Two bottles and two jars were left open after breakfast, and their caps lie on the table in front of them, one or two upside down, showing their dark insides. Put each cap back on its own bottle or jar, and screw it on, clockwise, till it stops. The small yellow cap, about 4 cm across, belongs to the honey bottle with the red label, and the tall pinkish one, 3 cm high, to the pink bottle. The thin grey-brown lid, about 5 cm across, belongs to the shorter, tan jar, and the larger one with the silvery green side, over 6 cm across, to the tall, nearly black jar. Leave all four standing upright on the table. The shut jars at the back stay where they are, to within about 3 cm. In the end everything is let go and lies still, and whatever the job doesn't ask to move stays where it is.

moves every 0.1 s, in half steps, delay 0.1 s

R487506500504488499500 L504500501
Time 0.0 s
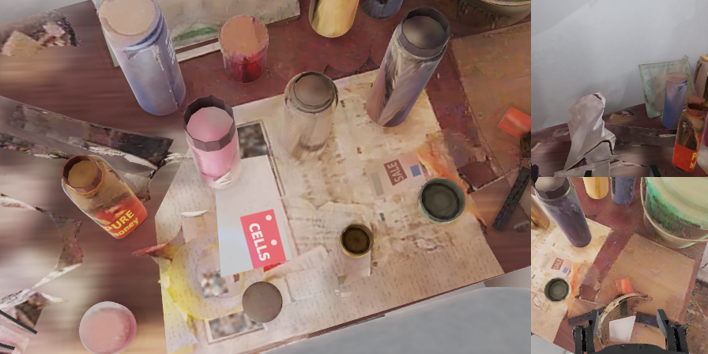C572 R601636321465583543576499565070e640606218 L397634256506527596600501494071e463635152

R475512498511478497500 L508502503500502500500
R454526493518462496500 L515504507501504498500e496476482
R436532489525448496500e492500479 L520506509499506497500e495468477
R421538484530440497500e490504478 L527512509496508499500
R413544482537434497500 L528508511498508499500
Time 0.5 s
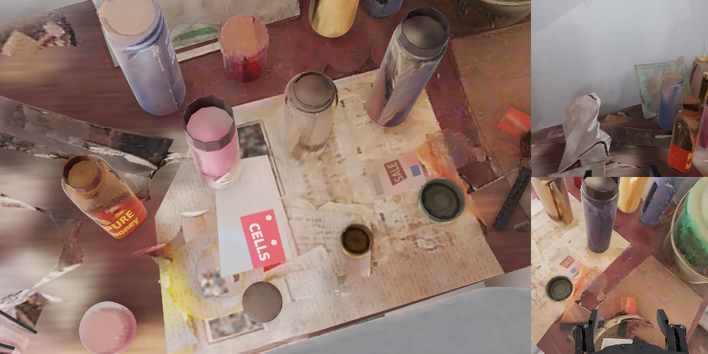C572 R590640321453577544550483585070e638607216 L400634257508526596600500491071e462632149

R406544477540434499500 L530508512499508497500
R406540477540434499500 L530508512499508497500e495474484
R406538473542434499500 L530508512499508497500e492468480
R406538473545436498500 L530510510499508497500
R407538469547438499500 L530508510499508497500
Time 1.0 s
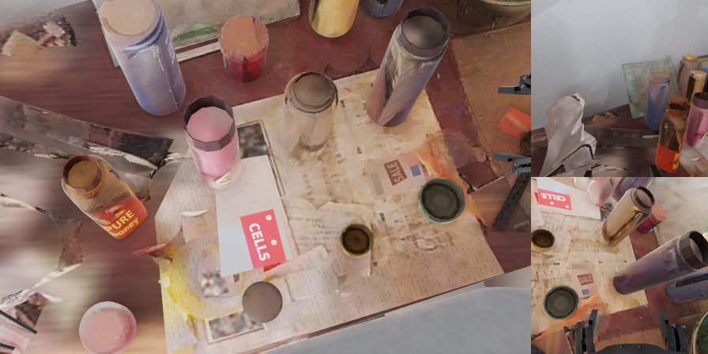C572 R566650316431563536495446584070e638610216 L407636260515527595599498485071e461628147

R408536467547436497500e506524544 L530506512499510497500
R413534465548438495500 L530508512499510497500e487478489
R412528467550438495500 L530508512501510498500e487474487
R413526463548438495500 L533510509499510497500
R416524462548436495500 L530508510499508497500
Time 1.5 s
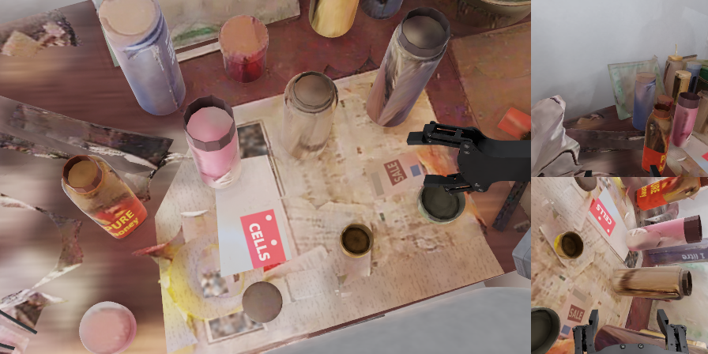C572 R544659307418554518454419536070e639616228 L414638263523526594597496477071e459625145

R421520459549436493500 L530506510499508497500
R425518458549436491500 L530506510499510497500
R426514457549434493500 L530506510501510498500e484480492
R426510457549434493500e493494609 L530506510501510498500e484478492
R432506458547434492500e489488616 L531510508499510497500
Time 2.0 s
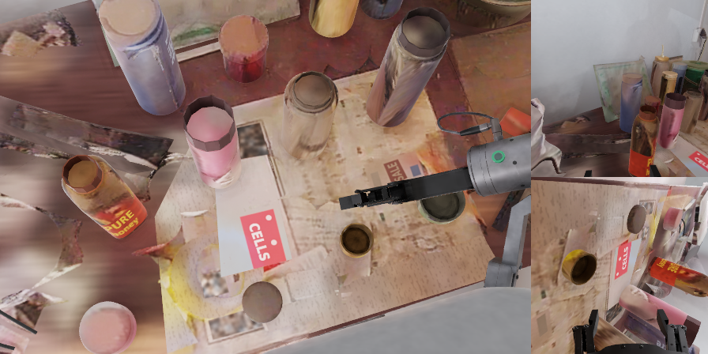C572 R527666297419558496445420475070e638623244 L420638265529525592596495471071e458623145

R444510454544432489500 L528508509499508497500
R442504458543432491500 L529506508499508497500
R437498460542432495500e434540598 L529506508501508498500
R441496462539434496500e442492618 L527506509501508498500e480484496
R454500466538434494500 L525504508501510498500e476480496
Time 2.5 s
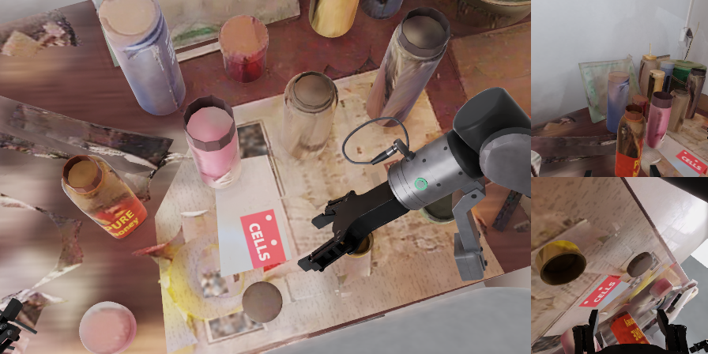C572 R512670283435571473476447418070e626628272 L427640267537525590593493464071e455622144

R459500470537434491500 L526506504499510497500
R460500468537434491500e413442623 L525506506499508496500
R463502471539430490500 L525506506499508497500
R465502472540428488500 L527504507501510498500
R469504473540426486500 L527504507501510498500
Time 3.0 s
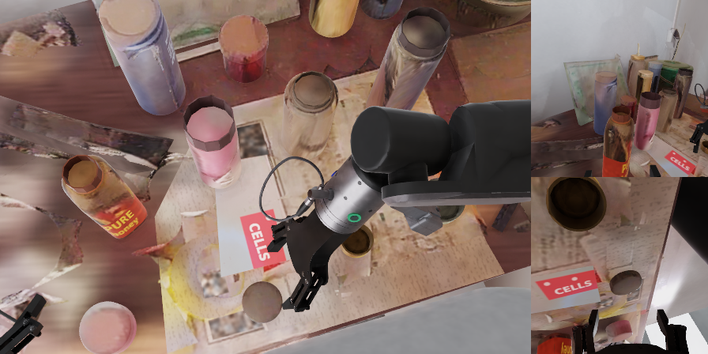C572 R503672273462586466528476407070e605616300 L433642269544525587590491457071e451619144

R474506477540426486500e357376577 L525504508501510498500e477486501
R480508485543430485500e349360555 L523504506501510498500e475484500
R487510496548432482500 L522508503499508497500
R490510499544440483500 L518506502499508497500
R492508499539448483500 L518504504501508498500
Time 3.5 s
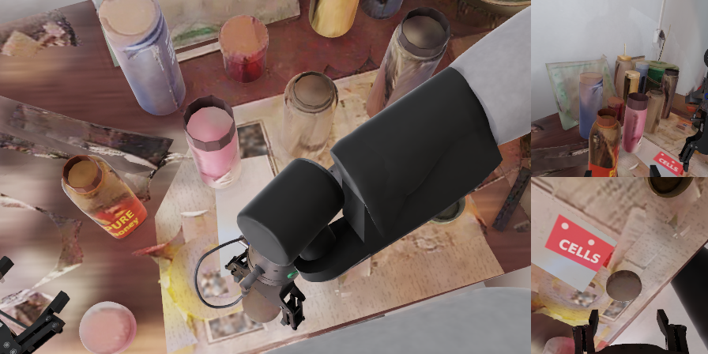C572 R498675267491598484577497436070e571590314 L439643270551523583586489450071e447618145

R495514503527466490500e406418473 L511502504
R497520501515482494500e437438475 L506500502e488488498
R501512511509492497500 Le490486499
R500504506
hold
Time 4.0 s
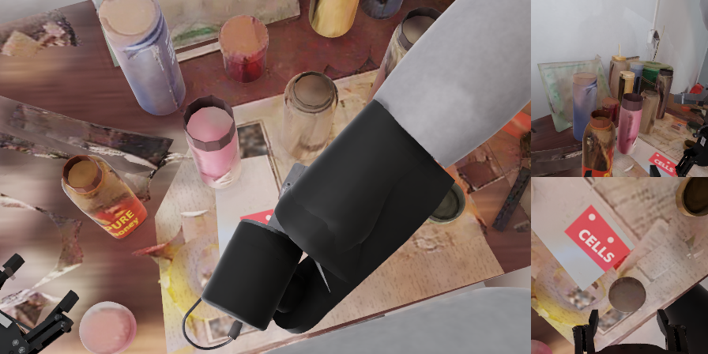C572 R497678267500600500589500454070e552576310 L441643270553523582585489448071e445616145

hold
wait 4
R503514499
R503528499
R505540497e481502494
R505546497e475498492
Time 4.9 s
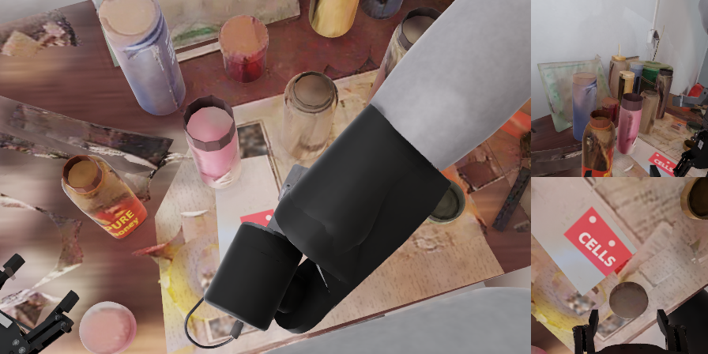C572 R497682267500600500589500454070e552577310 L441643270553523582585489448071e444616145

R505538504
R504528501 Le490488499
R503516497 Le490486499
R501508496e489492494 L501504498
R501504498500500500460e489488494
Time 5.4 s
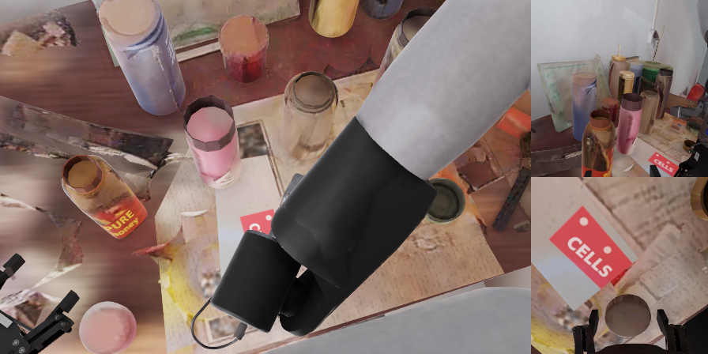C572 R498689267500600500589500454070e548578309 L441643270553523582585489448071e444615145

R499500504502500501460
R499500502500502500460
R500500500500500500460
R500500500500500500460
R500500500500500500460
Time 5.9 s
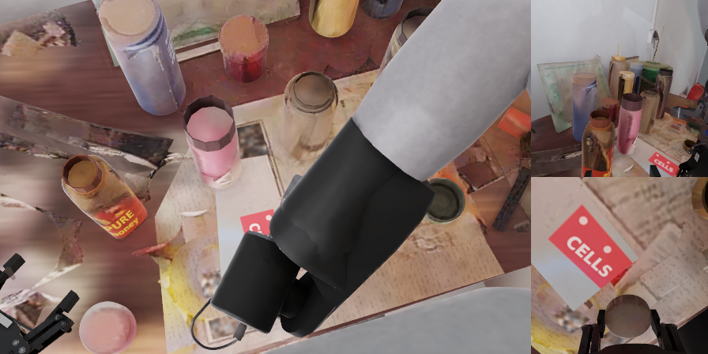C572 R498689267500600500589500454053e547577308 L441643270553523582585489448071e443614145

R501478498
R501458498
R501440515501510498490 L540508513495508496500
R506432532499522497490 L580518526491516495500
R513424563501530498490 L615520540492524491500
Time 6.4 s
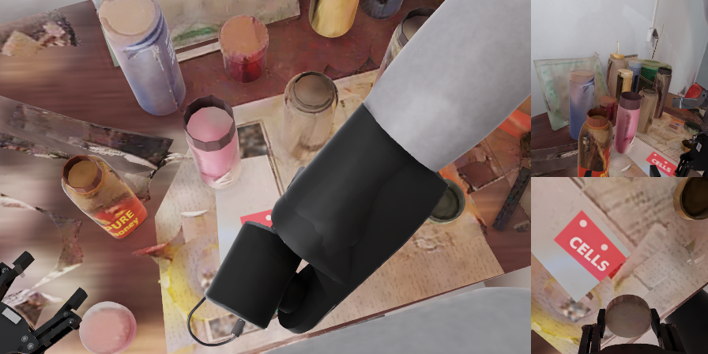C572 R499681268502600499586498450053e551571308 L446645272556524580583486446071e441615146

R520422587501534498490e570422487 L628524546496524488500
R520418597503540499490e571416477 L633526550499520489500
R522412604507542498490 L632524552504514489500
R522408594506542500490 L631520556508506490500
R520406587506542502490 L630518558509498492500
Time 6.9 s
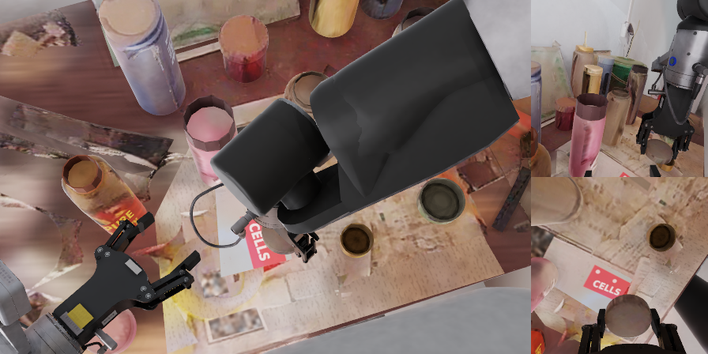C572 R505661288505600498566495425053e567555305 L476653285567521571574478436071e430623157

R520412591508544503490e552438458 L631510562513488494500
R521416595508546503490e540440454 L629504568516480497500
R522432617509546505490 L619496579522472499500
R524448630506546506490 L605494590527464502500
R524482613503542505490 L572492595533466502500
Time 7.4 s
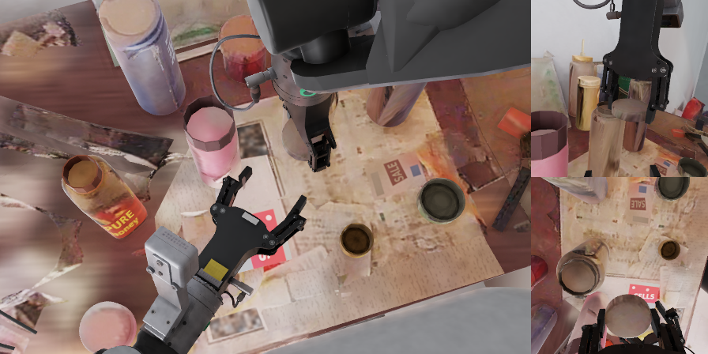C572 R510643308503600500536499407053e578544297 L502658300555513582583487447071e441644168

R515504594501538504490 L544494597535470501500
R509522549497524503490e496514511 L512502571525480502500
R504526520497512503490e496508507 L503502541515490499500
R503516503 L496500520508496501500
R502506501 L499500508
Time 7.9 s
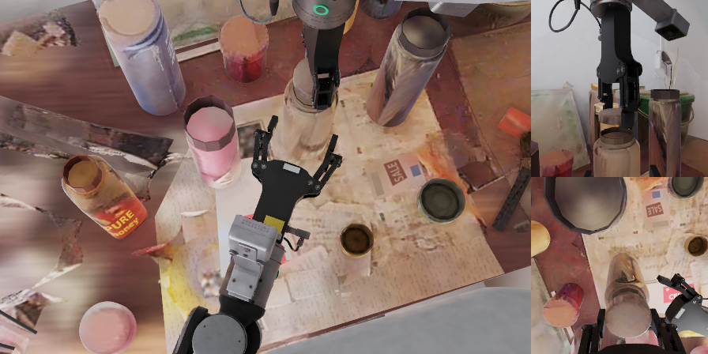C572 R513643327500600500510500400053e580547299 L511657319534492594594499465071e462657181

L499496504
L499496502
L499496502
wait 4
R498502499 L501498515
R498504499 L505498529
R498506499 L509500537
R496506499 L511502537
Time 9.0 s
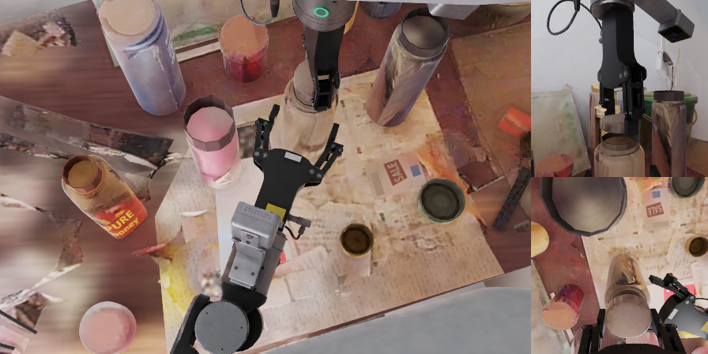C572 R514645327500600500509500400053e580547300 L512657323534491594594500466071e463658185

R497506497 L511502531
R497506497 L513502525
R497508497 L510502516
R497508497 L506502508e487502515
R499506497e491494497 L504502501500500500460e480500510
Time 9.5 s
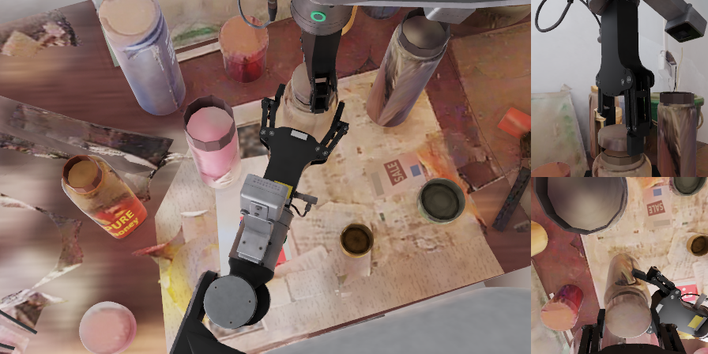C572 R513646327500600500509500400053e580548300 L513657330534491594594500466071e466660191

R499504497e491492495 L503504499499500502460
R502506501 L503506499497500501460
R500510500 L501508498498502499460
R501512498 L501508498500502500460
R501512498 L500508500
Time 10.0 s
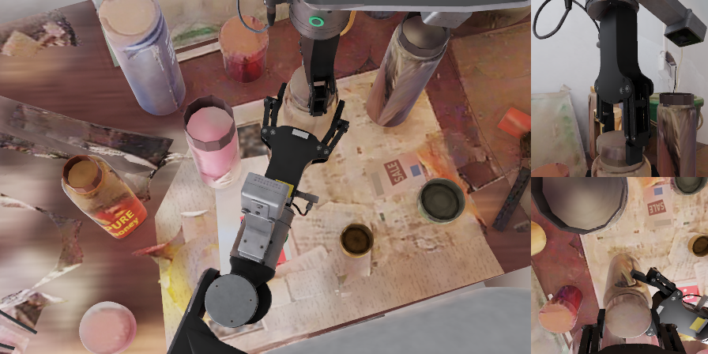C572 R513648327500600500509500400053e579548300 L514657330534491593594499465068e464661192

R501510498 L500508500
R501508498 L500508500
R501506498 L501508498
R501506498 L501506498e489500503
R501506498 L501506498e489500503
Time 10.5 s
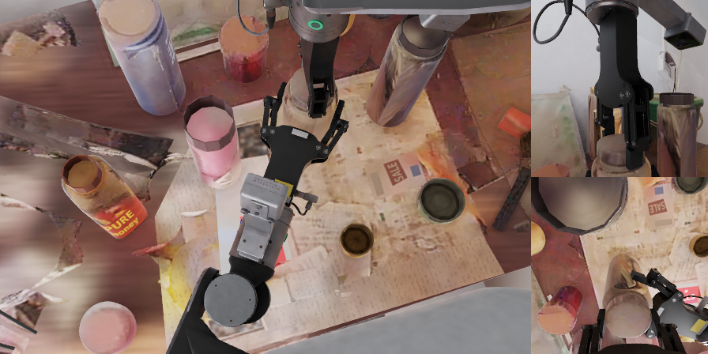C572 R513649327500600500509500400053e579549301 L514657330534490593594500465068e463661193

R501506498 L501506498
R501506498 L501506498
R501506498 L501506498
R501506498 L501506498
R501506498 L501506498
R501506498 L501506498
R501506498 L501506498
R501506498 L501506498
R501506498 L501506498
R501506498 L501506498
R501506498501518498490 L501506498
R500506500501538498490 L501506498
R500506500498538499490 L501506498
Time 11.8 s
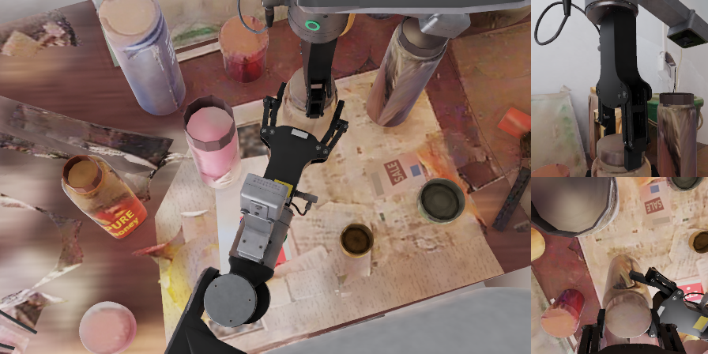C572 R513649327500600501504501400053e579549301 L514657330534490593594500465068e462661193

R500506500497534501490e491494497 L503506499
R500506500500532500490e480476485 L503506499
R502506501501528498490 L503506499
R502506501501528498490 L503506499
R500506500501530498490 L503506499
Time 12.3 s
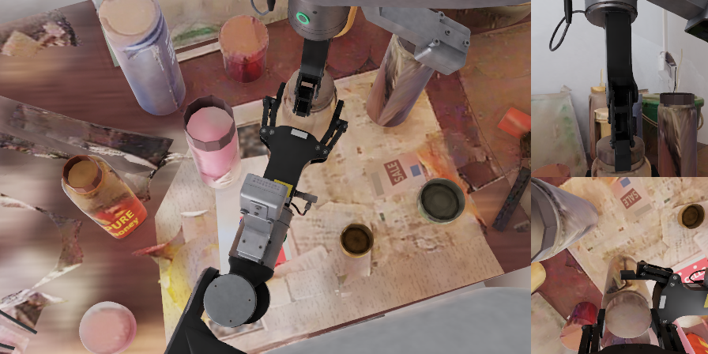C572 R512649327500600500468500405053e577548300 L513657330534490593594500466068e462661193

R502506501501534498490 L503506499
R502504501500536500490 L503506499
R502504501500520500490e488492492 L503506499
R501504498e501506504 L503506499e491500503
R501506498 L503506499e491500503
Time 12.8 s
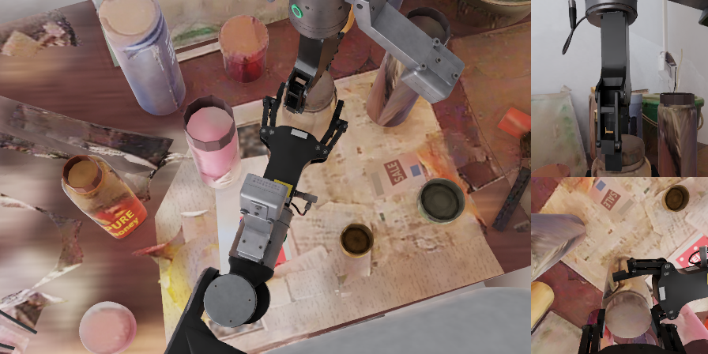C572 R512649328500600500446500416053e572542296 L513657330534490593594500466068e462661193

R501506498 L503506499
R501504498 L503506499
R501504498 L503506499
R501506498 L503506499
R501506498 L503506499
R501504498 L503506499
R501504498 L503506499
R501506498 L503506499
R501506498 L503506499
R501504498 L503506499
R501506498501516498490 L503506499
R501506498501532498490 L503506499
R503506499501538498490e484492491 L503506499
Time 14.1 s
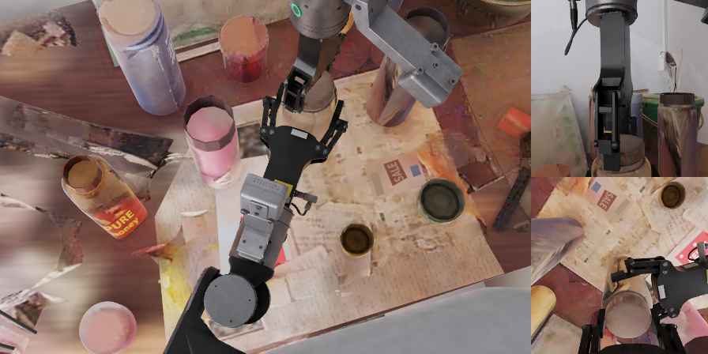C572 R512649328499600500442500418053e571542295 L513657330534490593594500466068e461661194

R502506501500540500490e497502501 L503506499
R501506498498544499490 L503506499
R501506498500546500490 L503506499
R501506498500548500490e508506507 L503506499
R501506498500550500490e513510511 L503506499
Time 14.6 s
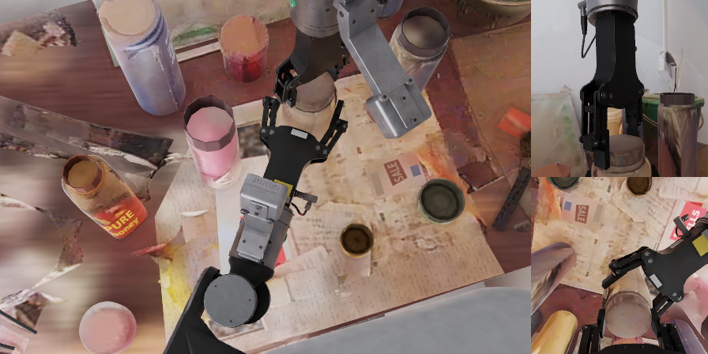C572 R513649328500600500413500451053e569540293 L513657330534490593594500466068e461661194

R501508498498528499490 L503506499
R501508498498506499490 L503506499
R501508498500520500490e523520520 L503506499
R501508498500540500490e530526523 L503506499
R499506497497548501490 L503506499
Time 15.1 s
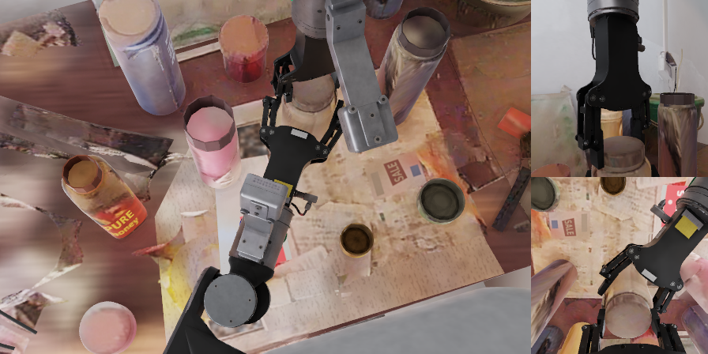C572 R513650328500600500403500476053e573542296 L513657330534490593594500466068e461661194

R499502497499550502490 L503506499
R500502500500550500490e530526518 L503506499
R501502498500550500490e537538527 L503506499
R499502497497552501490 L503506499
R499502497499550502490 L503506499
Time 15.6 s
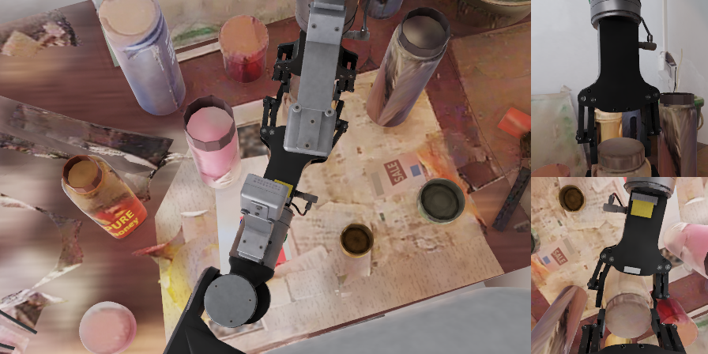C572 R513650328500600500403500523053e579547300 L514657330534490593594500466068e461661194

R500502500500550500506e519522513 L503506499
R500502500500550500500e522528516 L503506499
R499502497499550502500 L501506498
R498502499500550500500 L500506500
R498502499500550500500 L500506500
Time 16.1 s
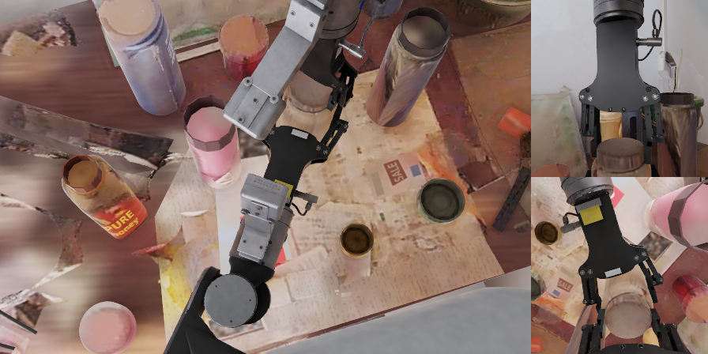C572 R513650328500600500425500566053e582551302 L514657330534490593594500466068e461661194

R498502499500550500500e515524513 L500506500
R498502499502550501500e518530515 L501506498
R499502497499550502500 L500506500
R498502499499548502500 L500506500
R498502499500548500500 L500506500
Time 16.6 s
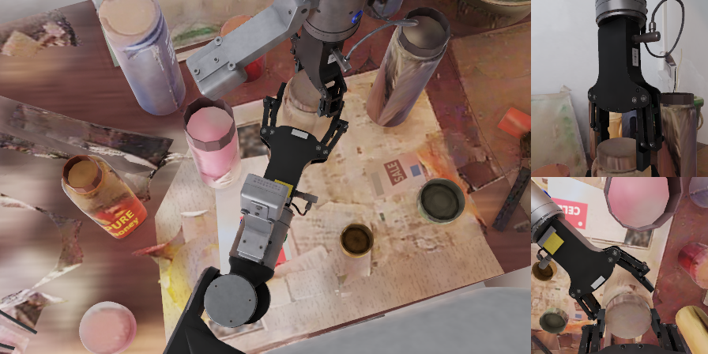C572 R514650328500600500463500593053e584555304 L514657330534490593594500466068e461661194

R498502499500550500500 L500506500
R498502499500550500500 L500506500
R498502499499546502500 L500506500
R498502499499542502500 L500506500
R502500501501522498500e480462485 L500506500
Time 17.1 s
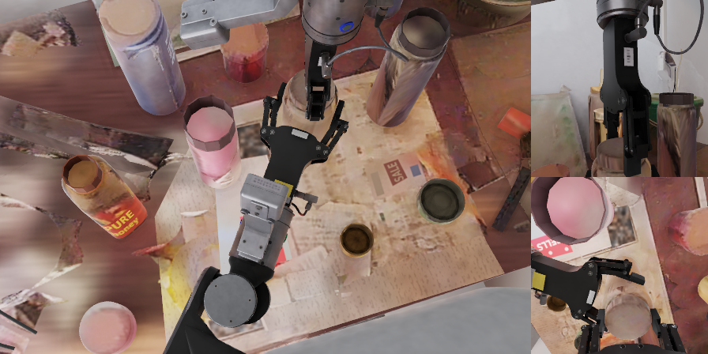C572 R513650327499600500508500600054e586560306 L514657330534490593594500465068e461661194

Re488480492 L500506500
L500506500
L497506501
L497506501
L497506501
L497506501
L497506501
L497506501
L497506501
L497506501
L497506501
L497506501
R500500500500500500516 L497506501497498501514
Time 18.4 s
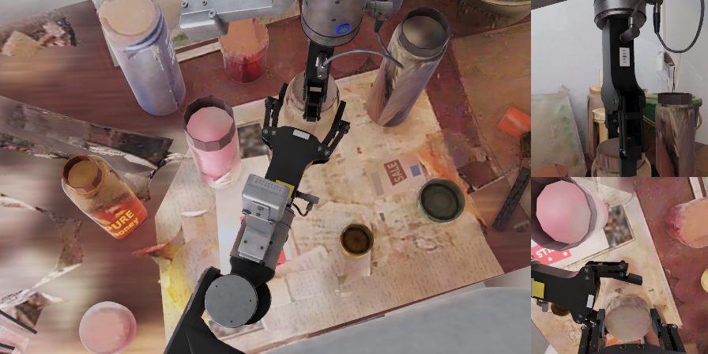C572 R514651327500600500514500599054e584555304 L514657330535490593594500465068e461661194

R500500500500500500516 L497506501
R497500501499500502512 L497506501
L497488501
L497488501
L497490501
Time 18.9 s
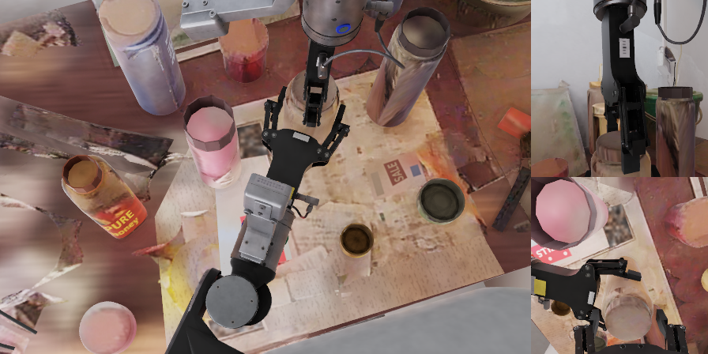C572 R514651327500600500514500599069e584555304 L514659330535493594594500465069e461660193

L497494501
R498488499 L493496483
R498478499 L486496466
R499470502 L486502453502502507500
R499470502501500503500e492458474 L487504451503502511500
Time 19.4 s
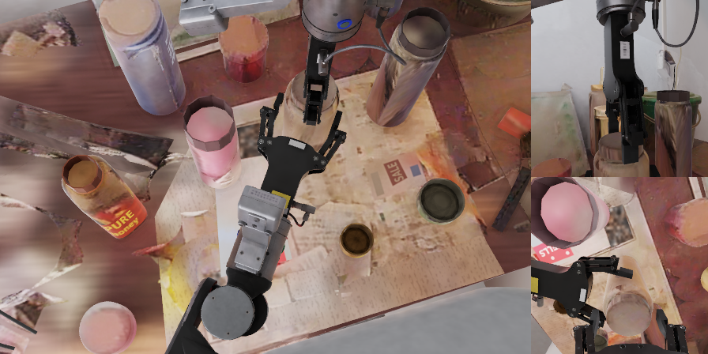C572 R514648327500600499514501599069e585554303 L512657325534491593594501466069e458659190

R501478503500496506500e501456471 L498506449510508533500
R508482509501494509500 L509508446517516552500
R511488506498494512500 L521512444524524563500
R513490504498494512500 L529514444526530568500e434476495
R516492503496494511500e533498490 L534512454531534567500e439480512
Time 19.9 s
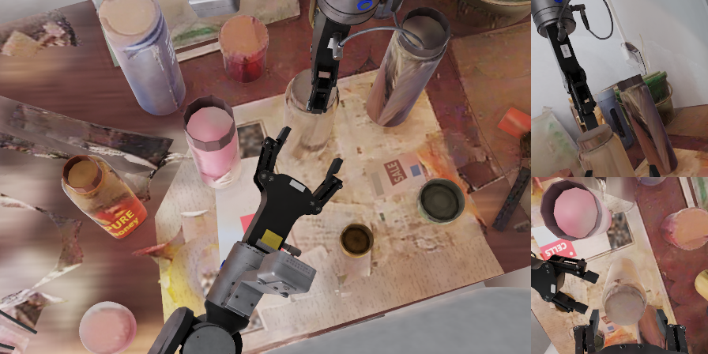C572 R514644328492600498509503600069e588549299 L515659312549495587580543457069e445654185

R514492502496494511500 L532508466534534564500
R515492507496494511500 L535510476536536563500
R513492504496492511500 L538510481539538561500
R513492504497494509500 L539512492541538560500
R513492504497494509500e540526501 L540512499542538558500
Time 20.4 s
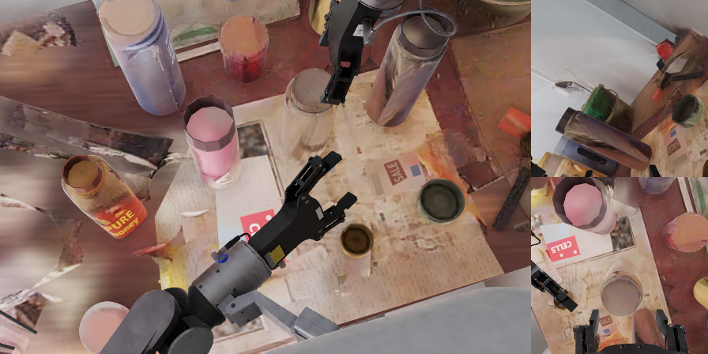C572 R517642330482598494502506600069e596550297 L525662304575506566526589462069e433651193

R513492504496494511500e543534504 L542510506544538557500e488504574
R508494501496494513500 L543508510545538555500e497504579
R510492501496492511500 L544506513546538553500
R512492502497492509500 L544506513548538554500
R513492506496494511500e534532499 L547506509546540553500
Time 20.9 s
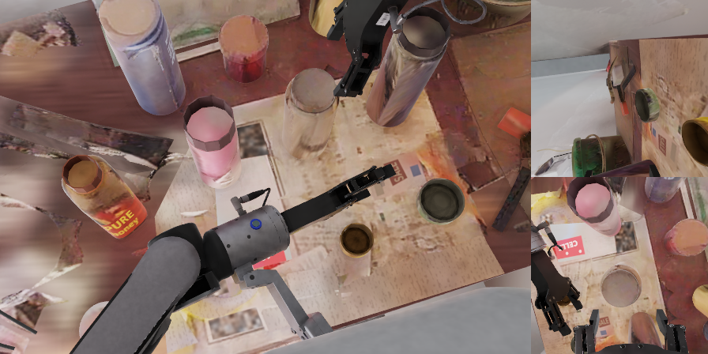C572 R520640331473596490495509599069e604555297 L536666304586526544469595502069e430650212

R513490506496494511500e538538500 L548504507546540553500
R509492503496494513500 L549504506546542553500
R511492504498494512500 L548506501545544555500
R515490505498494512500 L546508496543544554500
R515490505496494511500 L544508494544546552500
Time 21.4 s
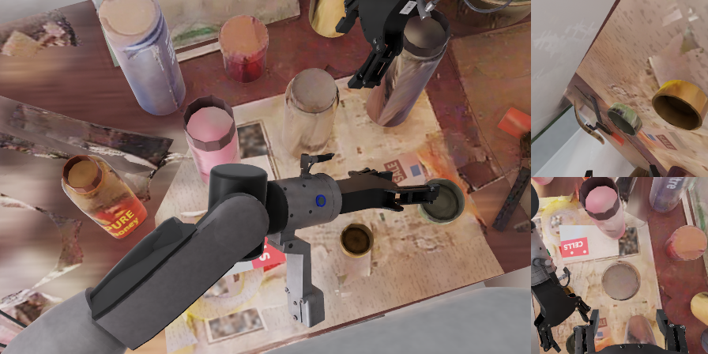C572 R523637332464592486487510599069e611561296 L547670304579554528440560553069e433645238

R515490507496494511500 L541512490541548554500
R516492508498492512500e523526495 L537514489539548553500
R515494507499494510500e522526497 L529514495535544547500e539410604
R509494503497496509500 L522514499530540542500e536398596
R506496502498496506500 L511518510522524528500
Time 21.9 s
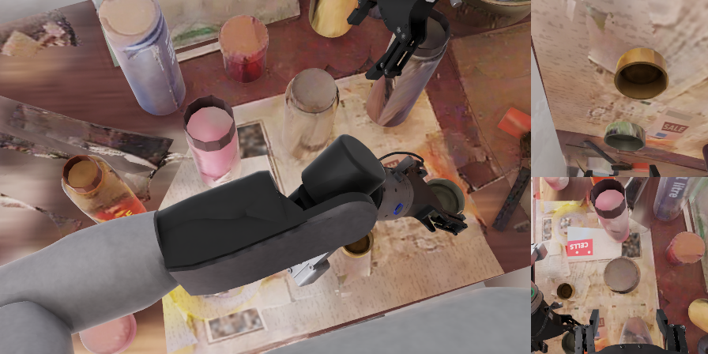C572 R527635333456588481480511597069e616565294 L557674300560577521454512588069e443631261

R503498503 L511520512511512516500
L504516506504504508500e512468521
L501504504e501474515
L496500507
L499500504
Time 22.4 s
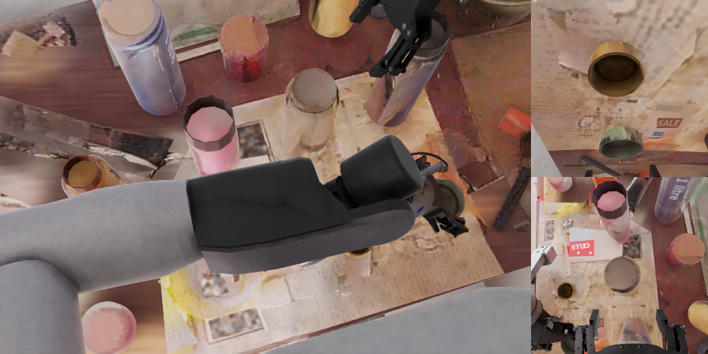C572 R527635334455587480479511597069e617566294 L559676302553582522461501592069e447621270

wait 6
L506520502
L511538506
L510542501e512492508
L509536499e511488510
L507532504
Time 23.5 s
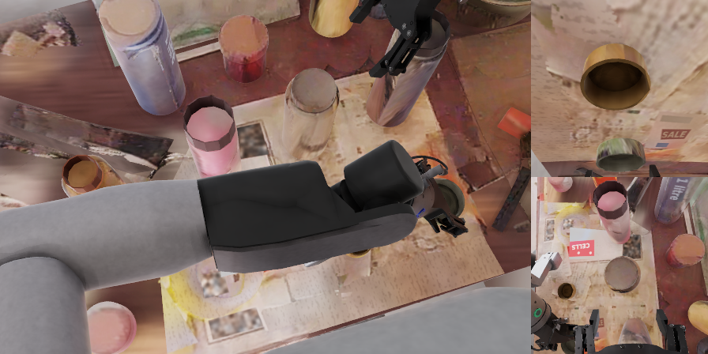C572 R527635333455587480479511597069e617566294 L561682303553582522461500592069e449620271

L509532505
L506522500
L503512497
L501504498500502500460
L501502498500502500460
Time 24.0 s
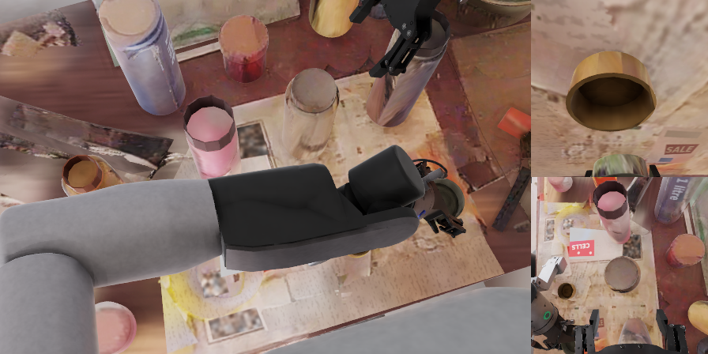C572 R527635333455587480479511597069e617566294 L562687304553582522461500592067e451620271

L501502498500500500460
L501502498500500500460
L501502498498500499460
L501482498
L498460499
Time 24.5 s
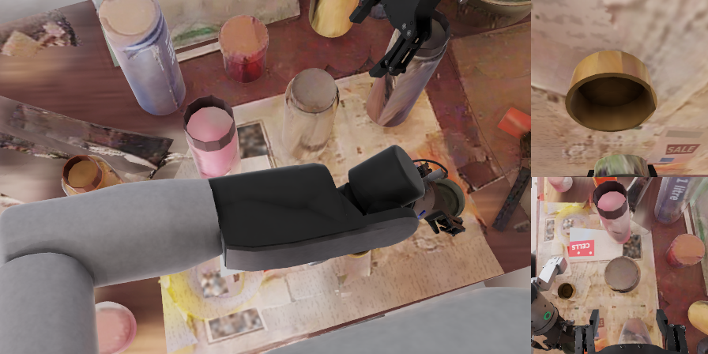C572 R527635333455587480479511597069e617566294 L562687303553582522462500592064e450620271

R504496493499498504500 L499446504494490479490
R506494487497498508500 L494446504487480458490
R506492481496496511500 L475452504479470442490
R506488477496494511500 L465450505476466433490
R508488477496496513500 L451452507474464432490
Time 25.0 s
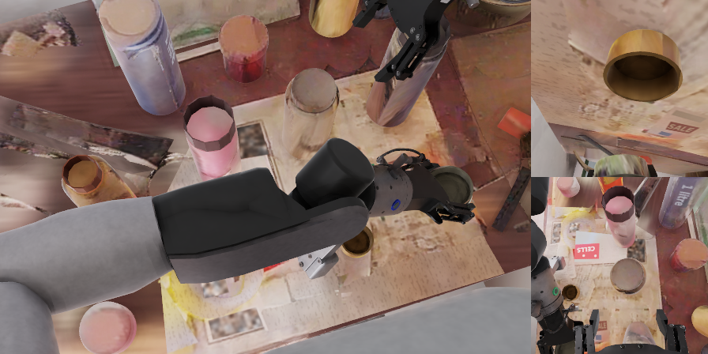C572 R528633331451584478476511596069e620568292 L560674304574563524452524584064e438625262

R507488479496496513500 L446454510472462432490
R508490477496496513500 L446452510471464434490
R508490477496496513500 L444454509469464433490
R508490477496496513500 L448452512469466433490
R509490478496496511500 L448456510469468435490
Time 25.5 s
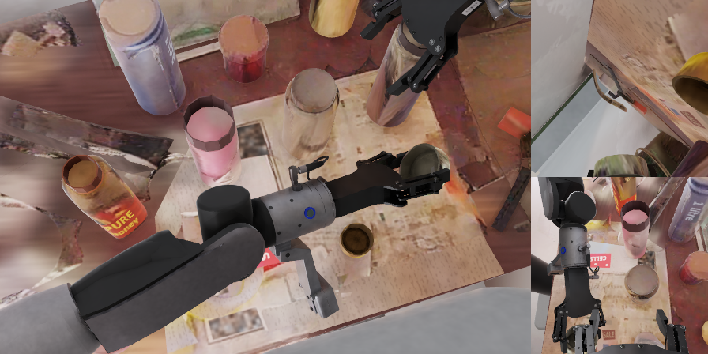C572 R530631326443577473470512595069e626572288 L548660307590518540460572557064e423637237

R509490478496496511500 L449454513469468433490
R509490478496496513500 L451454513468470432490
R509492478496496513500 L453456514468472431490
R509494478496496511500 L450456517470470431490e540546429
R508494475496496511500 L456456513473472430490e554548432
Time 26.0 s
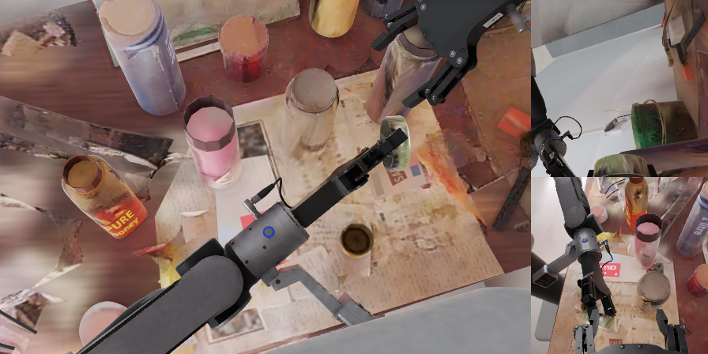C572 R533628321436570468466511593069e630577284 L535647312574480564503596527064e426647219

R506494475496496513500 L457450509476474427490
R503498478496496511500 L468456502481478435490
R502502480497498509500 L476462496486480441490
R499504483497498508500 L487472494491486457490
R500504487498498506500 L494484492495490471490
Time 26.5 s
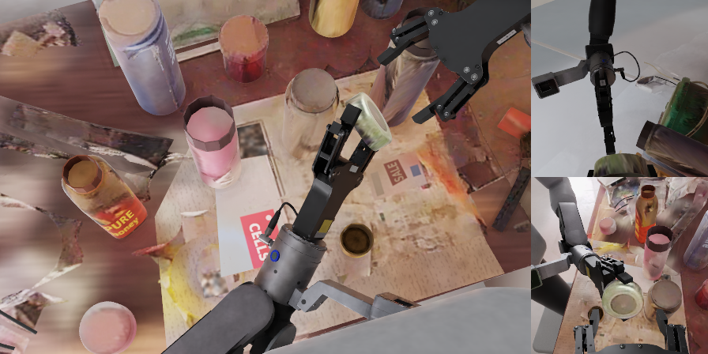C572 R534627316430562465462509592069e634580280 L527635313542458581552584516064e439656207

R499504491 L495492496498494487490
R499502496
hold
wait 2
R487514489
R473526480
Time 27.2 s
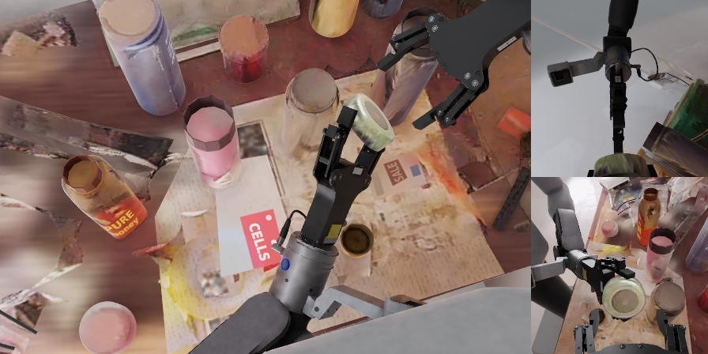C572 R533628315429561464461509592069e634581280 L526634312535456583559579517064e444658205

R472530476
R475526479
R478522484
R478520484
R487512489
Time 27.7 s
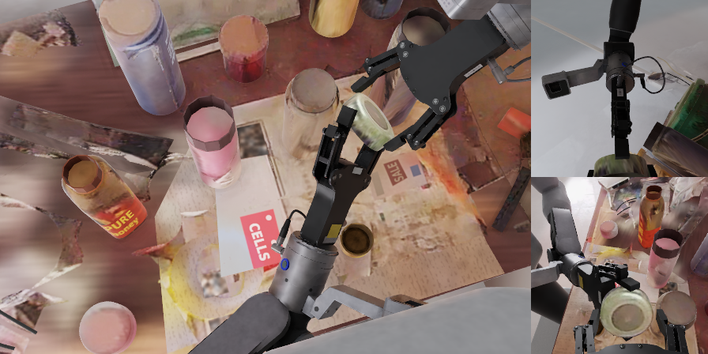C572 R528634311429561464461509592069e633581281 L526634312535456583559579517064e444658205

R494506492
R497502497500500500460
R499502497500500500460
R499500497500498500460
R499500497500498500460
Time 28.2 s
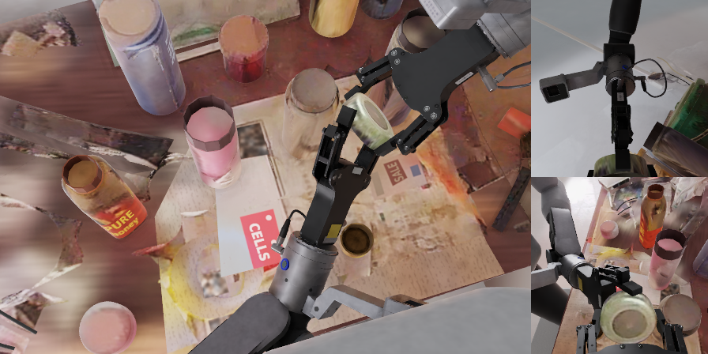C572 R526636310429561464461509592064e632581282 L526634312535456583559579517064e444658204

R499500497500500500460
L502500501500502500514
L502500501500502500507
L502500501500500500506
hold
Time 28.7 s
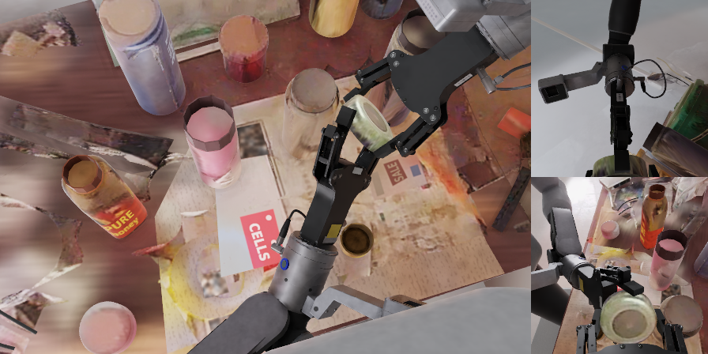C572 R526636309429561464461509592064e633581282 L526634312535456583559579516068e444658204

hold
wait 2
R508494507 L485512493
R516488509 L473524485
R516476522515490501490 L477522492493508489500
R514466528531480502490 L488510504488514479500
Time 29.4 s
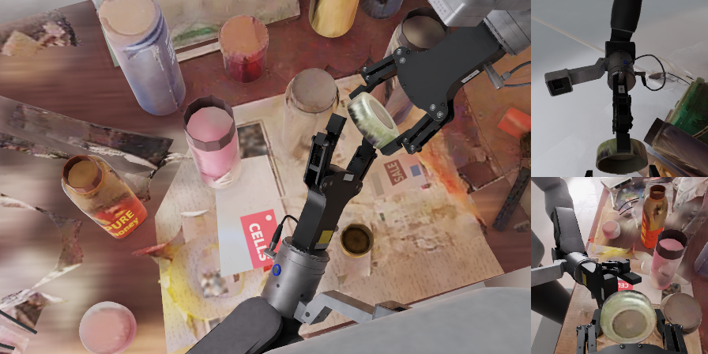C572 R528634310430561463459508591064e633581282 L523636311535456583561578516069e443657204

R505444548548472501490e487486515 L505478523489522458500
R498426563559468500490e480478523 L518458533490530440500
R491428566559466499490 L531448540491532432500
R490442562554468495490 L537454542491532432500
R496462556553466492490 L542464539487536432500e577516536
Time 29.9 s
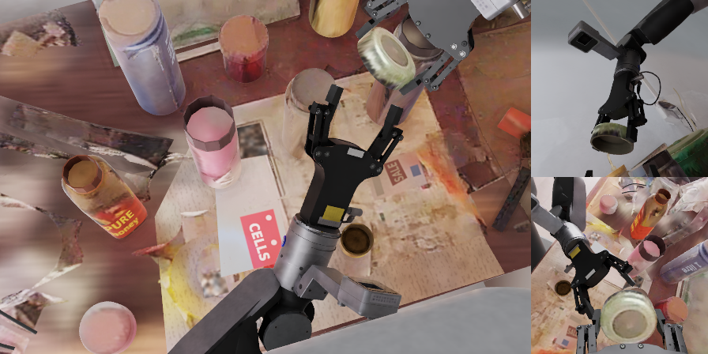C572 R529620323439576476436471572064e629576285 L527629317532448579591541489069e449659209

R501474549552462490490 L545476536484538434500e573512533
R514500540550454483490 L540502532476534439500
R523516537551448479490 L544520527471536448500
R515514520528470486490e490488505 L528514511483522473500e505498523
R523520514523466482490 L522528509480514491500
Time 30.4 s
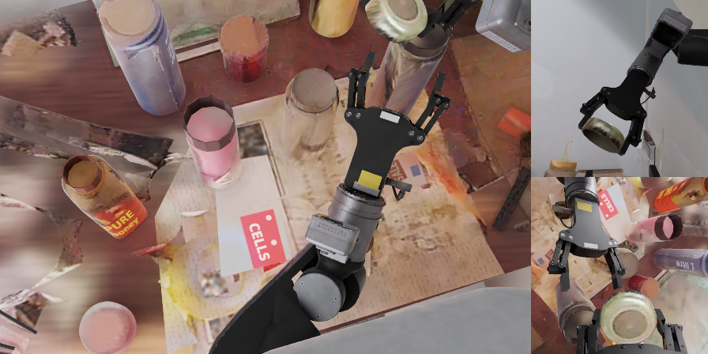C572 R532619334456589493412459525064e623569290 L537628325529448580590485458069e462662216

R544534521532448473490 L525554514464518494500
R549536523528438465490 L523564514458510511500
R547534522520438458490e452438512 L514564515460498531500
R528516518513466473490e466456508 L504534508479496520500e479496512
R515508511507476479490 L501516509490490524500e488496523
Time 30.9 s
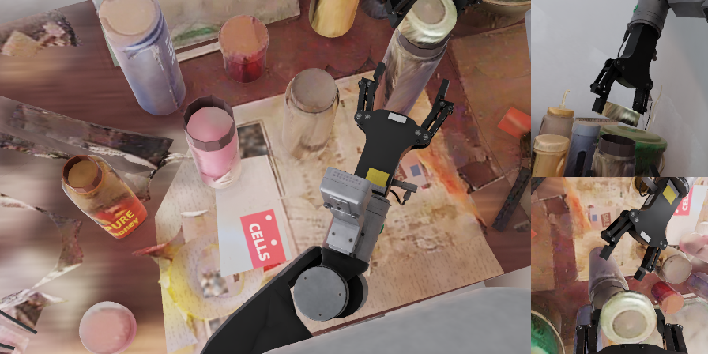C572 R542627338483598499405483475064e616561292 L542642329536478590589479459069e459661217

R518512510505468472490 L503522518490482543500
R510518508502474475490e448458510 L502508513493486534500
R503518505501488485490 L504496506499492516500
R504510506502496494490 L501496504500496506500
R501504503
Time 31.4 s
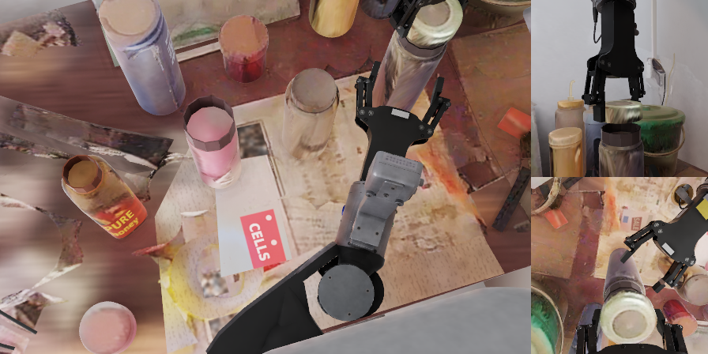C572 R544630340499600500410499457064e607554294 L542646332530491595595499470069e460661221

Re494492498
Re494492498
hold
hold
hold
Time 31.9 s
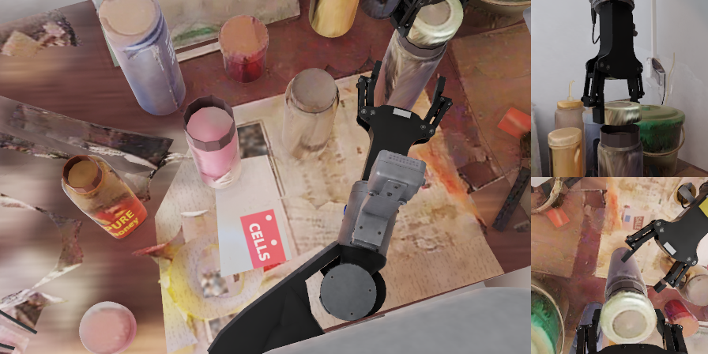C572 R545631340500600500410500457064e607554294 L542646332530492595595500470069e460661221

hold
hold
hold
hold
R500502500 L504500514
L510500528
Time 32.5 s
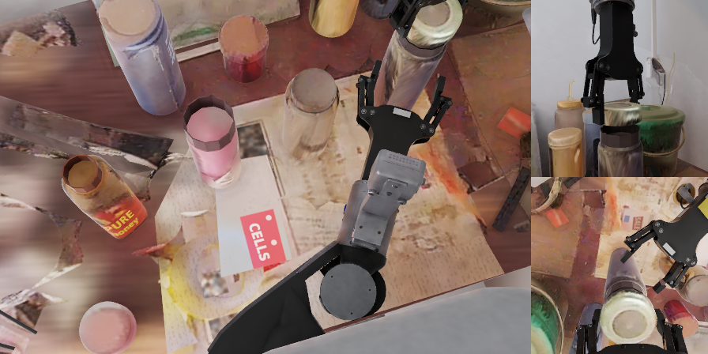C572 R545631340499600500410500457064e607553294 L542646333530492595595500470069e460661221

R500504500e491486495 L511500535
R500506500e489484494 L511500535
R504504501 L508500532
R502504501 L508498528
R500504500 L505498516e496492526
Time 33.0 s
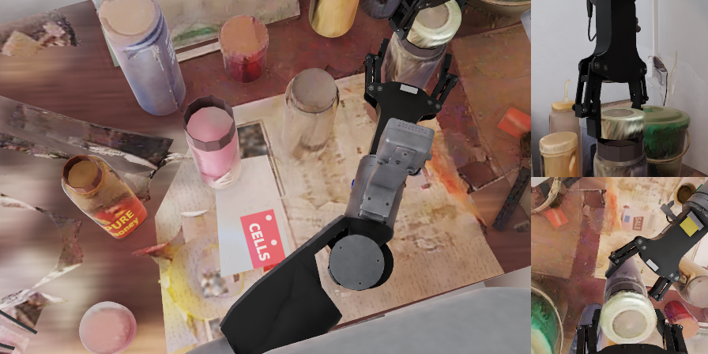C572 R545632340499600500410499457064e606552293 L545646340530492595595500470069e464660226

R500506500 L502500507e489492522
R500508500 L502500501501502503460
R500508500 L500504500499500502460
R500512500 L498504499500500500460
R500516500 L498506499500500500460
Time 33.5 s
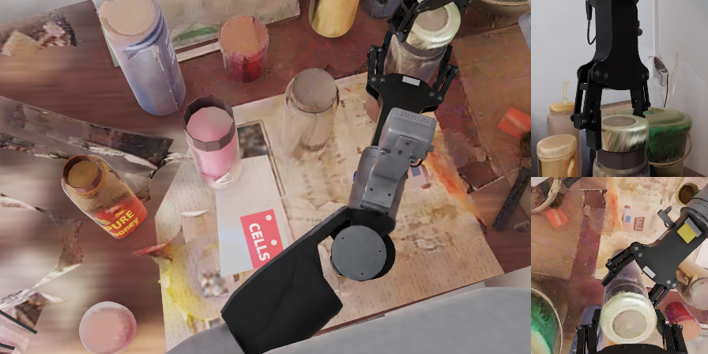C572 R545633340500600500410500456064e606553294 L545646342530492595595500470065e463659230

R499518497 L500506500500500500460
R501516498 L501506498e489494515
R501514498 L501506498e486492516
R500510500 L500506500
R498506499 L498506499
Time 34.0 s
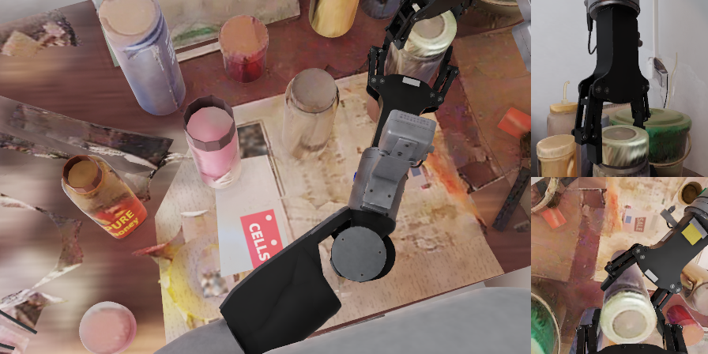C572 R545637340500600500410500456064e607554295 L545646342530491595595499470065e462658232

R500504500 L500506500
L500504500
R500504500 L500504500
R500504500 L500504500
L500504500
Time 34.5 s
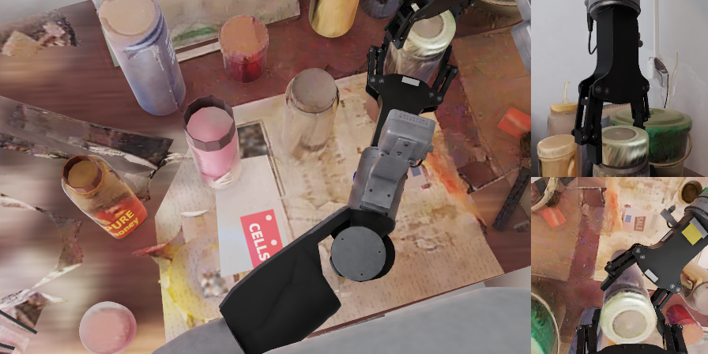C572 R545637340500600500410500456064e607554295 L545646342530491595595499470065e462658232

L500504500
L500504500
L500504500
L500504500
L500504500
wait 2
R501504498498524499490
R501506498498544499490
R503506499499554497490 L501504498
R503506499499556497490 L503504499
R503502499500530500490e508508501 L503504499e493496508
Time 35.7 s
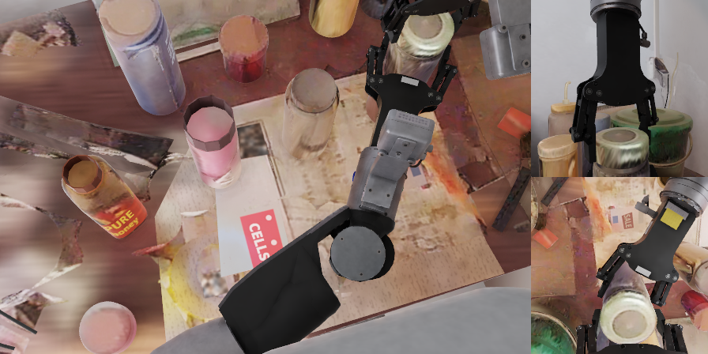C572 R545638340500600499401500487064e606552294 L545646342530491595595499470065e462658233

Re512514502 Le493496508
hold
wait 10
R500502500
R500506500
R500504500500522500490
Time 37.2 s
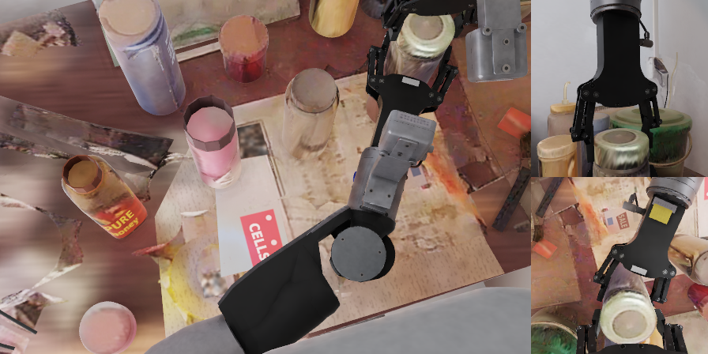C572 R545638340500600500400500495064e607553294 L545646342530491595595500470065e461657234

R500502500500544500490
R502500501501552498490
R503500499501554498490e509512503 Le492494512
R501500498500554500490e513518504 Le489492513
R501502498499554502490
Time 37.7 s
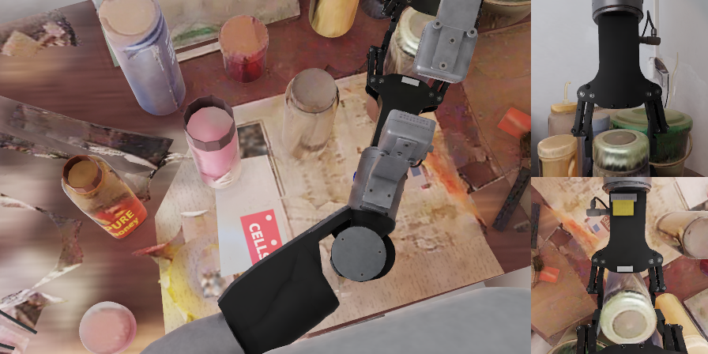C572 R545638340500600500407500536063e607553293 L545646342530491595595500470065e460657235

R500502500500554500490
R501500498500556500490
R503500499500556500507e508512503
R503500499500554500500e509516505
R501502498498554499500
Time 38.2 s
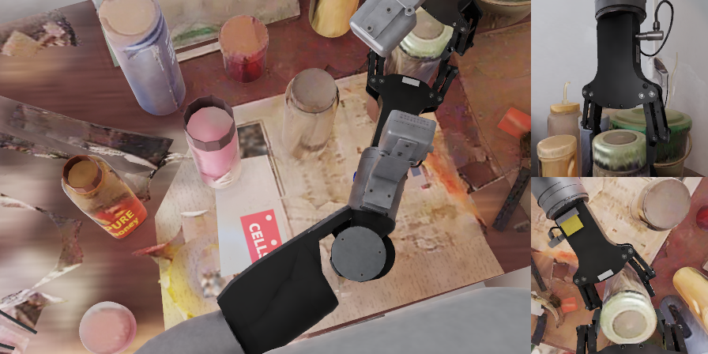C572 R545638340500600501437499578064e609554293 L545646342530491595595500470065e460656236

R500502500498554499500 Le492494512
R500500500500554500500 Le491492514
R500500500500554500500
R501500498500554500500
R501500498500554500500e504514506
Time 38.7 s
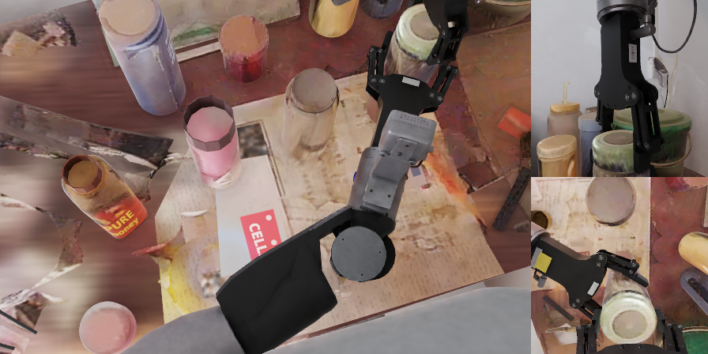C572 R546638340500600500484500599064e609555294 L545646342530491595595500470065e459655237

R501500498500554500500
R498500499500556500500 L497504501
R498500499500542500500 L497504501
R500500500498530499500 L497504501
R504500499499526497500 L497504501e494494511
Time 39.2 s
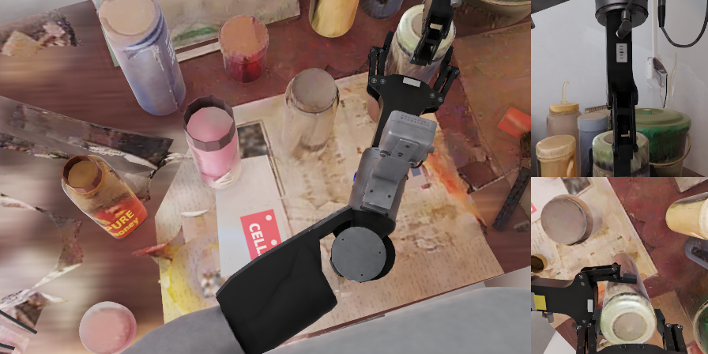C572 R545638340499600500528500596063e609556294 L546646342530491595595500469065e458655237

R505500497501526498500 L497504501e492494512
R507500498501514498500 L497504501
R507500498 L495504503
L495504503
L494504504
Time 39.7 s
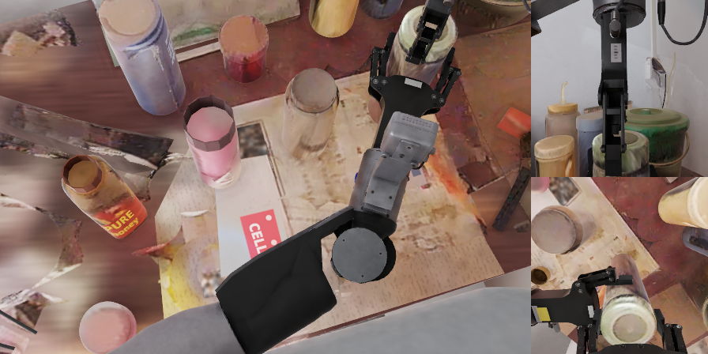C572 R545638339499600501540500591062e605548292 L546646342531491595595500469065e458655239

L494504504
L494504504
L494504504
L492504504
L492504504
L492504504
L492504504
L492504504
L492504504
R500500500500500500514 L492504504498498499514
R500500500500500500508 L492504504498498499506
R496500501500500500506 L495504503498498499506
R495498503 L500490500
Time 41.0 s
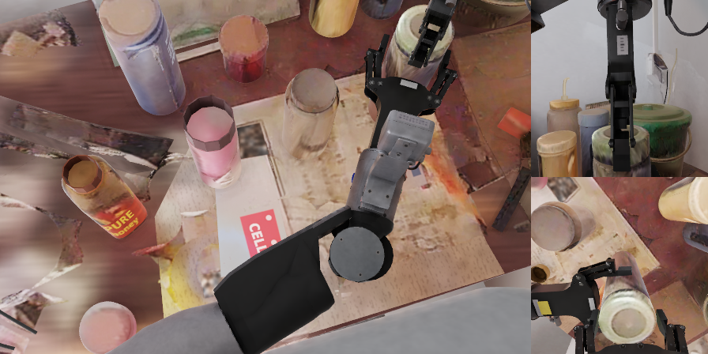C572 R546639339500600500541500591069e605548291 L545648342530493595595500470069e457655239

R497498503 L503488499
R497498503 L502490501
L502492501
R499484502 L496496482
R500470500 L489498465
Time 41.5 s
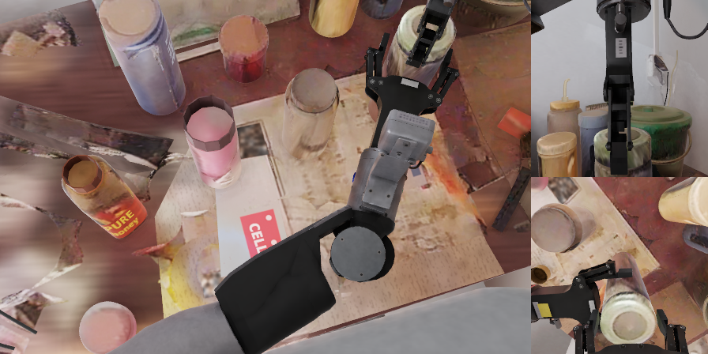C572 R546638339500600500541500591069e604548291 L545646342530492595595499470069e457655238

R499462502502496501500 L489504456499500504500
R501462503500494500500 L489504456498502506500
R501470498499480502500 L497498465497504509500
R500476494499466504500e511500493 L501496473495506515500
R500478468496448505500e531510489 L498480468491518516500
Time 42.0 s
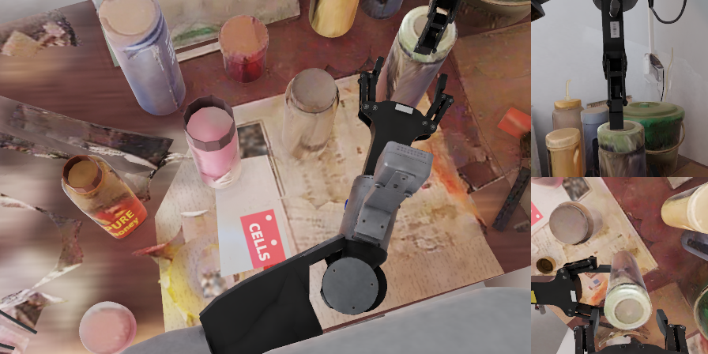C572 R545630339499600499530501595069e604544288 L543646333531495595595504469069e450655234

R492478447495432509500 L492470461487528515500
R490486427499424510500 L465458459484536503500
R491496419503424509500e564542485 L447456455481544494500e380450462
R486522415502424507500e562562504 L419460458479548487500e370434442
R476542414501424511500 L406466458476548484500
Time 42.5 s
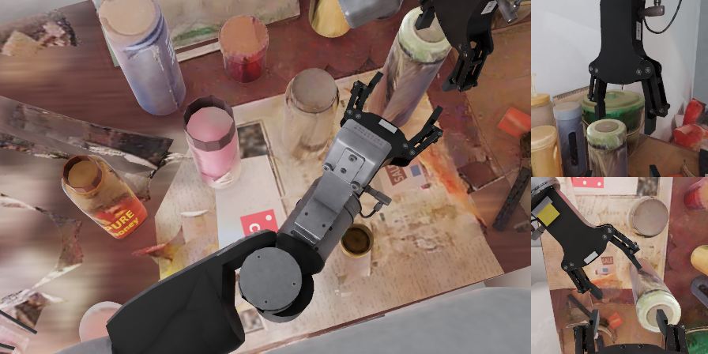C572 R544627326496600497473502596069e613547284 L540641322557509581582501442069e432648231

R476570418498424506500 L395470467473542485500
R475586424497424501500 L396470472471540486500
R470604425494426498500e473534550 L406464479470534490500
R468614426491428497500e455540565 L413462488468528494500
R468620424484430499500 L435452487468526494500e479464499
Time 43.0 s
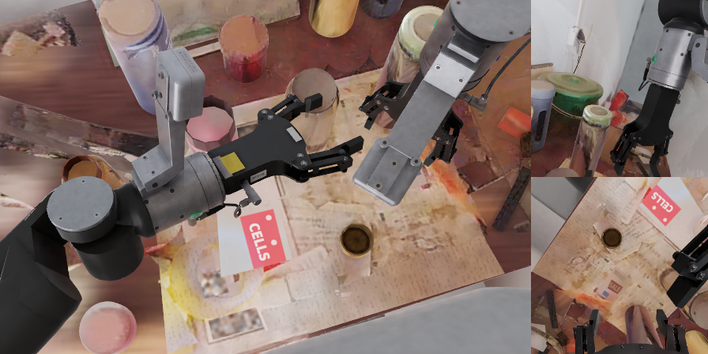C572 R536647307494600493415499552069e614557291 L517632310589516543546466418069e407627218

R472622425480432498500 L444448492468522494500e488474511
R481610437479440499500 L453450491472522491500
R488598448478448503500e451568551 L454458491476520490500
R497572465482468503500e476564534 L465476497485512493500
R499550477489484501500 L478488501493506496500
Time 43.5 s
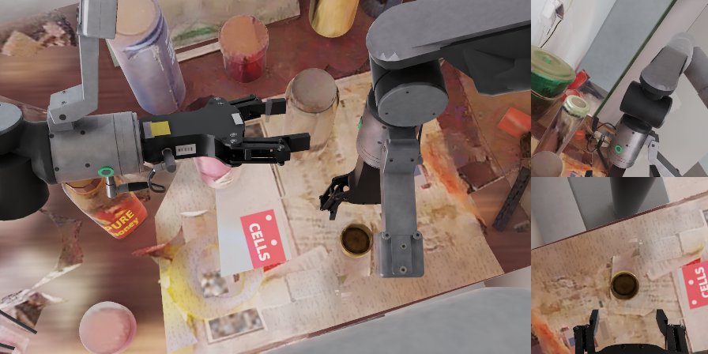C572 R530673293500597477400500500069e600568305 L505621305597516518524442423069e404620220

R499524489496494501500 L489498501
R499508496 L496500501
hold
hold
hold
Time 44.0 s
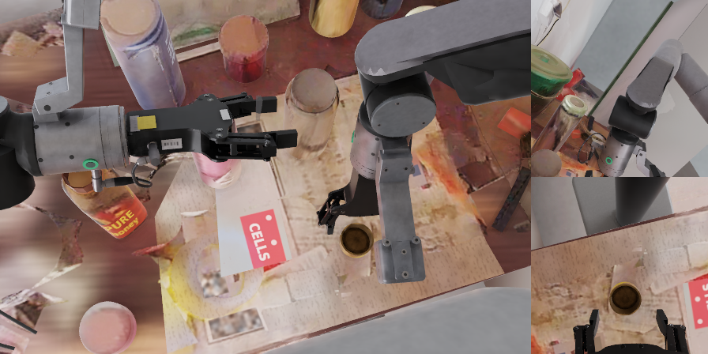C572 R530677291501597474400500496069e598573307 L503620305598515516522440423069e404619221

hold
R502516494500500500492
R503532491500500500492
R505542485501500498494
R503542484e499542508
R502536486e506544506
R500530487
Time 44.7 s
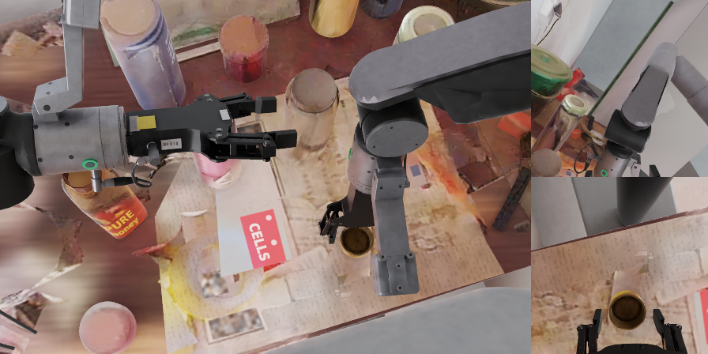C572 R530685289501597475400500495062e597577309 L503620305597515516522440423069e404619221

R500518494
R501508496
R500502500500500500460
R500500500500500500460
R500500500500500500460
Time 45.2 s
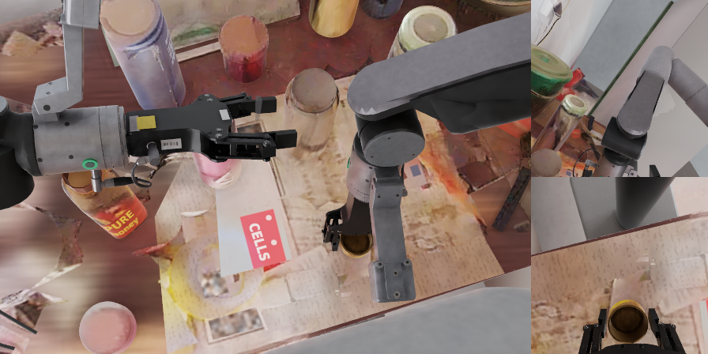C572 R530688288501597474400500495047e597581310 L503620305597516516522440423069e404619221

R500500500500500500460
R500500500500500500460
R500500500500500500460
R500482500
R500464500
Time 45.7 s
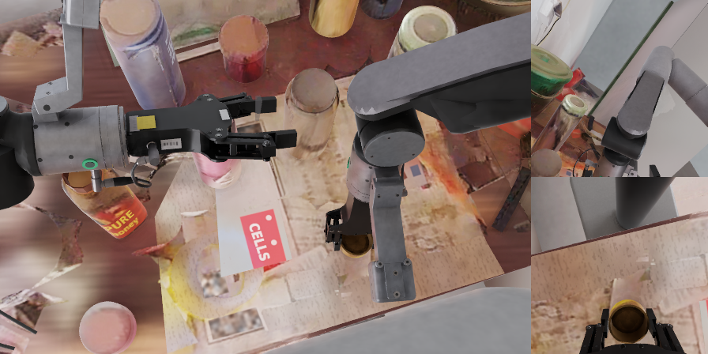C572 R530688287501597474400500496044e598581309 L503620305597516516522440423069e404619221

R494448500489510515490e559498475 L494496498495504503500
R489442496478520529490e592510459 L489492496491508503500
R479434493469530542490 L484486497488510504500
R467428485464534551490 L483484494486510504500
R463424490462532557490 L481482494487510502500
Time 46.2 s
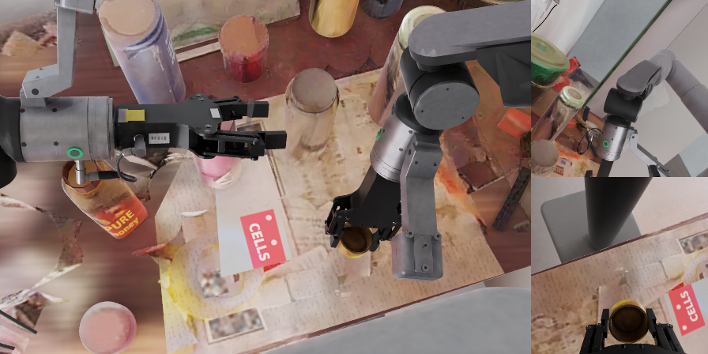C572 R526674285475587458403478512044e613582301 L501619304598519509519434427069e403617223

R463422490462528559490 L481482494487508500500
R463420503463528560490e557544443 L479484493488506498500
R463418509463526560490e540542456 L480484491490506499500e491470503
R463416517462526559490 L478486491490504499500e488466498
R463412522462526559490 L475486492490504499500
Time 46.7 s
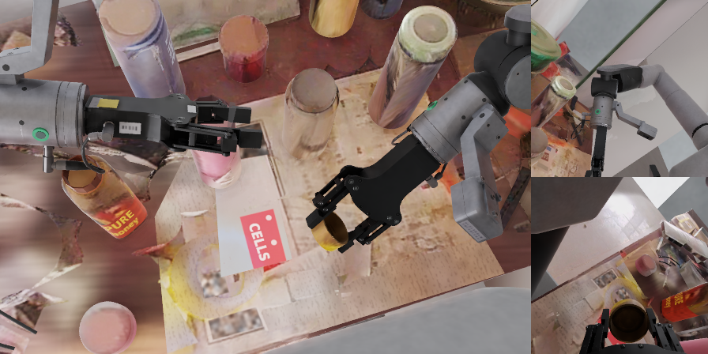C572 R515651284426542447434441546044e629591288 L496615301598519500514426434069e402613225

R461406529464526558490 L474486489489502496500
R456400532465528556490 L474486489489500494500
R450398530469530549490e499540497 L475486487489500494500
R449400525474532542490e501542492 L475486487490500492500e489470484
R456408519477532530490 L478488489492500493500e489468482
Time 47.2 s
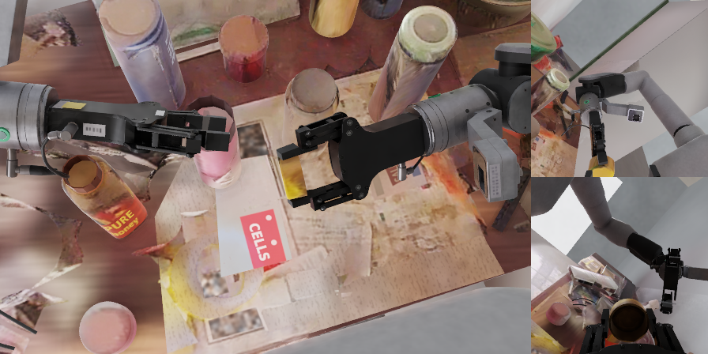C572 R503624293407484467483437576044e629598287 L489611298599513496509419442069e401609223

R462424513481528519490 L480494491495498496500
R472442508490520511490 L487492494497498497500
R482458503496514507490 L493496496497498497500
R493478502497508503490 L499498496
R499492497 Le498490499
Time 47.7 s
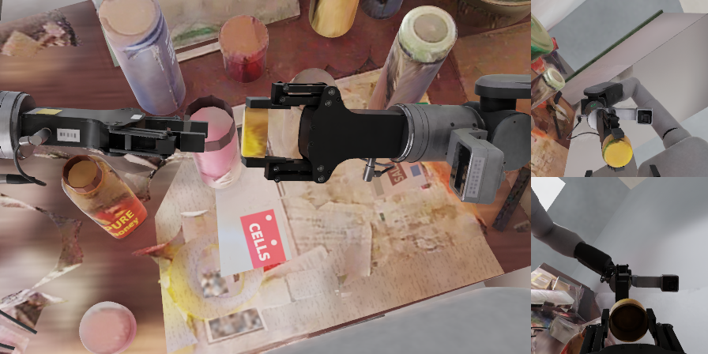C572 R495609297406469489508446584044e629601286 L486609296600509497506416446069e399604220

Le498490499
hold
hold
hold
hold
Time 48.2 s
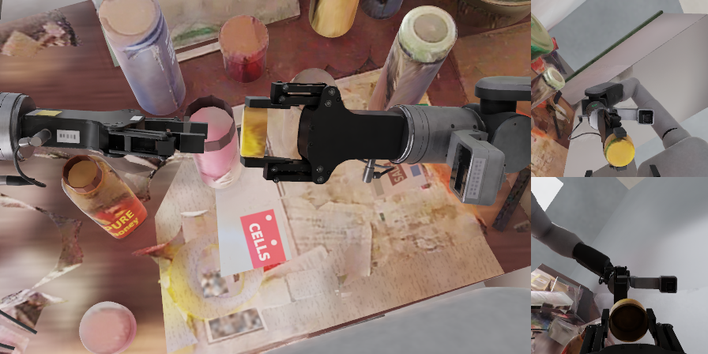C572 R495608297406469489508446584044e629601286 L486609296600509497506416446069e399604220

L518502504500500500491
L534500507500500500491
L545500504500502500494
L547502503
L540502501
L532502498e501488511
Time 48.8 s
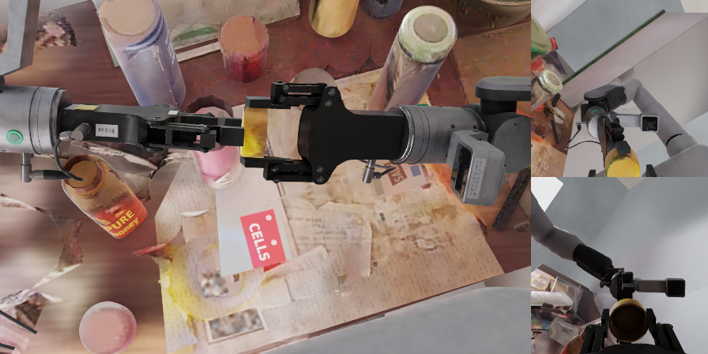C572 R495608297406469489508447584044e629601286 L494609297599510497506416446062e400605223

L518502497e498484506
L509502499
L502500501502500501460
L500500500500500500460
L500500500500500500460
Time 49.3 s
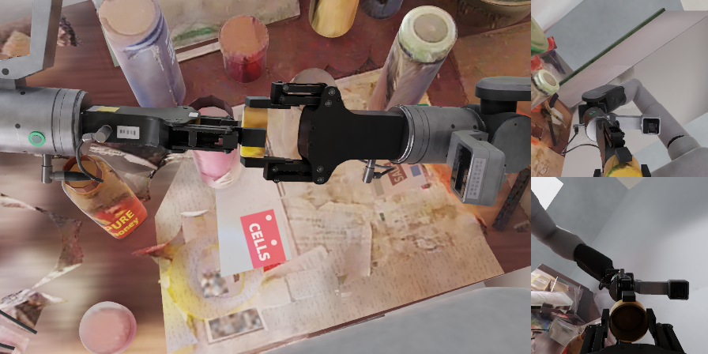C572 R495608297406469490508447584044e629601286 L498609297600509496506416446047e400603224

L500500500500500500460
L500500500500500500460
L500500500500500500460
R501500498500500500527
R501500498500500500527
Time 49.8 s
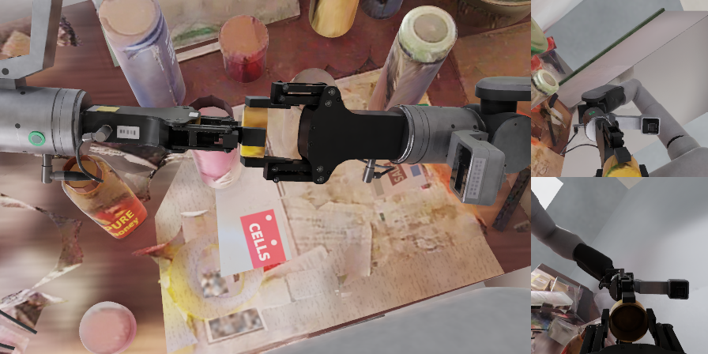C572 R495608297406469490508447584045e629601286 L498609297600509496506416446044e400603224

R500500500500500500523
R500500500501500498506
R500502500
hold
hold
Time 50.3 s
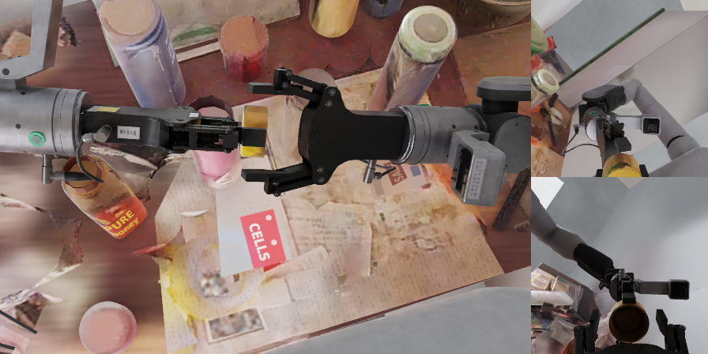C572 R495608297405469489508446584069e630600285 L498609297600509496506416446044e400603224

R519502500 L489498501
R538504500 L478498501
R532516498493500502500 L463504509508500520490
R518528496489498503500 L458508513515502537490
R475564486482500496500 L446516530523504552490e500446525
R439592480478504491500 L437536544525506563490e505436537
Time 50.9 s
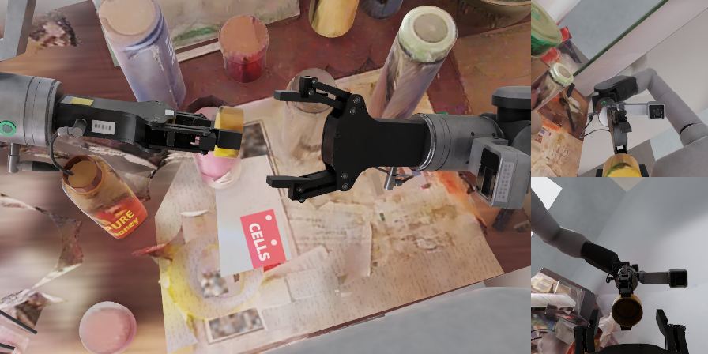C572 R500612296406468491509450586069e631601283 L490612298596528496520423440044e399599225

R412598467473504487500 L427546548520508566490
R399594467472506482500e436588534 L424552544517510564490
R394582469470510484500e429598523 L406552524515510568490
R391576479464514488500 L390548502513510574490
R400572490463514492500 L392532475508502577490
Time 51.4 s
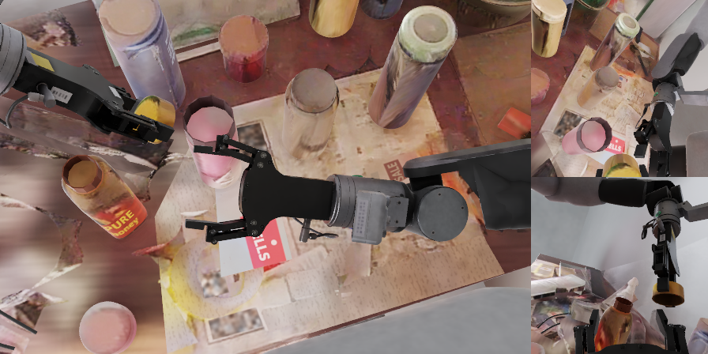C572 R477635292402480506512471595069e616619292 L468627307561579498552458426044e402582232

R408570503465512492500 L401522455503494575490e516378459
R432556513473510493500e440562491 L433512459501492559490e538350462
R451540513478508495500e459548484 L442510470499488552490e559348475
R469530517482506498500 L459506482499488542490
R476522515488504498500 L473508491498490533490
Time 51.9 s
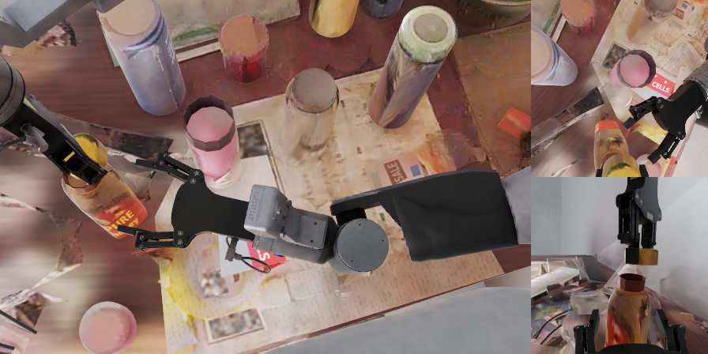C572 R459649294403489520521495598069e601634293 L451633299514599501570491429044e408555226

R485512512492502497500 L487514494498494520490
R492508506 L493516496498496512490
R497504503 L497512497498498506490e515486507
L498504499
hold
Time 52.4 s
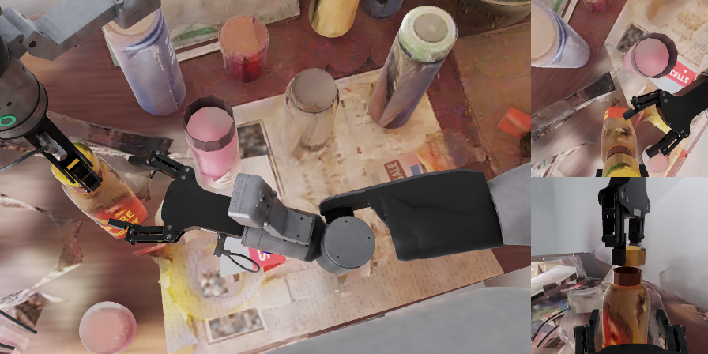C572 R457652296403491522522500597069e597636293 L448636298500600499574499432044e416545229

hold
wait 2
R484500503 L498500499
R468500506 L498502499
R461498508 L498504499
R461500508 L500506500
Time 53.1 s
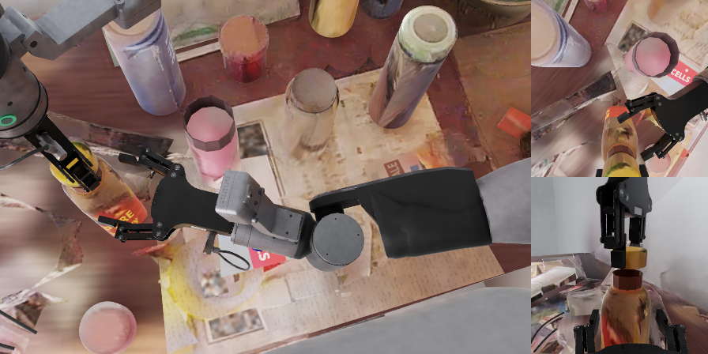C572 R453652297403491522522500598069e594637293 L448636298500600500574500432044e416545229

R466500508 L501506498e509490499
R471500505e477516492 L501506496e511488499
R484500503e488514492 L496504499
R494502500 L499504497
R498504499500502500460 L501506498
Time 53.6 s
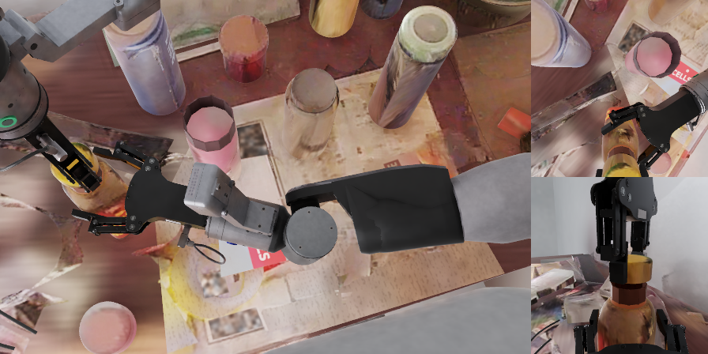C572 R446651299403491522522500598069e589639293 L448637298500600500574500432044e417544229

R498502499500502500460 L501508498
R500504500498500499460 L501516496
R500506500498500499460 L501520496
R501506498500500500460 L504520495
R501506498 L501518498
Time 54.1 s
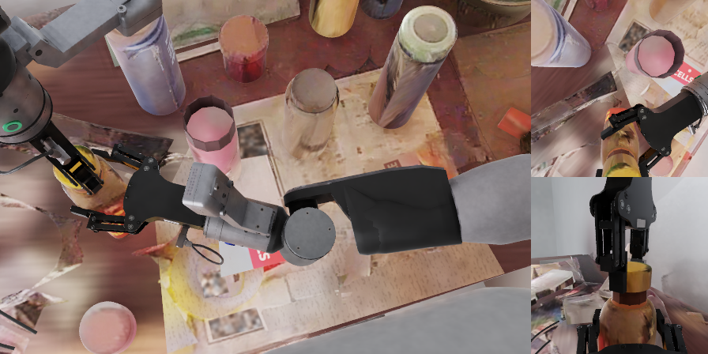C572 R446651299403491523523500597062e588640293 L448639298500600500574500432044e417545230

R501506498 L501516498
R501506498 L501512498
R501506498 L501508498
R501506498 L501504498
R501504498 L501504498
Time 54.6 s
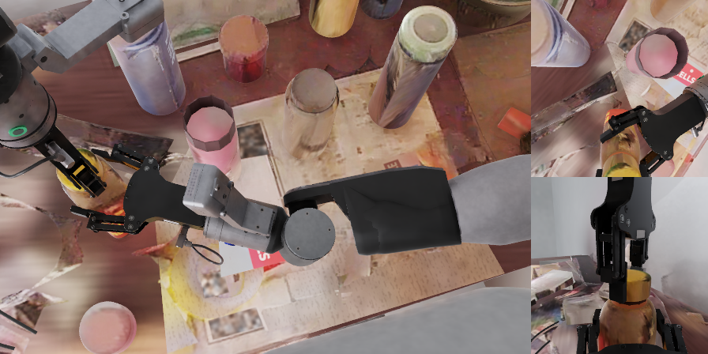C572 R446651299403490523523500597062e588640293 L448641298500600500574500432044e416545230

R501504498 L501504498
R501504498 L501504498
R501504498 L501504498
R501504498 L501504498
R501504498 L501504498
L501504498
L501504498
L501504498
L501504498
L501504498
L501504498500518500490
L500506500500536500490
L500506500500546500490
L499504497500552500490e491510497
R501502498 L499504497500556500490e480522498
R501502498 L501506498498552499490
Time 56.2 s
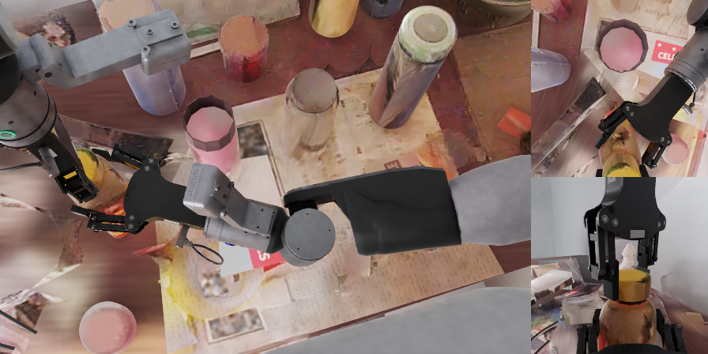C572 R446651299403490523523500597062e588640293 L448641299500600500543500410044e416545229

L501502498500528500490
L501500498500506500490e492510499
Le492512499
hold
hold
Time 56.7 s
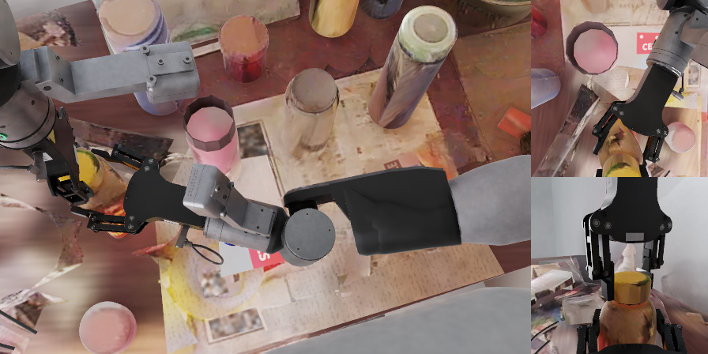C572 R446651299403490523523500597062e588640293 L448642298500600500527500404044e414548229

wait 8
L500504500
L500508500
L500506500500522500490
L500506500500544500490e483526501
L500504500500552500490e479530499
L502502501499552497490
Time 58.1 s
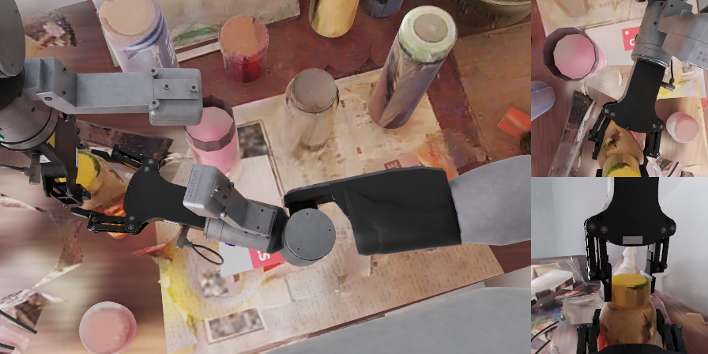C572 R446651299403490523523500597062e588640293 L448643298499600500506500400044e413550229

L500502500498554499490
L500502500500554500490
L500500500500554500490e489516501
L500502500499554497490e489518503
L502502501499554497505
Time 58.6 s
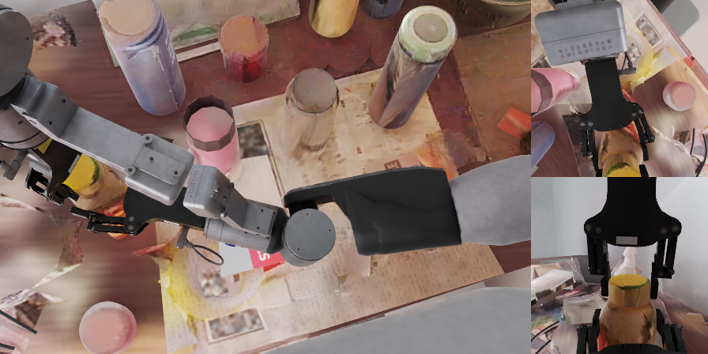C572 R446651299403490522523500597062e588640293 L448643298499600500456500410044e410553229

L501502503500554500500
L501502503500554500500
L500502500500554500500
L502502501500554500500
L502500501499554497500
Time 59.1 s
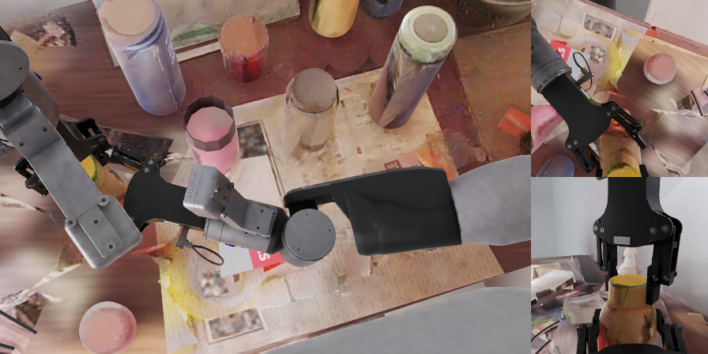C572 R446651298403490522522500597062e588640293 L448643298499600501418499443044e410555231

L500500500499554497500
L501502503500554500500e506498508
R501504503 L501502503500554500500e505498510
R501504503 L500500500498554499500
L500500500498556499500
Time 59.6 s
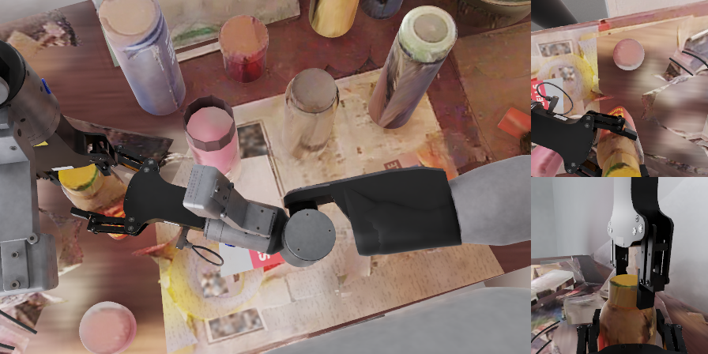C572 R446651298403490522522500597062e588640293 L448643298500600500400500490045e410556232

L499500502500556500500
R501502503 L500500500501532498500
R501502503 L500500500499508497500
R501502503
R501502503 Le495510503
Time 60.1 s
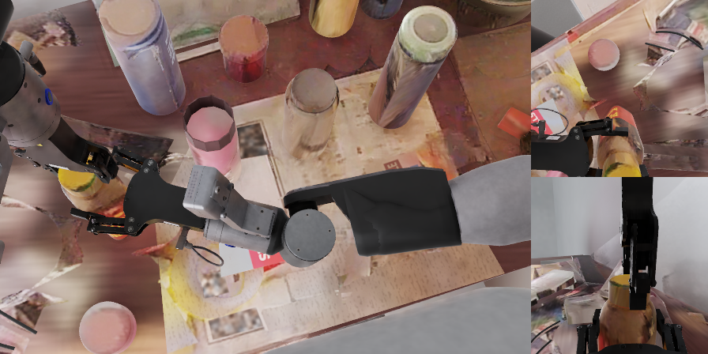C572 R446651298403490522522500597062e588640293 L448643298500600501402500520044e409558234

Le489522501
Le487526500
R501502503 Le487526500
R501502503 Le487526500
R501502503 Le487526500
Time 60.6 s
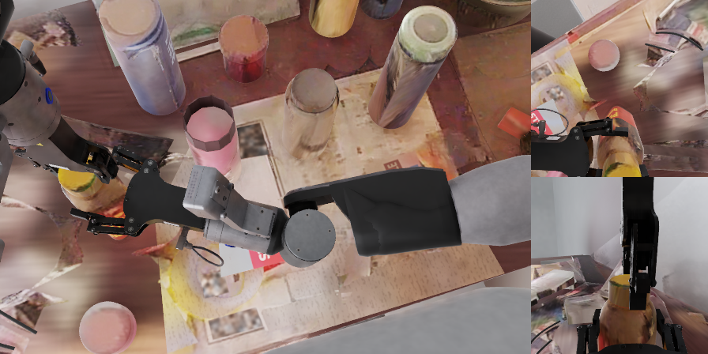C572 R446651298403490522522500597062e588640293 L448643298500600500402500520044e410556234

R501502503 Le487526500
R501502503 Le485526501
R501502503 Le485526501
R501502503 Le485528501
R501502503501500498514 L500500500500500500526
R501502503501500498508 L500500500500500500526
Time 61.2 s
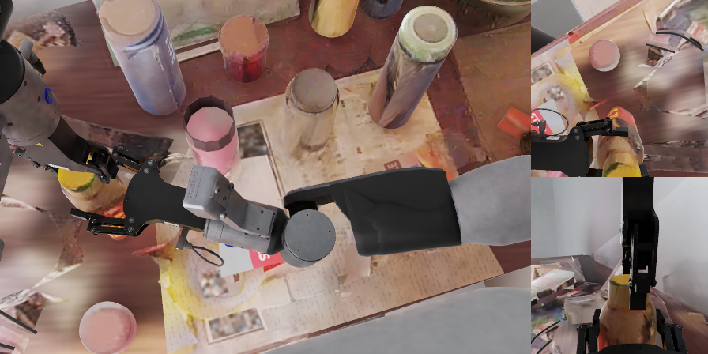C572 R446651298403490522522500597062e588640293 L448643298500600500402500520044e410556234

R501502504500500500507 L499500502502500501518
R497486503
R497488501
R498490499
R498492499
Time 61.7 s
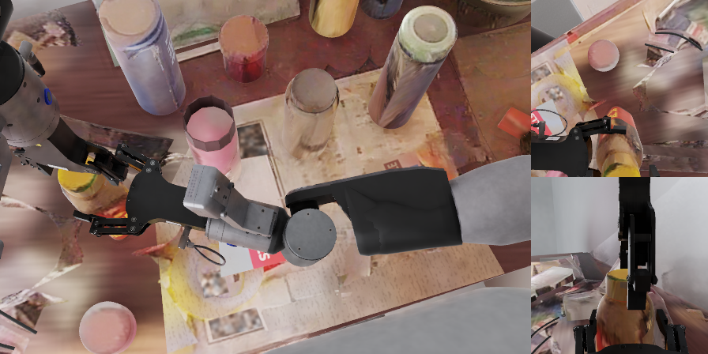C572 R446653299403492522523500597069e588640293 L448643298500600500402500520069e411555234

R498494499 L500492500500490500500
R498496499 L500484500500480500500
L497474501499470502500
L496468501499464502500
L491472503501470504500e506486489
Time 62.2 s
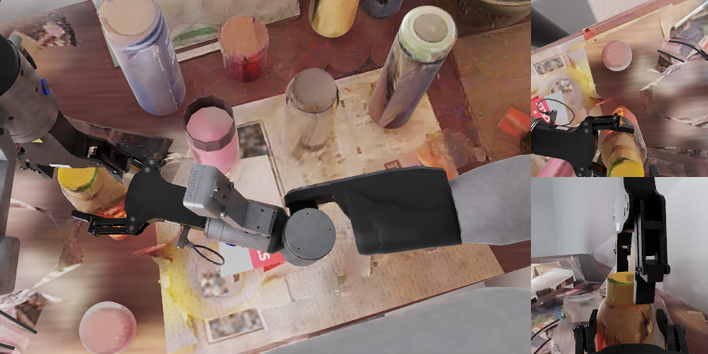C572 R446652299403491522522500597069e588640293 L449639298502600500400502503069e413551232

L491480503501478504500e492504491
R518500496 L501492503501490498500
R534500492
R550506489499502497500 L498496499
R555506487 L499492497501502498500
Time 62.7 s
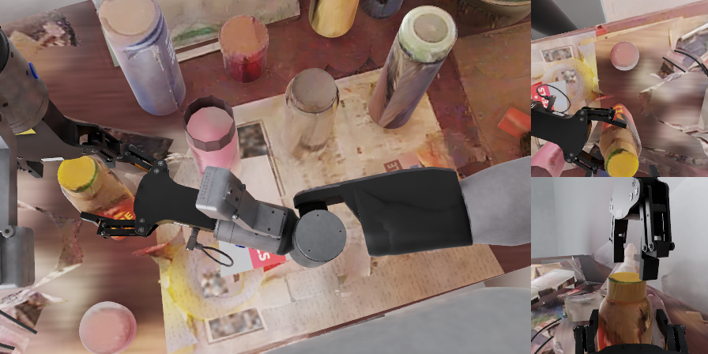C572 R450651298403490522522500597069e592639292 L448636298500600500400500490069e413549230

R565510475494508498500 L501494465503508497500
R575514466492514497500e564510454 L503500434504514495500
R587522461491516495500e576508441 L504532411502518494500e445558425
R600526472489518494500 L500564403501516496500e442582426
R608526498492520493500 L504592411498514493500
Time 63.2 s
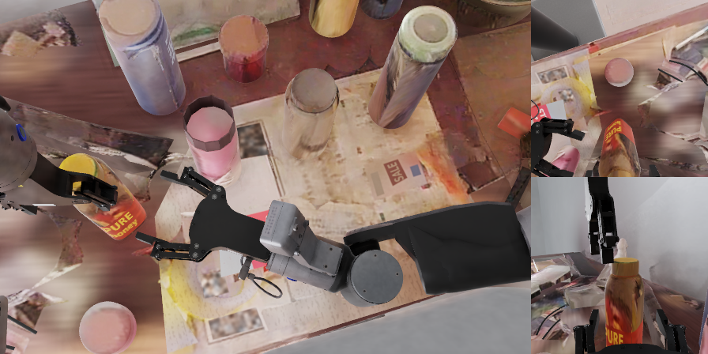C572 R468653292406492532532502595069e607638284 L448639285502600503400502500069e406556219

R611524520492522491500 L502606423494514494500
R594522554497522491500e569458464 L502612425491510495500
R575518573499520489500e551464473 L502612423492508497500
R541516579503514492500 L505598434496506501500e485574470
R512514573504508495500 L509586442497506503500e490562480
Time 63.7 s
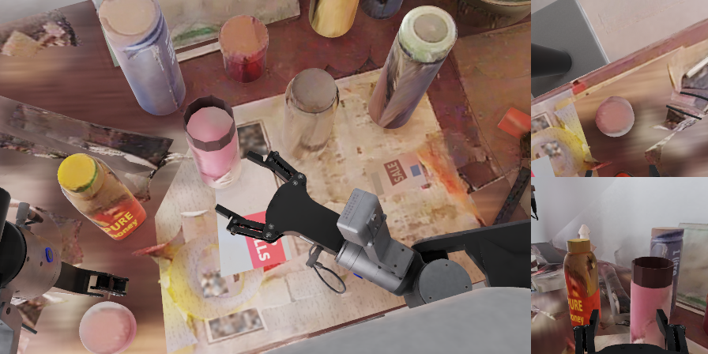C572 R490657302412500548548502588069e623630277 L446664268502600501401502511069e398575209

R498510552503506497500 L509564465
R493504527 L511546478497502501500
R495504509 L503524492
R500504506 L504510493
R501502503 L501504496
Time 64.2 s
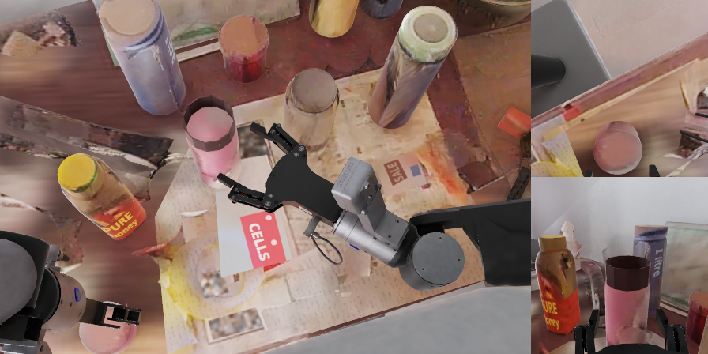C572 R490659311414500551551500586069e622630278 L447676263500600501401499513069e397583208

L501502496
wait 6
L501512496
L503524492
L503526491
L501520492
L500522494
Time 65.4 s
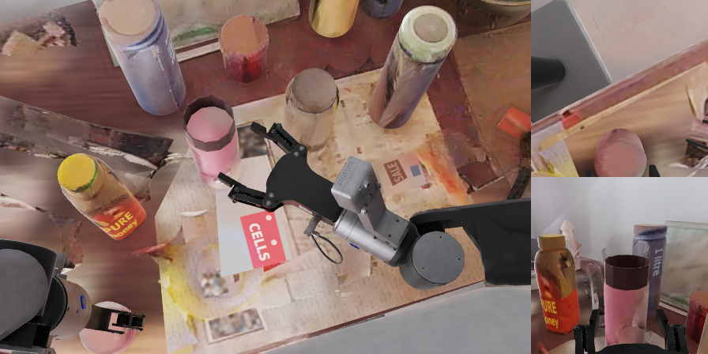C572 R490659311414500551551500586069e622630278 L447680261500600501401500513069e397584208

L500526494e499522497
L499530491e499524497
L499530491
L497520495
L496510499
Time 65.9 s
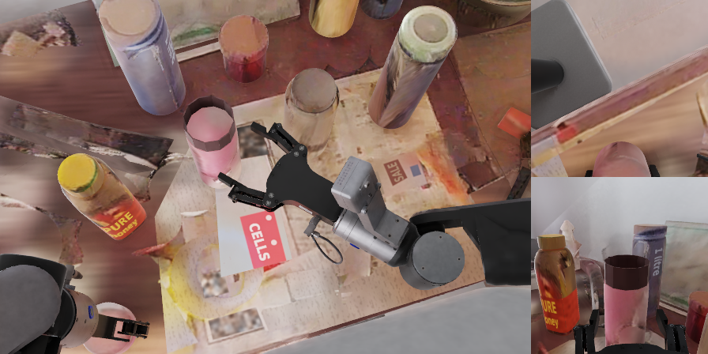C572 R490659311414500551551500586069e622630278 L447687259500600501401500514069e397587208

L497504501500498500460
L497502501500498500460
L497500501500500500460
L497500501500500500460
L497500501500500500460
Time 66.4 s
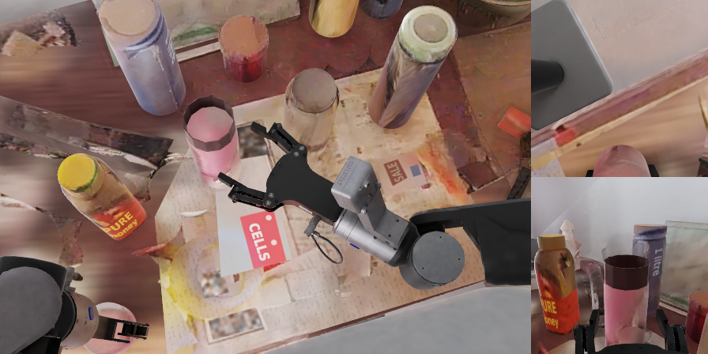C572 R490659311414500551551500586069e622630278 L447687259500600500401500513067e397587208

L497480501
L499460502
L506440513500482494490
L511432518497462489490
L520420540497444489490
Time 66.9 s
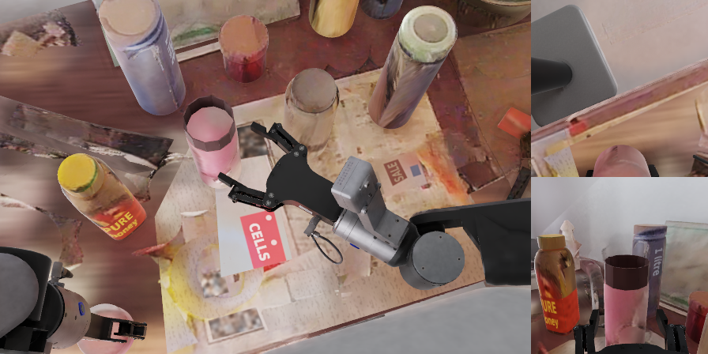C572 R490659311414500551551500586069e622630278 L449679258504600497400504503067e397586206

L532412555497434489490
L544404571498430493490
L551400580497426497490
L553402587497426501490
L552408591497426503490
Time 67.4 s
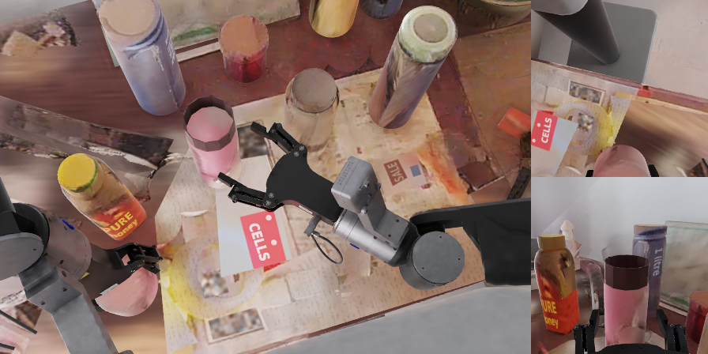C572 R490659311414500551551500586069e622630278 L460657272516599497420511441067e398577213

L550418597496426505490
L547424600496426505490
L550438603496424507490
L550448609495424509490
L550466605492426510490
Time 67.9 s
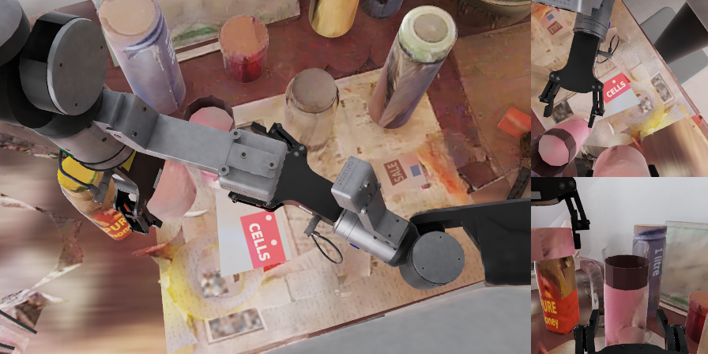C572 R490659311414500551551500586069e622630278 L473639296512599500480503402067e408563236

L551480601494424511490e590460597
L541498575496434513490e582472578
L522508554496442518490
L514516528497462509490
L510522509498482506490
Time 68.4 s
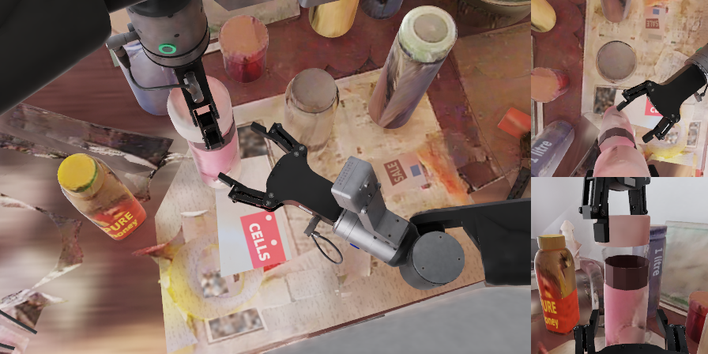C572 R490659311414500551551500586069e622630278 L482637315502600500540499408067e426556256

L497512503501492504490
L495500503
L499498502e505490497
Le507490498
hold
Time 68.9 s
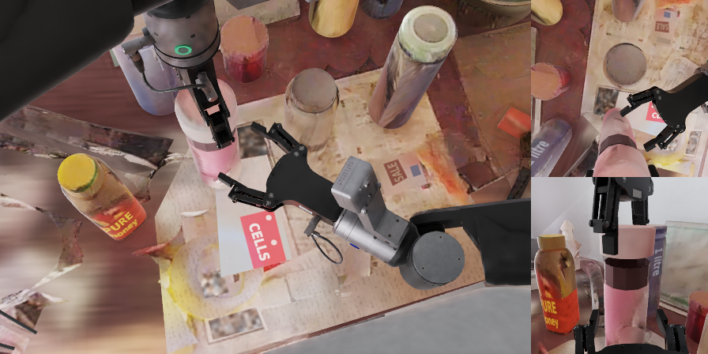C572 R490659311414500551551500586069e622630278 L483639315501600499545499411067e430554257

hold
hold
hold
hold
hold
hold
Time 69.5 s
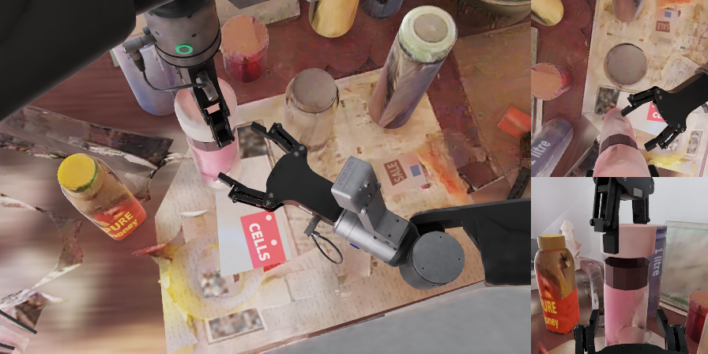C572 R490659311414500551551500586069e621630278 L483639315500600500545500411067e430553257

R487500508 L498502499
R472500516 L498504499
R464500520 L498506499e514482496
R464500520 L498508499e518474496
R469500517 L493506502
R472498514 L496506501
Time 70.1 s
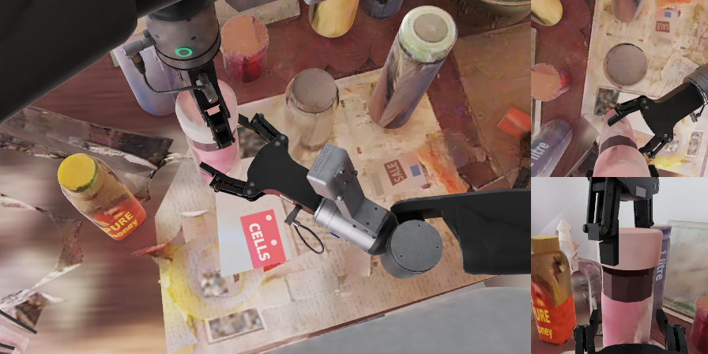C572 R484659315414501551551500586069e617633280 L482640316501600500545499411067e432550256

R482500509 L500506500
R490500505 L501508498e523474495
R497502503502498501460 L501510498e530468493
R497500501502498501460 L491504503
R500502500500500500460e501506492 L496512501
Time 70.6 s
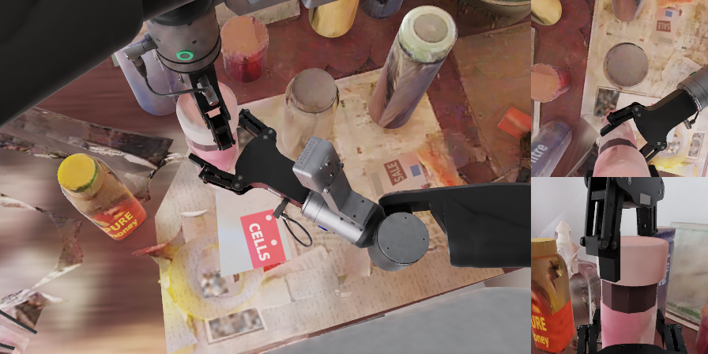C572 R481659317414500551551500586062e614635282 L482641316501600500545499411067e436547256

R500504500500500500460e501508492 L498520499
R500504500500500500460 L501528496e518492504
R499504497 L501528496e522488505
L499520497
L499516497
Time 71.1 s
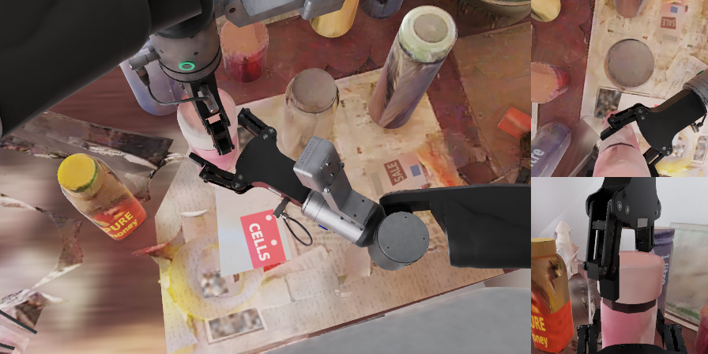C572 R481659317414500551551500586062e614635281 L482646316500600500545500411067e438546256

L499514497
L501512498
L501510498e508496503
L501508496e508496501
L499508496
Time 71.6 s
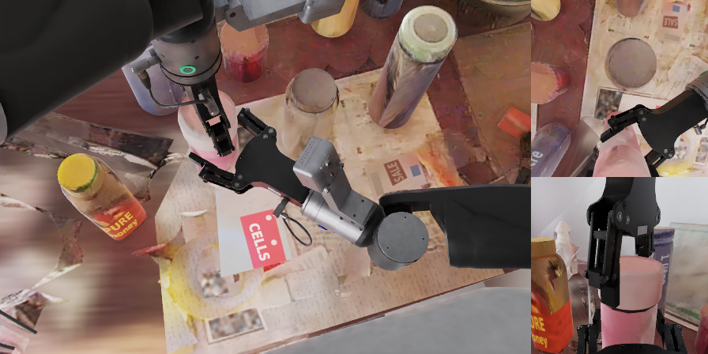C572 R481659317414500551551500586062e614636281 L482648316500600500545500411067e439546257

L499508496
L499508496
L499508496
L499508496
L499508496
L499508496
L499508496
L499508496
L499508496
L499508496
L501508498499518502490
L500506500499536502490
L501506498499544502490
L501506498500544500490e487512502
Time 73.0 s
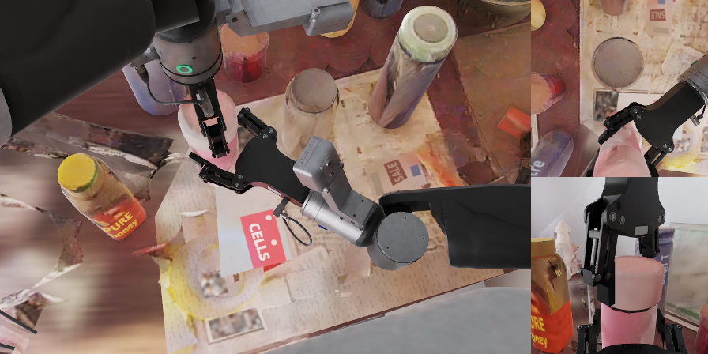C572 R481659317414500551551500586062e614636281 L482648316500600500530500405067e440545257

L501506498500544500490e478520503
L501506498499544497490
L501506498498526499490
L501506498
L501506498
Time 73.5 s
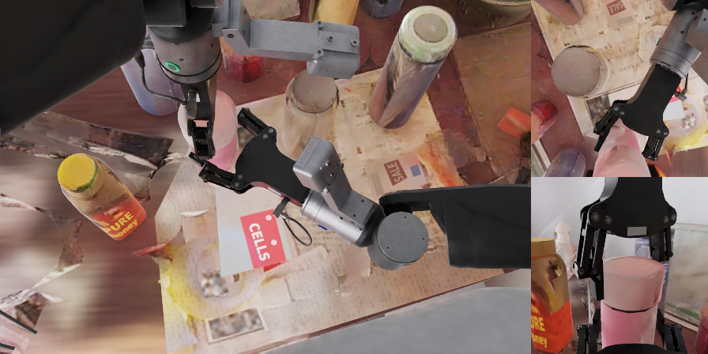C572 R481659317414499551551500586062e614636281 L482648316500600500499500400067e438546256

L501506498
L500506500
L501506498
L501506498
L501506498
L501506498
L501506498
L501506498
L501506498
L501506498
L501506498500518500490
L501506498500536500490
L501506498500544500490
L501506498498546499490e484518505
L501506498498546499490e481522506
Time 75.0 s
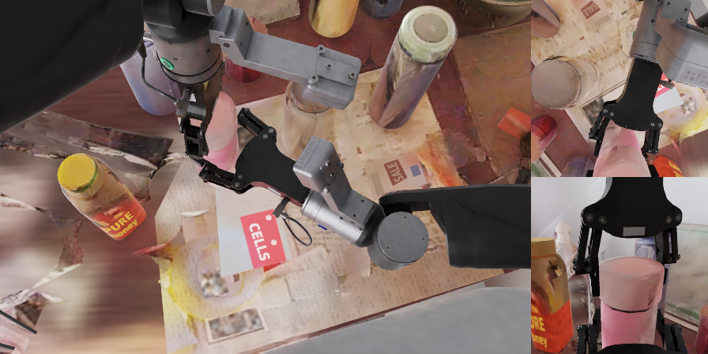C572 R481659317414499551551500586062e614636281 L482648316499600500473500404067e438546256

L501506498499544497490
L500506500500546500490
L500506500500546500490
L500504500498544499490
L500502500498544499490
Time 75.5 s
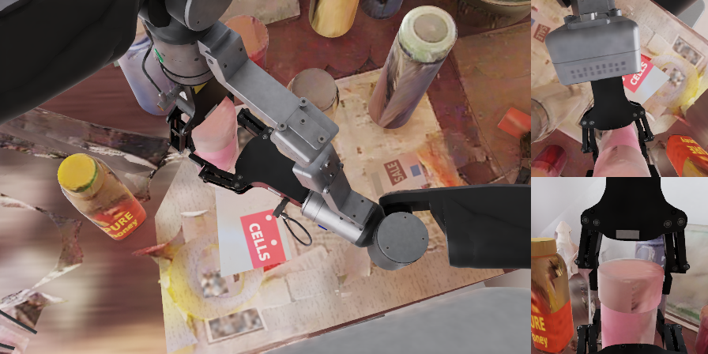C572 R481659317414499551551499586062e614636281 L482648316499600500435500424067e436548257

L502504501500526500490
L502508501501506498490
L502508501501520498490
L502504501500540500490
L502502501498548499490
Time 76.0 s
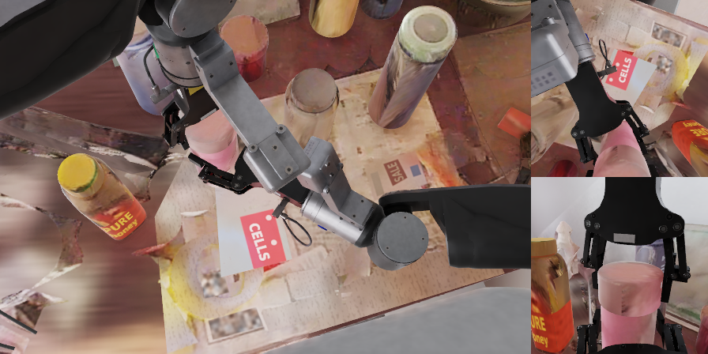C572 R481659317414499551551500586062e614636281 L482649316499600501418500443067e435550258

L502502501498552499490
L502502501501552498490
L502502501501550498490
L502502501498550499490
L502502501498552499490
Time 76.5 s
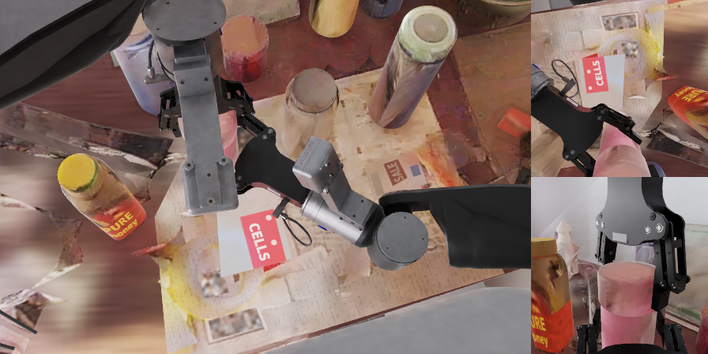C572 R481659317414499551551500586062e614636281 L482649316499600501401499488067e434553259

L502502501501552498507
L502502501499550497500
L502502501499550497500
L504502501499552497500
L502502501499528497514
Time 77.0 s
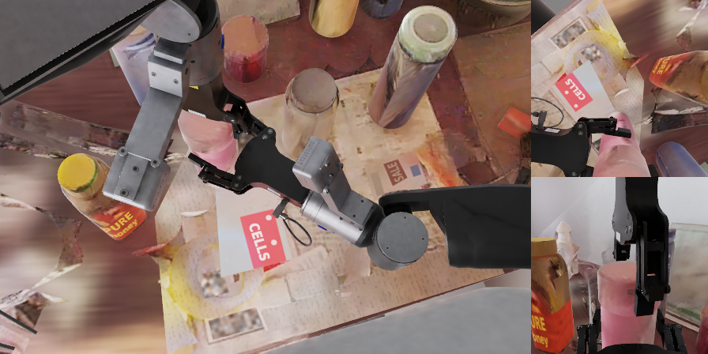C572 R480659317414499551551500586062e614636281 L482649316500600500407499537067e432559262

Le492516504
Le491516503
Le493514502
Le493514502
Le493512502
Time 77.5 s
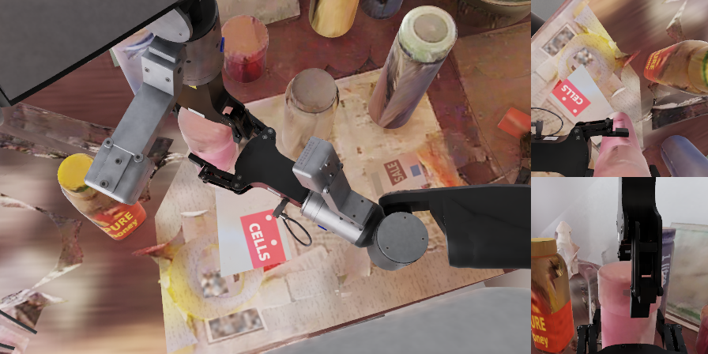C572 R480659317414499551551500586062e614636281 L482649316500600500410500544069e431560262

L502480501e516466490
L502458501e542424480
L499456504503482503500
L496466505503464503500
L495484503501444504500
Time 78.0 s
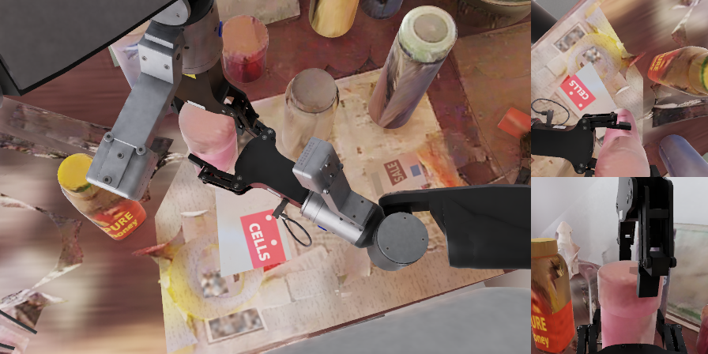C572 R480659317414499551551500586062e614636281 L483644316502600500406502534070e439548259

L493494502501426504500
L482498503501420509500e517478487
L482498503500420506500e480502491
L500502494499432497500
L499502496499442502500
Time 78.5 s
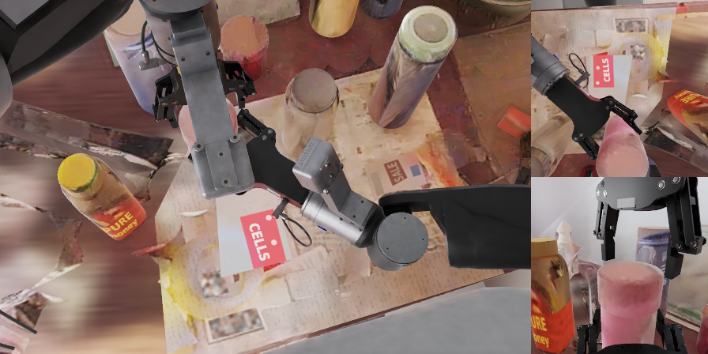C572 R480659317414499551551500586062e614636281 L483642316501600500405501468070e446540255

L495502496499460504500e468518502
L497504497499476502500e456530506
L508518494499488496500
L504524495
L499532496e480526515
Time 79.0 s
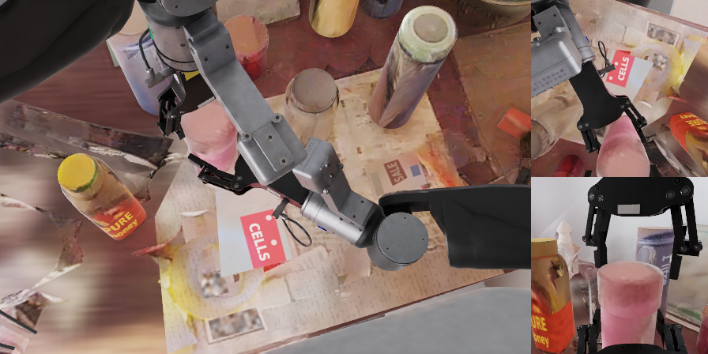C572 R480659317414499551551500586062e614636281 L482643317500600501417500444071e441542255

L500542494e477536520
L503542492
L503544492
L503544492496502501492
L503544492496502501492
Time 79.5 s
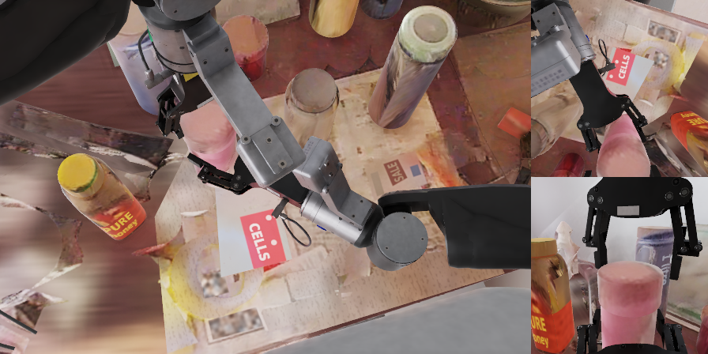C572 R480659317414500551551500586062e614636281 L482643317500600502417501444071e438545255

L503544492496500501492
L504544495496500499494
L506544496
L506544496
L506544496
L506544496496520499506
L506544496496538499500
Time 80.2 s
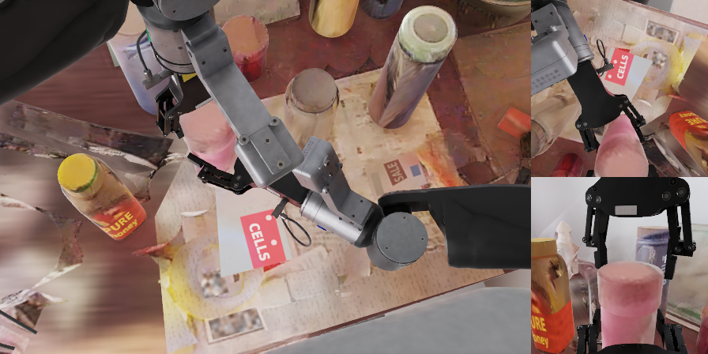C572 R480659317414500551551500586062e614636281 L482643317499600502416501446066e438545255

L505544497496546499500e489540526
R500500500 L500500500500500500500
R500500500 L500500500500500500500
L503508499
L501504496498502499514
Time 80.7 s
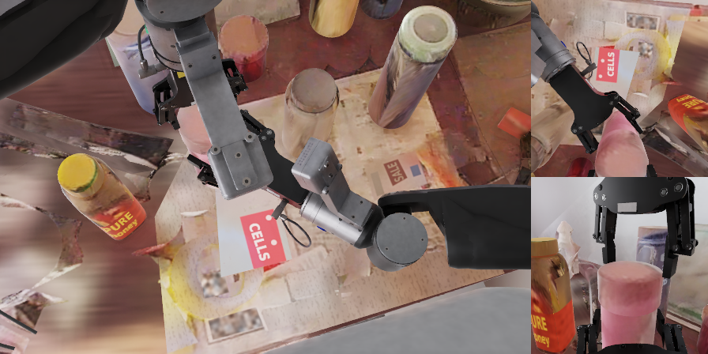C572 R480659316414500550550500586062e614636281 L481643317499600504408500462063e437546256

hold
L501502498500500500496
L501502498500500500494
hold
hold
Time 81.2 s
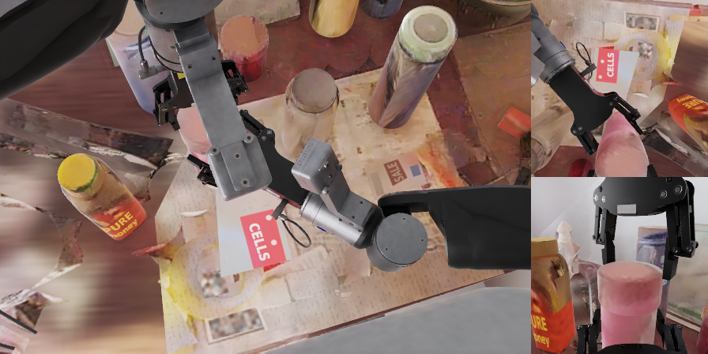C572 R480659316414500551551500586062e614636281 L481643317499600503407500462064e437546256

hold
L501496496498494499507
L502492494496486499507
L501492492496474499505
L499494491496466501500
L498498493497480501500
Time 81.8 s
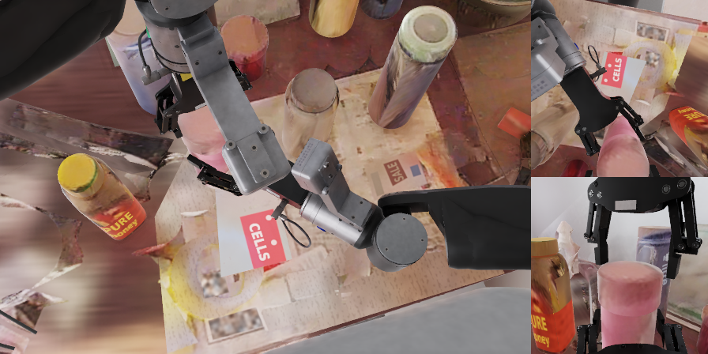C572 R480659316414500551551500586062e614636281 L482642315500600500414500450069e437546255

hold
hold
L497496503
L497496503
hold
hold
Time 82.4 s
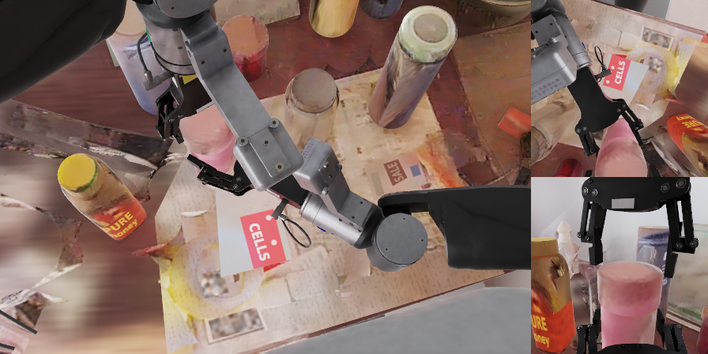C572 R480659316414500551551500586062e614636281 L482642315500600499416500445069e437545255

hold
L499506502
L497512503
L499520502
L500524500
L501528498
L501532496
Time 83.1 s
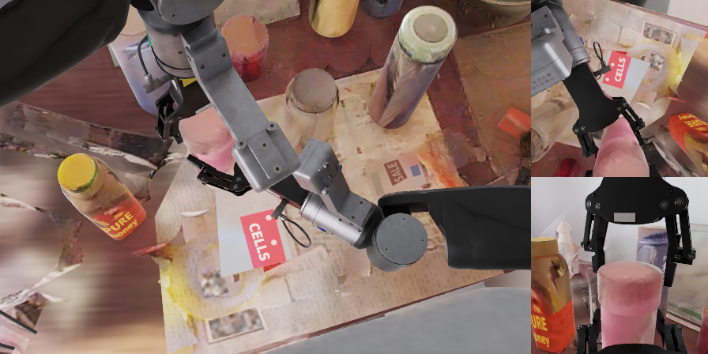C572 R480659316414500551551500586062e614636281 L481645316499600500416500445069e437546256

L502524494
L502514494
L503506499498500499493
L503504497498500499493
L501502498500500500495
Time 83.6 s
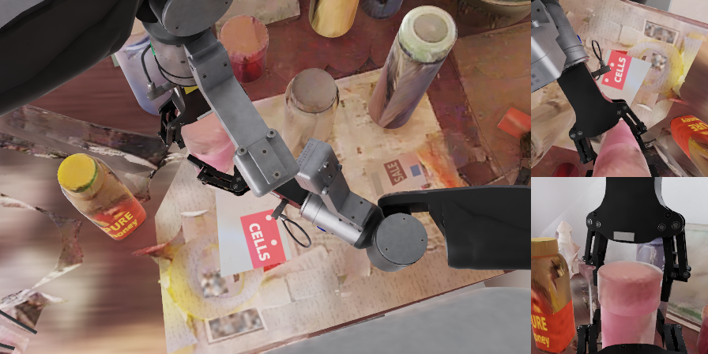C572 R480659316414500551551500586062e614636281 L481649316499600500416499445068e437548257

hold
L501502496
hold
L501502498498520499507
L501502498498542499500
L501502498498550499500e485522508
L503502499500552500500e483524507
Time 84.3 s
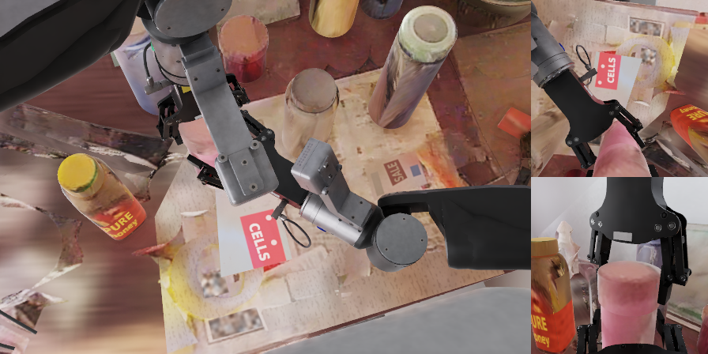C572 R480659316414500551551500586062e614636281 L481649316499600500407499463066e437549258

L503502499499552497500
L501502498499552497500
L501502498498552499500
L501502498500552500500
L500502500500552500500
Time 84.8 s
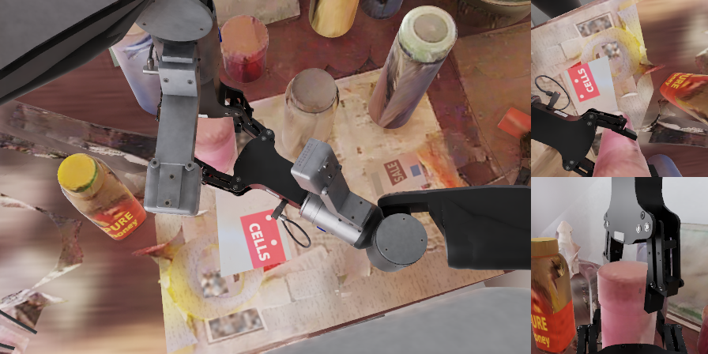C572 R480659316414500551551500586062e614636281 L481649315499600500401499511066e433554260

L501500498498554499500
L501500498498532499500e480538508
L502502501499506497500e489522503
hold
hold
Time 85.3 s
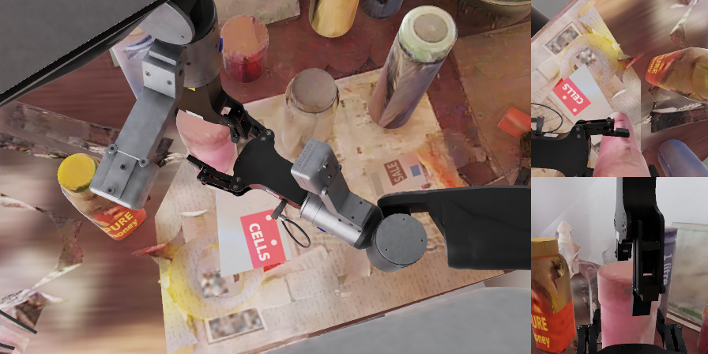C572 R480659316414500551551500586062e614636281 L481649315499600500408499539067e430561262

hold
hold
R502500501500500500514 L500500500500500500514
R502500501500500500508
R502500501500500500507
R497490501
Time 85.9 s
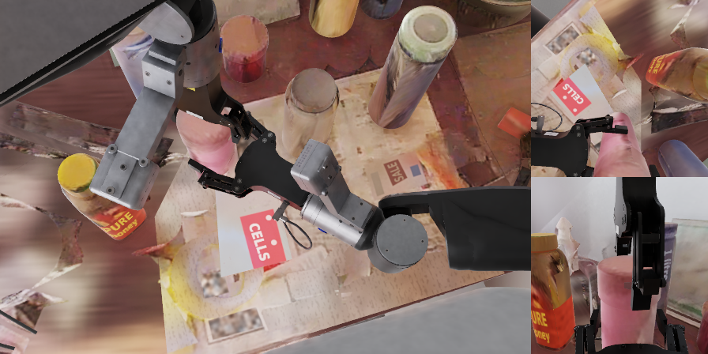C572 R481661316414501551551500586068e614636280 L481649315499600500408499539069e430561262

R497490501
R497490501
R497492501
R513494492 L499480502500490500500
R527496483 L499460502500480500500
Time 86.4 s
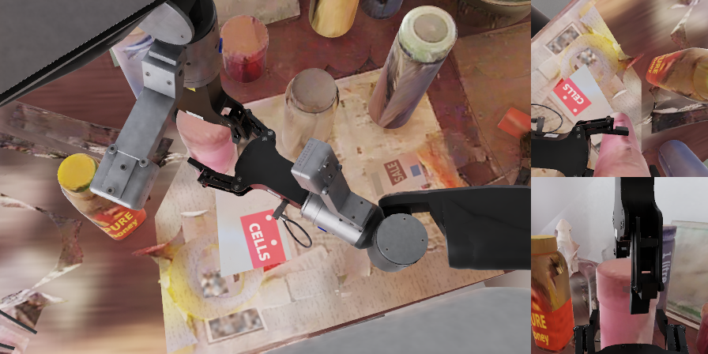C572 R481659316414500551551500586069e615635280 L482649315500600499407500537069e430560261

R543504472 L496434507503470503500
R550506464 L494418506503464503500
R542508468 L491430508503472503500
R531506477 L491450510505480504500
R515504486 L494474504503490503500
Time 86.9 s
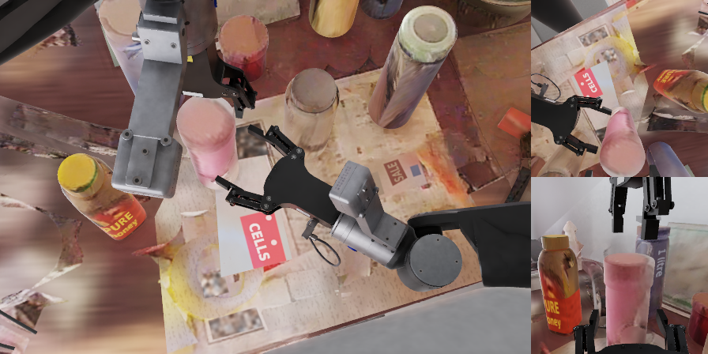C572 R490659310414499551551500586069e622631277 L482634315501600499401501513069e436546256

R507504492 L497486503
R503502497 L497496501
hold
hold
hold
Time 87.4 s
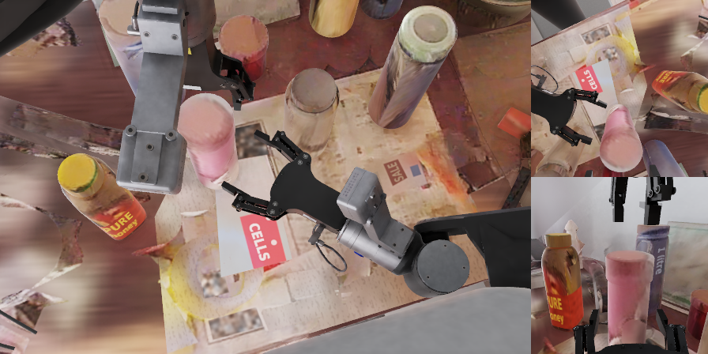C572 R491659309414500551551500586069e623630276 L482632315500600500401500510069e437544254

hold
hold
hold
hold
hold
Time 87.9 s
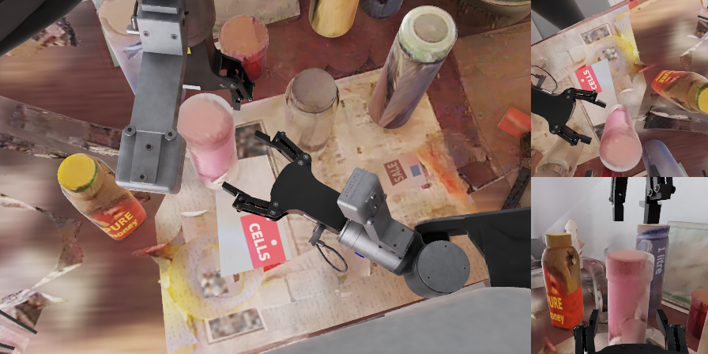C572 R491659308414500551551500586069e623630276 L482632315500600500401500510069e438544254

hold
hold
hold
hold
hold
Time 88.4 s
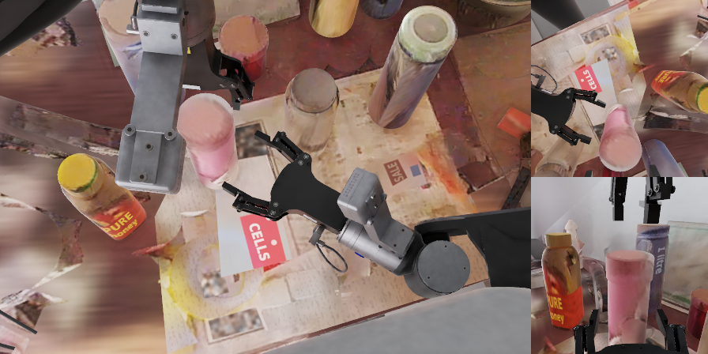C572 R491659308414500551551500586069e623630276 L482632315500600500401500510069e438544254

done
